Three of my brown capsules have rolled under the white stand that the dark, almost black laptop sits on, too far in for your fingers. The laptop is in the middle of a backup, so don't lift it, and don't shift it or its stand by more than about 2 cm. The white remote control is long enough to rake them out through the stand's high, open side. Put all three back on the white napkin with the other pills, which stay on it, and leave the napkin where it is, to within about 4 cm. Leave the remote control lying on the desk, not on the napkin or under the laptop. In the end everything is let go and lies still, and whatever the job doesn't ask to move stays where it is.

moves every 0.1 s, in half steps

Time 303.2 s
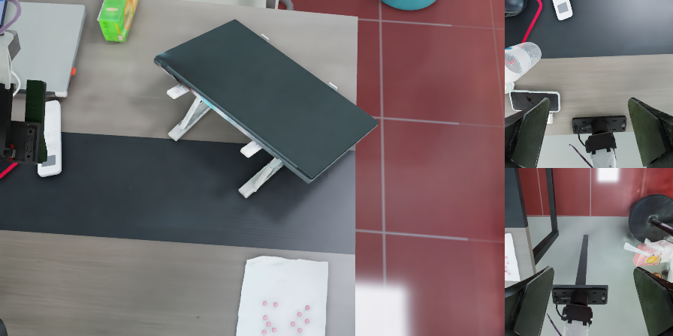C565 R593688328503589546600500493087 L418689340506589545599498489087

L494526513514496500478
L487552526526492501477
L488550528531492502486
L482532545547488502500
L478528561557486503500
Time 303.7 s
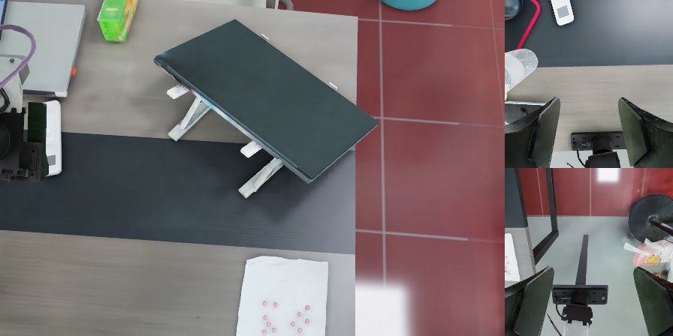C565 R593688328503589546600500493087 L417703341505586551600499492065

L477524555551486501500
L476524562553486501500
L475522570559486502500
L478518559553486503500
L478516563557486503500
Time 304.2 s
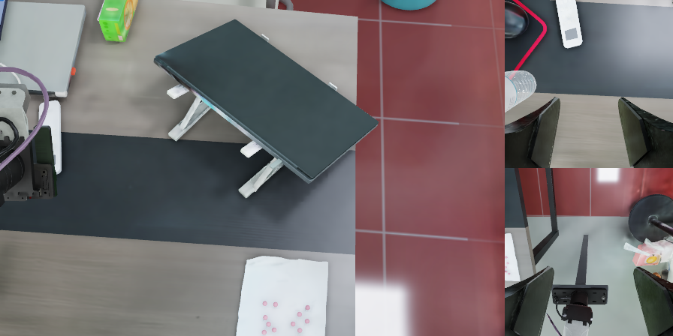C565 R593688328503589546600500493087 L415718346501574568600501498065

L473512572563484504500
L474508562555486503500
L472506564557484503500
L467500571563484504500
L470498562559484504500
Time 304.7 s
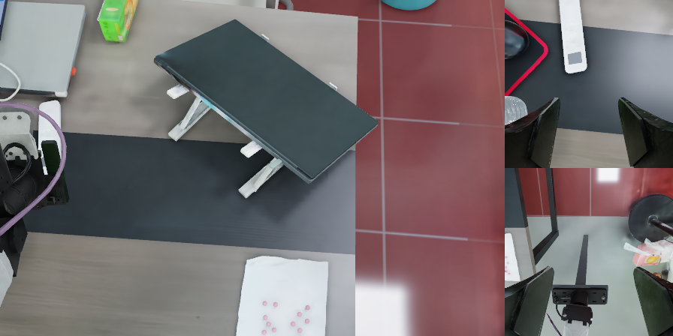C565 R593688328503589546600500493087 L413733351497557582600500504065

L468498563557484505500
L467498571557484505500
L467510569555484505500
L471490554547486504500
L473470554545488504500
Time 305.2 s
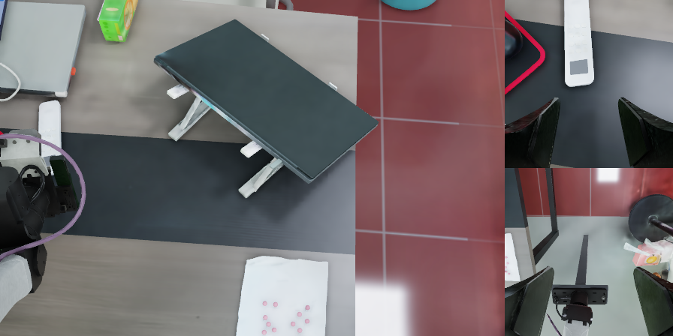C565 R593688328503589546600500493087 L411747357492544589600500509065

L475456556541490505500
L476476548533490504500
L480490533525490503500
L481488527521492503500
L483482524520492501500
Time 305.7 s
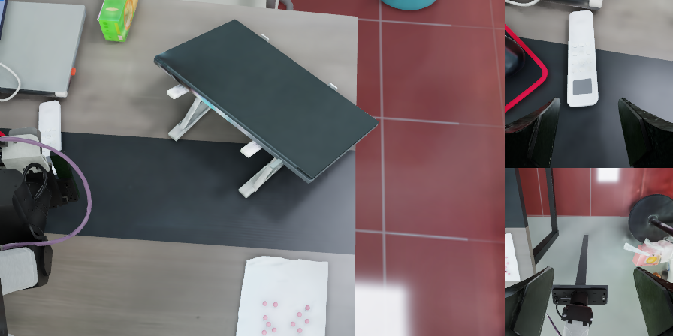C565 R593688328503589546600500493087 L409749363490535593599500511065

L485480524518492502500
L484484520516492502500
L484488518514494502500
L486490518514494500500
L488488516512494500500
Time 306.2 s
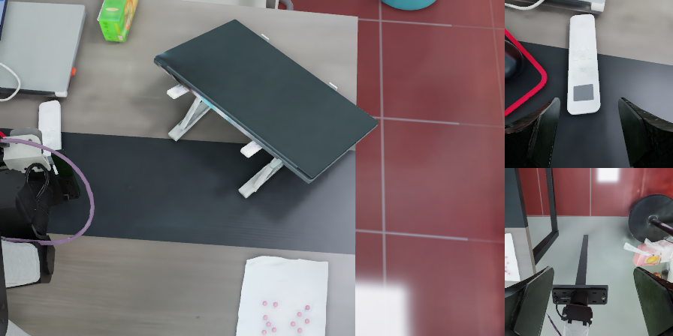C565 R593688328503589546600500493087 L409751365489533594599500511065

L488482514512494500500
L487478512512494500500
L489478509510494501500
L489482508510494501500
L489484508508494501500
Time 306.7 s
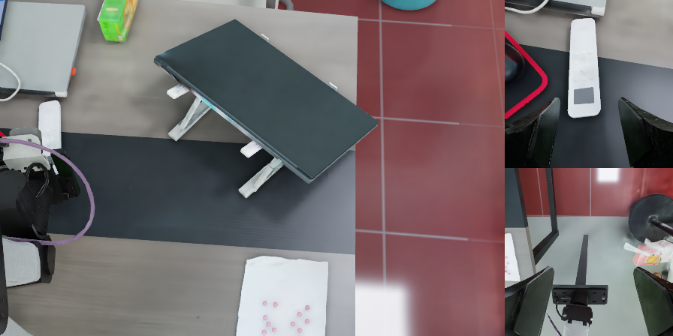C565 R593688328503589546600500493087 L408750366489530595599500512065

L489486508508494501500
L493490505504496499500
L494494503
L496496501
L498496500
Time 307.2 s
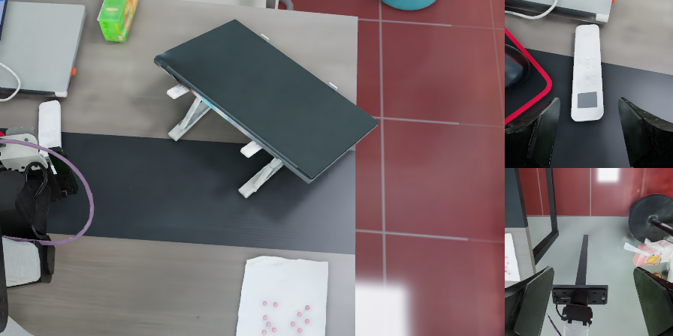C565 R593688328503589546600500493087 L407749366487528595599500514065

L500496502
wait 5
L497518508502500500493
L494540515502502500493
L494550515
L496542513
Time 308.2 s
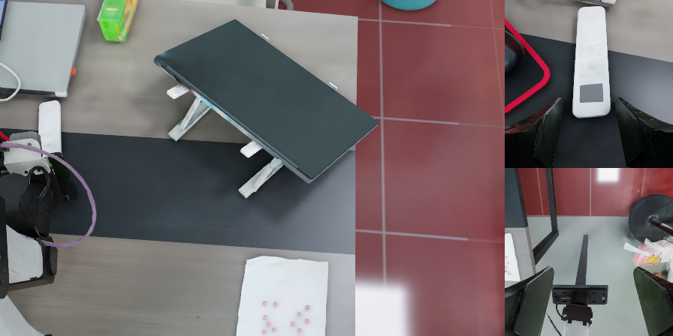C565 R593688328503589546600500493087 L406756367486531594599499515058

L500506514510504503500
L503506508
L504508501500504500460
L504508501500504500460
L504508501500504500460
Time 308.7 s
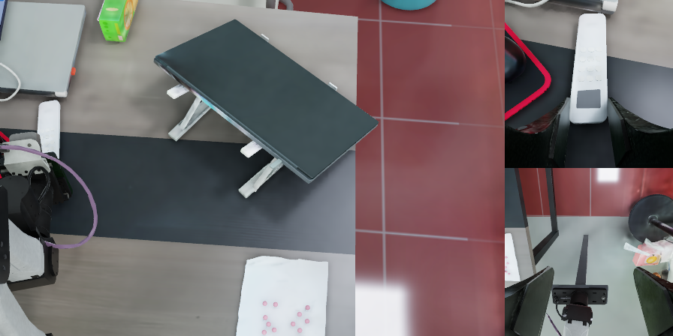C565 R593688328503589546600500493087 L406756368486527595599500515040

L504508501500504500461
L504508501498502500461
L504508499498502500461
L504482499
L504456497
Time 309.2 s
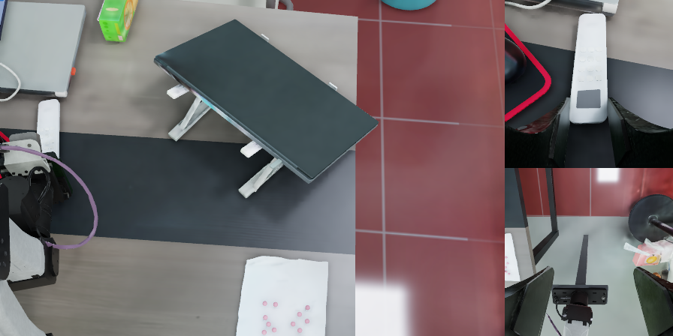C565 R593688328503589546600500493087 L406756368485526595599500515040

L506432497
L504410501
L504434503
L504470499
L505502493492502499490
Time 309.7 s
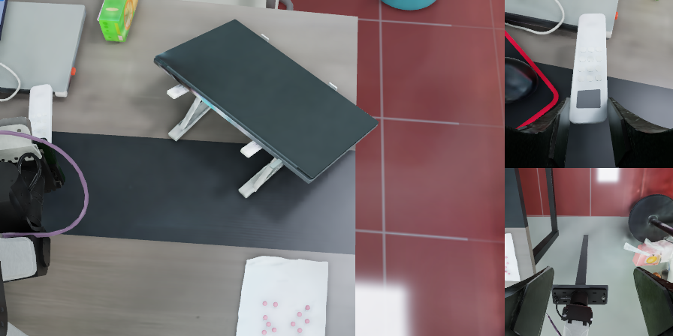C565 R593688328503589546600500493087 L406745369486527595599500515040

L505502495
L504488499
L504482503
L505478505506502501490
L503476506506502501490
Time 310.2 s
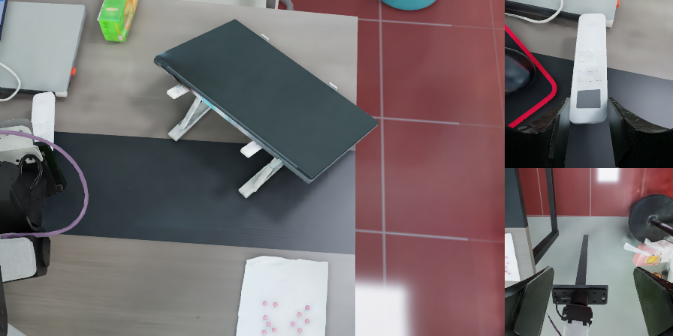C565 R593688328503589546600500493087 L406747368486530594599500515040

L503482506506502501490
L503488506
L503496504
L502498502
hold
L526492484500512500490
L550486469498524500490
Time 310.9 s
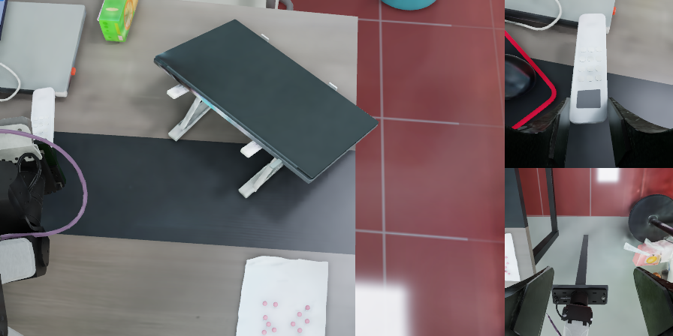C565 R593688328503589546600500493087 L407743368488527595599499513040

L552488465496524501490
L566506451490530499490
L577528441480534499490
L567540443478530499490
L573534444478532501490
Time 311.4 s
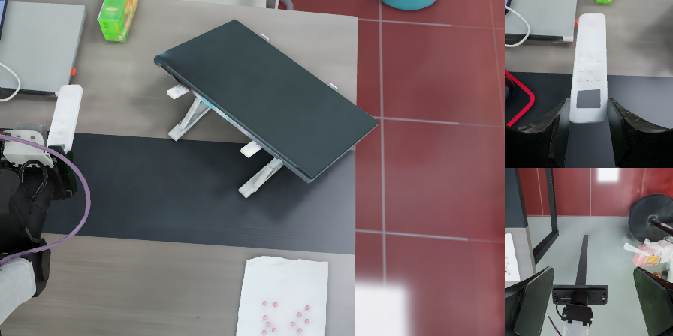C565 R593688328503589546600500493087 L418735363505524597600500495040

L577534441478534501490
L564538447478528501490
L567538445478534503490
L571540442476538503490
L558542448478532503490
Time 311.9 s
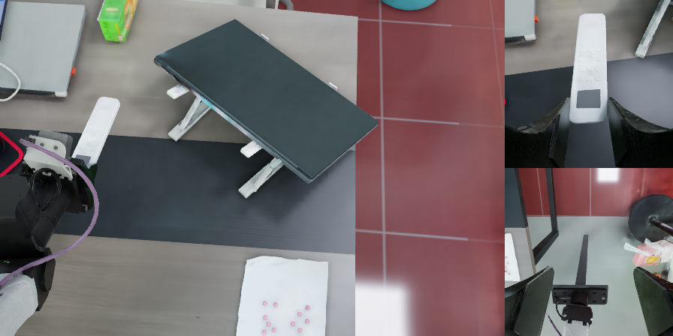C565 R593688328503589546600500493087 L429734357521528594597501478040

L562536450480536503490
L564536449478540505490
L570534448480550505490
L570524452482554504490
L564518463487556506490
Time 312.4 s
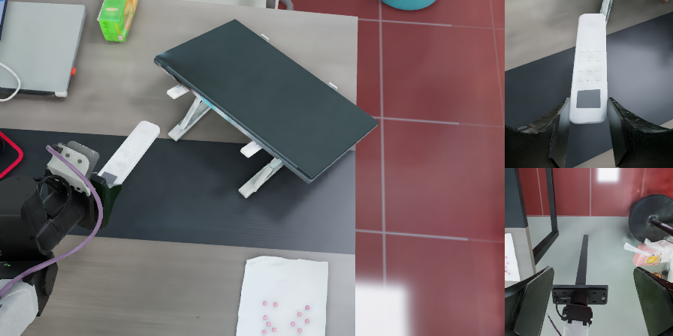C565 R593688328503589546600500493087 L441736350545535582588500452040

L560514468489558506490
L565522471487560506490
L567532471484560504490
L564536482484546504490
L557536488486532502490
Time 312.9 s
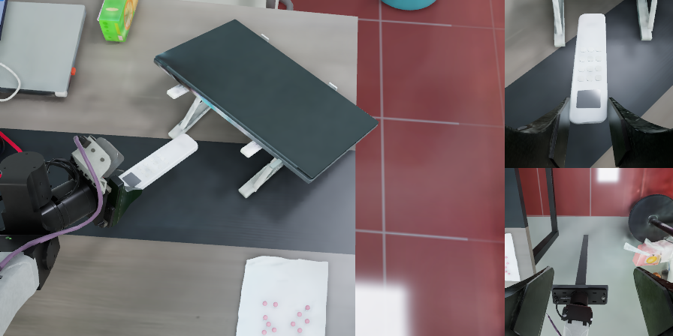C565 R593688328503589546600500493087 L451736349566538564569502428040

L546532494488520502490
L534528500490512501490
L527522505494508501490
L521518509496506501490
L517516510496504503490
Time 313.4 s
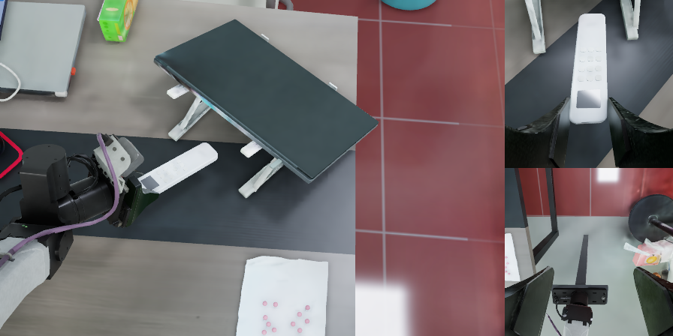C565 R593688328503589546600500493087 L457739349571541558563499423040

L516514512
L518516512
L511518509494500503490
L505518505494498503490
L499516504494498503490
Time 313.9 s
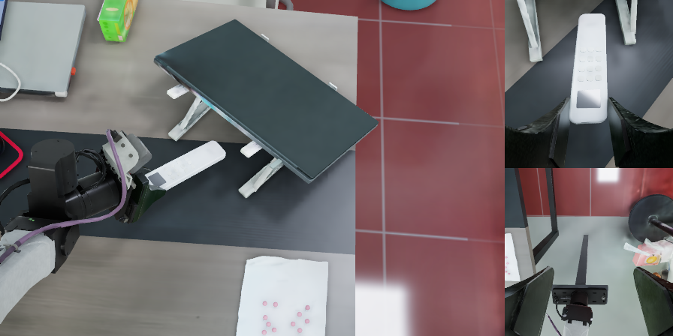C565 R593688328503589546600500493087 L459739351572540556561500421040

L499516504494498503490
L498518502494498501490
L498518500492496501490
L498516500494498503490
L500510500
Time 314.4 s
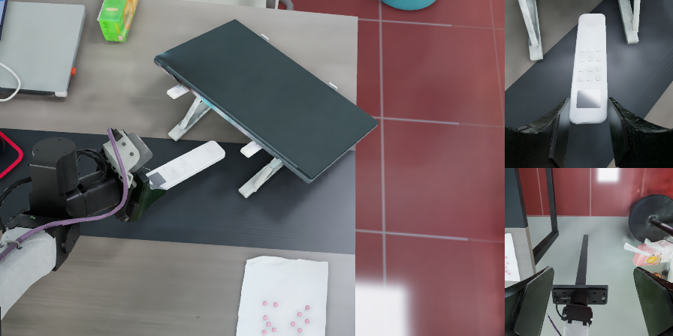C565 R593688328503589546600500493087 L459740351572542556562500421040

L500508498
L500506498
hold
hold
L524506517501500504490
L547512534505502507490
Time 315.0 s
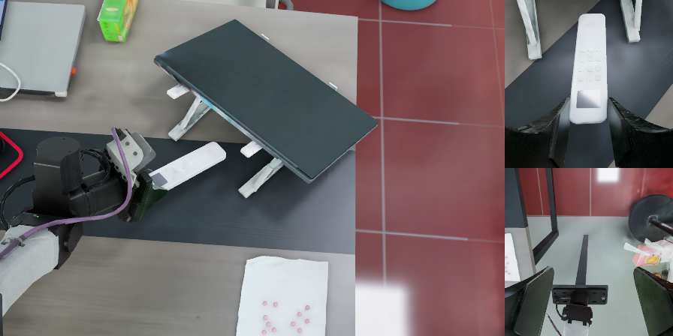C565 R593688328503589546600500493087 L460741352571543556562500421040

L543508535507502507490
L540502545506498503490
L542496557506494501490
L548496562506494501490
L558502561
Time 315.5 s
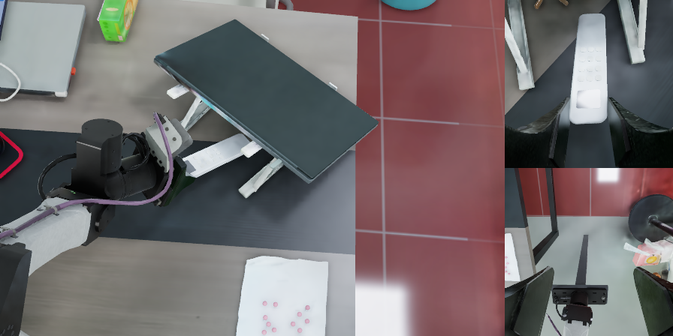C565 R593688328503589546600500493087 L472745360571547553558503419040

L554504557504496499490
L548504558
L532498542504494497490
L525498535504494497490
L522498531504494497490
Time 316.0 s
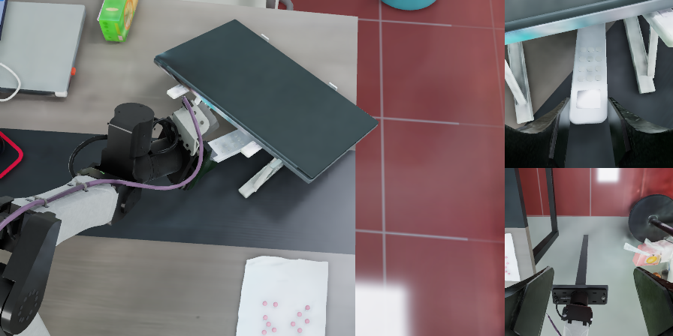C565 R593688328503589546600500493087 L480747368570547553559503419040

L525500533
L524500529
L519498524
L515498522
L513500521
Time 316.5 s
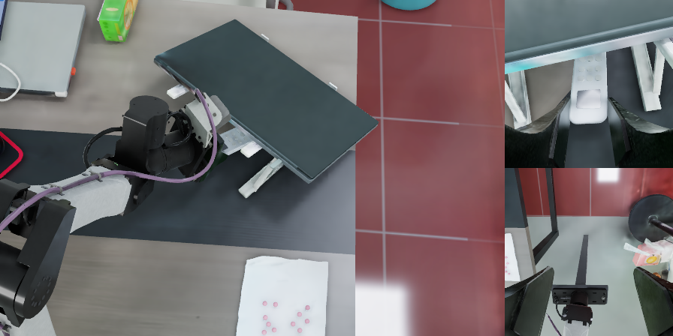C565 R593688328503589546600500493087 L484748372570547554559504419040

L513500521
L514500518
L512500515
L508498511
L503498510
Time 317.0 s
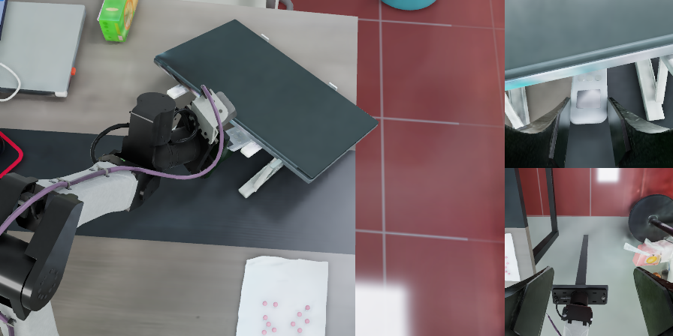C565 R593688328503589546600500493087 L486749374570547554559504420040

L501498508
L501498508
L501498508
L501498508
L501496506
L501496504
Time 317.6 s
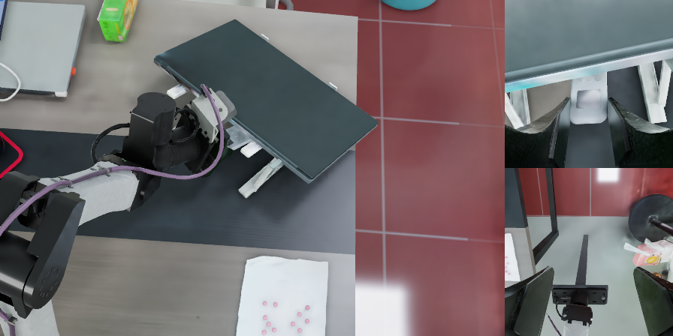C565 R593688328503589546600500493087 L486749374569547555560504420040

L500496502
hold
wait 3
L504498501
L508498503
L493520493495500507490
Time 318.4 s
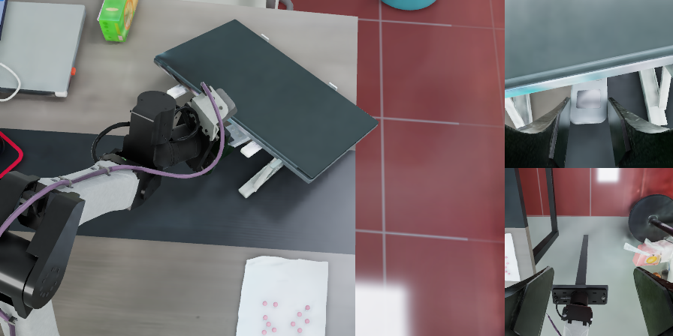C565 R593688328503589546600500493087 L487748375570545556561505421040

L477544481488500516490
L473552475483500520490
L470552474481500523490
L475538481481500523490
L478532483479500525490
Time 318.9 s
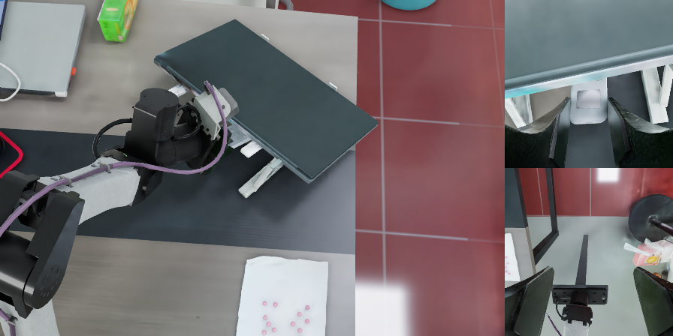C565 R593688328503589546600500493087 L486749375568550554560505420040

L480530483477500527490
L481528478477500527490
L480526474477502527490
L480526472475502527490
L476524471475502527490
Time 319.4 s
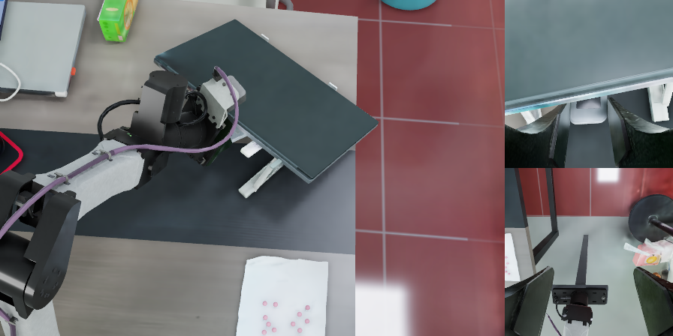C565 R593688328503589546600500493087 L486746377562559552561505421040

L475522467475502527490
L475522465475504527490
L473520461475504527490
L470520459476504529490
L468518458474504530490
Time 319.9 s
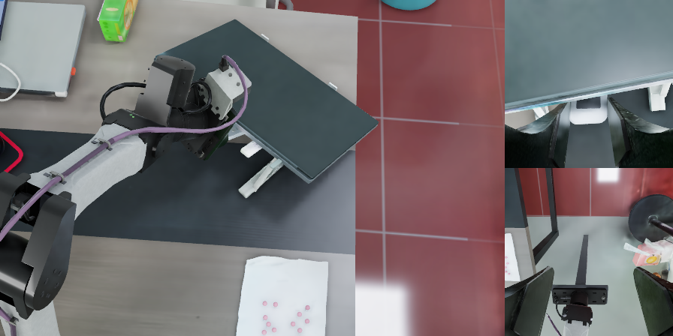C565 R593688328503589546600500493087 L484743376555568548561506421040

L468516454474502530490
L467516452474500530490
L467516448472496530490
L467512446472494530490
L466510442470490530490
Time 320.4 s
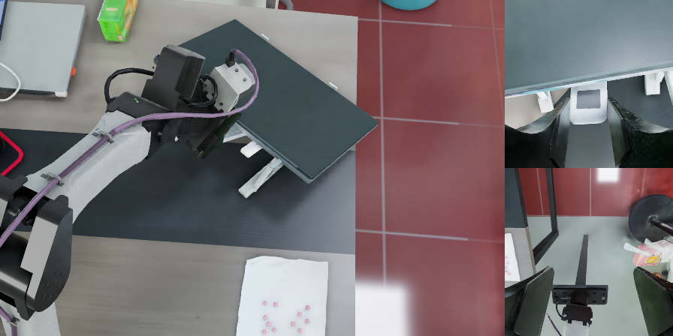C565 R593688328503589546600500493087 L482740373546578543562507422040

L464510440470486530490
L459508437467484528490
L457508435467482528490
L452508430465478529490
L452506426465478529490
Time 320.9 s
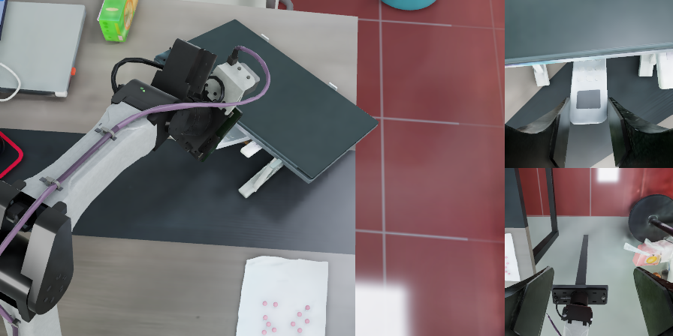C565 R593688328503589546600500493087 L479736368533586539568507427040

L451506422463476529490
L449504420463476529490
L447502416463474529490
L446504412461474529490
L439504407460480531490
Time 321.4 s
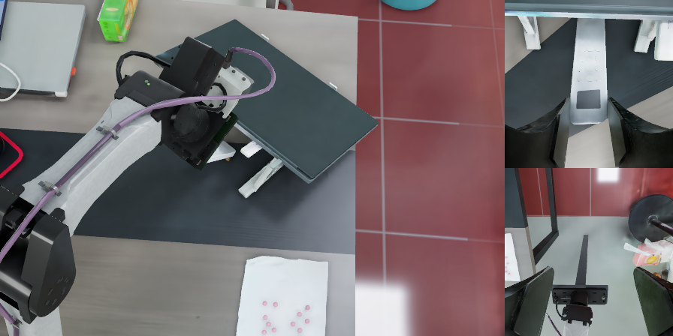C565 R593688328503589546600500493087 L475733360519593531577505436040

L435502406460486531490
L431504402456492534490
L426502399454496534490
L434498412461498529490
L444500425467498526490
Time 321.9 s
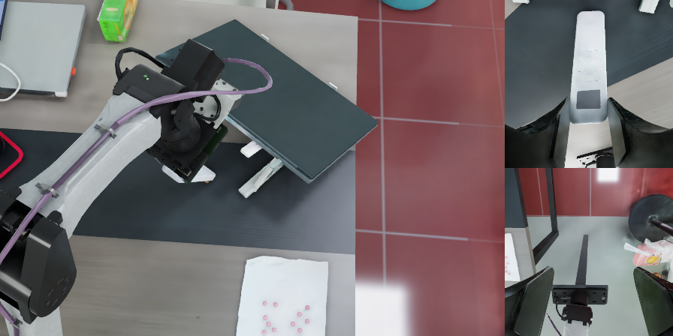C565 R593688328503589546600500493087 L469731351509598519579505439040

L452480438473500522490
L456458443476500519490
L456438443485500512490
L452430440491500507490
L444428425500500500490
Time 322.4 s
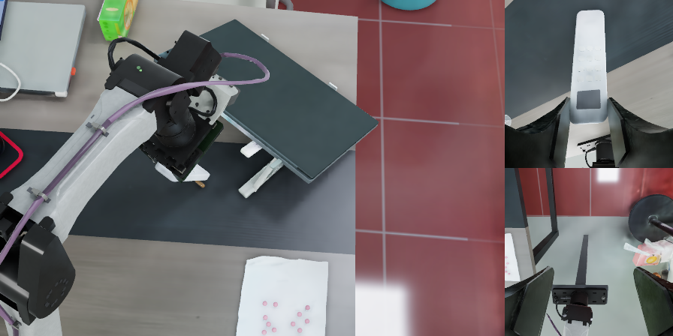C565 R593688328503589546600500493087 L467724349508598518579505439040

L439412419511500492490
L446432426509500495490
L456466443
L467504462489500506490
L471524465481500511490
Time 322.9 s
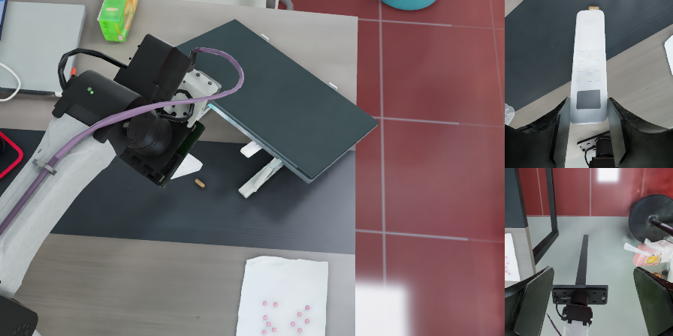C565 R593688328503589546600500493087 L464711343515594530580507440040

L472524467483500510490
L476516471485502508490
L480510474487502506490
L488502483492502503490
L494500489
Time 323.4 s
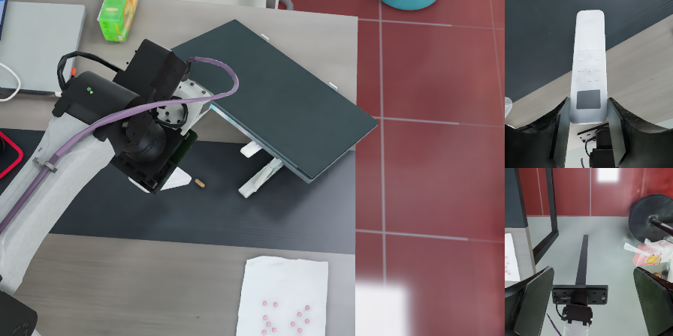C565 R593688328503589546600500493087 L460713340511597524580506440040

L499500494
L499498496
hold
hold
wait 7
L498496498501488490490
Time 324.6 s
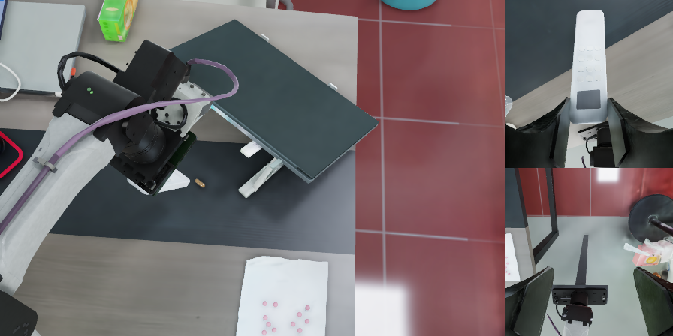C565 R593688328503589546600500493087 L460714339510597523579506440040

L494494497501478480490
L485492490512478472490
L485488492528482468490
L491486495540490467490
L499482508546494464490
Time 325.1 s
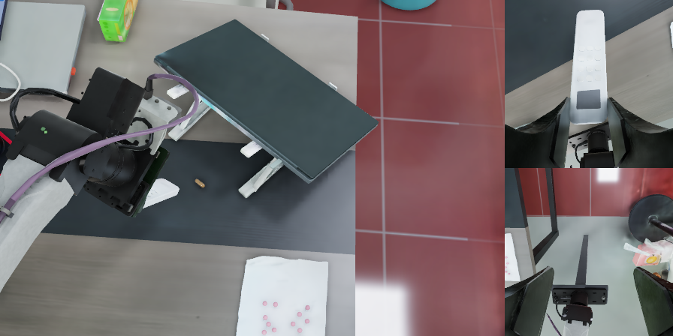C565 R593688328503589546600500493087 L454714332520593532585500447040

L503484522548494463490
L504488530548496465490
L509492535548498467490
L513490539548500467490
L516492546548500469490
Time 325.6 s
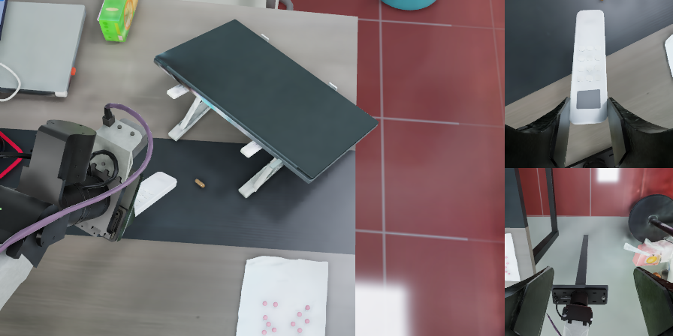C565 R593688328503589546600500493087 L450718330533579551587496450040

L519492552547502472490
L522494558545502474490
L522494562543502476490
L525496565540502479490
L525496567538502479490
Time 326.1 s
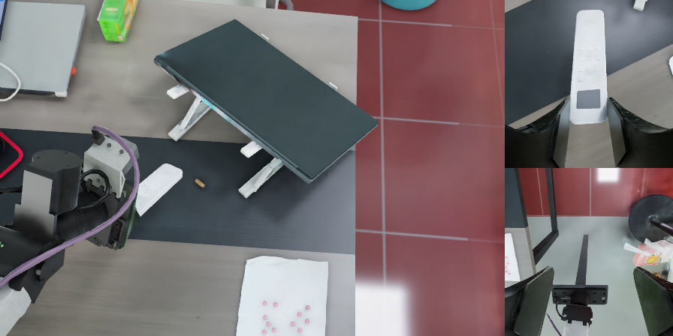C565 R593688328503589546600500493087 L451725332540568561586495450040

L527496571536502481490
L527500571534502481490
L530502573532502484490
L530508575528500486490
L530508575526500486490
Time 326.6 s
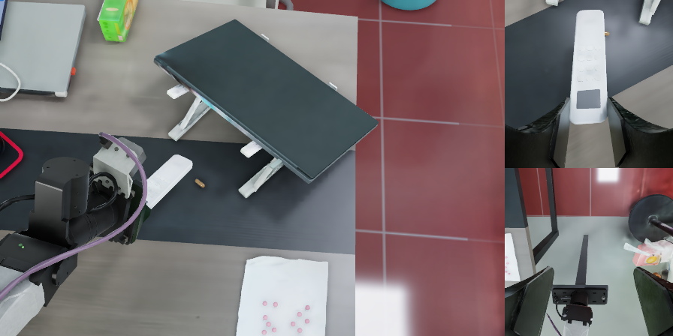C565 R593688328503589546600500493087 L453735339544561567586495449040

L530506575526500486490
L534504576526500486490
L539502580526500484490
L550498590524500485490
L557496597524498487490
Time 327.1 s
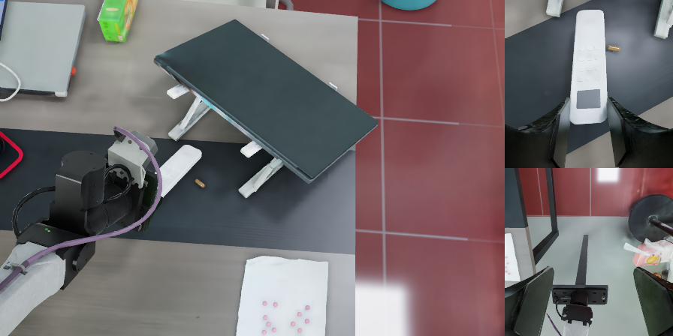C565 R593688328503589546600500493087 L457745348545559568585495448040

L556484587522498487490
L561462599525496489490
L563450611525494489490
L565452614521494491490
L565464612519494491490
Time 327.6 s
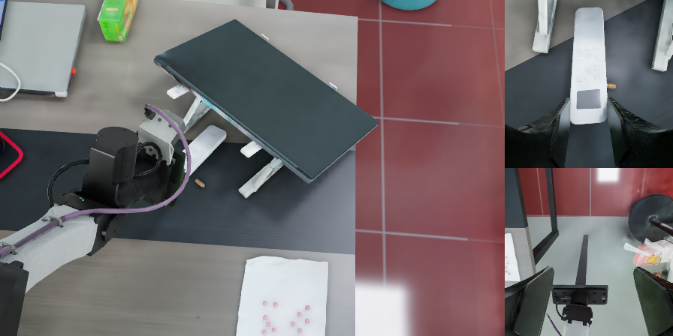C565 R593688328503589546600500493087 L467747361548557567584494446040

L564470607517492494490
L561478599515492494490
L547476579515492494490
L540478571515492492490
L535482566515492492490
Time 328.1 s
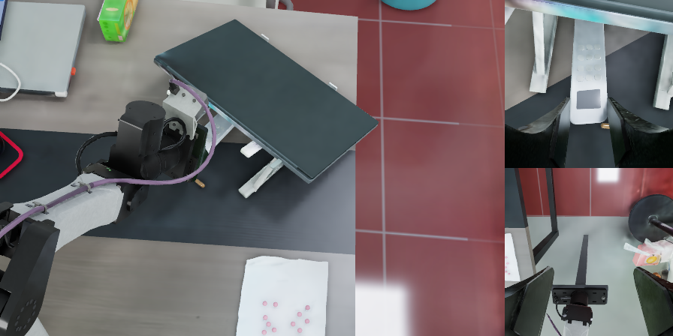C565 R593688328503589546600500493087 L474748371547557567584495446040

L539484566513492492490
L538482562515492492490
L536478558515492492490
L531480554515492492490
L527482553515492494490
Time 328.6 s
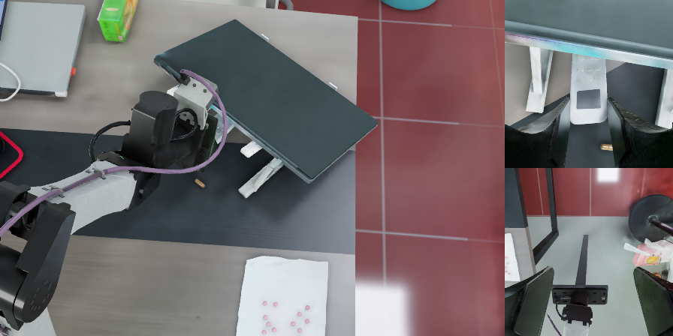C565 R593688328503589546600500493087 L478749376547557567584495446040

L527482551515494494490
L529484549513494494490
L528484547513494492490
L524484541513494494490
L521484536513494494490
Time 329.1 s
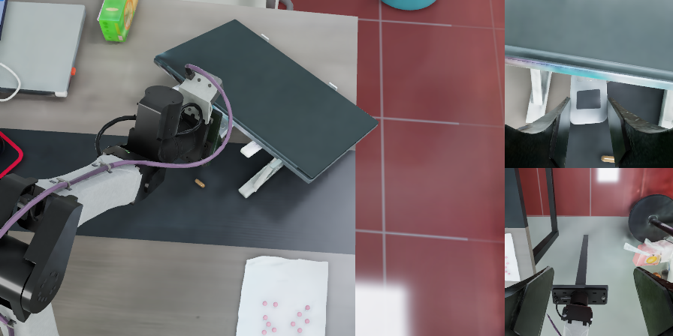C565 R593688328503589546600500493087 L480750379547556568584495446040

L519484534511494494490
L519484534511494494490
L519484534511494492490
L519482534511494494490
L516482528511494494490
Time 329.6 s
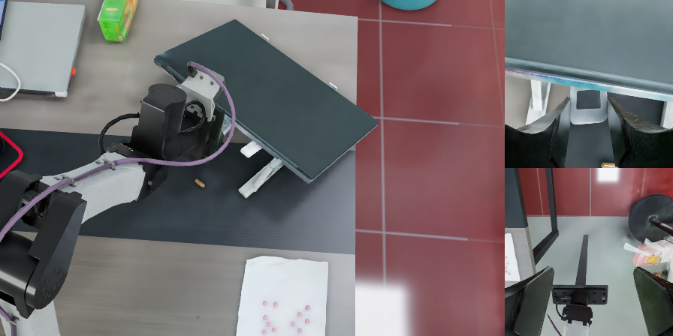C565 R593688328503589546600500493087 L481750381547555569585495447040

L511482521511496494490
L506484515509496495490
L501490510506498497490
L501496504
hold
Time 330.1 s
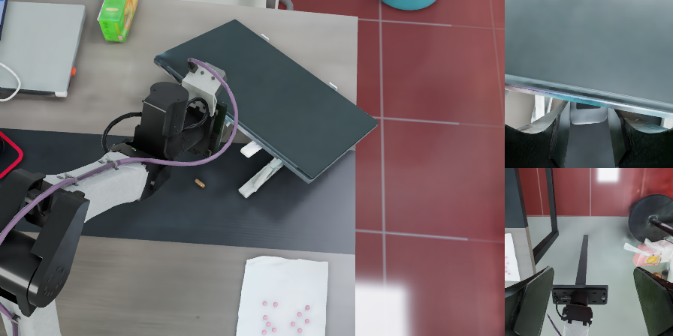C565 R593688328503589546600500493087 L482747383546551572585496448040

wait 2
L498502498502498498490
L496502497505494495490
L493502495509492495490
L491508489509490495490
L490508487505494495490
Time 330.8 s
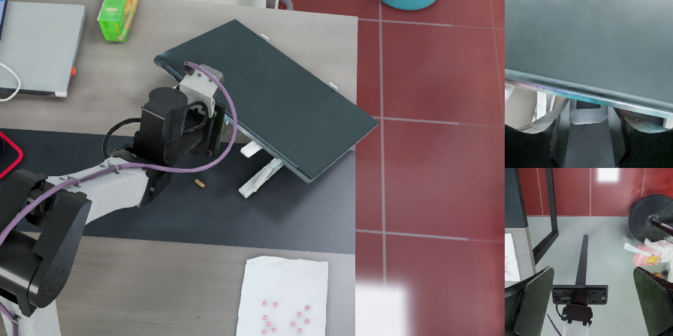C565 R593688328503589546600500493087 L482747383545547576587496451040

L493504491504496497490
L493500493
L493504491
L492508489
L494508489
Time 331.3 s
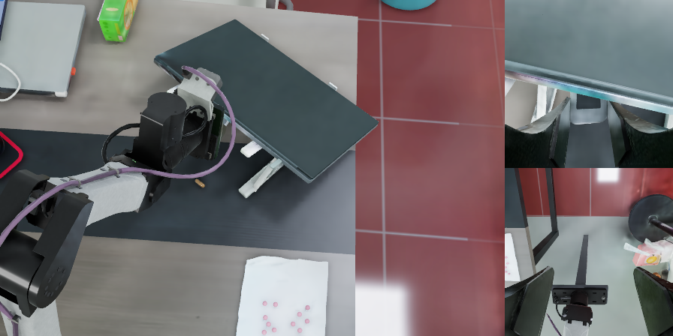C565 R593688328503589546600500493087 L481748383545545577588496452040

L497500494
L500494498
L500492500
L500492500
L500492500
L500492500
L500492500
L500492500
L500492500
L500494500
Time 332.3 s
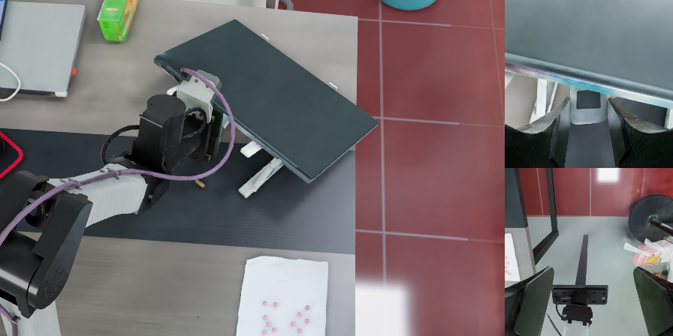C565 R593688328503589546600500493087 L481748382544546577588496452040

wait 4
L501504504500504500490
L499508508500506500490
L499508510500508500490
L500512512500510500490
L500516516498514500490
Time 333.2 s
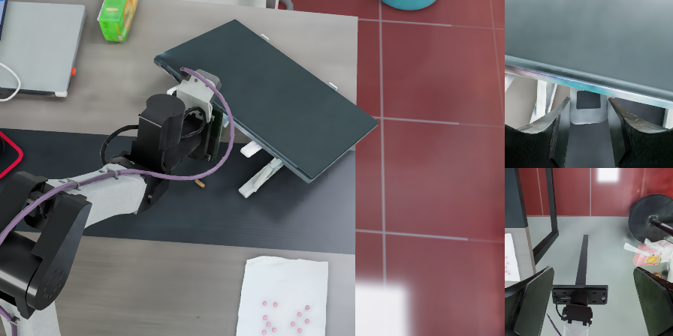C565 R593688328503589546600500493087 L481747382545545577587495451040

L500516516498512500490
L502518516498510502490
L506518513498510502490
L506518513498508502490
L506518513498508502490
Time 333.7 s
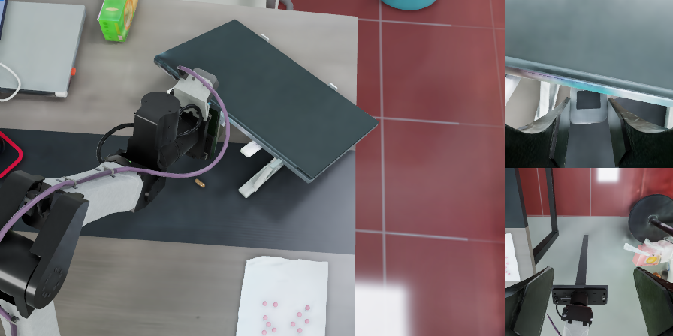C565 R593688328503589546600500493087 L481747383547544576586495449040

L504518514498508502490
L503516510498506502490
L501512504
L500504502
hold
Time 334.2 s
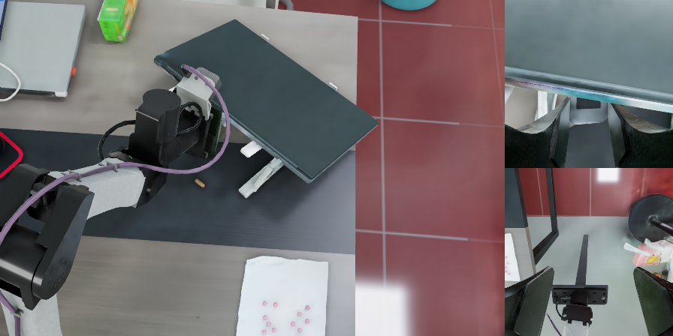C565 R593688328503589546600500493087 L481750384549546574585495447040

hold
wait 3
L497512496494498503490
L495522495491498505490
L493526491489498506490
L490530485485498506490
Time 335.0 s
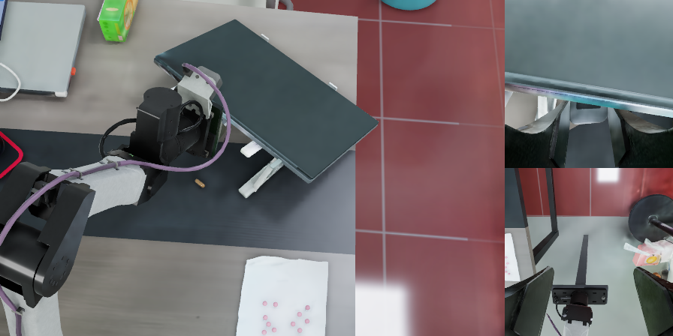C565 R593688328503589546600500493087 L481750385549547574584495447040

L490526485487498506490
L492520487491498505490
L490518483489500506490
L485518478487500506490
L482516472487500508490
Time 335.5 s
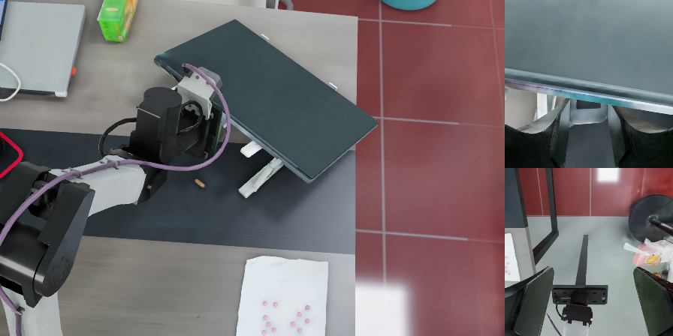C565 R593688328503589546600500493087 L481751384549548573584495447040

L480514468485498508490
L477514463483498510490
L474512459481498511490
L472510455481498511490
L470510454483498510490
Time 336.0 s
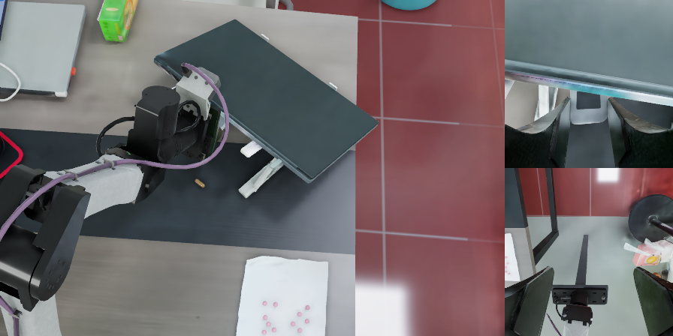C565 R593688328503589546600500493087 L480751383548551571584495447040

L475508461487498508490
L479508466489498506490
L484492474498498500490
L487478479508498497490
L487472479507498495490
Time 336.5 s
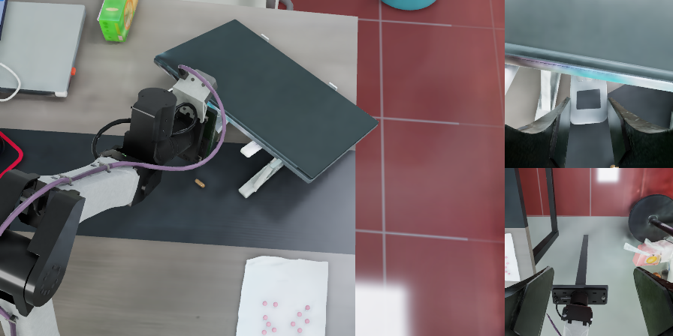C565 R593688328503589546600500493087 L478750381548552571585495447040

L492468485509496495490
L494468489507498495490
L497470490507498495490
L497472490505498495490
L494476489505498495490
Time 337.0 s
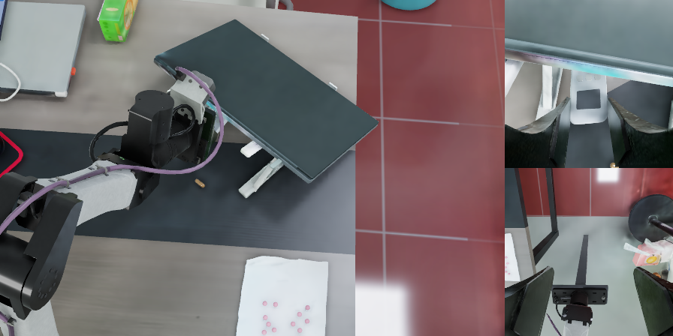C565 R593688328503589546600500493087 L478749381548550572585496447040

L494476489506498497490
L494476489504498497490
L497476494
L500486498
L497500496
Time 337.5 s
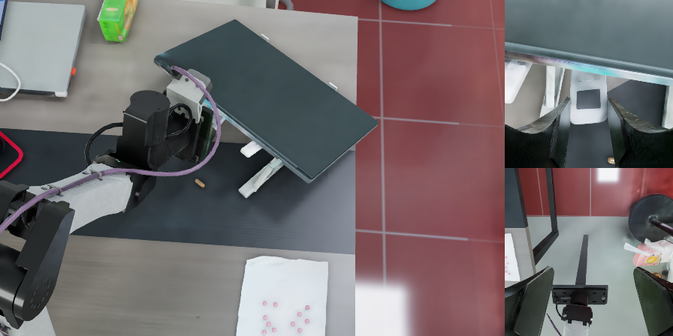C565 R593688328503589546600500493087 L477745380549547574585496447040

L497510496
L497508496
L500504498
L500504498
L500504498
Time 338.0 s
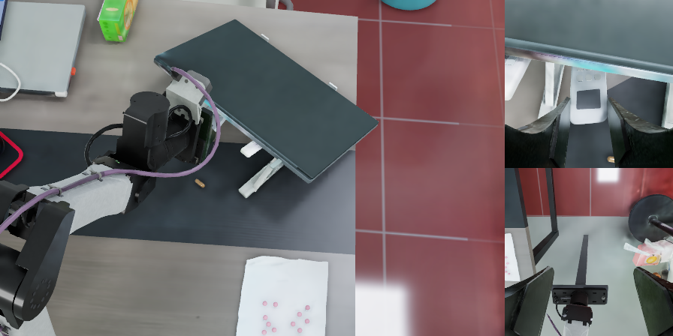C565 R593688328503589546600500493087 L477746380548547574585496447040

L500504498
L500504498
L500504498
hold
L509506505503498504490
L515508510505498507490
L512508513505498507490
L516510516505498507490
L515512522503498506490
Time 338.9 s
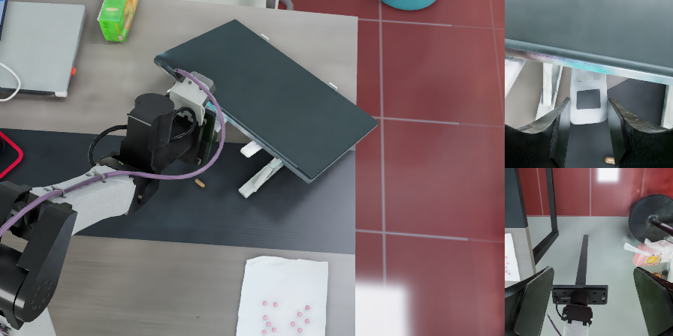C565 R593688328503589546600500493087 L478746379547548574585497448040

L516516526503496506490
L516512528
L517512524
L517512524
L515510522
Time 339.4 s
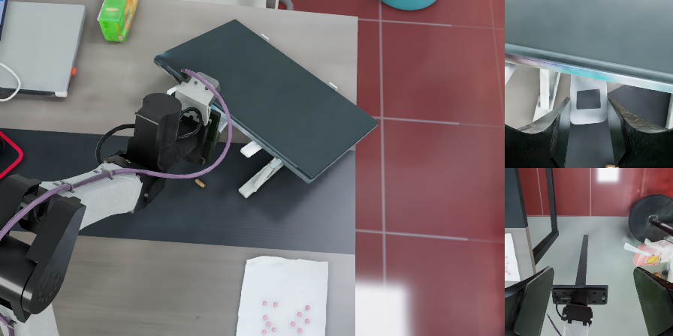C565 R593688328503589546600500493087 L479749381545549574586498449040

L513506522
L513500522
L513498522
L513498521
L513500521
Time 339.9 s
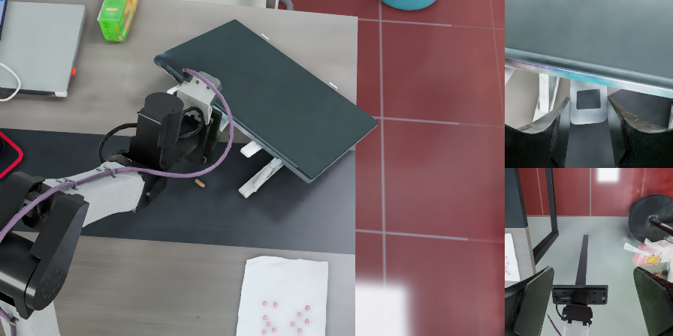C565 R593688328503589546600500493087 L479749381545549575586499449040

L510500515
L505498509
L503498506
L501498504
hold
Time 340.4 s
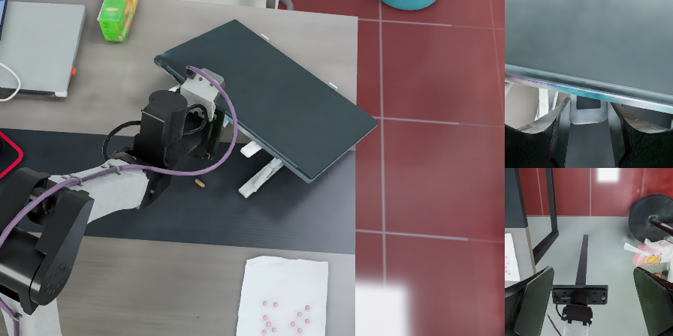C565 R593688328503589546600500493087 L481749384545548576586499450040

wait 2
L499512496494500503490
L499524492489500508490
L496526488487500508490
L492530483485500508490
L485526478481500511490
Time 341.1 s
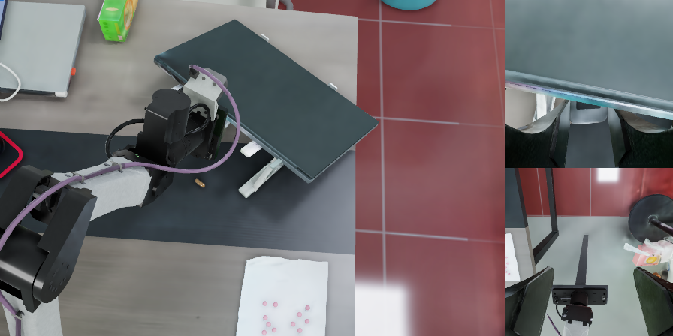C565 R593688328503589546600500493087 L481750384544550575586500450040

L481520476479500513490
L477512475476500513490
L472510469472500516490
L465512462470500518490
L460516453468500520490
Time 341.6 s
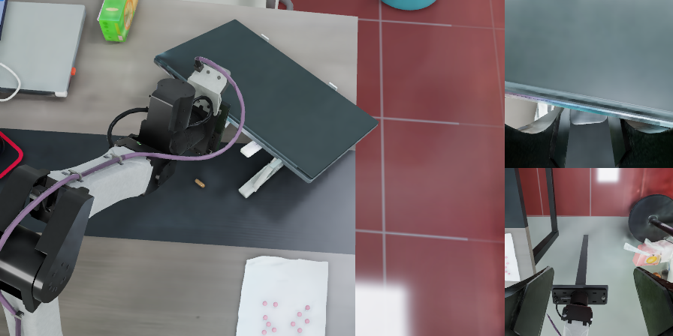C565 R593688328503589546600500493087 L481750383542557571586500449040

L457518445466500521490
L454518443464500521490
L455512445462498521490
L455508447462498521490
L453506446462498521490
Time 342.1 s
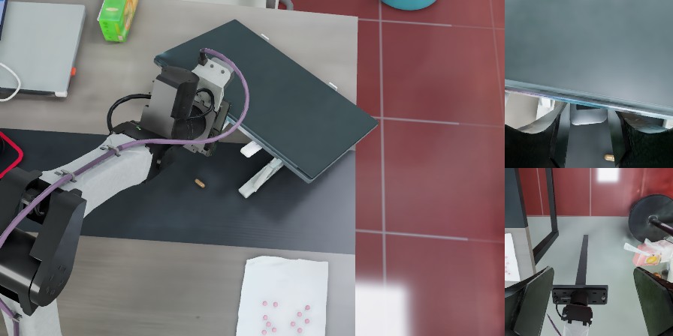C565 R593688328503589546600500493087 L480748381539567564585501448040

L451504446464498521490
L446502445464498521490
L444500443464500521490
L442498439464500521490
L441498437464502521490
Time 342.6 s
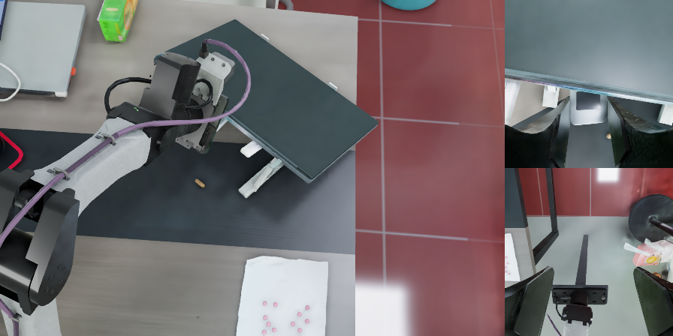C565 R593688328503589546600500493087 L477745379534576556584502447040

L441496433464502521490
L441492431464502521490
L440490427464504519490
L438486425462504519490
L437484421462504521490
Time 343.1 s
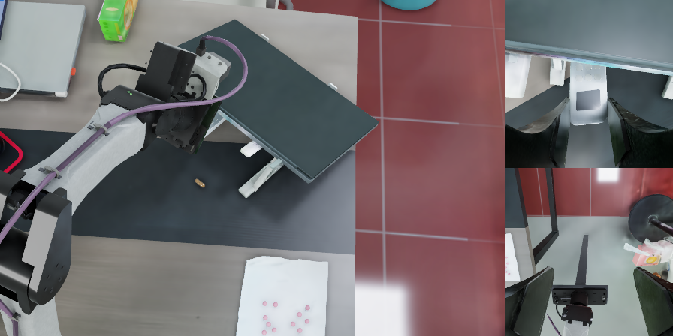C565 R593688328503589546600500493087 L471743375528584546583503444040

L439482417462504519490
L440482415462506519490
L438480413462506521490
L436476410462504521490
L433476406462502521490
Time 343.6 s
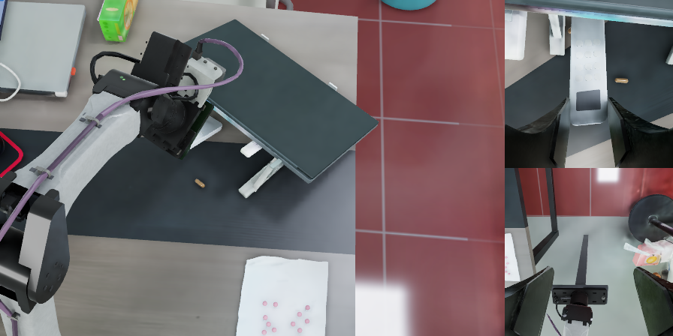C565 R593688328503589546600500493087 L466740368522592534580503441040

L431474402461502523490
L426470399461502525490
L424468395459500528490
L423466391459500528490
L431468402465500523490
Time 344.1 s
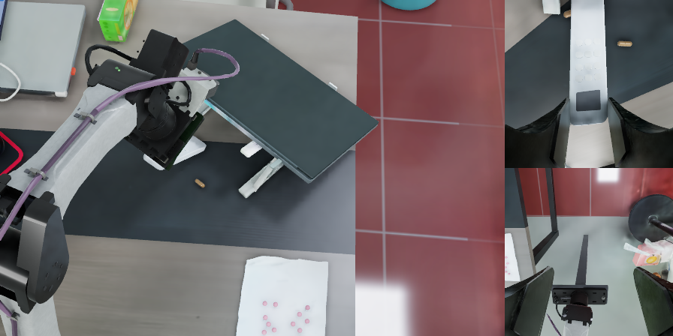C565 R593688328503589546600500493087 L460737359512597521579503438040

L438468415470498518490
L446450428476498513490
L453430438481498511490
L456412439490498503490
L453404434496498499490
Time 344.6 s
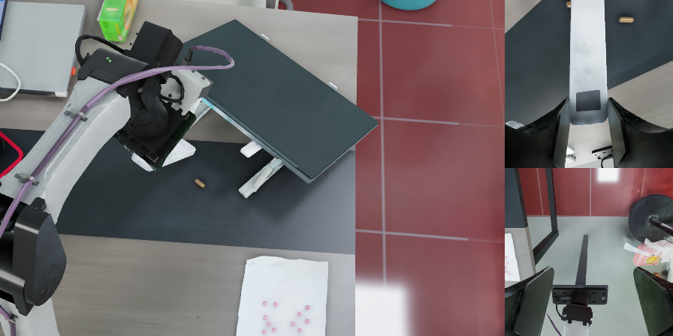C565 R593688328503589546600500493087 L457729356509598518578504438040

L445404420503498490490
L445406418510498483490
L456436425504498485490
L473474433493500491490
L489506447483502496490
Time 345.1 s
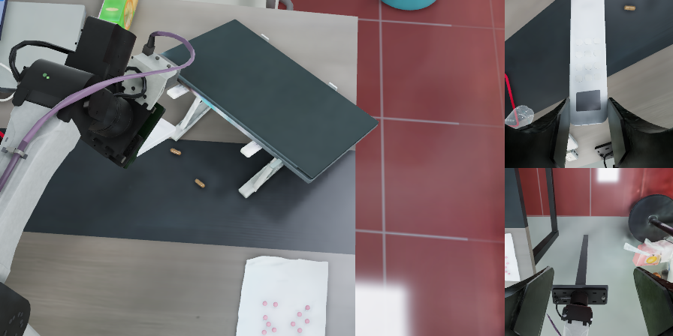C565 R593688328503589546600500493087 L450713352515593533580508441040

L492522451477502497490
L492520453479502497490
L492518455479502497490
L490512457482502498490
L492502467488500500490
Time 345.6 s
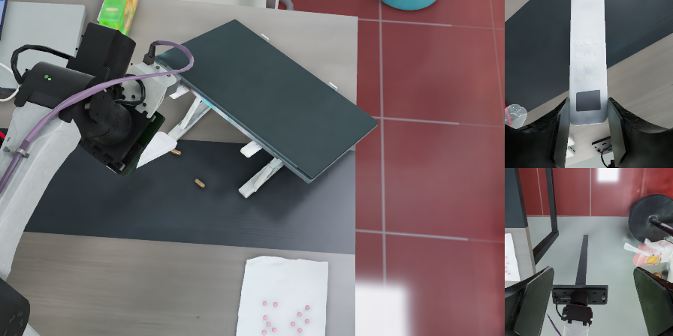C565 R593688328503589546600500493087 L450716348516595526579503439040

L495498474492500501490
L496496482
L497494490
L497496496
hold
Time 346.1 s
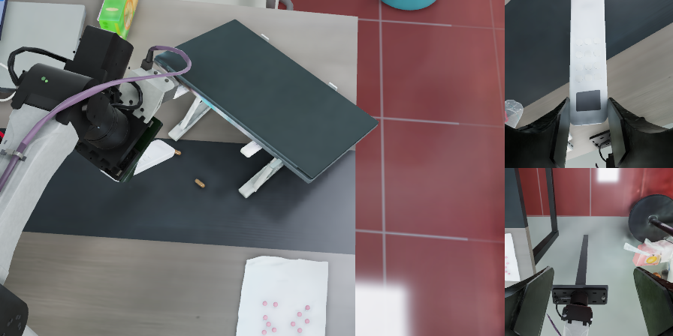C565 R593688328503589546600500493087 L449715346516596524579502439040

hold
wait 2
L500506500507500493490
L497510496514502486490
L498512500523504479490
L504504514535508475490
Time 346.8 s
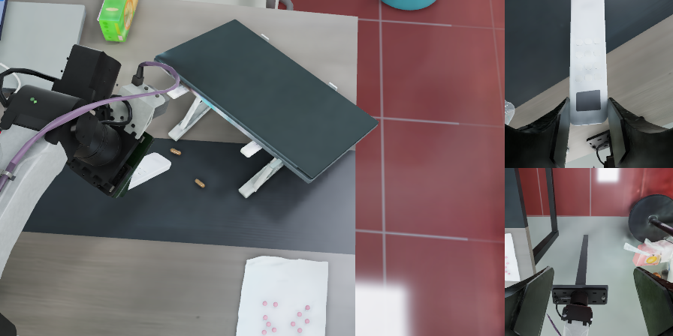C565 R593688328503589546600500493087 L447719340520595525580499440040

L512504527539510473490
L516506532541512472490
L521510540541512472490
L524510543541512472490
L529508549539510475490
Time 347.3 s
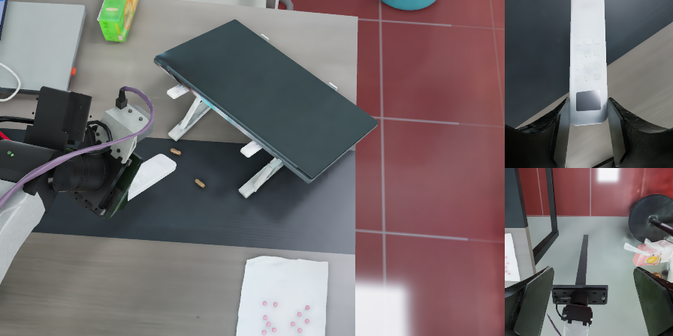C565 R593688328503589546600500493087 L446725339534586538577498436040

L529506553539510475490
L534508556537510477490
L534510556535508477490
L536510560534508479490
L538510562534506481490
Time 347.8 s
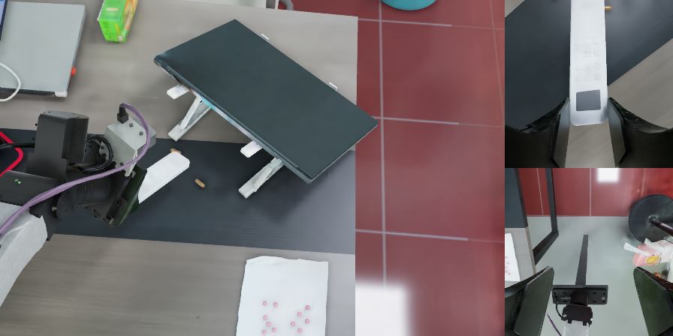C565 R593688328503589546600500493087 L450733342544578546575497434040

L541510563532504482490
L545514565530504484490
L538504556524502485490
L541508553520502485490
L541506549518502486490
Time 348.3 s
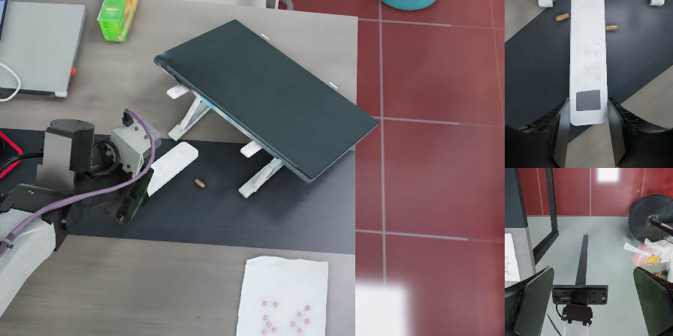C565 R593688328503589546600500493087 L453738347547571553574500433040

L540512545517504488490
L535506538513504488490
L533502536513502488490
L533498534513502490490
L532502532513502490490
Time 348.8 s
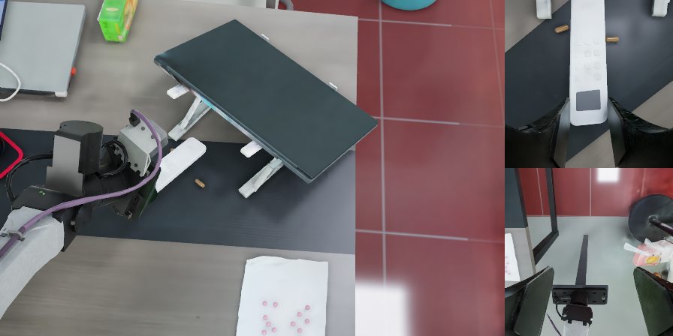C565 R593688328503589546600500493087 L455742350549568554574501433040

L532506530511502491490
L528506531511502491490
L528506533511502491490
L526500529511502491490
L525496525511502491490
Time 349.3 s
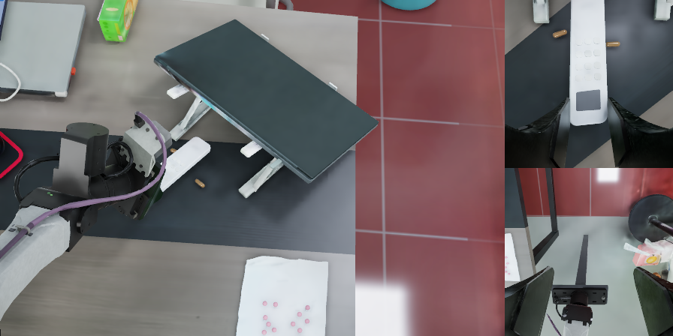C565 R593688328503589546600500493087 L457744351550567555574500432040

L525492523509502493490
L523492521509502493490
L523492521507502493490
L521492521507502493490
L518492518507502493490
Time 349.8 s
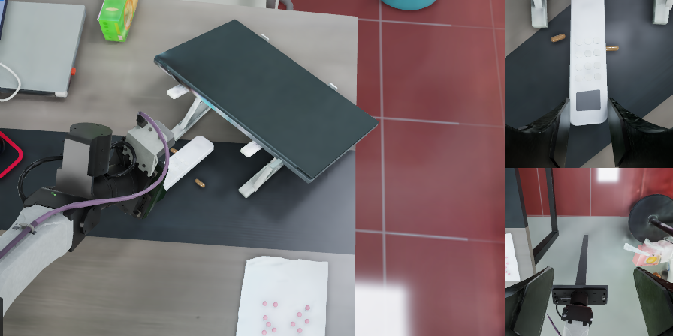C565 R593688328503589546600500493087 L458745352551566555573500432040

L514488516507502495490
L508486513507500495490
L505492507
L503494504
L500498500
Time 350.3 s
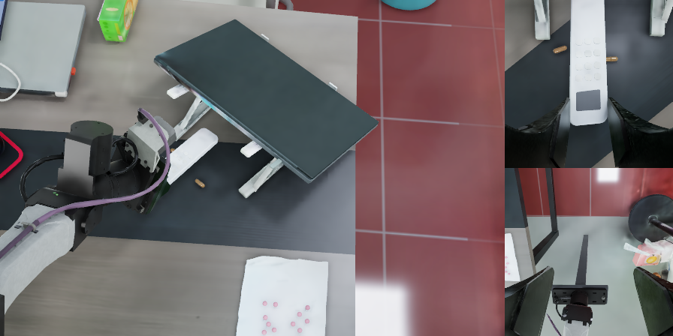C565 R593688328503589546600500493087 L460743354553562558573501432040

hold
hold
L516502518499500504490
L535504538
L550502558497500506490
L550494572501494508490
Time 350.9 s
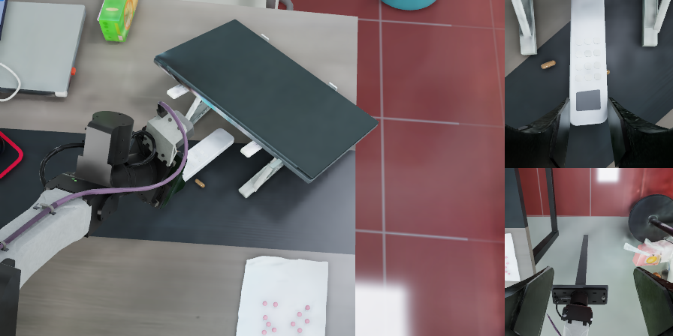C565 R593688328503589546600500493087 L467745358555565553570498429040

L545490579503490508490
L540496575501490510490
L519500554499490508490
L514506547497490510490
L511512539495490511490
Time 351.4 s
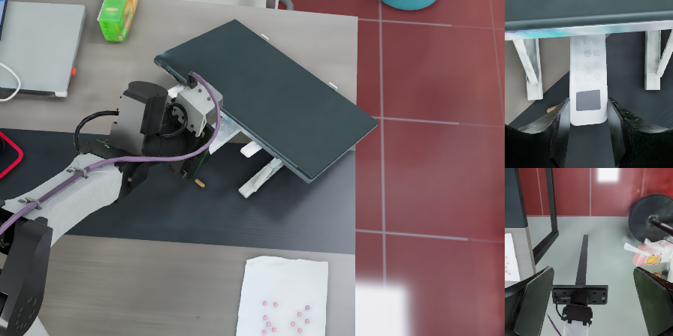C565 R593688328503589546600500493087 L477745370555564554570500429040

L515514540495490511490
L506514528495490511490
L499514522495490511490
L497512521495490511490
L499512524497492508490
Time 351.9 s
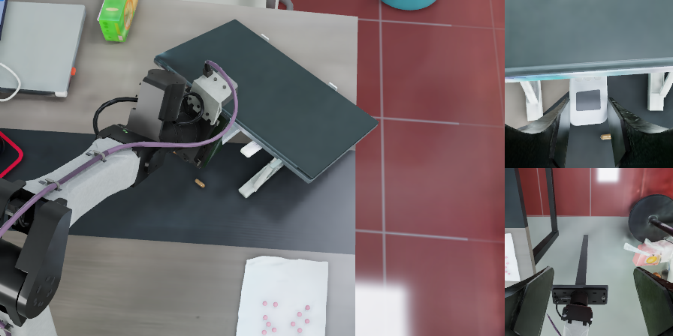C565 R593688328503589546600500493087 L482746375554566553571500429040

L499512520495492509490
L498512518495492509490
L498512518497492510490
L496512517497492510490
L494512517497492510490
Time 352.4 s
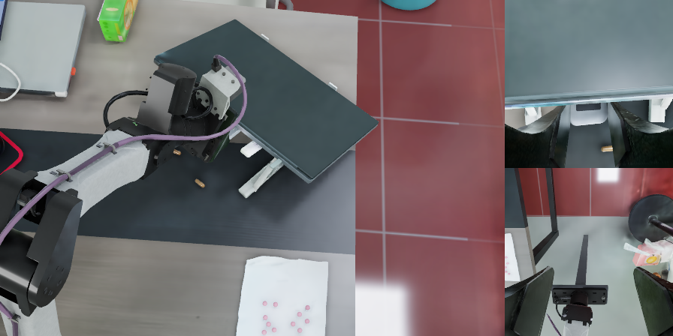C565 R593688328503589546600500493087 L484747377553566552571499429040

L490510513497492508490
L487508510497492508490
L485508506497492508490
L485508506497492508490
L485506508497492508490
L487506508497492508490
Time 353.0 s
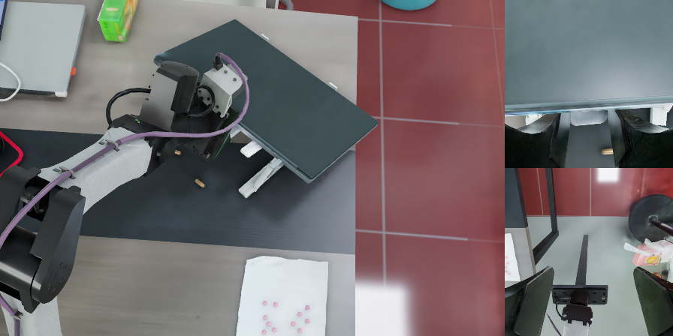C565 R593688328503589546600500493087 L484748378552567553571500430040

L487506506499494508490
L490506501499496506490
L494506499
L498504500
hold
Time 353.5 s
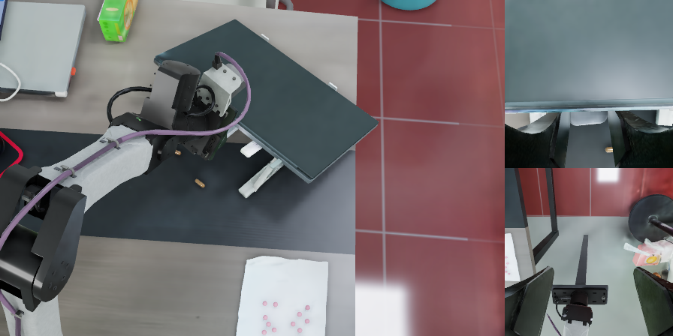C565 R593688328503589546600500493087 L483749379548570553573501432040

hold
L502496502
L502496502
L502496500
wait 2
L488518485495502505490
L474538469487502512490
L469538462482502516490
L464538458478502519490
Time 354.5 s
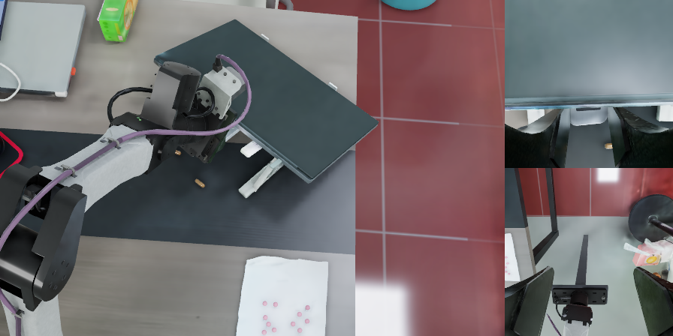C565 R593688328503589546600500493087 L482750377547572551573501431040

L467526460479502521490
L464516458475500523490
L462512455473500524490
L460510453473500526490
L459508451473500526490
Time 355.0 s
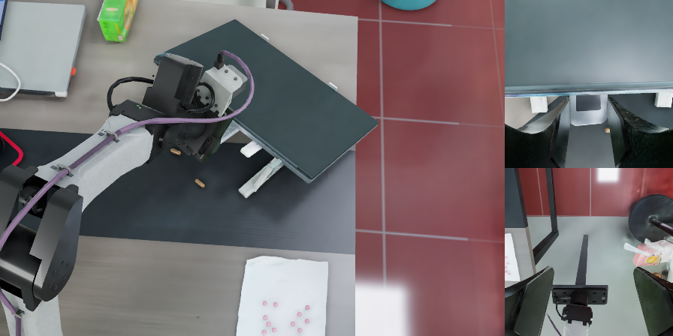C565 R593688328503589546600500493087 L479748375542579545572501431040

L459506447471500526490
L457504445471502526490
L456502443471502526490
L454500441471502526490
L454498441471502526490
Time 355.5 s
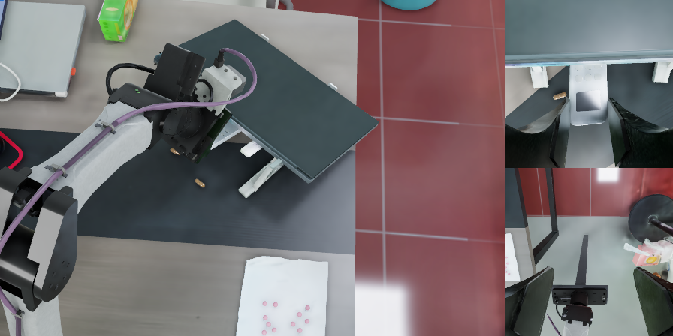C565 R593688328503589546600500493087 L475744370533587536572501431040

L452496440471502526490
L452494440471502526490
L450492438471502526490
L447492436471502526490
L447490432471502526490
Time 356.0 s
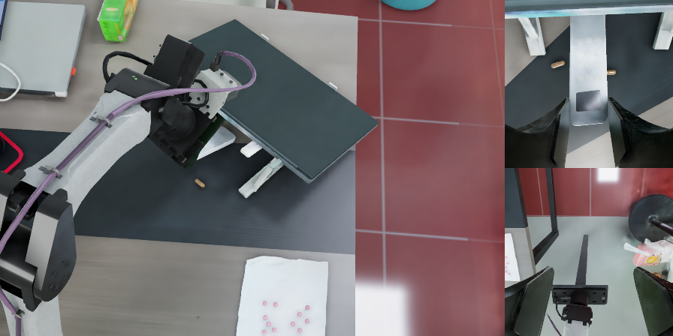C565 R593688328503589546600500493087 L470740363523594525572501431040

L445488431469504528490
L442486429469504528490
L440482427467504528490
L437484421466502531490
L435482418466502531490
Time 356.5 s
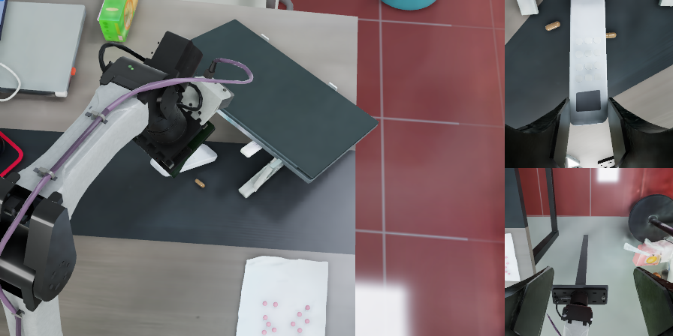C565 R593688328503589546600500493087 L463736356512598514571501430040

L430484414464502533490
L428482409462502535490
L437482420466502531490
L447482430471502524490
L455466445480504515490
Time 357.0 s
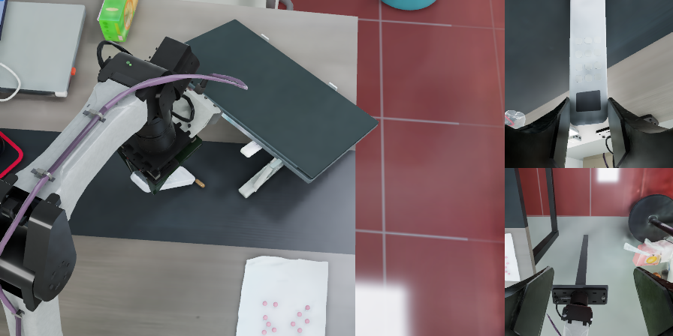C565 R593688328503589546600500493087 L457733348501600502571501430040

L460450457487504510490
L455432462494502503490
L448418460501502496490
L434414458511502489490
L428412457516500480490
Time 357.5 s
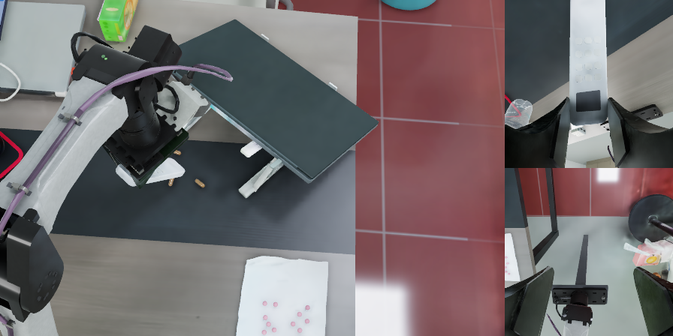C565 R593688328503589546600500493087 L451722347503600508571504429040

L444440459510502485490
L469476460499504490490
L489504465489506495490
L494514467484504498490
L494512469486504498490
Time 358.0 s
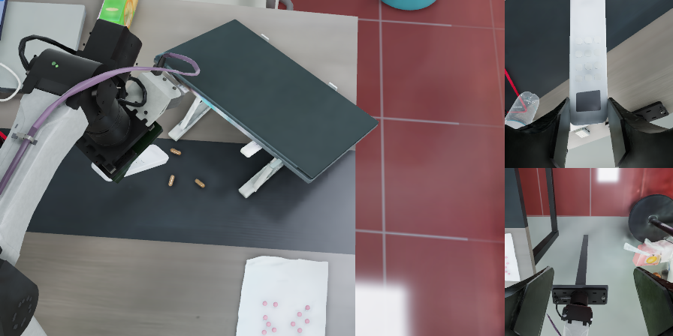C565 R593688328503589546600500493087 L446716346508598516571505430040

L494510471488504498490
L496510472488502500490
L495502478492500499490
L496496484
L494496489
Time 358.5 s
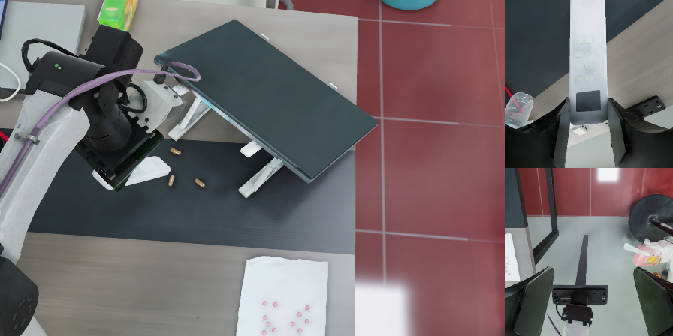C565 R593688328503589546600500493087 L446717342509599510570501429040

L495496493
L496494497
L496494501
L498496500
hold
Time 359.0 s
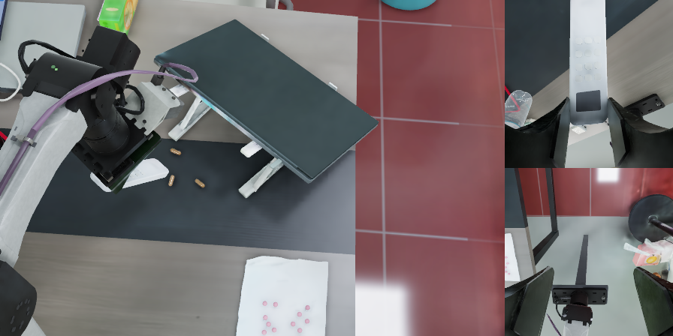C565 R593688328503589546600500493087 L446717342509599510570501429040

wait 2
L489504506505490491490
L479508511508478483490
L472514518517472476490
L476516529527470474490
L485518536535472473490
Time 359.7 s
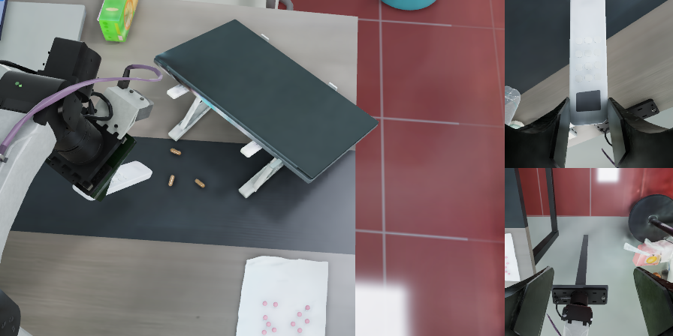C565 R593688328503589546600500493087 L438720339515598515579497439040

L490516544539472473490
L493514551541472474490
L495512557541472476490
L498512561542474478490
L498512563542474478490
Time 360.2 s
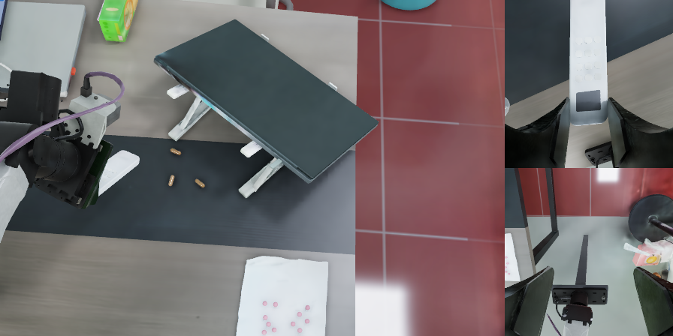C565 R593688328503589546600500493087 L434726340522592534588497453040

L496510565542474480490
L497508567542476482490
L497506569542476484490
L497506571542476484490
L497506571543476486490
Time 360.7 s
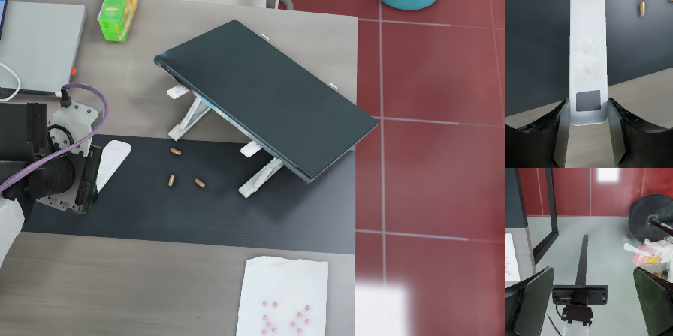C565 R593688328503589546600500493087 L432733344522584550594496465040

L495504573543478486490
L493504573541478489490
L490502576541476491490
L488500576541476493490
L486500576542476495490
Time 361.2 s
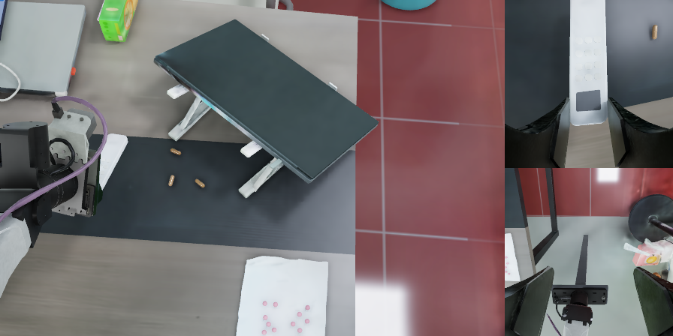C565 R593688328503589546600500493087 L431741348521576561597494475040

L482498577540476497490
L480498577540474497490
L478502578538474499490
L477508574536474499490
L477512574532474500490
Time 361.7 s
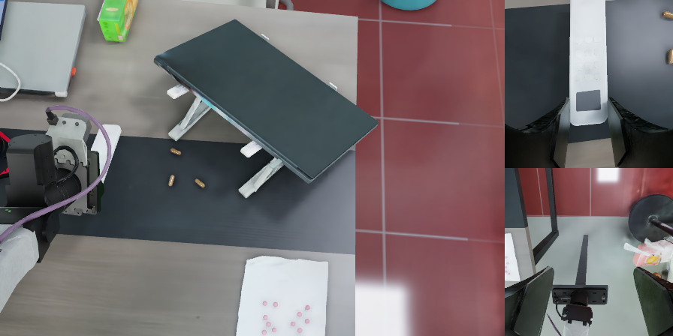C565 R593688328503589546600500493087 L429747353515569571599495484040

L479512573532474500490
L483498567530480500490
L488496560526484501490
L489494556522486501490
L491502552518488502490
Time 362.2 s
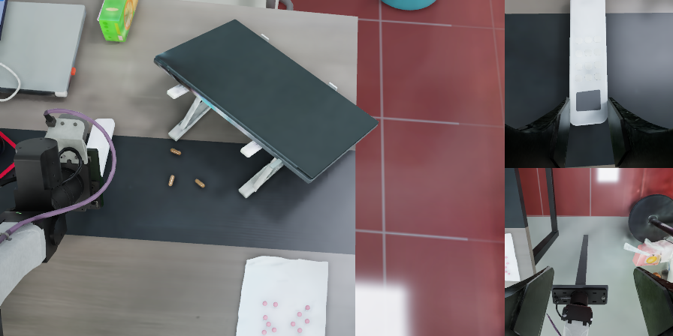C565 R593688328503589546600500493087 L427752357510565575599496490040

L492506543514488500490
L493498539514490500490
L493496539516490500490
L493498539514490502490
L495502539514490502490
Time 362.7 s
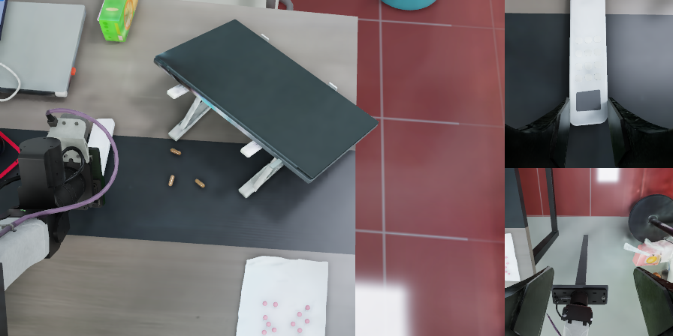C565 R593688328503589546600500493087 L427755359509565575600496492040

L495504537512490502490
L492504533512490500490
L494502529510490501490
L495502525508492501490
L495500523508492501490
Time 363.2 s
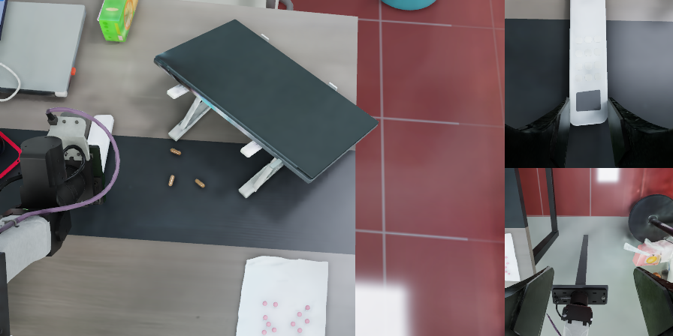C565 R593688328503589546600500493087 L427756361508564576600496493040

L495500523508492501490
L495500521508492501490
L495500521508492501490
L494498519508492501490
L498496514506494501490
L499494510
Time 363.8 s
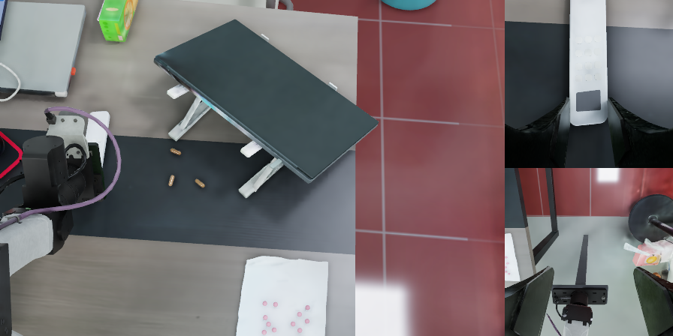C565 R593688328503589546600500493087 L426757363505563578600497496040

L501494508
L501492506
L503492506
L503494506
L503494504
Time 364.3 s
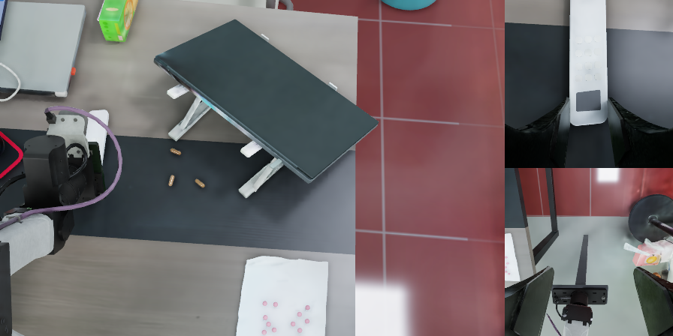C565 R593688328503589546600500493087 L426757363504562578600497497040

L503494504
L502496502
hold
L502496502
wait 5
L500498502500502500518
L500498502500502500518
L500498502500502500517
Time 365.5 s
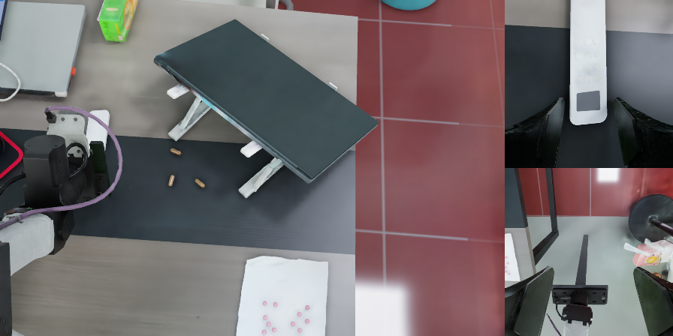C565 R593688328503589546600500493087 L426756364504561579600497497056

hold
hold
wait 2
L503466496496502501500
L507434489490506503500
L534430483482510504479
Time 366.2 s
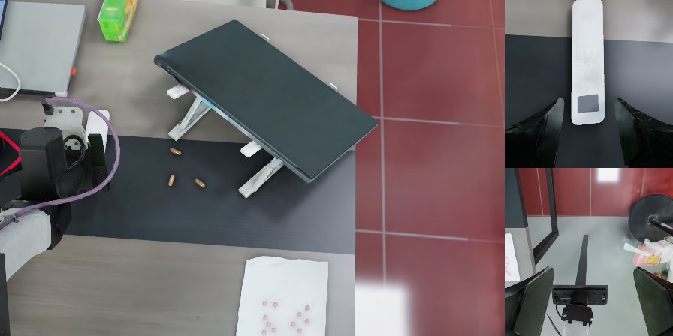C565 R593688328503589546600500493087 L426752365504561579600497497056

L561448474474512505479
L571492458465512507487
L570526447457508508500
L564536449457502510500
L567536457459502509500
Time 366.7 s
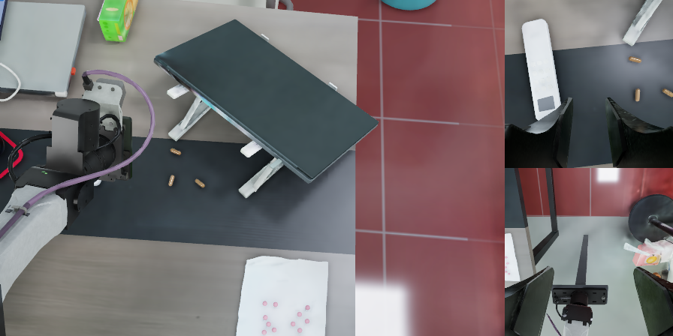C565 R593688328503589546600500493087 L444740364514568572598498482036

L544538464465498509500
L540544465465496511500
L542544466465496513500
L555544471467498512500
L542540470471498510500
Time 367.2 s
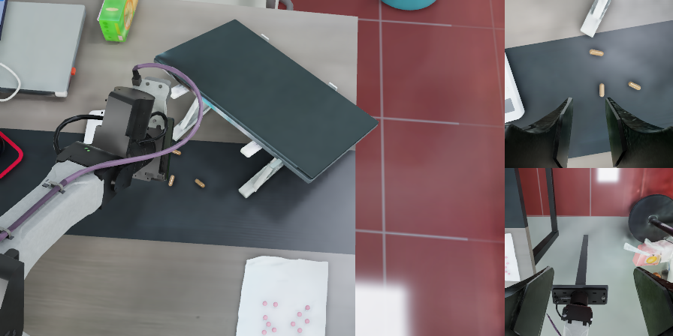C565 R593688328503589546600500493087 L459742362517578561597498476036

L517548474475494509500
L499556480479492511500
L496558484481494511500
L498554486483494510500
L498544488487496508500
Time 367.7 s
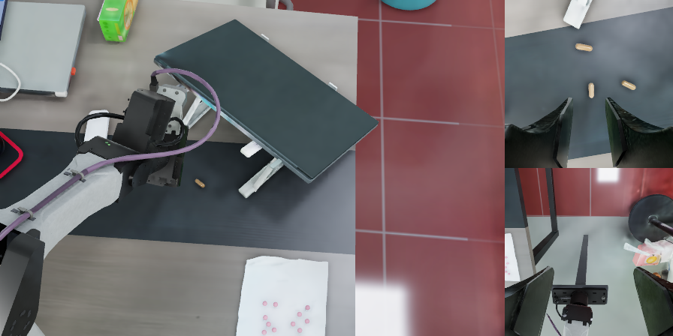C565 R593688328503589546600500493087 L462749361515583554597498476036

L501536492491496507500
L501534492491496507500
L501534496491496505500
L502534498493494505500
L500530498495494505500
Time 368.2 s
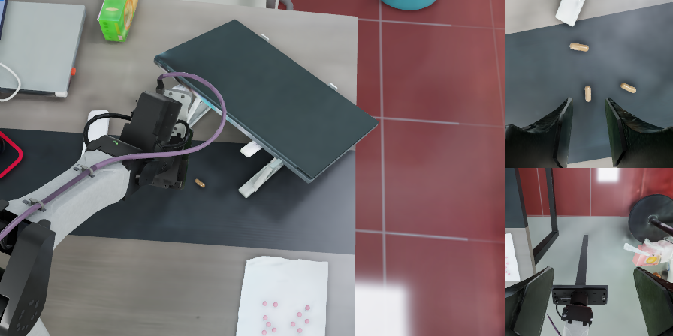C565 R593688328503589546600500493087 L463752361515584552597498475036

L497524496495494505500
L495520495495494505500
L493520495495494505500
L493520495495494505500
L495520495495496505500
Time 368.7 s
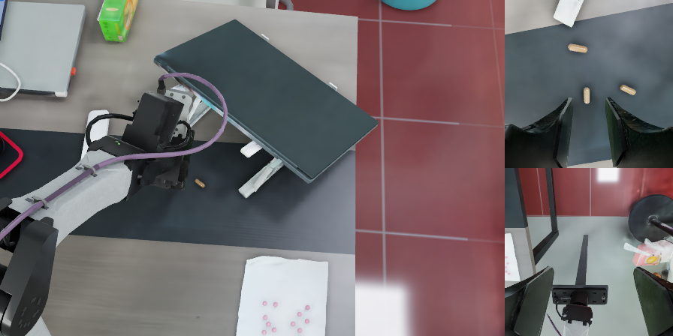C565 R593688328503589546600500493087 L463754361514585551597498476036

L495516495495496505500
L495510495
L496502497
L496502497
L497502496
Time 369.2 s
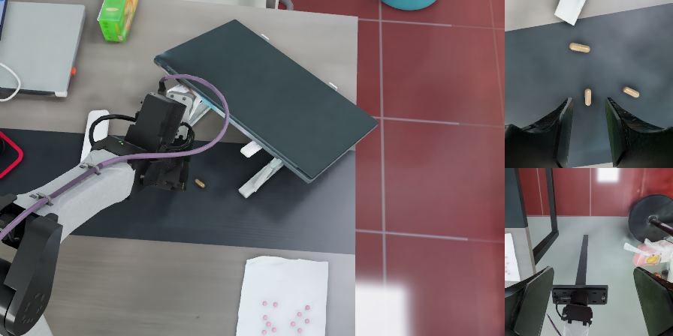C565 R593688328503589546600500493087 L463755361512585551597499477036

L497502494
L497502494
L497502494
L497502494
hold
hold
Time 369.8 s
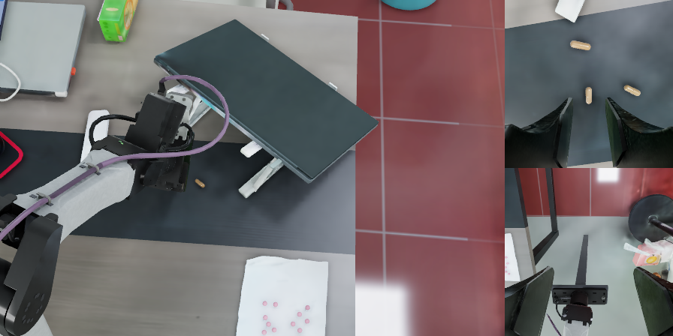C565 R593688328503589546600500493087 L462755360512586550597500477036

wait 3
L501504506
L502508512
L502514512
L501518510
L501520508
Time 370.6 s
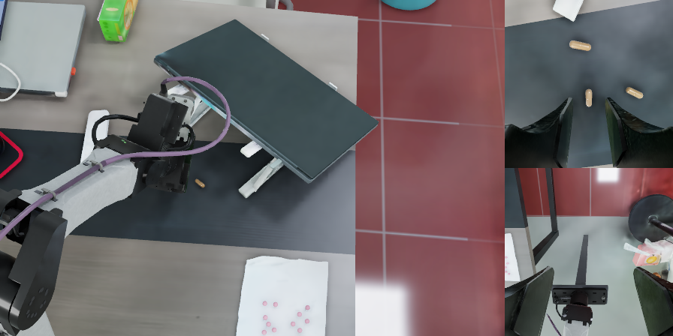C565 R593688328503589546600500493087 L462757360511587548597500477036

L501524510
L501520510
L499518506
L498514502504500499465
L496514501502500500465
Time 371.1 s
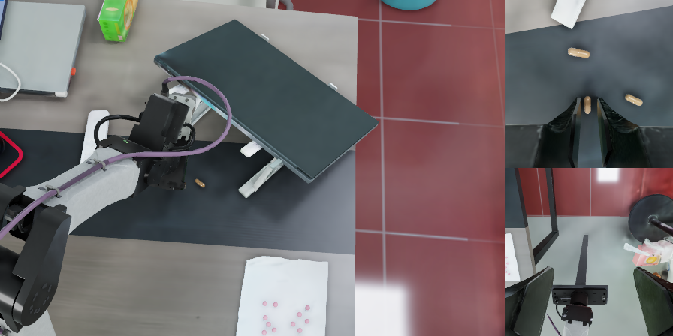C565 R593688328503589546600500493087 L463758362512586550597500477012

L496514499502500500483
L496514497
L495514493
L492514489
L488476483494500503496
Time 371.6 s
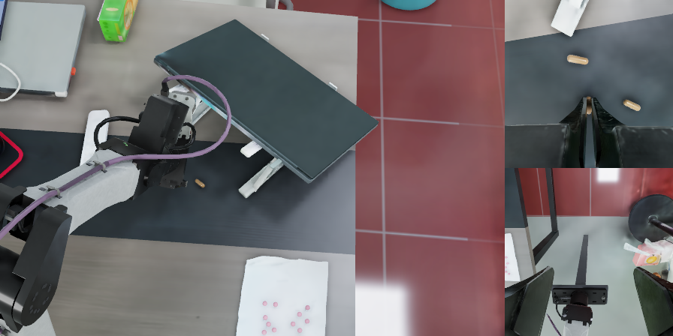C565 R593688328503589546600500493087 L464758363513584553597499477005

L485440476494500503496
L485442476494500503496
L492444485
L498452500
L501460504
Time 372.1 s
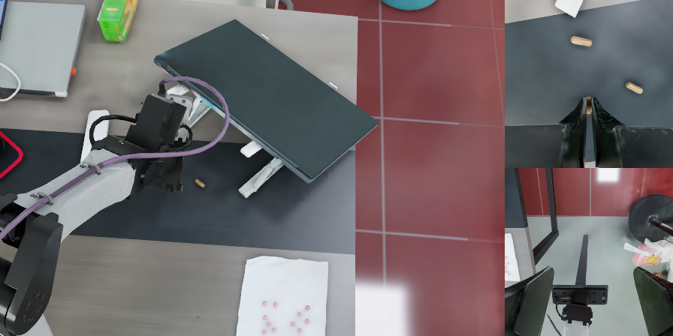C565 R593688328503589546600500493087 L462756359511587548597500478006

L501460506
L503460508
L503462510506502497496
L501474508
L500490502
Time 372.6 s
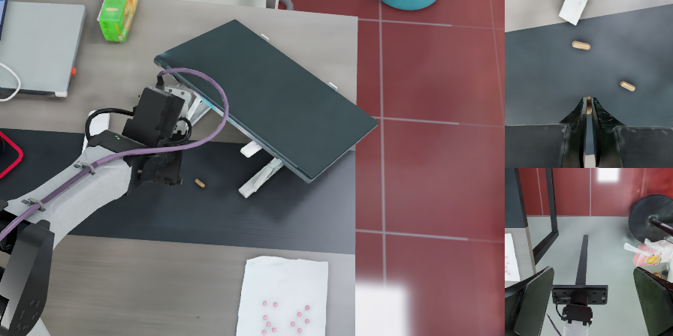C565 R593688328503589546600500493087 L462750361512585551597500477006

L498502498
L497504496
L498504500
hold
hold
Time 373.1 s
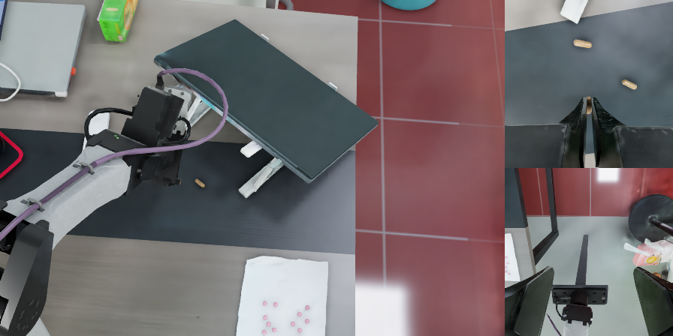C565 R593688328503589546600500493087 L462750361512586550597500477006

hold
L502502500
hold
L526494480500512500496
L548486463500526500496
L551484459500528500496
L564486447500536500496
L569492439498538500496
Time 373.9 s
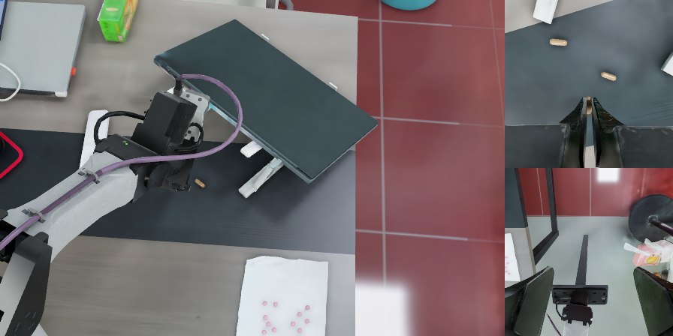C565 R593688328503589546600500493087 L469747357518585550594501465006

L557500440496534501496
L560506434494536501496
L561510429494538503496
L554510434494536503496
L559510430494538501496
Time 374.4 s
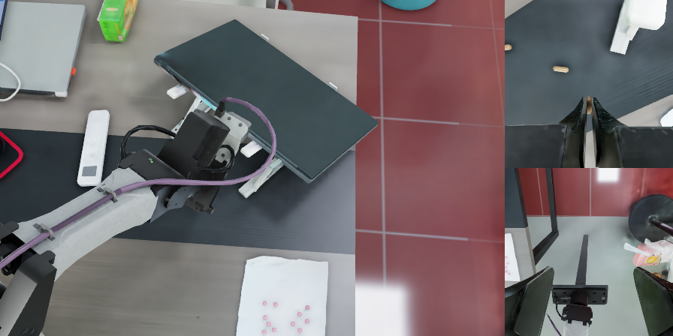C565 R593688328503589546600500493087 L481746348528585545583501445006

L559508430494538501496
L554508436494534501496
L560508432494538503496
L562508431496540503496
L557506440496536501496
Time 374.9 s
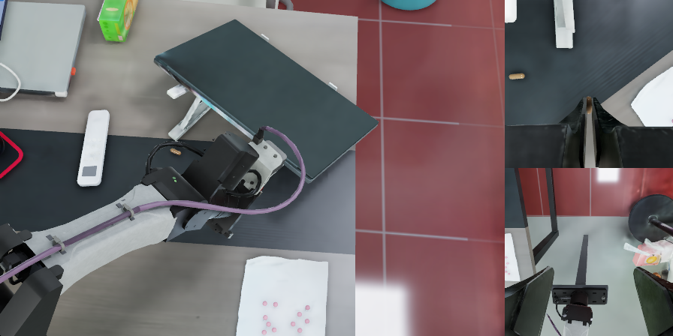C565 R593688328503589546600500493087 L491746339536585538571501429006

L563504439496538501496
L569504439496538501496
L563504445496534501496
L569510441496538501496
L567518439495540505496
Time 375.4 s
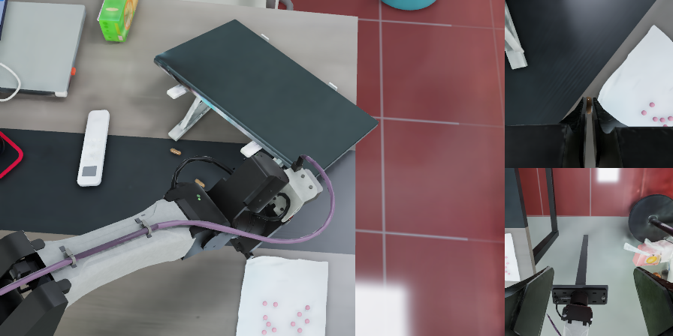C565 R593688328503589546600500493087 L504744328545584529552501414006

L559520444495536505496
L565518439495538505496
L564518437495538505496
L559518442495536505496
L551530445493536505496
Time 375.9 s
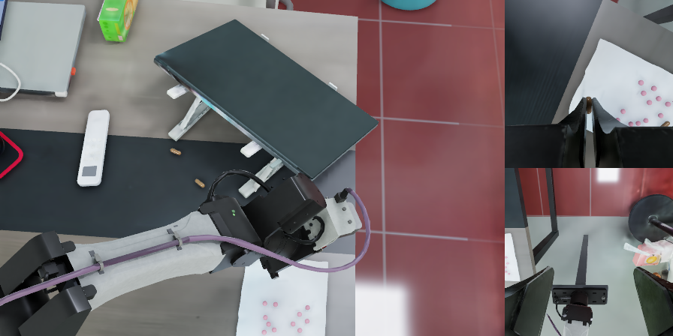C565 R593688328503589546600500493087 L515744320550584520534502406006

L540540452493536505496
L535544459495534505496
L530540464495528505496
L525534473496520501496
L521532479496514499496
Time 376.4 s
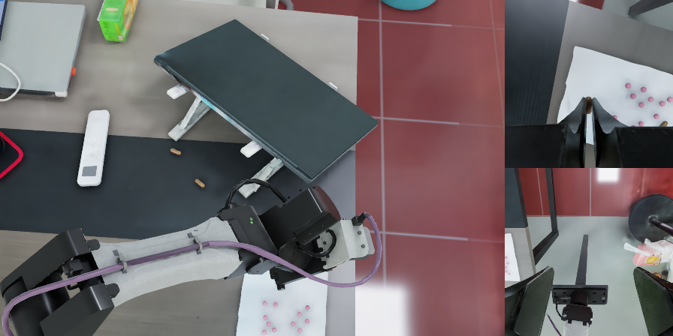C565 R593688328503589546600500493087 L519749315550586510518501402006

L518534484496510499496
L516540484496508501496
L512546482496506501496
L510548483496506503496
L508548481494506503496
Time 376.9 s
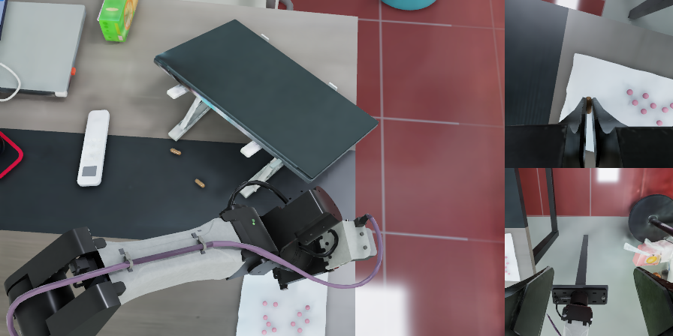C565 R593688328503589546600500493087 L521751316552585510517502401006

L506544481494506503496
L503540479494506503496
L503536479494506503496
L503534479494504503496
L501534480494504503496
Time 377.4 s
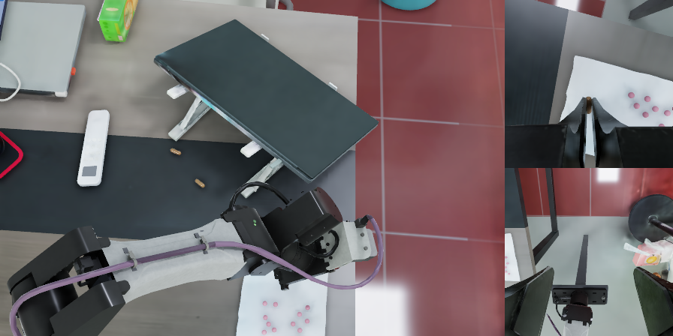C565 R593688328503589546600500493087 L521752316552585510516502401006

L501534478494504503496
L499530480495504505496
L502518486
L503506496
hold
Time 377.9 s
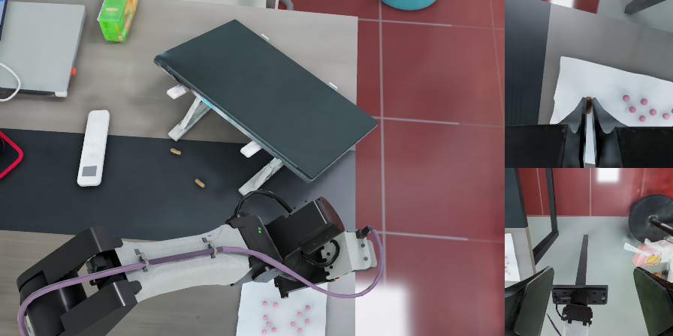C565 R593688328503589546600500493087 L521756313550586507514500401006

hold
hold
hold
L500498500500500500517
L500498500500500500517
L500498500500500500513
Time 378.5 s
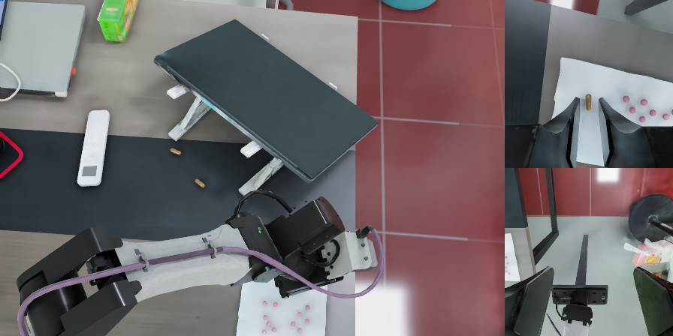C565 R593688328503589546600500493087 L521756313551586507514500401021

hold
hold
hold
L498470500499514506500
L496442501498526514500
L476432515499538520512
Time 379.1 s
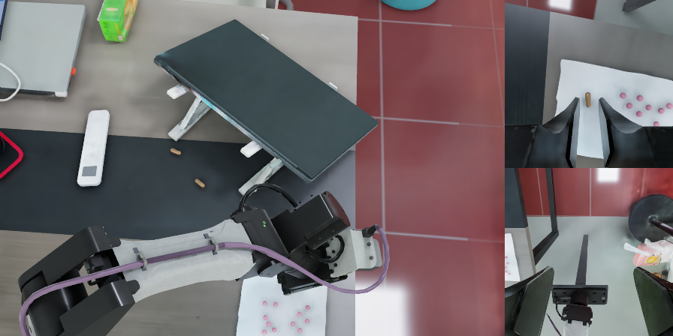C565 R593688328503589546600500493087 L522753313550587504510499401021

L447440525499546524512
L407478532498548533508
L386500539499546536500
L407508526498538531500
L415506525499540526500
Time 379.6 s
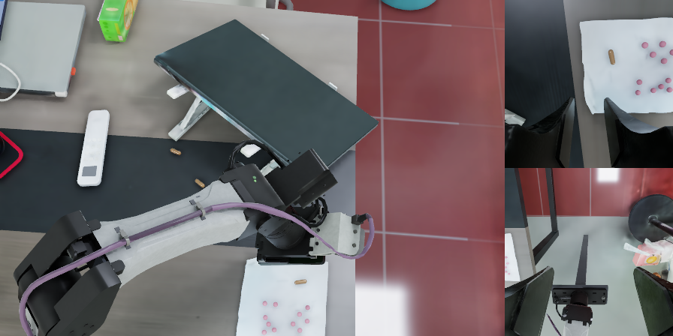C565 R593688328503589546600500493087 L512745322538592495484501401033

L417500531499544524500
L429496529501538520500
L422498538501538522500
L418502539501540524500
L428502532501536522500
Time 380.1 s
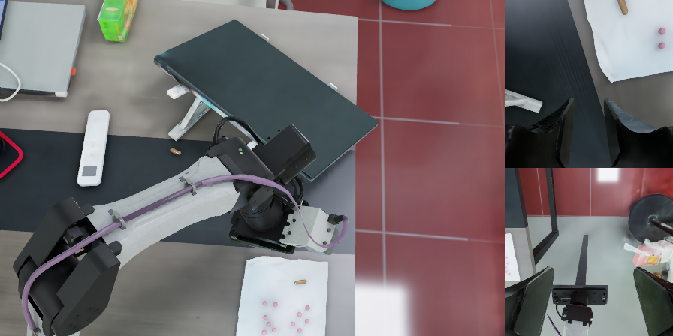C565 R593688328503589546600500493087 L501745329528595490464501407033

L421506541503536524500
L415506545507540525500
L425504542507534523500
L420508549509536525500
L418508555512540527500
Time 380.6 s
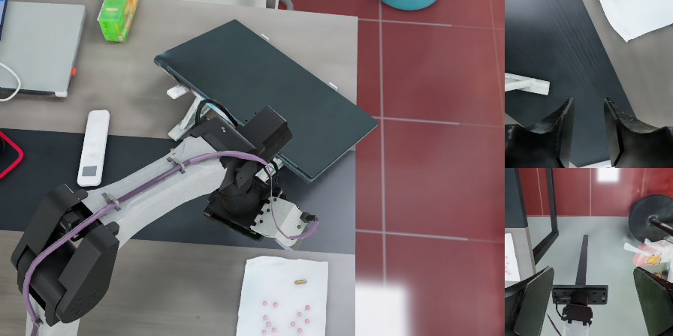C565 R593688328503589546600500493087 L492747337521597489448501415033

L426508548509536525500
L422510553509538525500
L420510555512538527500
L426508548509534525500
L432510547509534525500
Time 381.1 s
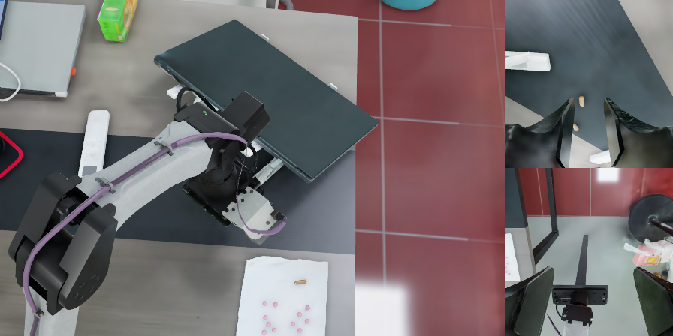C565 R593688328503589546600500493087 L482750348511599494431503428033

L441514542509534523500
L447516539509532523500
L454516534509526519500
L463518527506518517500
L470520520502512516500
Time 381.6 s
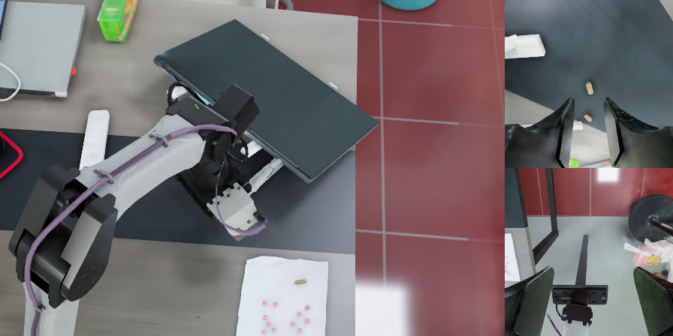C565 R593688328503589546600500493087 L478752354506600498421504439033

L476524513500506514500
L478522513500504514500
L480514517502502512500
L482512518502502512500
L482508518501502510500
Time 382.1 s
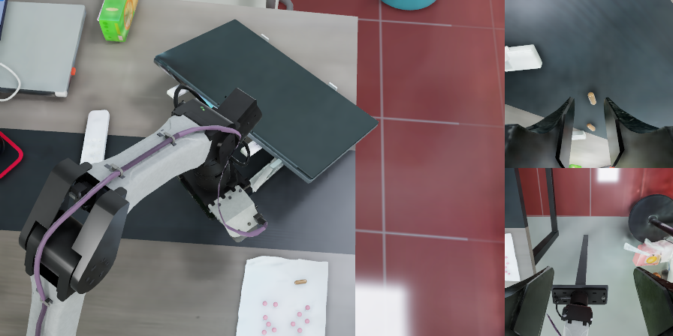C565 R593688328503589546600500493087 L478757355504600497419501441033

L482502516503500510500
L479496513503500510500
L477494511501500510500
L477494509501500510500
L477494509501500510500
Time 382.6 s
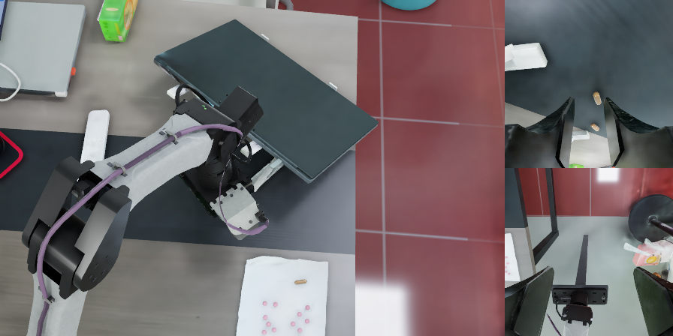C565 R593688328503589546600500493087 L479757357504600498419502441033

L476498505499500510500
L480500499499500508500
L485500494497502506500
L491500491
L495502493
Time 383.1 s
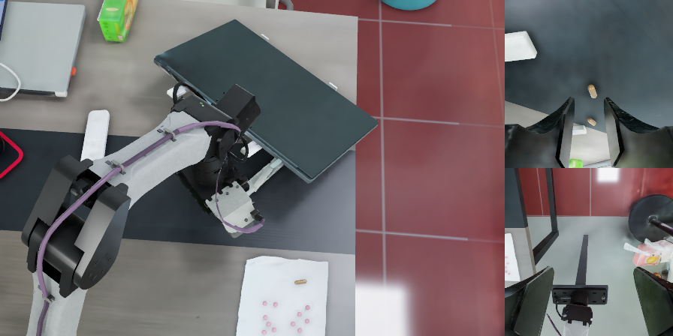C565 R593688328503589546600500493087 L476757358500600499419499442033

L497500494
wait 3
L501508496
L503514492
L503520492
L503524494
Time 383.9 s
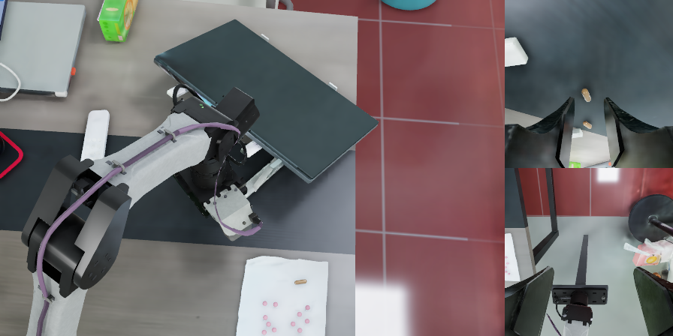C565 R593688328503589546600500493087 L475758356499600497419497442033

L508528499
L508532501
L508528501
L508522501
L510520503502498498467
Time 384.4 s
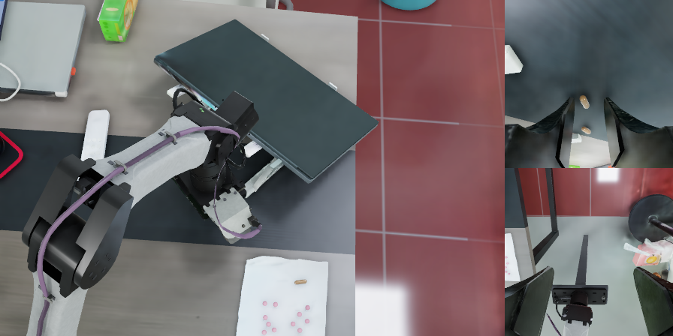C565 R593688328503589546600500493087 L475760356499600497419497442025

L510520503502498498468
L508518499502498498484
L506518497
L504518497
L502518498
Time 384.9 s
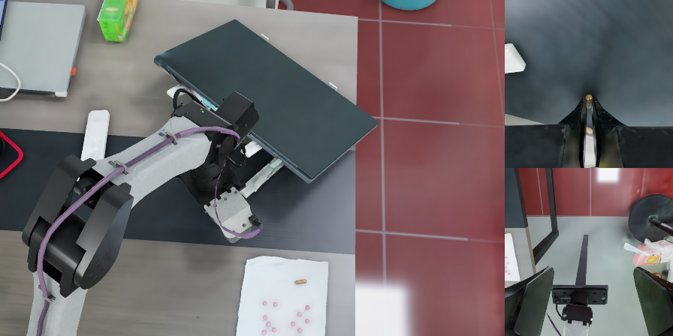C565 R593688328503589546600500493087 L475760357499600498419498442006

L497480490
L492442485
L494444487
L494446487
L499448492
L502446498
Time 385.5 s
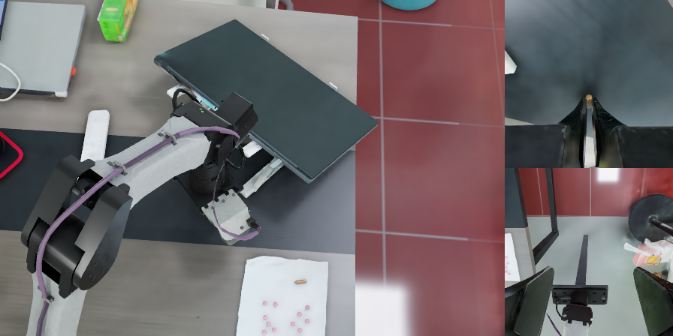C565 R593688328503589546600500493087 L474758355497600496419495442006

L504452501505498495496
L504466503505500495496
L502486500
hold
L500506498
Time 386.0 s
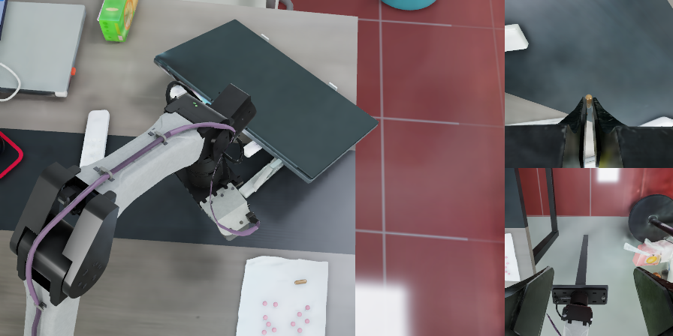C565 R593688328503589546600500493087 L474752355499600499419499441006

L500506500
L500506500
L502506500
L502506500
L500506500
L500506500
L502506500
L502506500
L511498472498498500496
L521490447
L527484430498496500496
L542476424502494498496
L551474429504492497496
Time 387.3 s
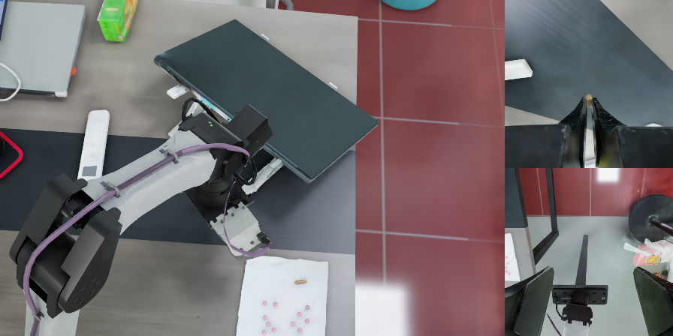C565 R593688328503589546600500493087 L478752347498600498419497442006

L547482431502490498496
L549490431500488500496
L549492431500488500496
L550490433500488500496
L552488433500488500496
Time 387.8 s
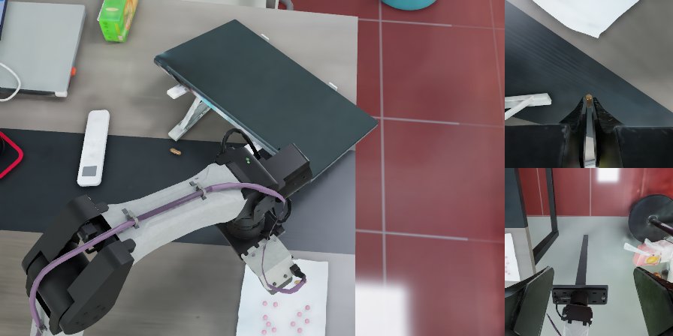C565 R593688328503589546600500493087 L490751334499600499420498440006

L554488434500488500496
L554488438500488500496
L558492438500488500496
L556500436498486502496
L552508437497486504496
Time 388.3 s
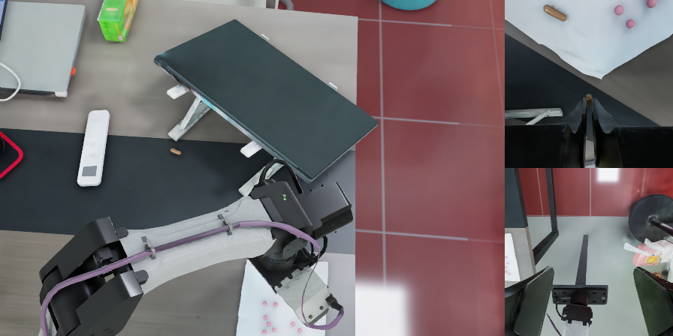C565 R593688328503589546600500493087 L503748320501600500422501438006

L547518439497488506496
L539522446497488506496
L532526455497488504496
L526522466499490504496
L517526480499492504496
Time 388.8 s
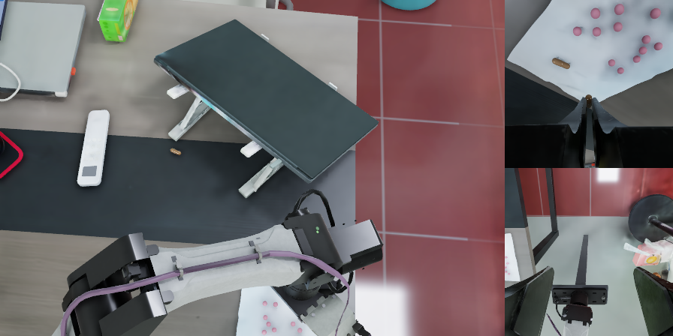C565 R593688328503589546600500493087 L510750311499600500424499434006

L513530490498494502496
L509532495
L510534499
L510536497
L507542495
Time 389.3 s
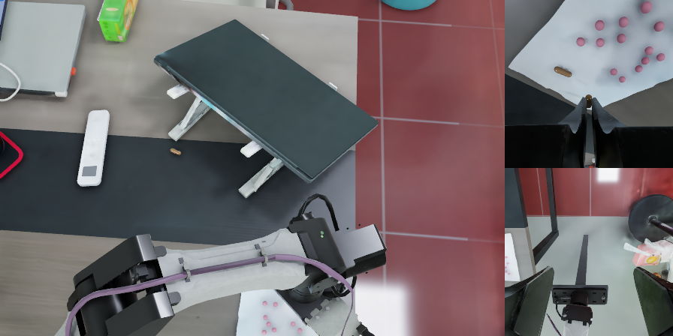C565 R593688328503589546600500493087 L511753310500600500426499433006

L503544496
L503542496
L505534495
L505528495
L505524495
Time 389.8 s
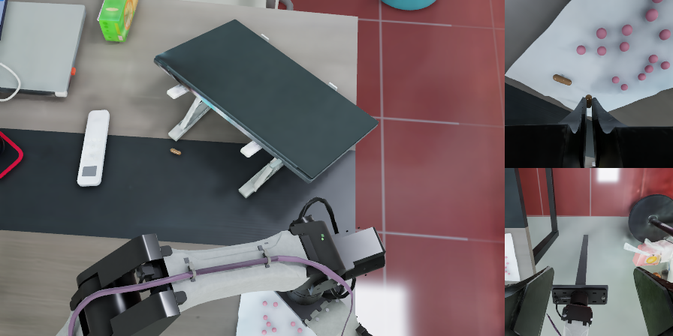C565 R593688328503589546600500493087 L511755311499600500426499433006

L503524494
L503524494
L501524494
L501522494
L501512494
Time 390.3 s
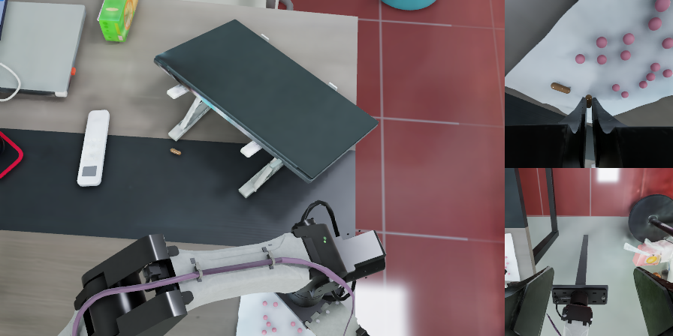C565 R593688328503589546600500493087 L511758310498600499426498433006

L502504498
hold
hold
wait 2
L500500498500500500514
L500500498500500500511
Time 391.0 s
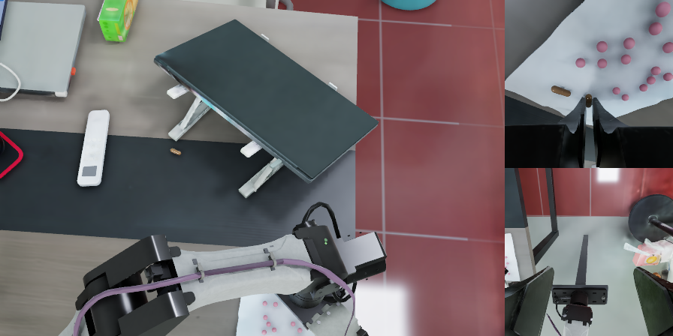C565 R593688328503589546600500493087 L512758310498600499426498433012

L500500500500500500509
hold
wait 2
L495462505
L491424509
L469422528500500500511
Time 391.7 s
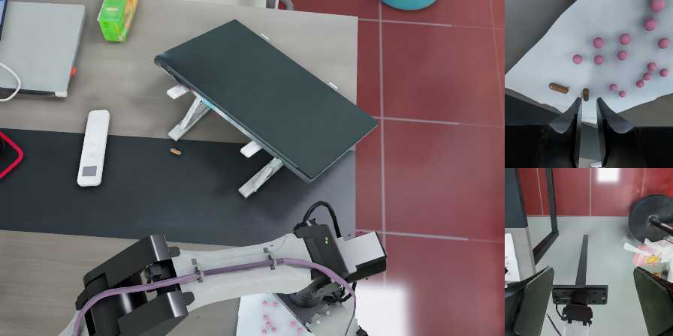C565 R593688328503589546600500493087 L511756310497600499426497433018

L452426549502500498511
L432440563502500498507
L419452571
L420462569
L424468566500506500500
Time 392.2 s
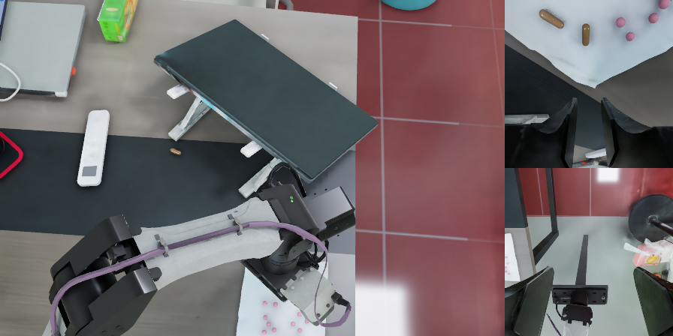C565 R593688328503589546600500493087 L501751320498600498429497430027

L450470547502508498500
L450470549502508498500
L446470551503508496500
L438468563503508496500
L448468553503506496500
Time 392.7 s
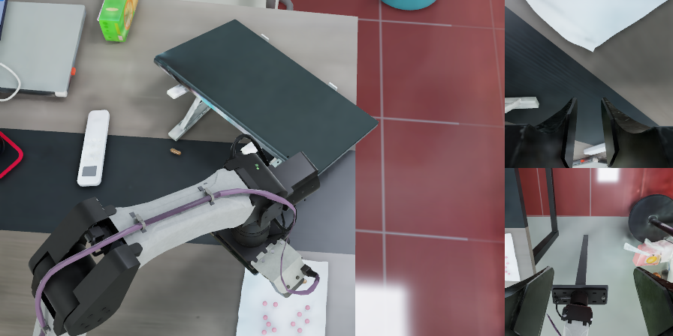C565 R593688328503589546600500493087 L489751331497600497429495429027

L455468556505506495500
L453472557503508496500
L444472568505508495500
L453472557505506495500
L455472558505508495500
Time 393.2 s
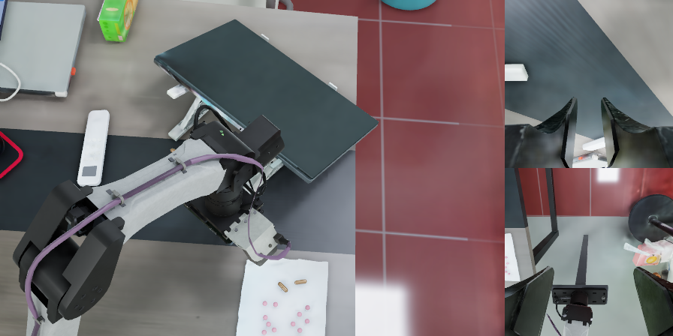C565 R593688328503589546600500493087 L480751341497600496430495428027

L460472562506508497500
L453472575506508497500
L462472565506506497500
L458482564502506500500
L453492561498508502500
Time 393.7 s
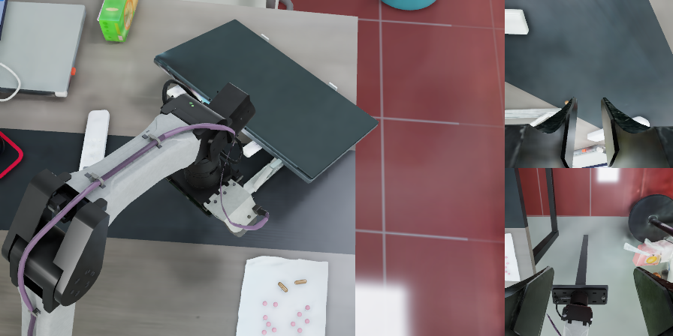C565 R593688328503589546600500493087 L473748353500600499430500429027

L447496572498508502500
L455492554498506502500
L461498554498506502500
L470504548498508502500
L472508550498508502500
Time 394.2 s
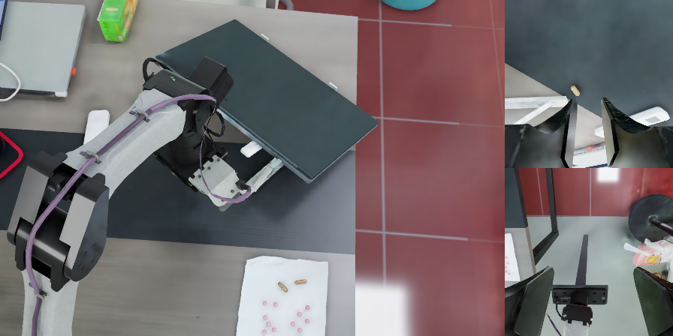C565 R593688328503589546600500493087 L467750364501600499430500429027

L470506544498506502500
L478508535
L491508525
L498512518498506502500
L500510518
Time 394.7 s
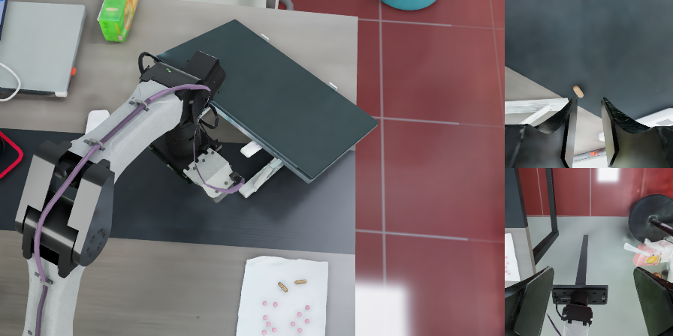C565 R593688328503589546600500493087 L464755369499600497429498429027

L503508520
L503504520
L505504522
L505504524504504499500
L505500524506504499500
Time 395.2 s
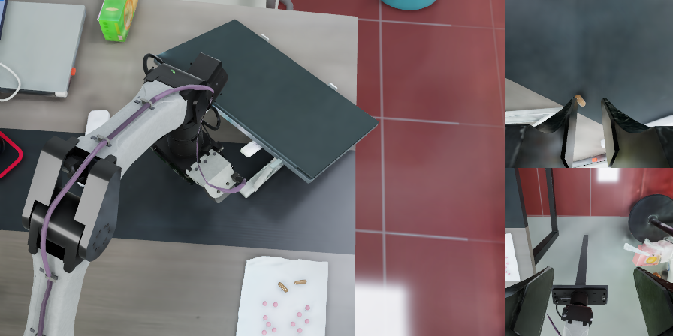C565 R593688328503589546600500493087 L464757369499600496429496429027

L503496522506504499500
L501492520506504499500
L498492518
L498492516
L498492516
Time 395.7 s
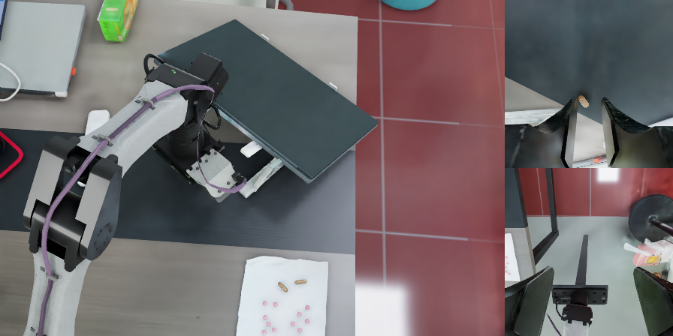C565 R593688328503589546600500493087 L465758370499600497429497430027

L500492514
L499494510
L497498506
L494500503
L494500503
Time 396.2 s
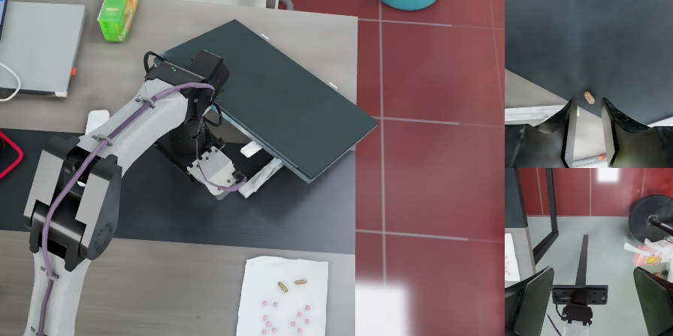C565 R593688328503589546600500493087 L465757372500600498427499431027

L494500503
L496500501
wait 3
L498508500
L498518498
L500526498
L497534496
L495532493
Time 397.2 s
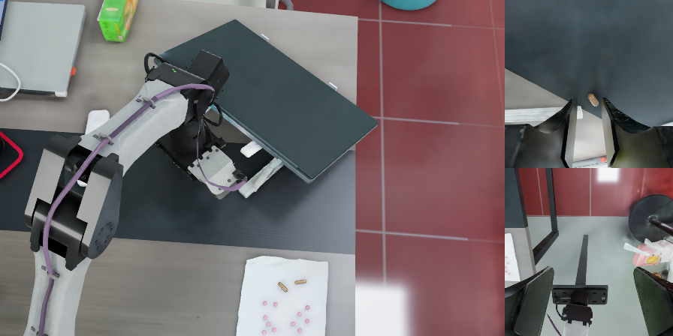C565 R593688328503589546600500493087 L466759373501600499428500431027

L495524491
L497516490496498501474
L497514490496498501474
L497514490496498501487
L497514490
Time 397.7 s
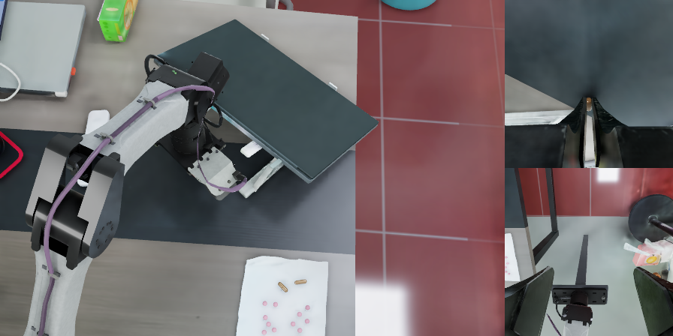C565 R593688328503589546600500493087 L466760373500600499428500431006

L495514491
L495514491
L485476478
L475440467
L475442467
L480444472
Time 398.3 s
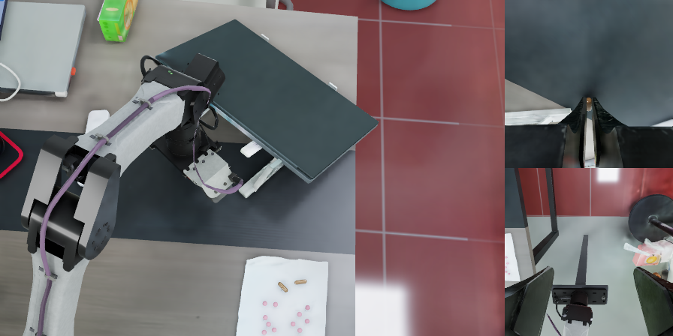C565 R593688328503589546600500493087 L463758371499600497428498430006

L490448483
L494454487
L496458486
L497462490
L499474494
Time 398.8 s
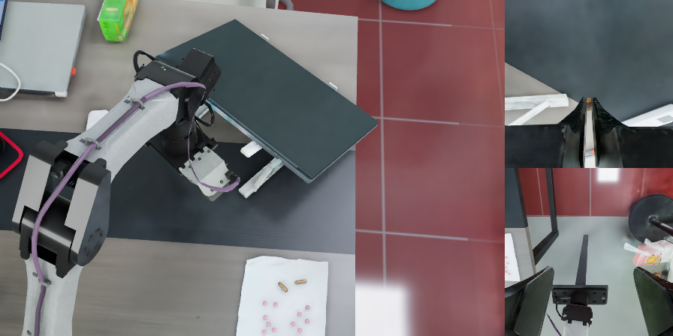C565 R593688328503589546600500493087 L462753369500600498428499430006

L499492496
L500504498
L502506500
L502504502
L502504502
L502504502
L502504502
L502504502
L502504502
L502504502
L502504502
L511498472
L521490445
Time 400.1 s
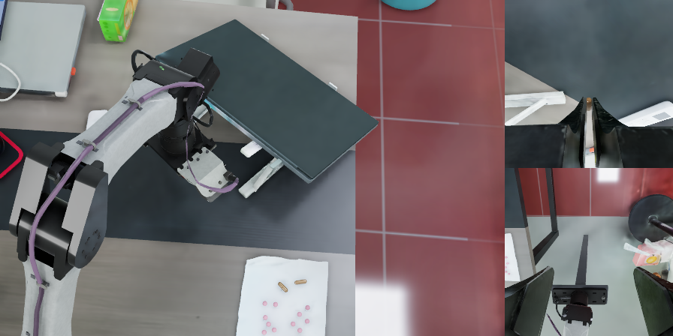C565 R593688328503589546600500493087 L461753367498600496428496430006

L525482430
L547468431508496497496
L560464438511494494496
L559472440511490494496
L558482438509488495496
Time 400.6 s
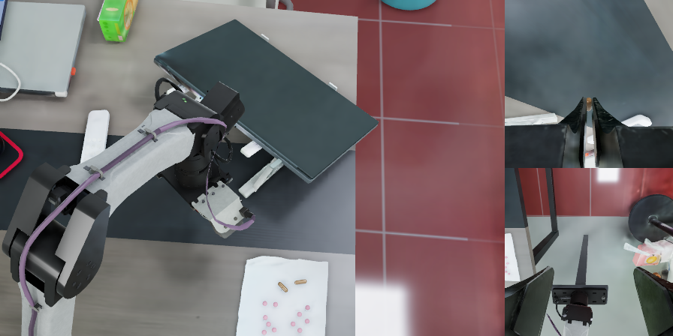C565 R593688328503589546600500493087 L469751351497600494426494432006

L560486438509488495496
L561486440509488495496
L563486439509488495496
L563486439509486493496
L561486440509486493496
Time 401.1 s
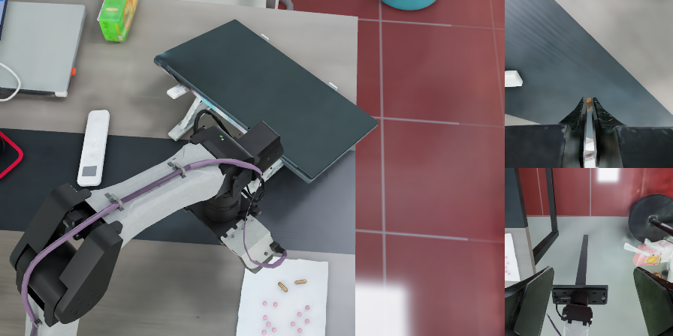C565 R593688328503589546600500493087 L479751339496600495427494432006

L562484437507486493496
L562484437507486493496
L562486437507486493496
L562486435507486493496
L564486435507486493496
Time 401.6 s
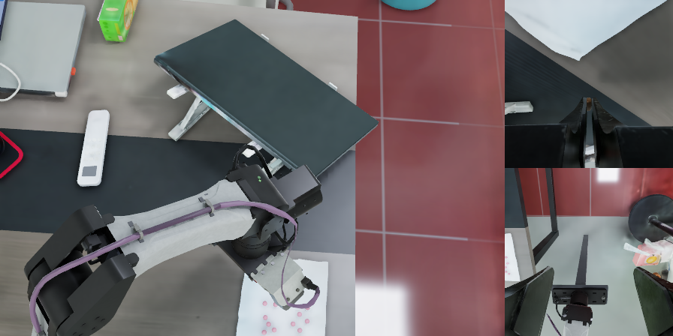C565 R593688328503589546600500493087 L491750324495600496429494430006

L564486437507486493496
L565492443505486491496
L558502452505486493496
L549512459503486496496
L542518468502488498496
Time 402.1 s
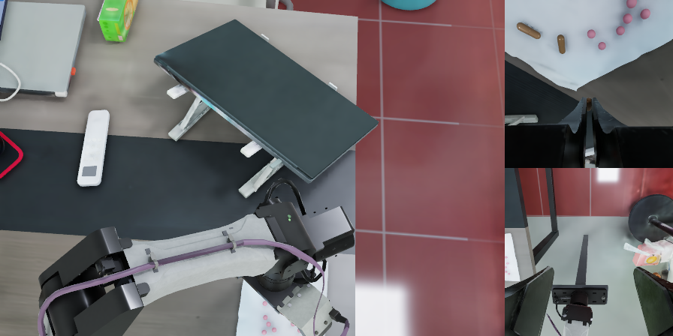C565 R593688328503589546600500493087 L500750312496600498430496428006

L534526481501490496496
L529526492503492494496
L524528499503492494496
L520532497501494496496
L513538494
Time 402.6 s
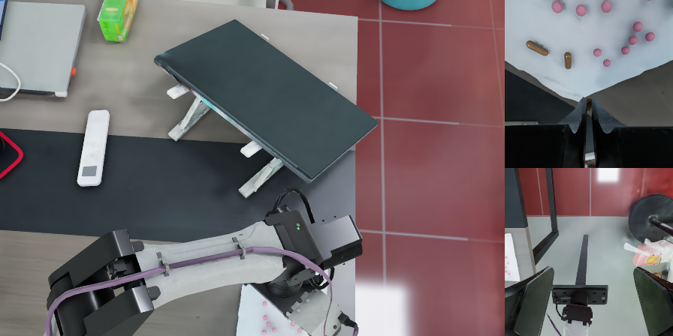C565 R593688328503589546600500493087 L502752312498600499432498427006

L511538492
L511538492
L513534492
L511528492
L511522492
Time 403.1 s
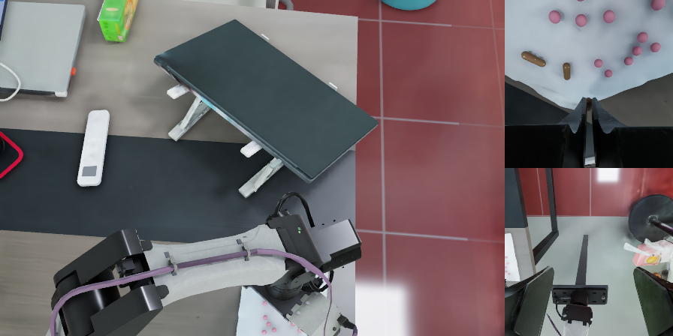C565 R593688328503589546600500493087 L502756312498600499432498426006

L511518492
L509518493
L509518493
L507516493
L503510496
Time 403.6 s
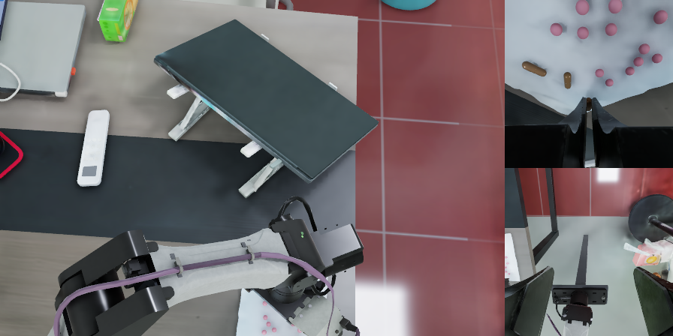C565 R593688328503589546600500493087 L503758311498600499433498426006

L502504498
hold
hold
hold
hold
L500498500500500500515
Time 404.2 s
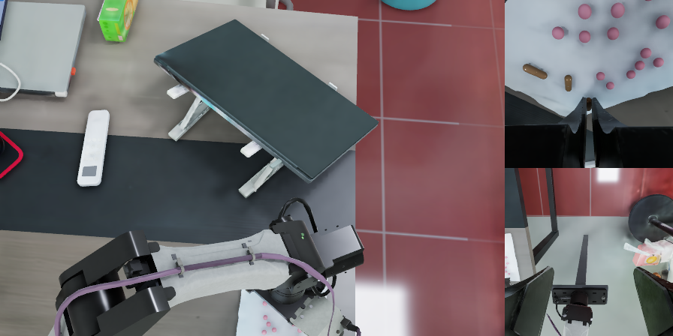C565 R593688328503589546600500493087 L504758311499600499434498425006

L500498500500500500515
L500498500500500500512
hold
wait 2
L500470500
L500444500
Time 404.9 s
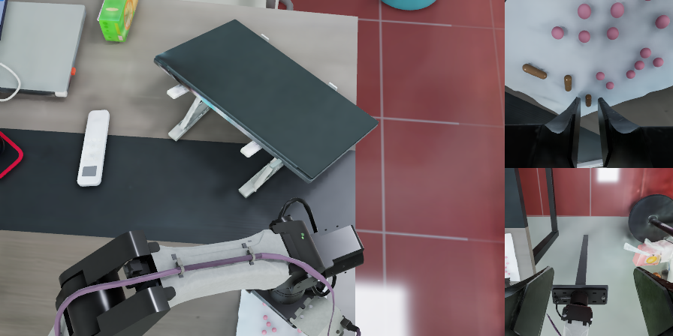C565 R593688328503589546600500493087 L504758311498600499434498425019

L489414508500500500533
L482390514502500498533
L457380526502500498520
L438370536
L423370546
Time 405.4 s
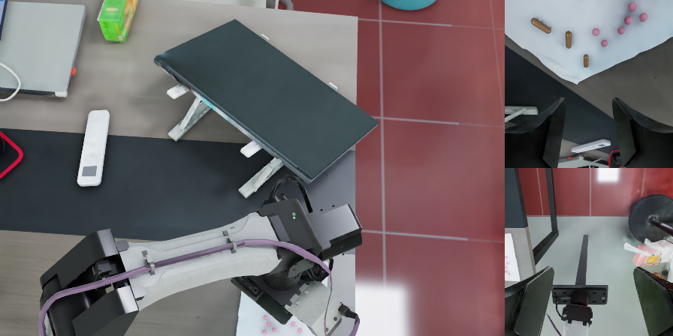C565 R593688328503589546600500493087 L500743314498600499435498424052

L420376549
L441408530500506500500
L461440513500508502500
L478462503500508502500
L486470502500506500500
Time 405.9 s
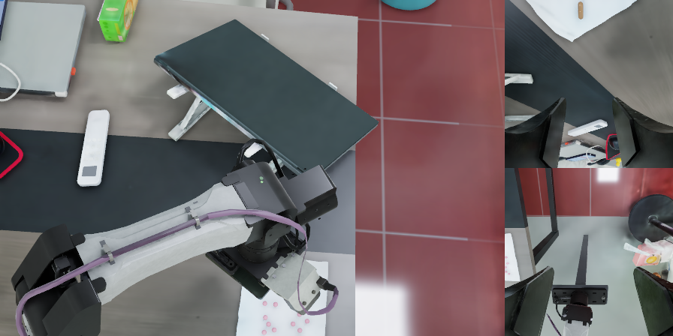C565 R593688328503589546600500493087 L492733318497600498435497424052

L490470503502506498500
L493470505503506496500
L495474505503504496500
L497478504
L497486504
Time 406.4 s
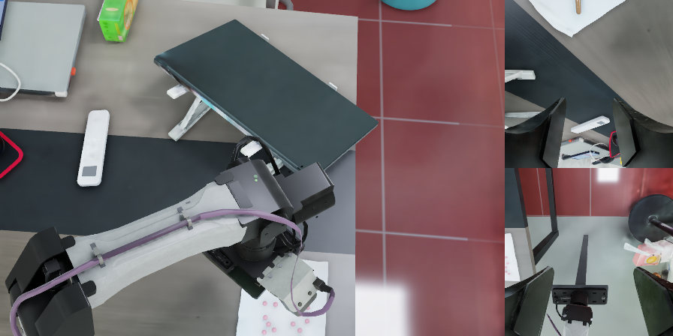C565 R593688328503589546600500493087 L492730318499600499433498426052

L497494504
L497500504
hold
hold
hold
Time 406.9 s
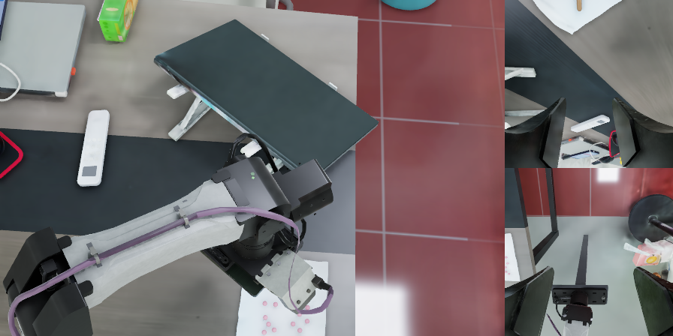C565 R593688328503589546600500493087 L491729319499600499433498426052

hold
hold
hold
hold
hold
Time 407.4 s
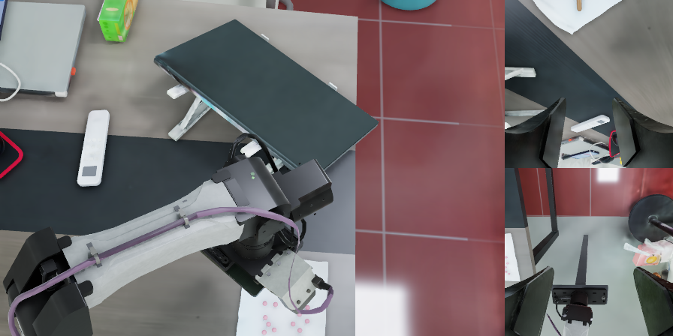C565 R593688328503589546600500493087 L491729319499600499433498426052

hold
hold
hold
hold
hold
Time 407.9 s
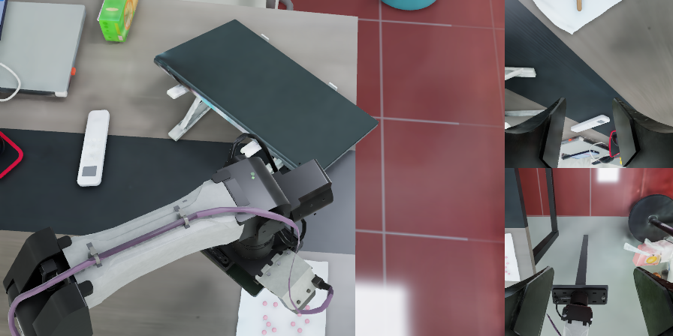C565 R593688328503589546600500493087 L491729319499600499433498426052

done
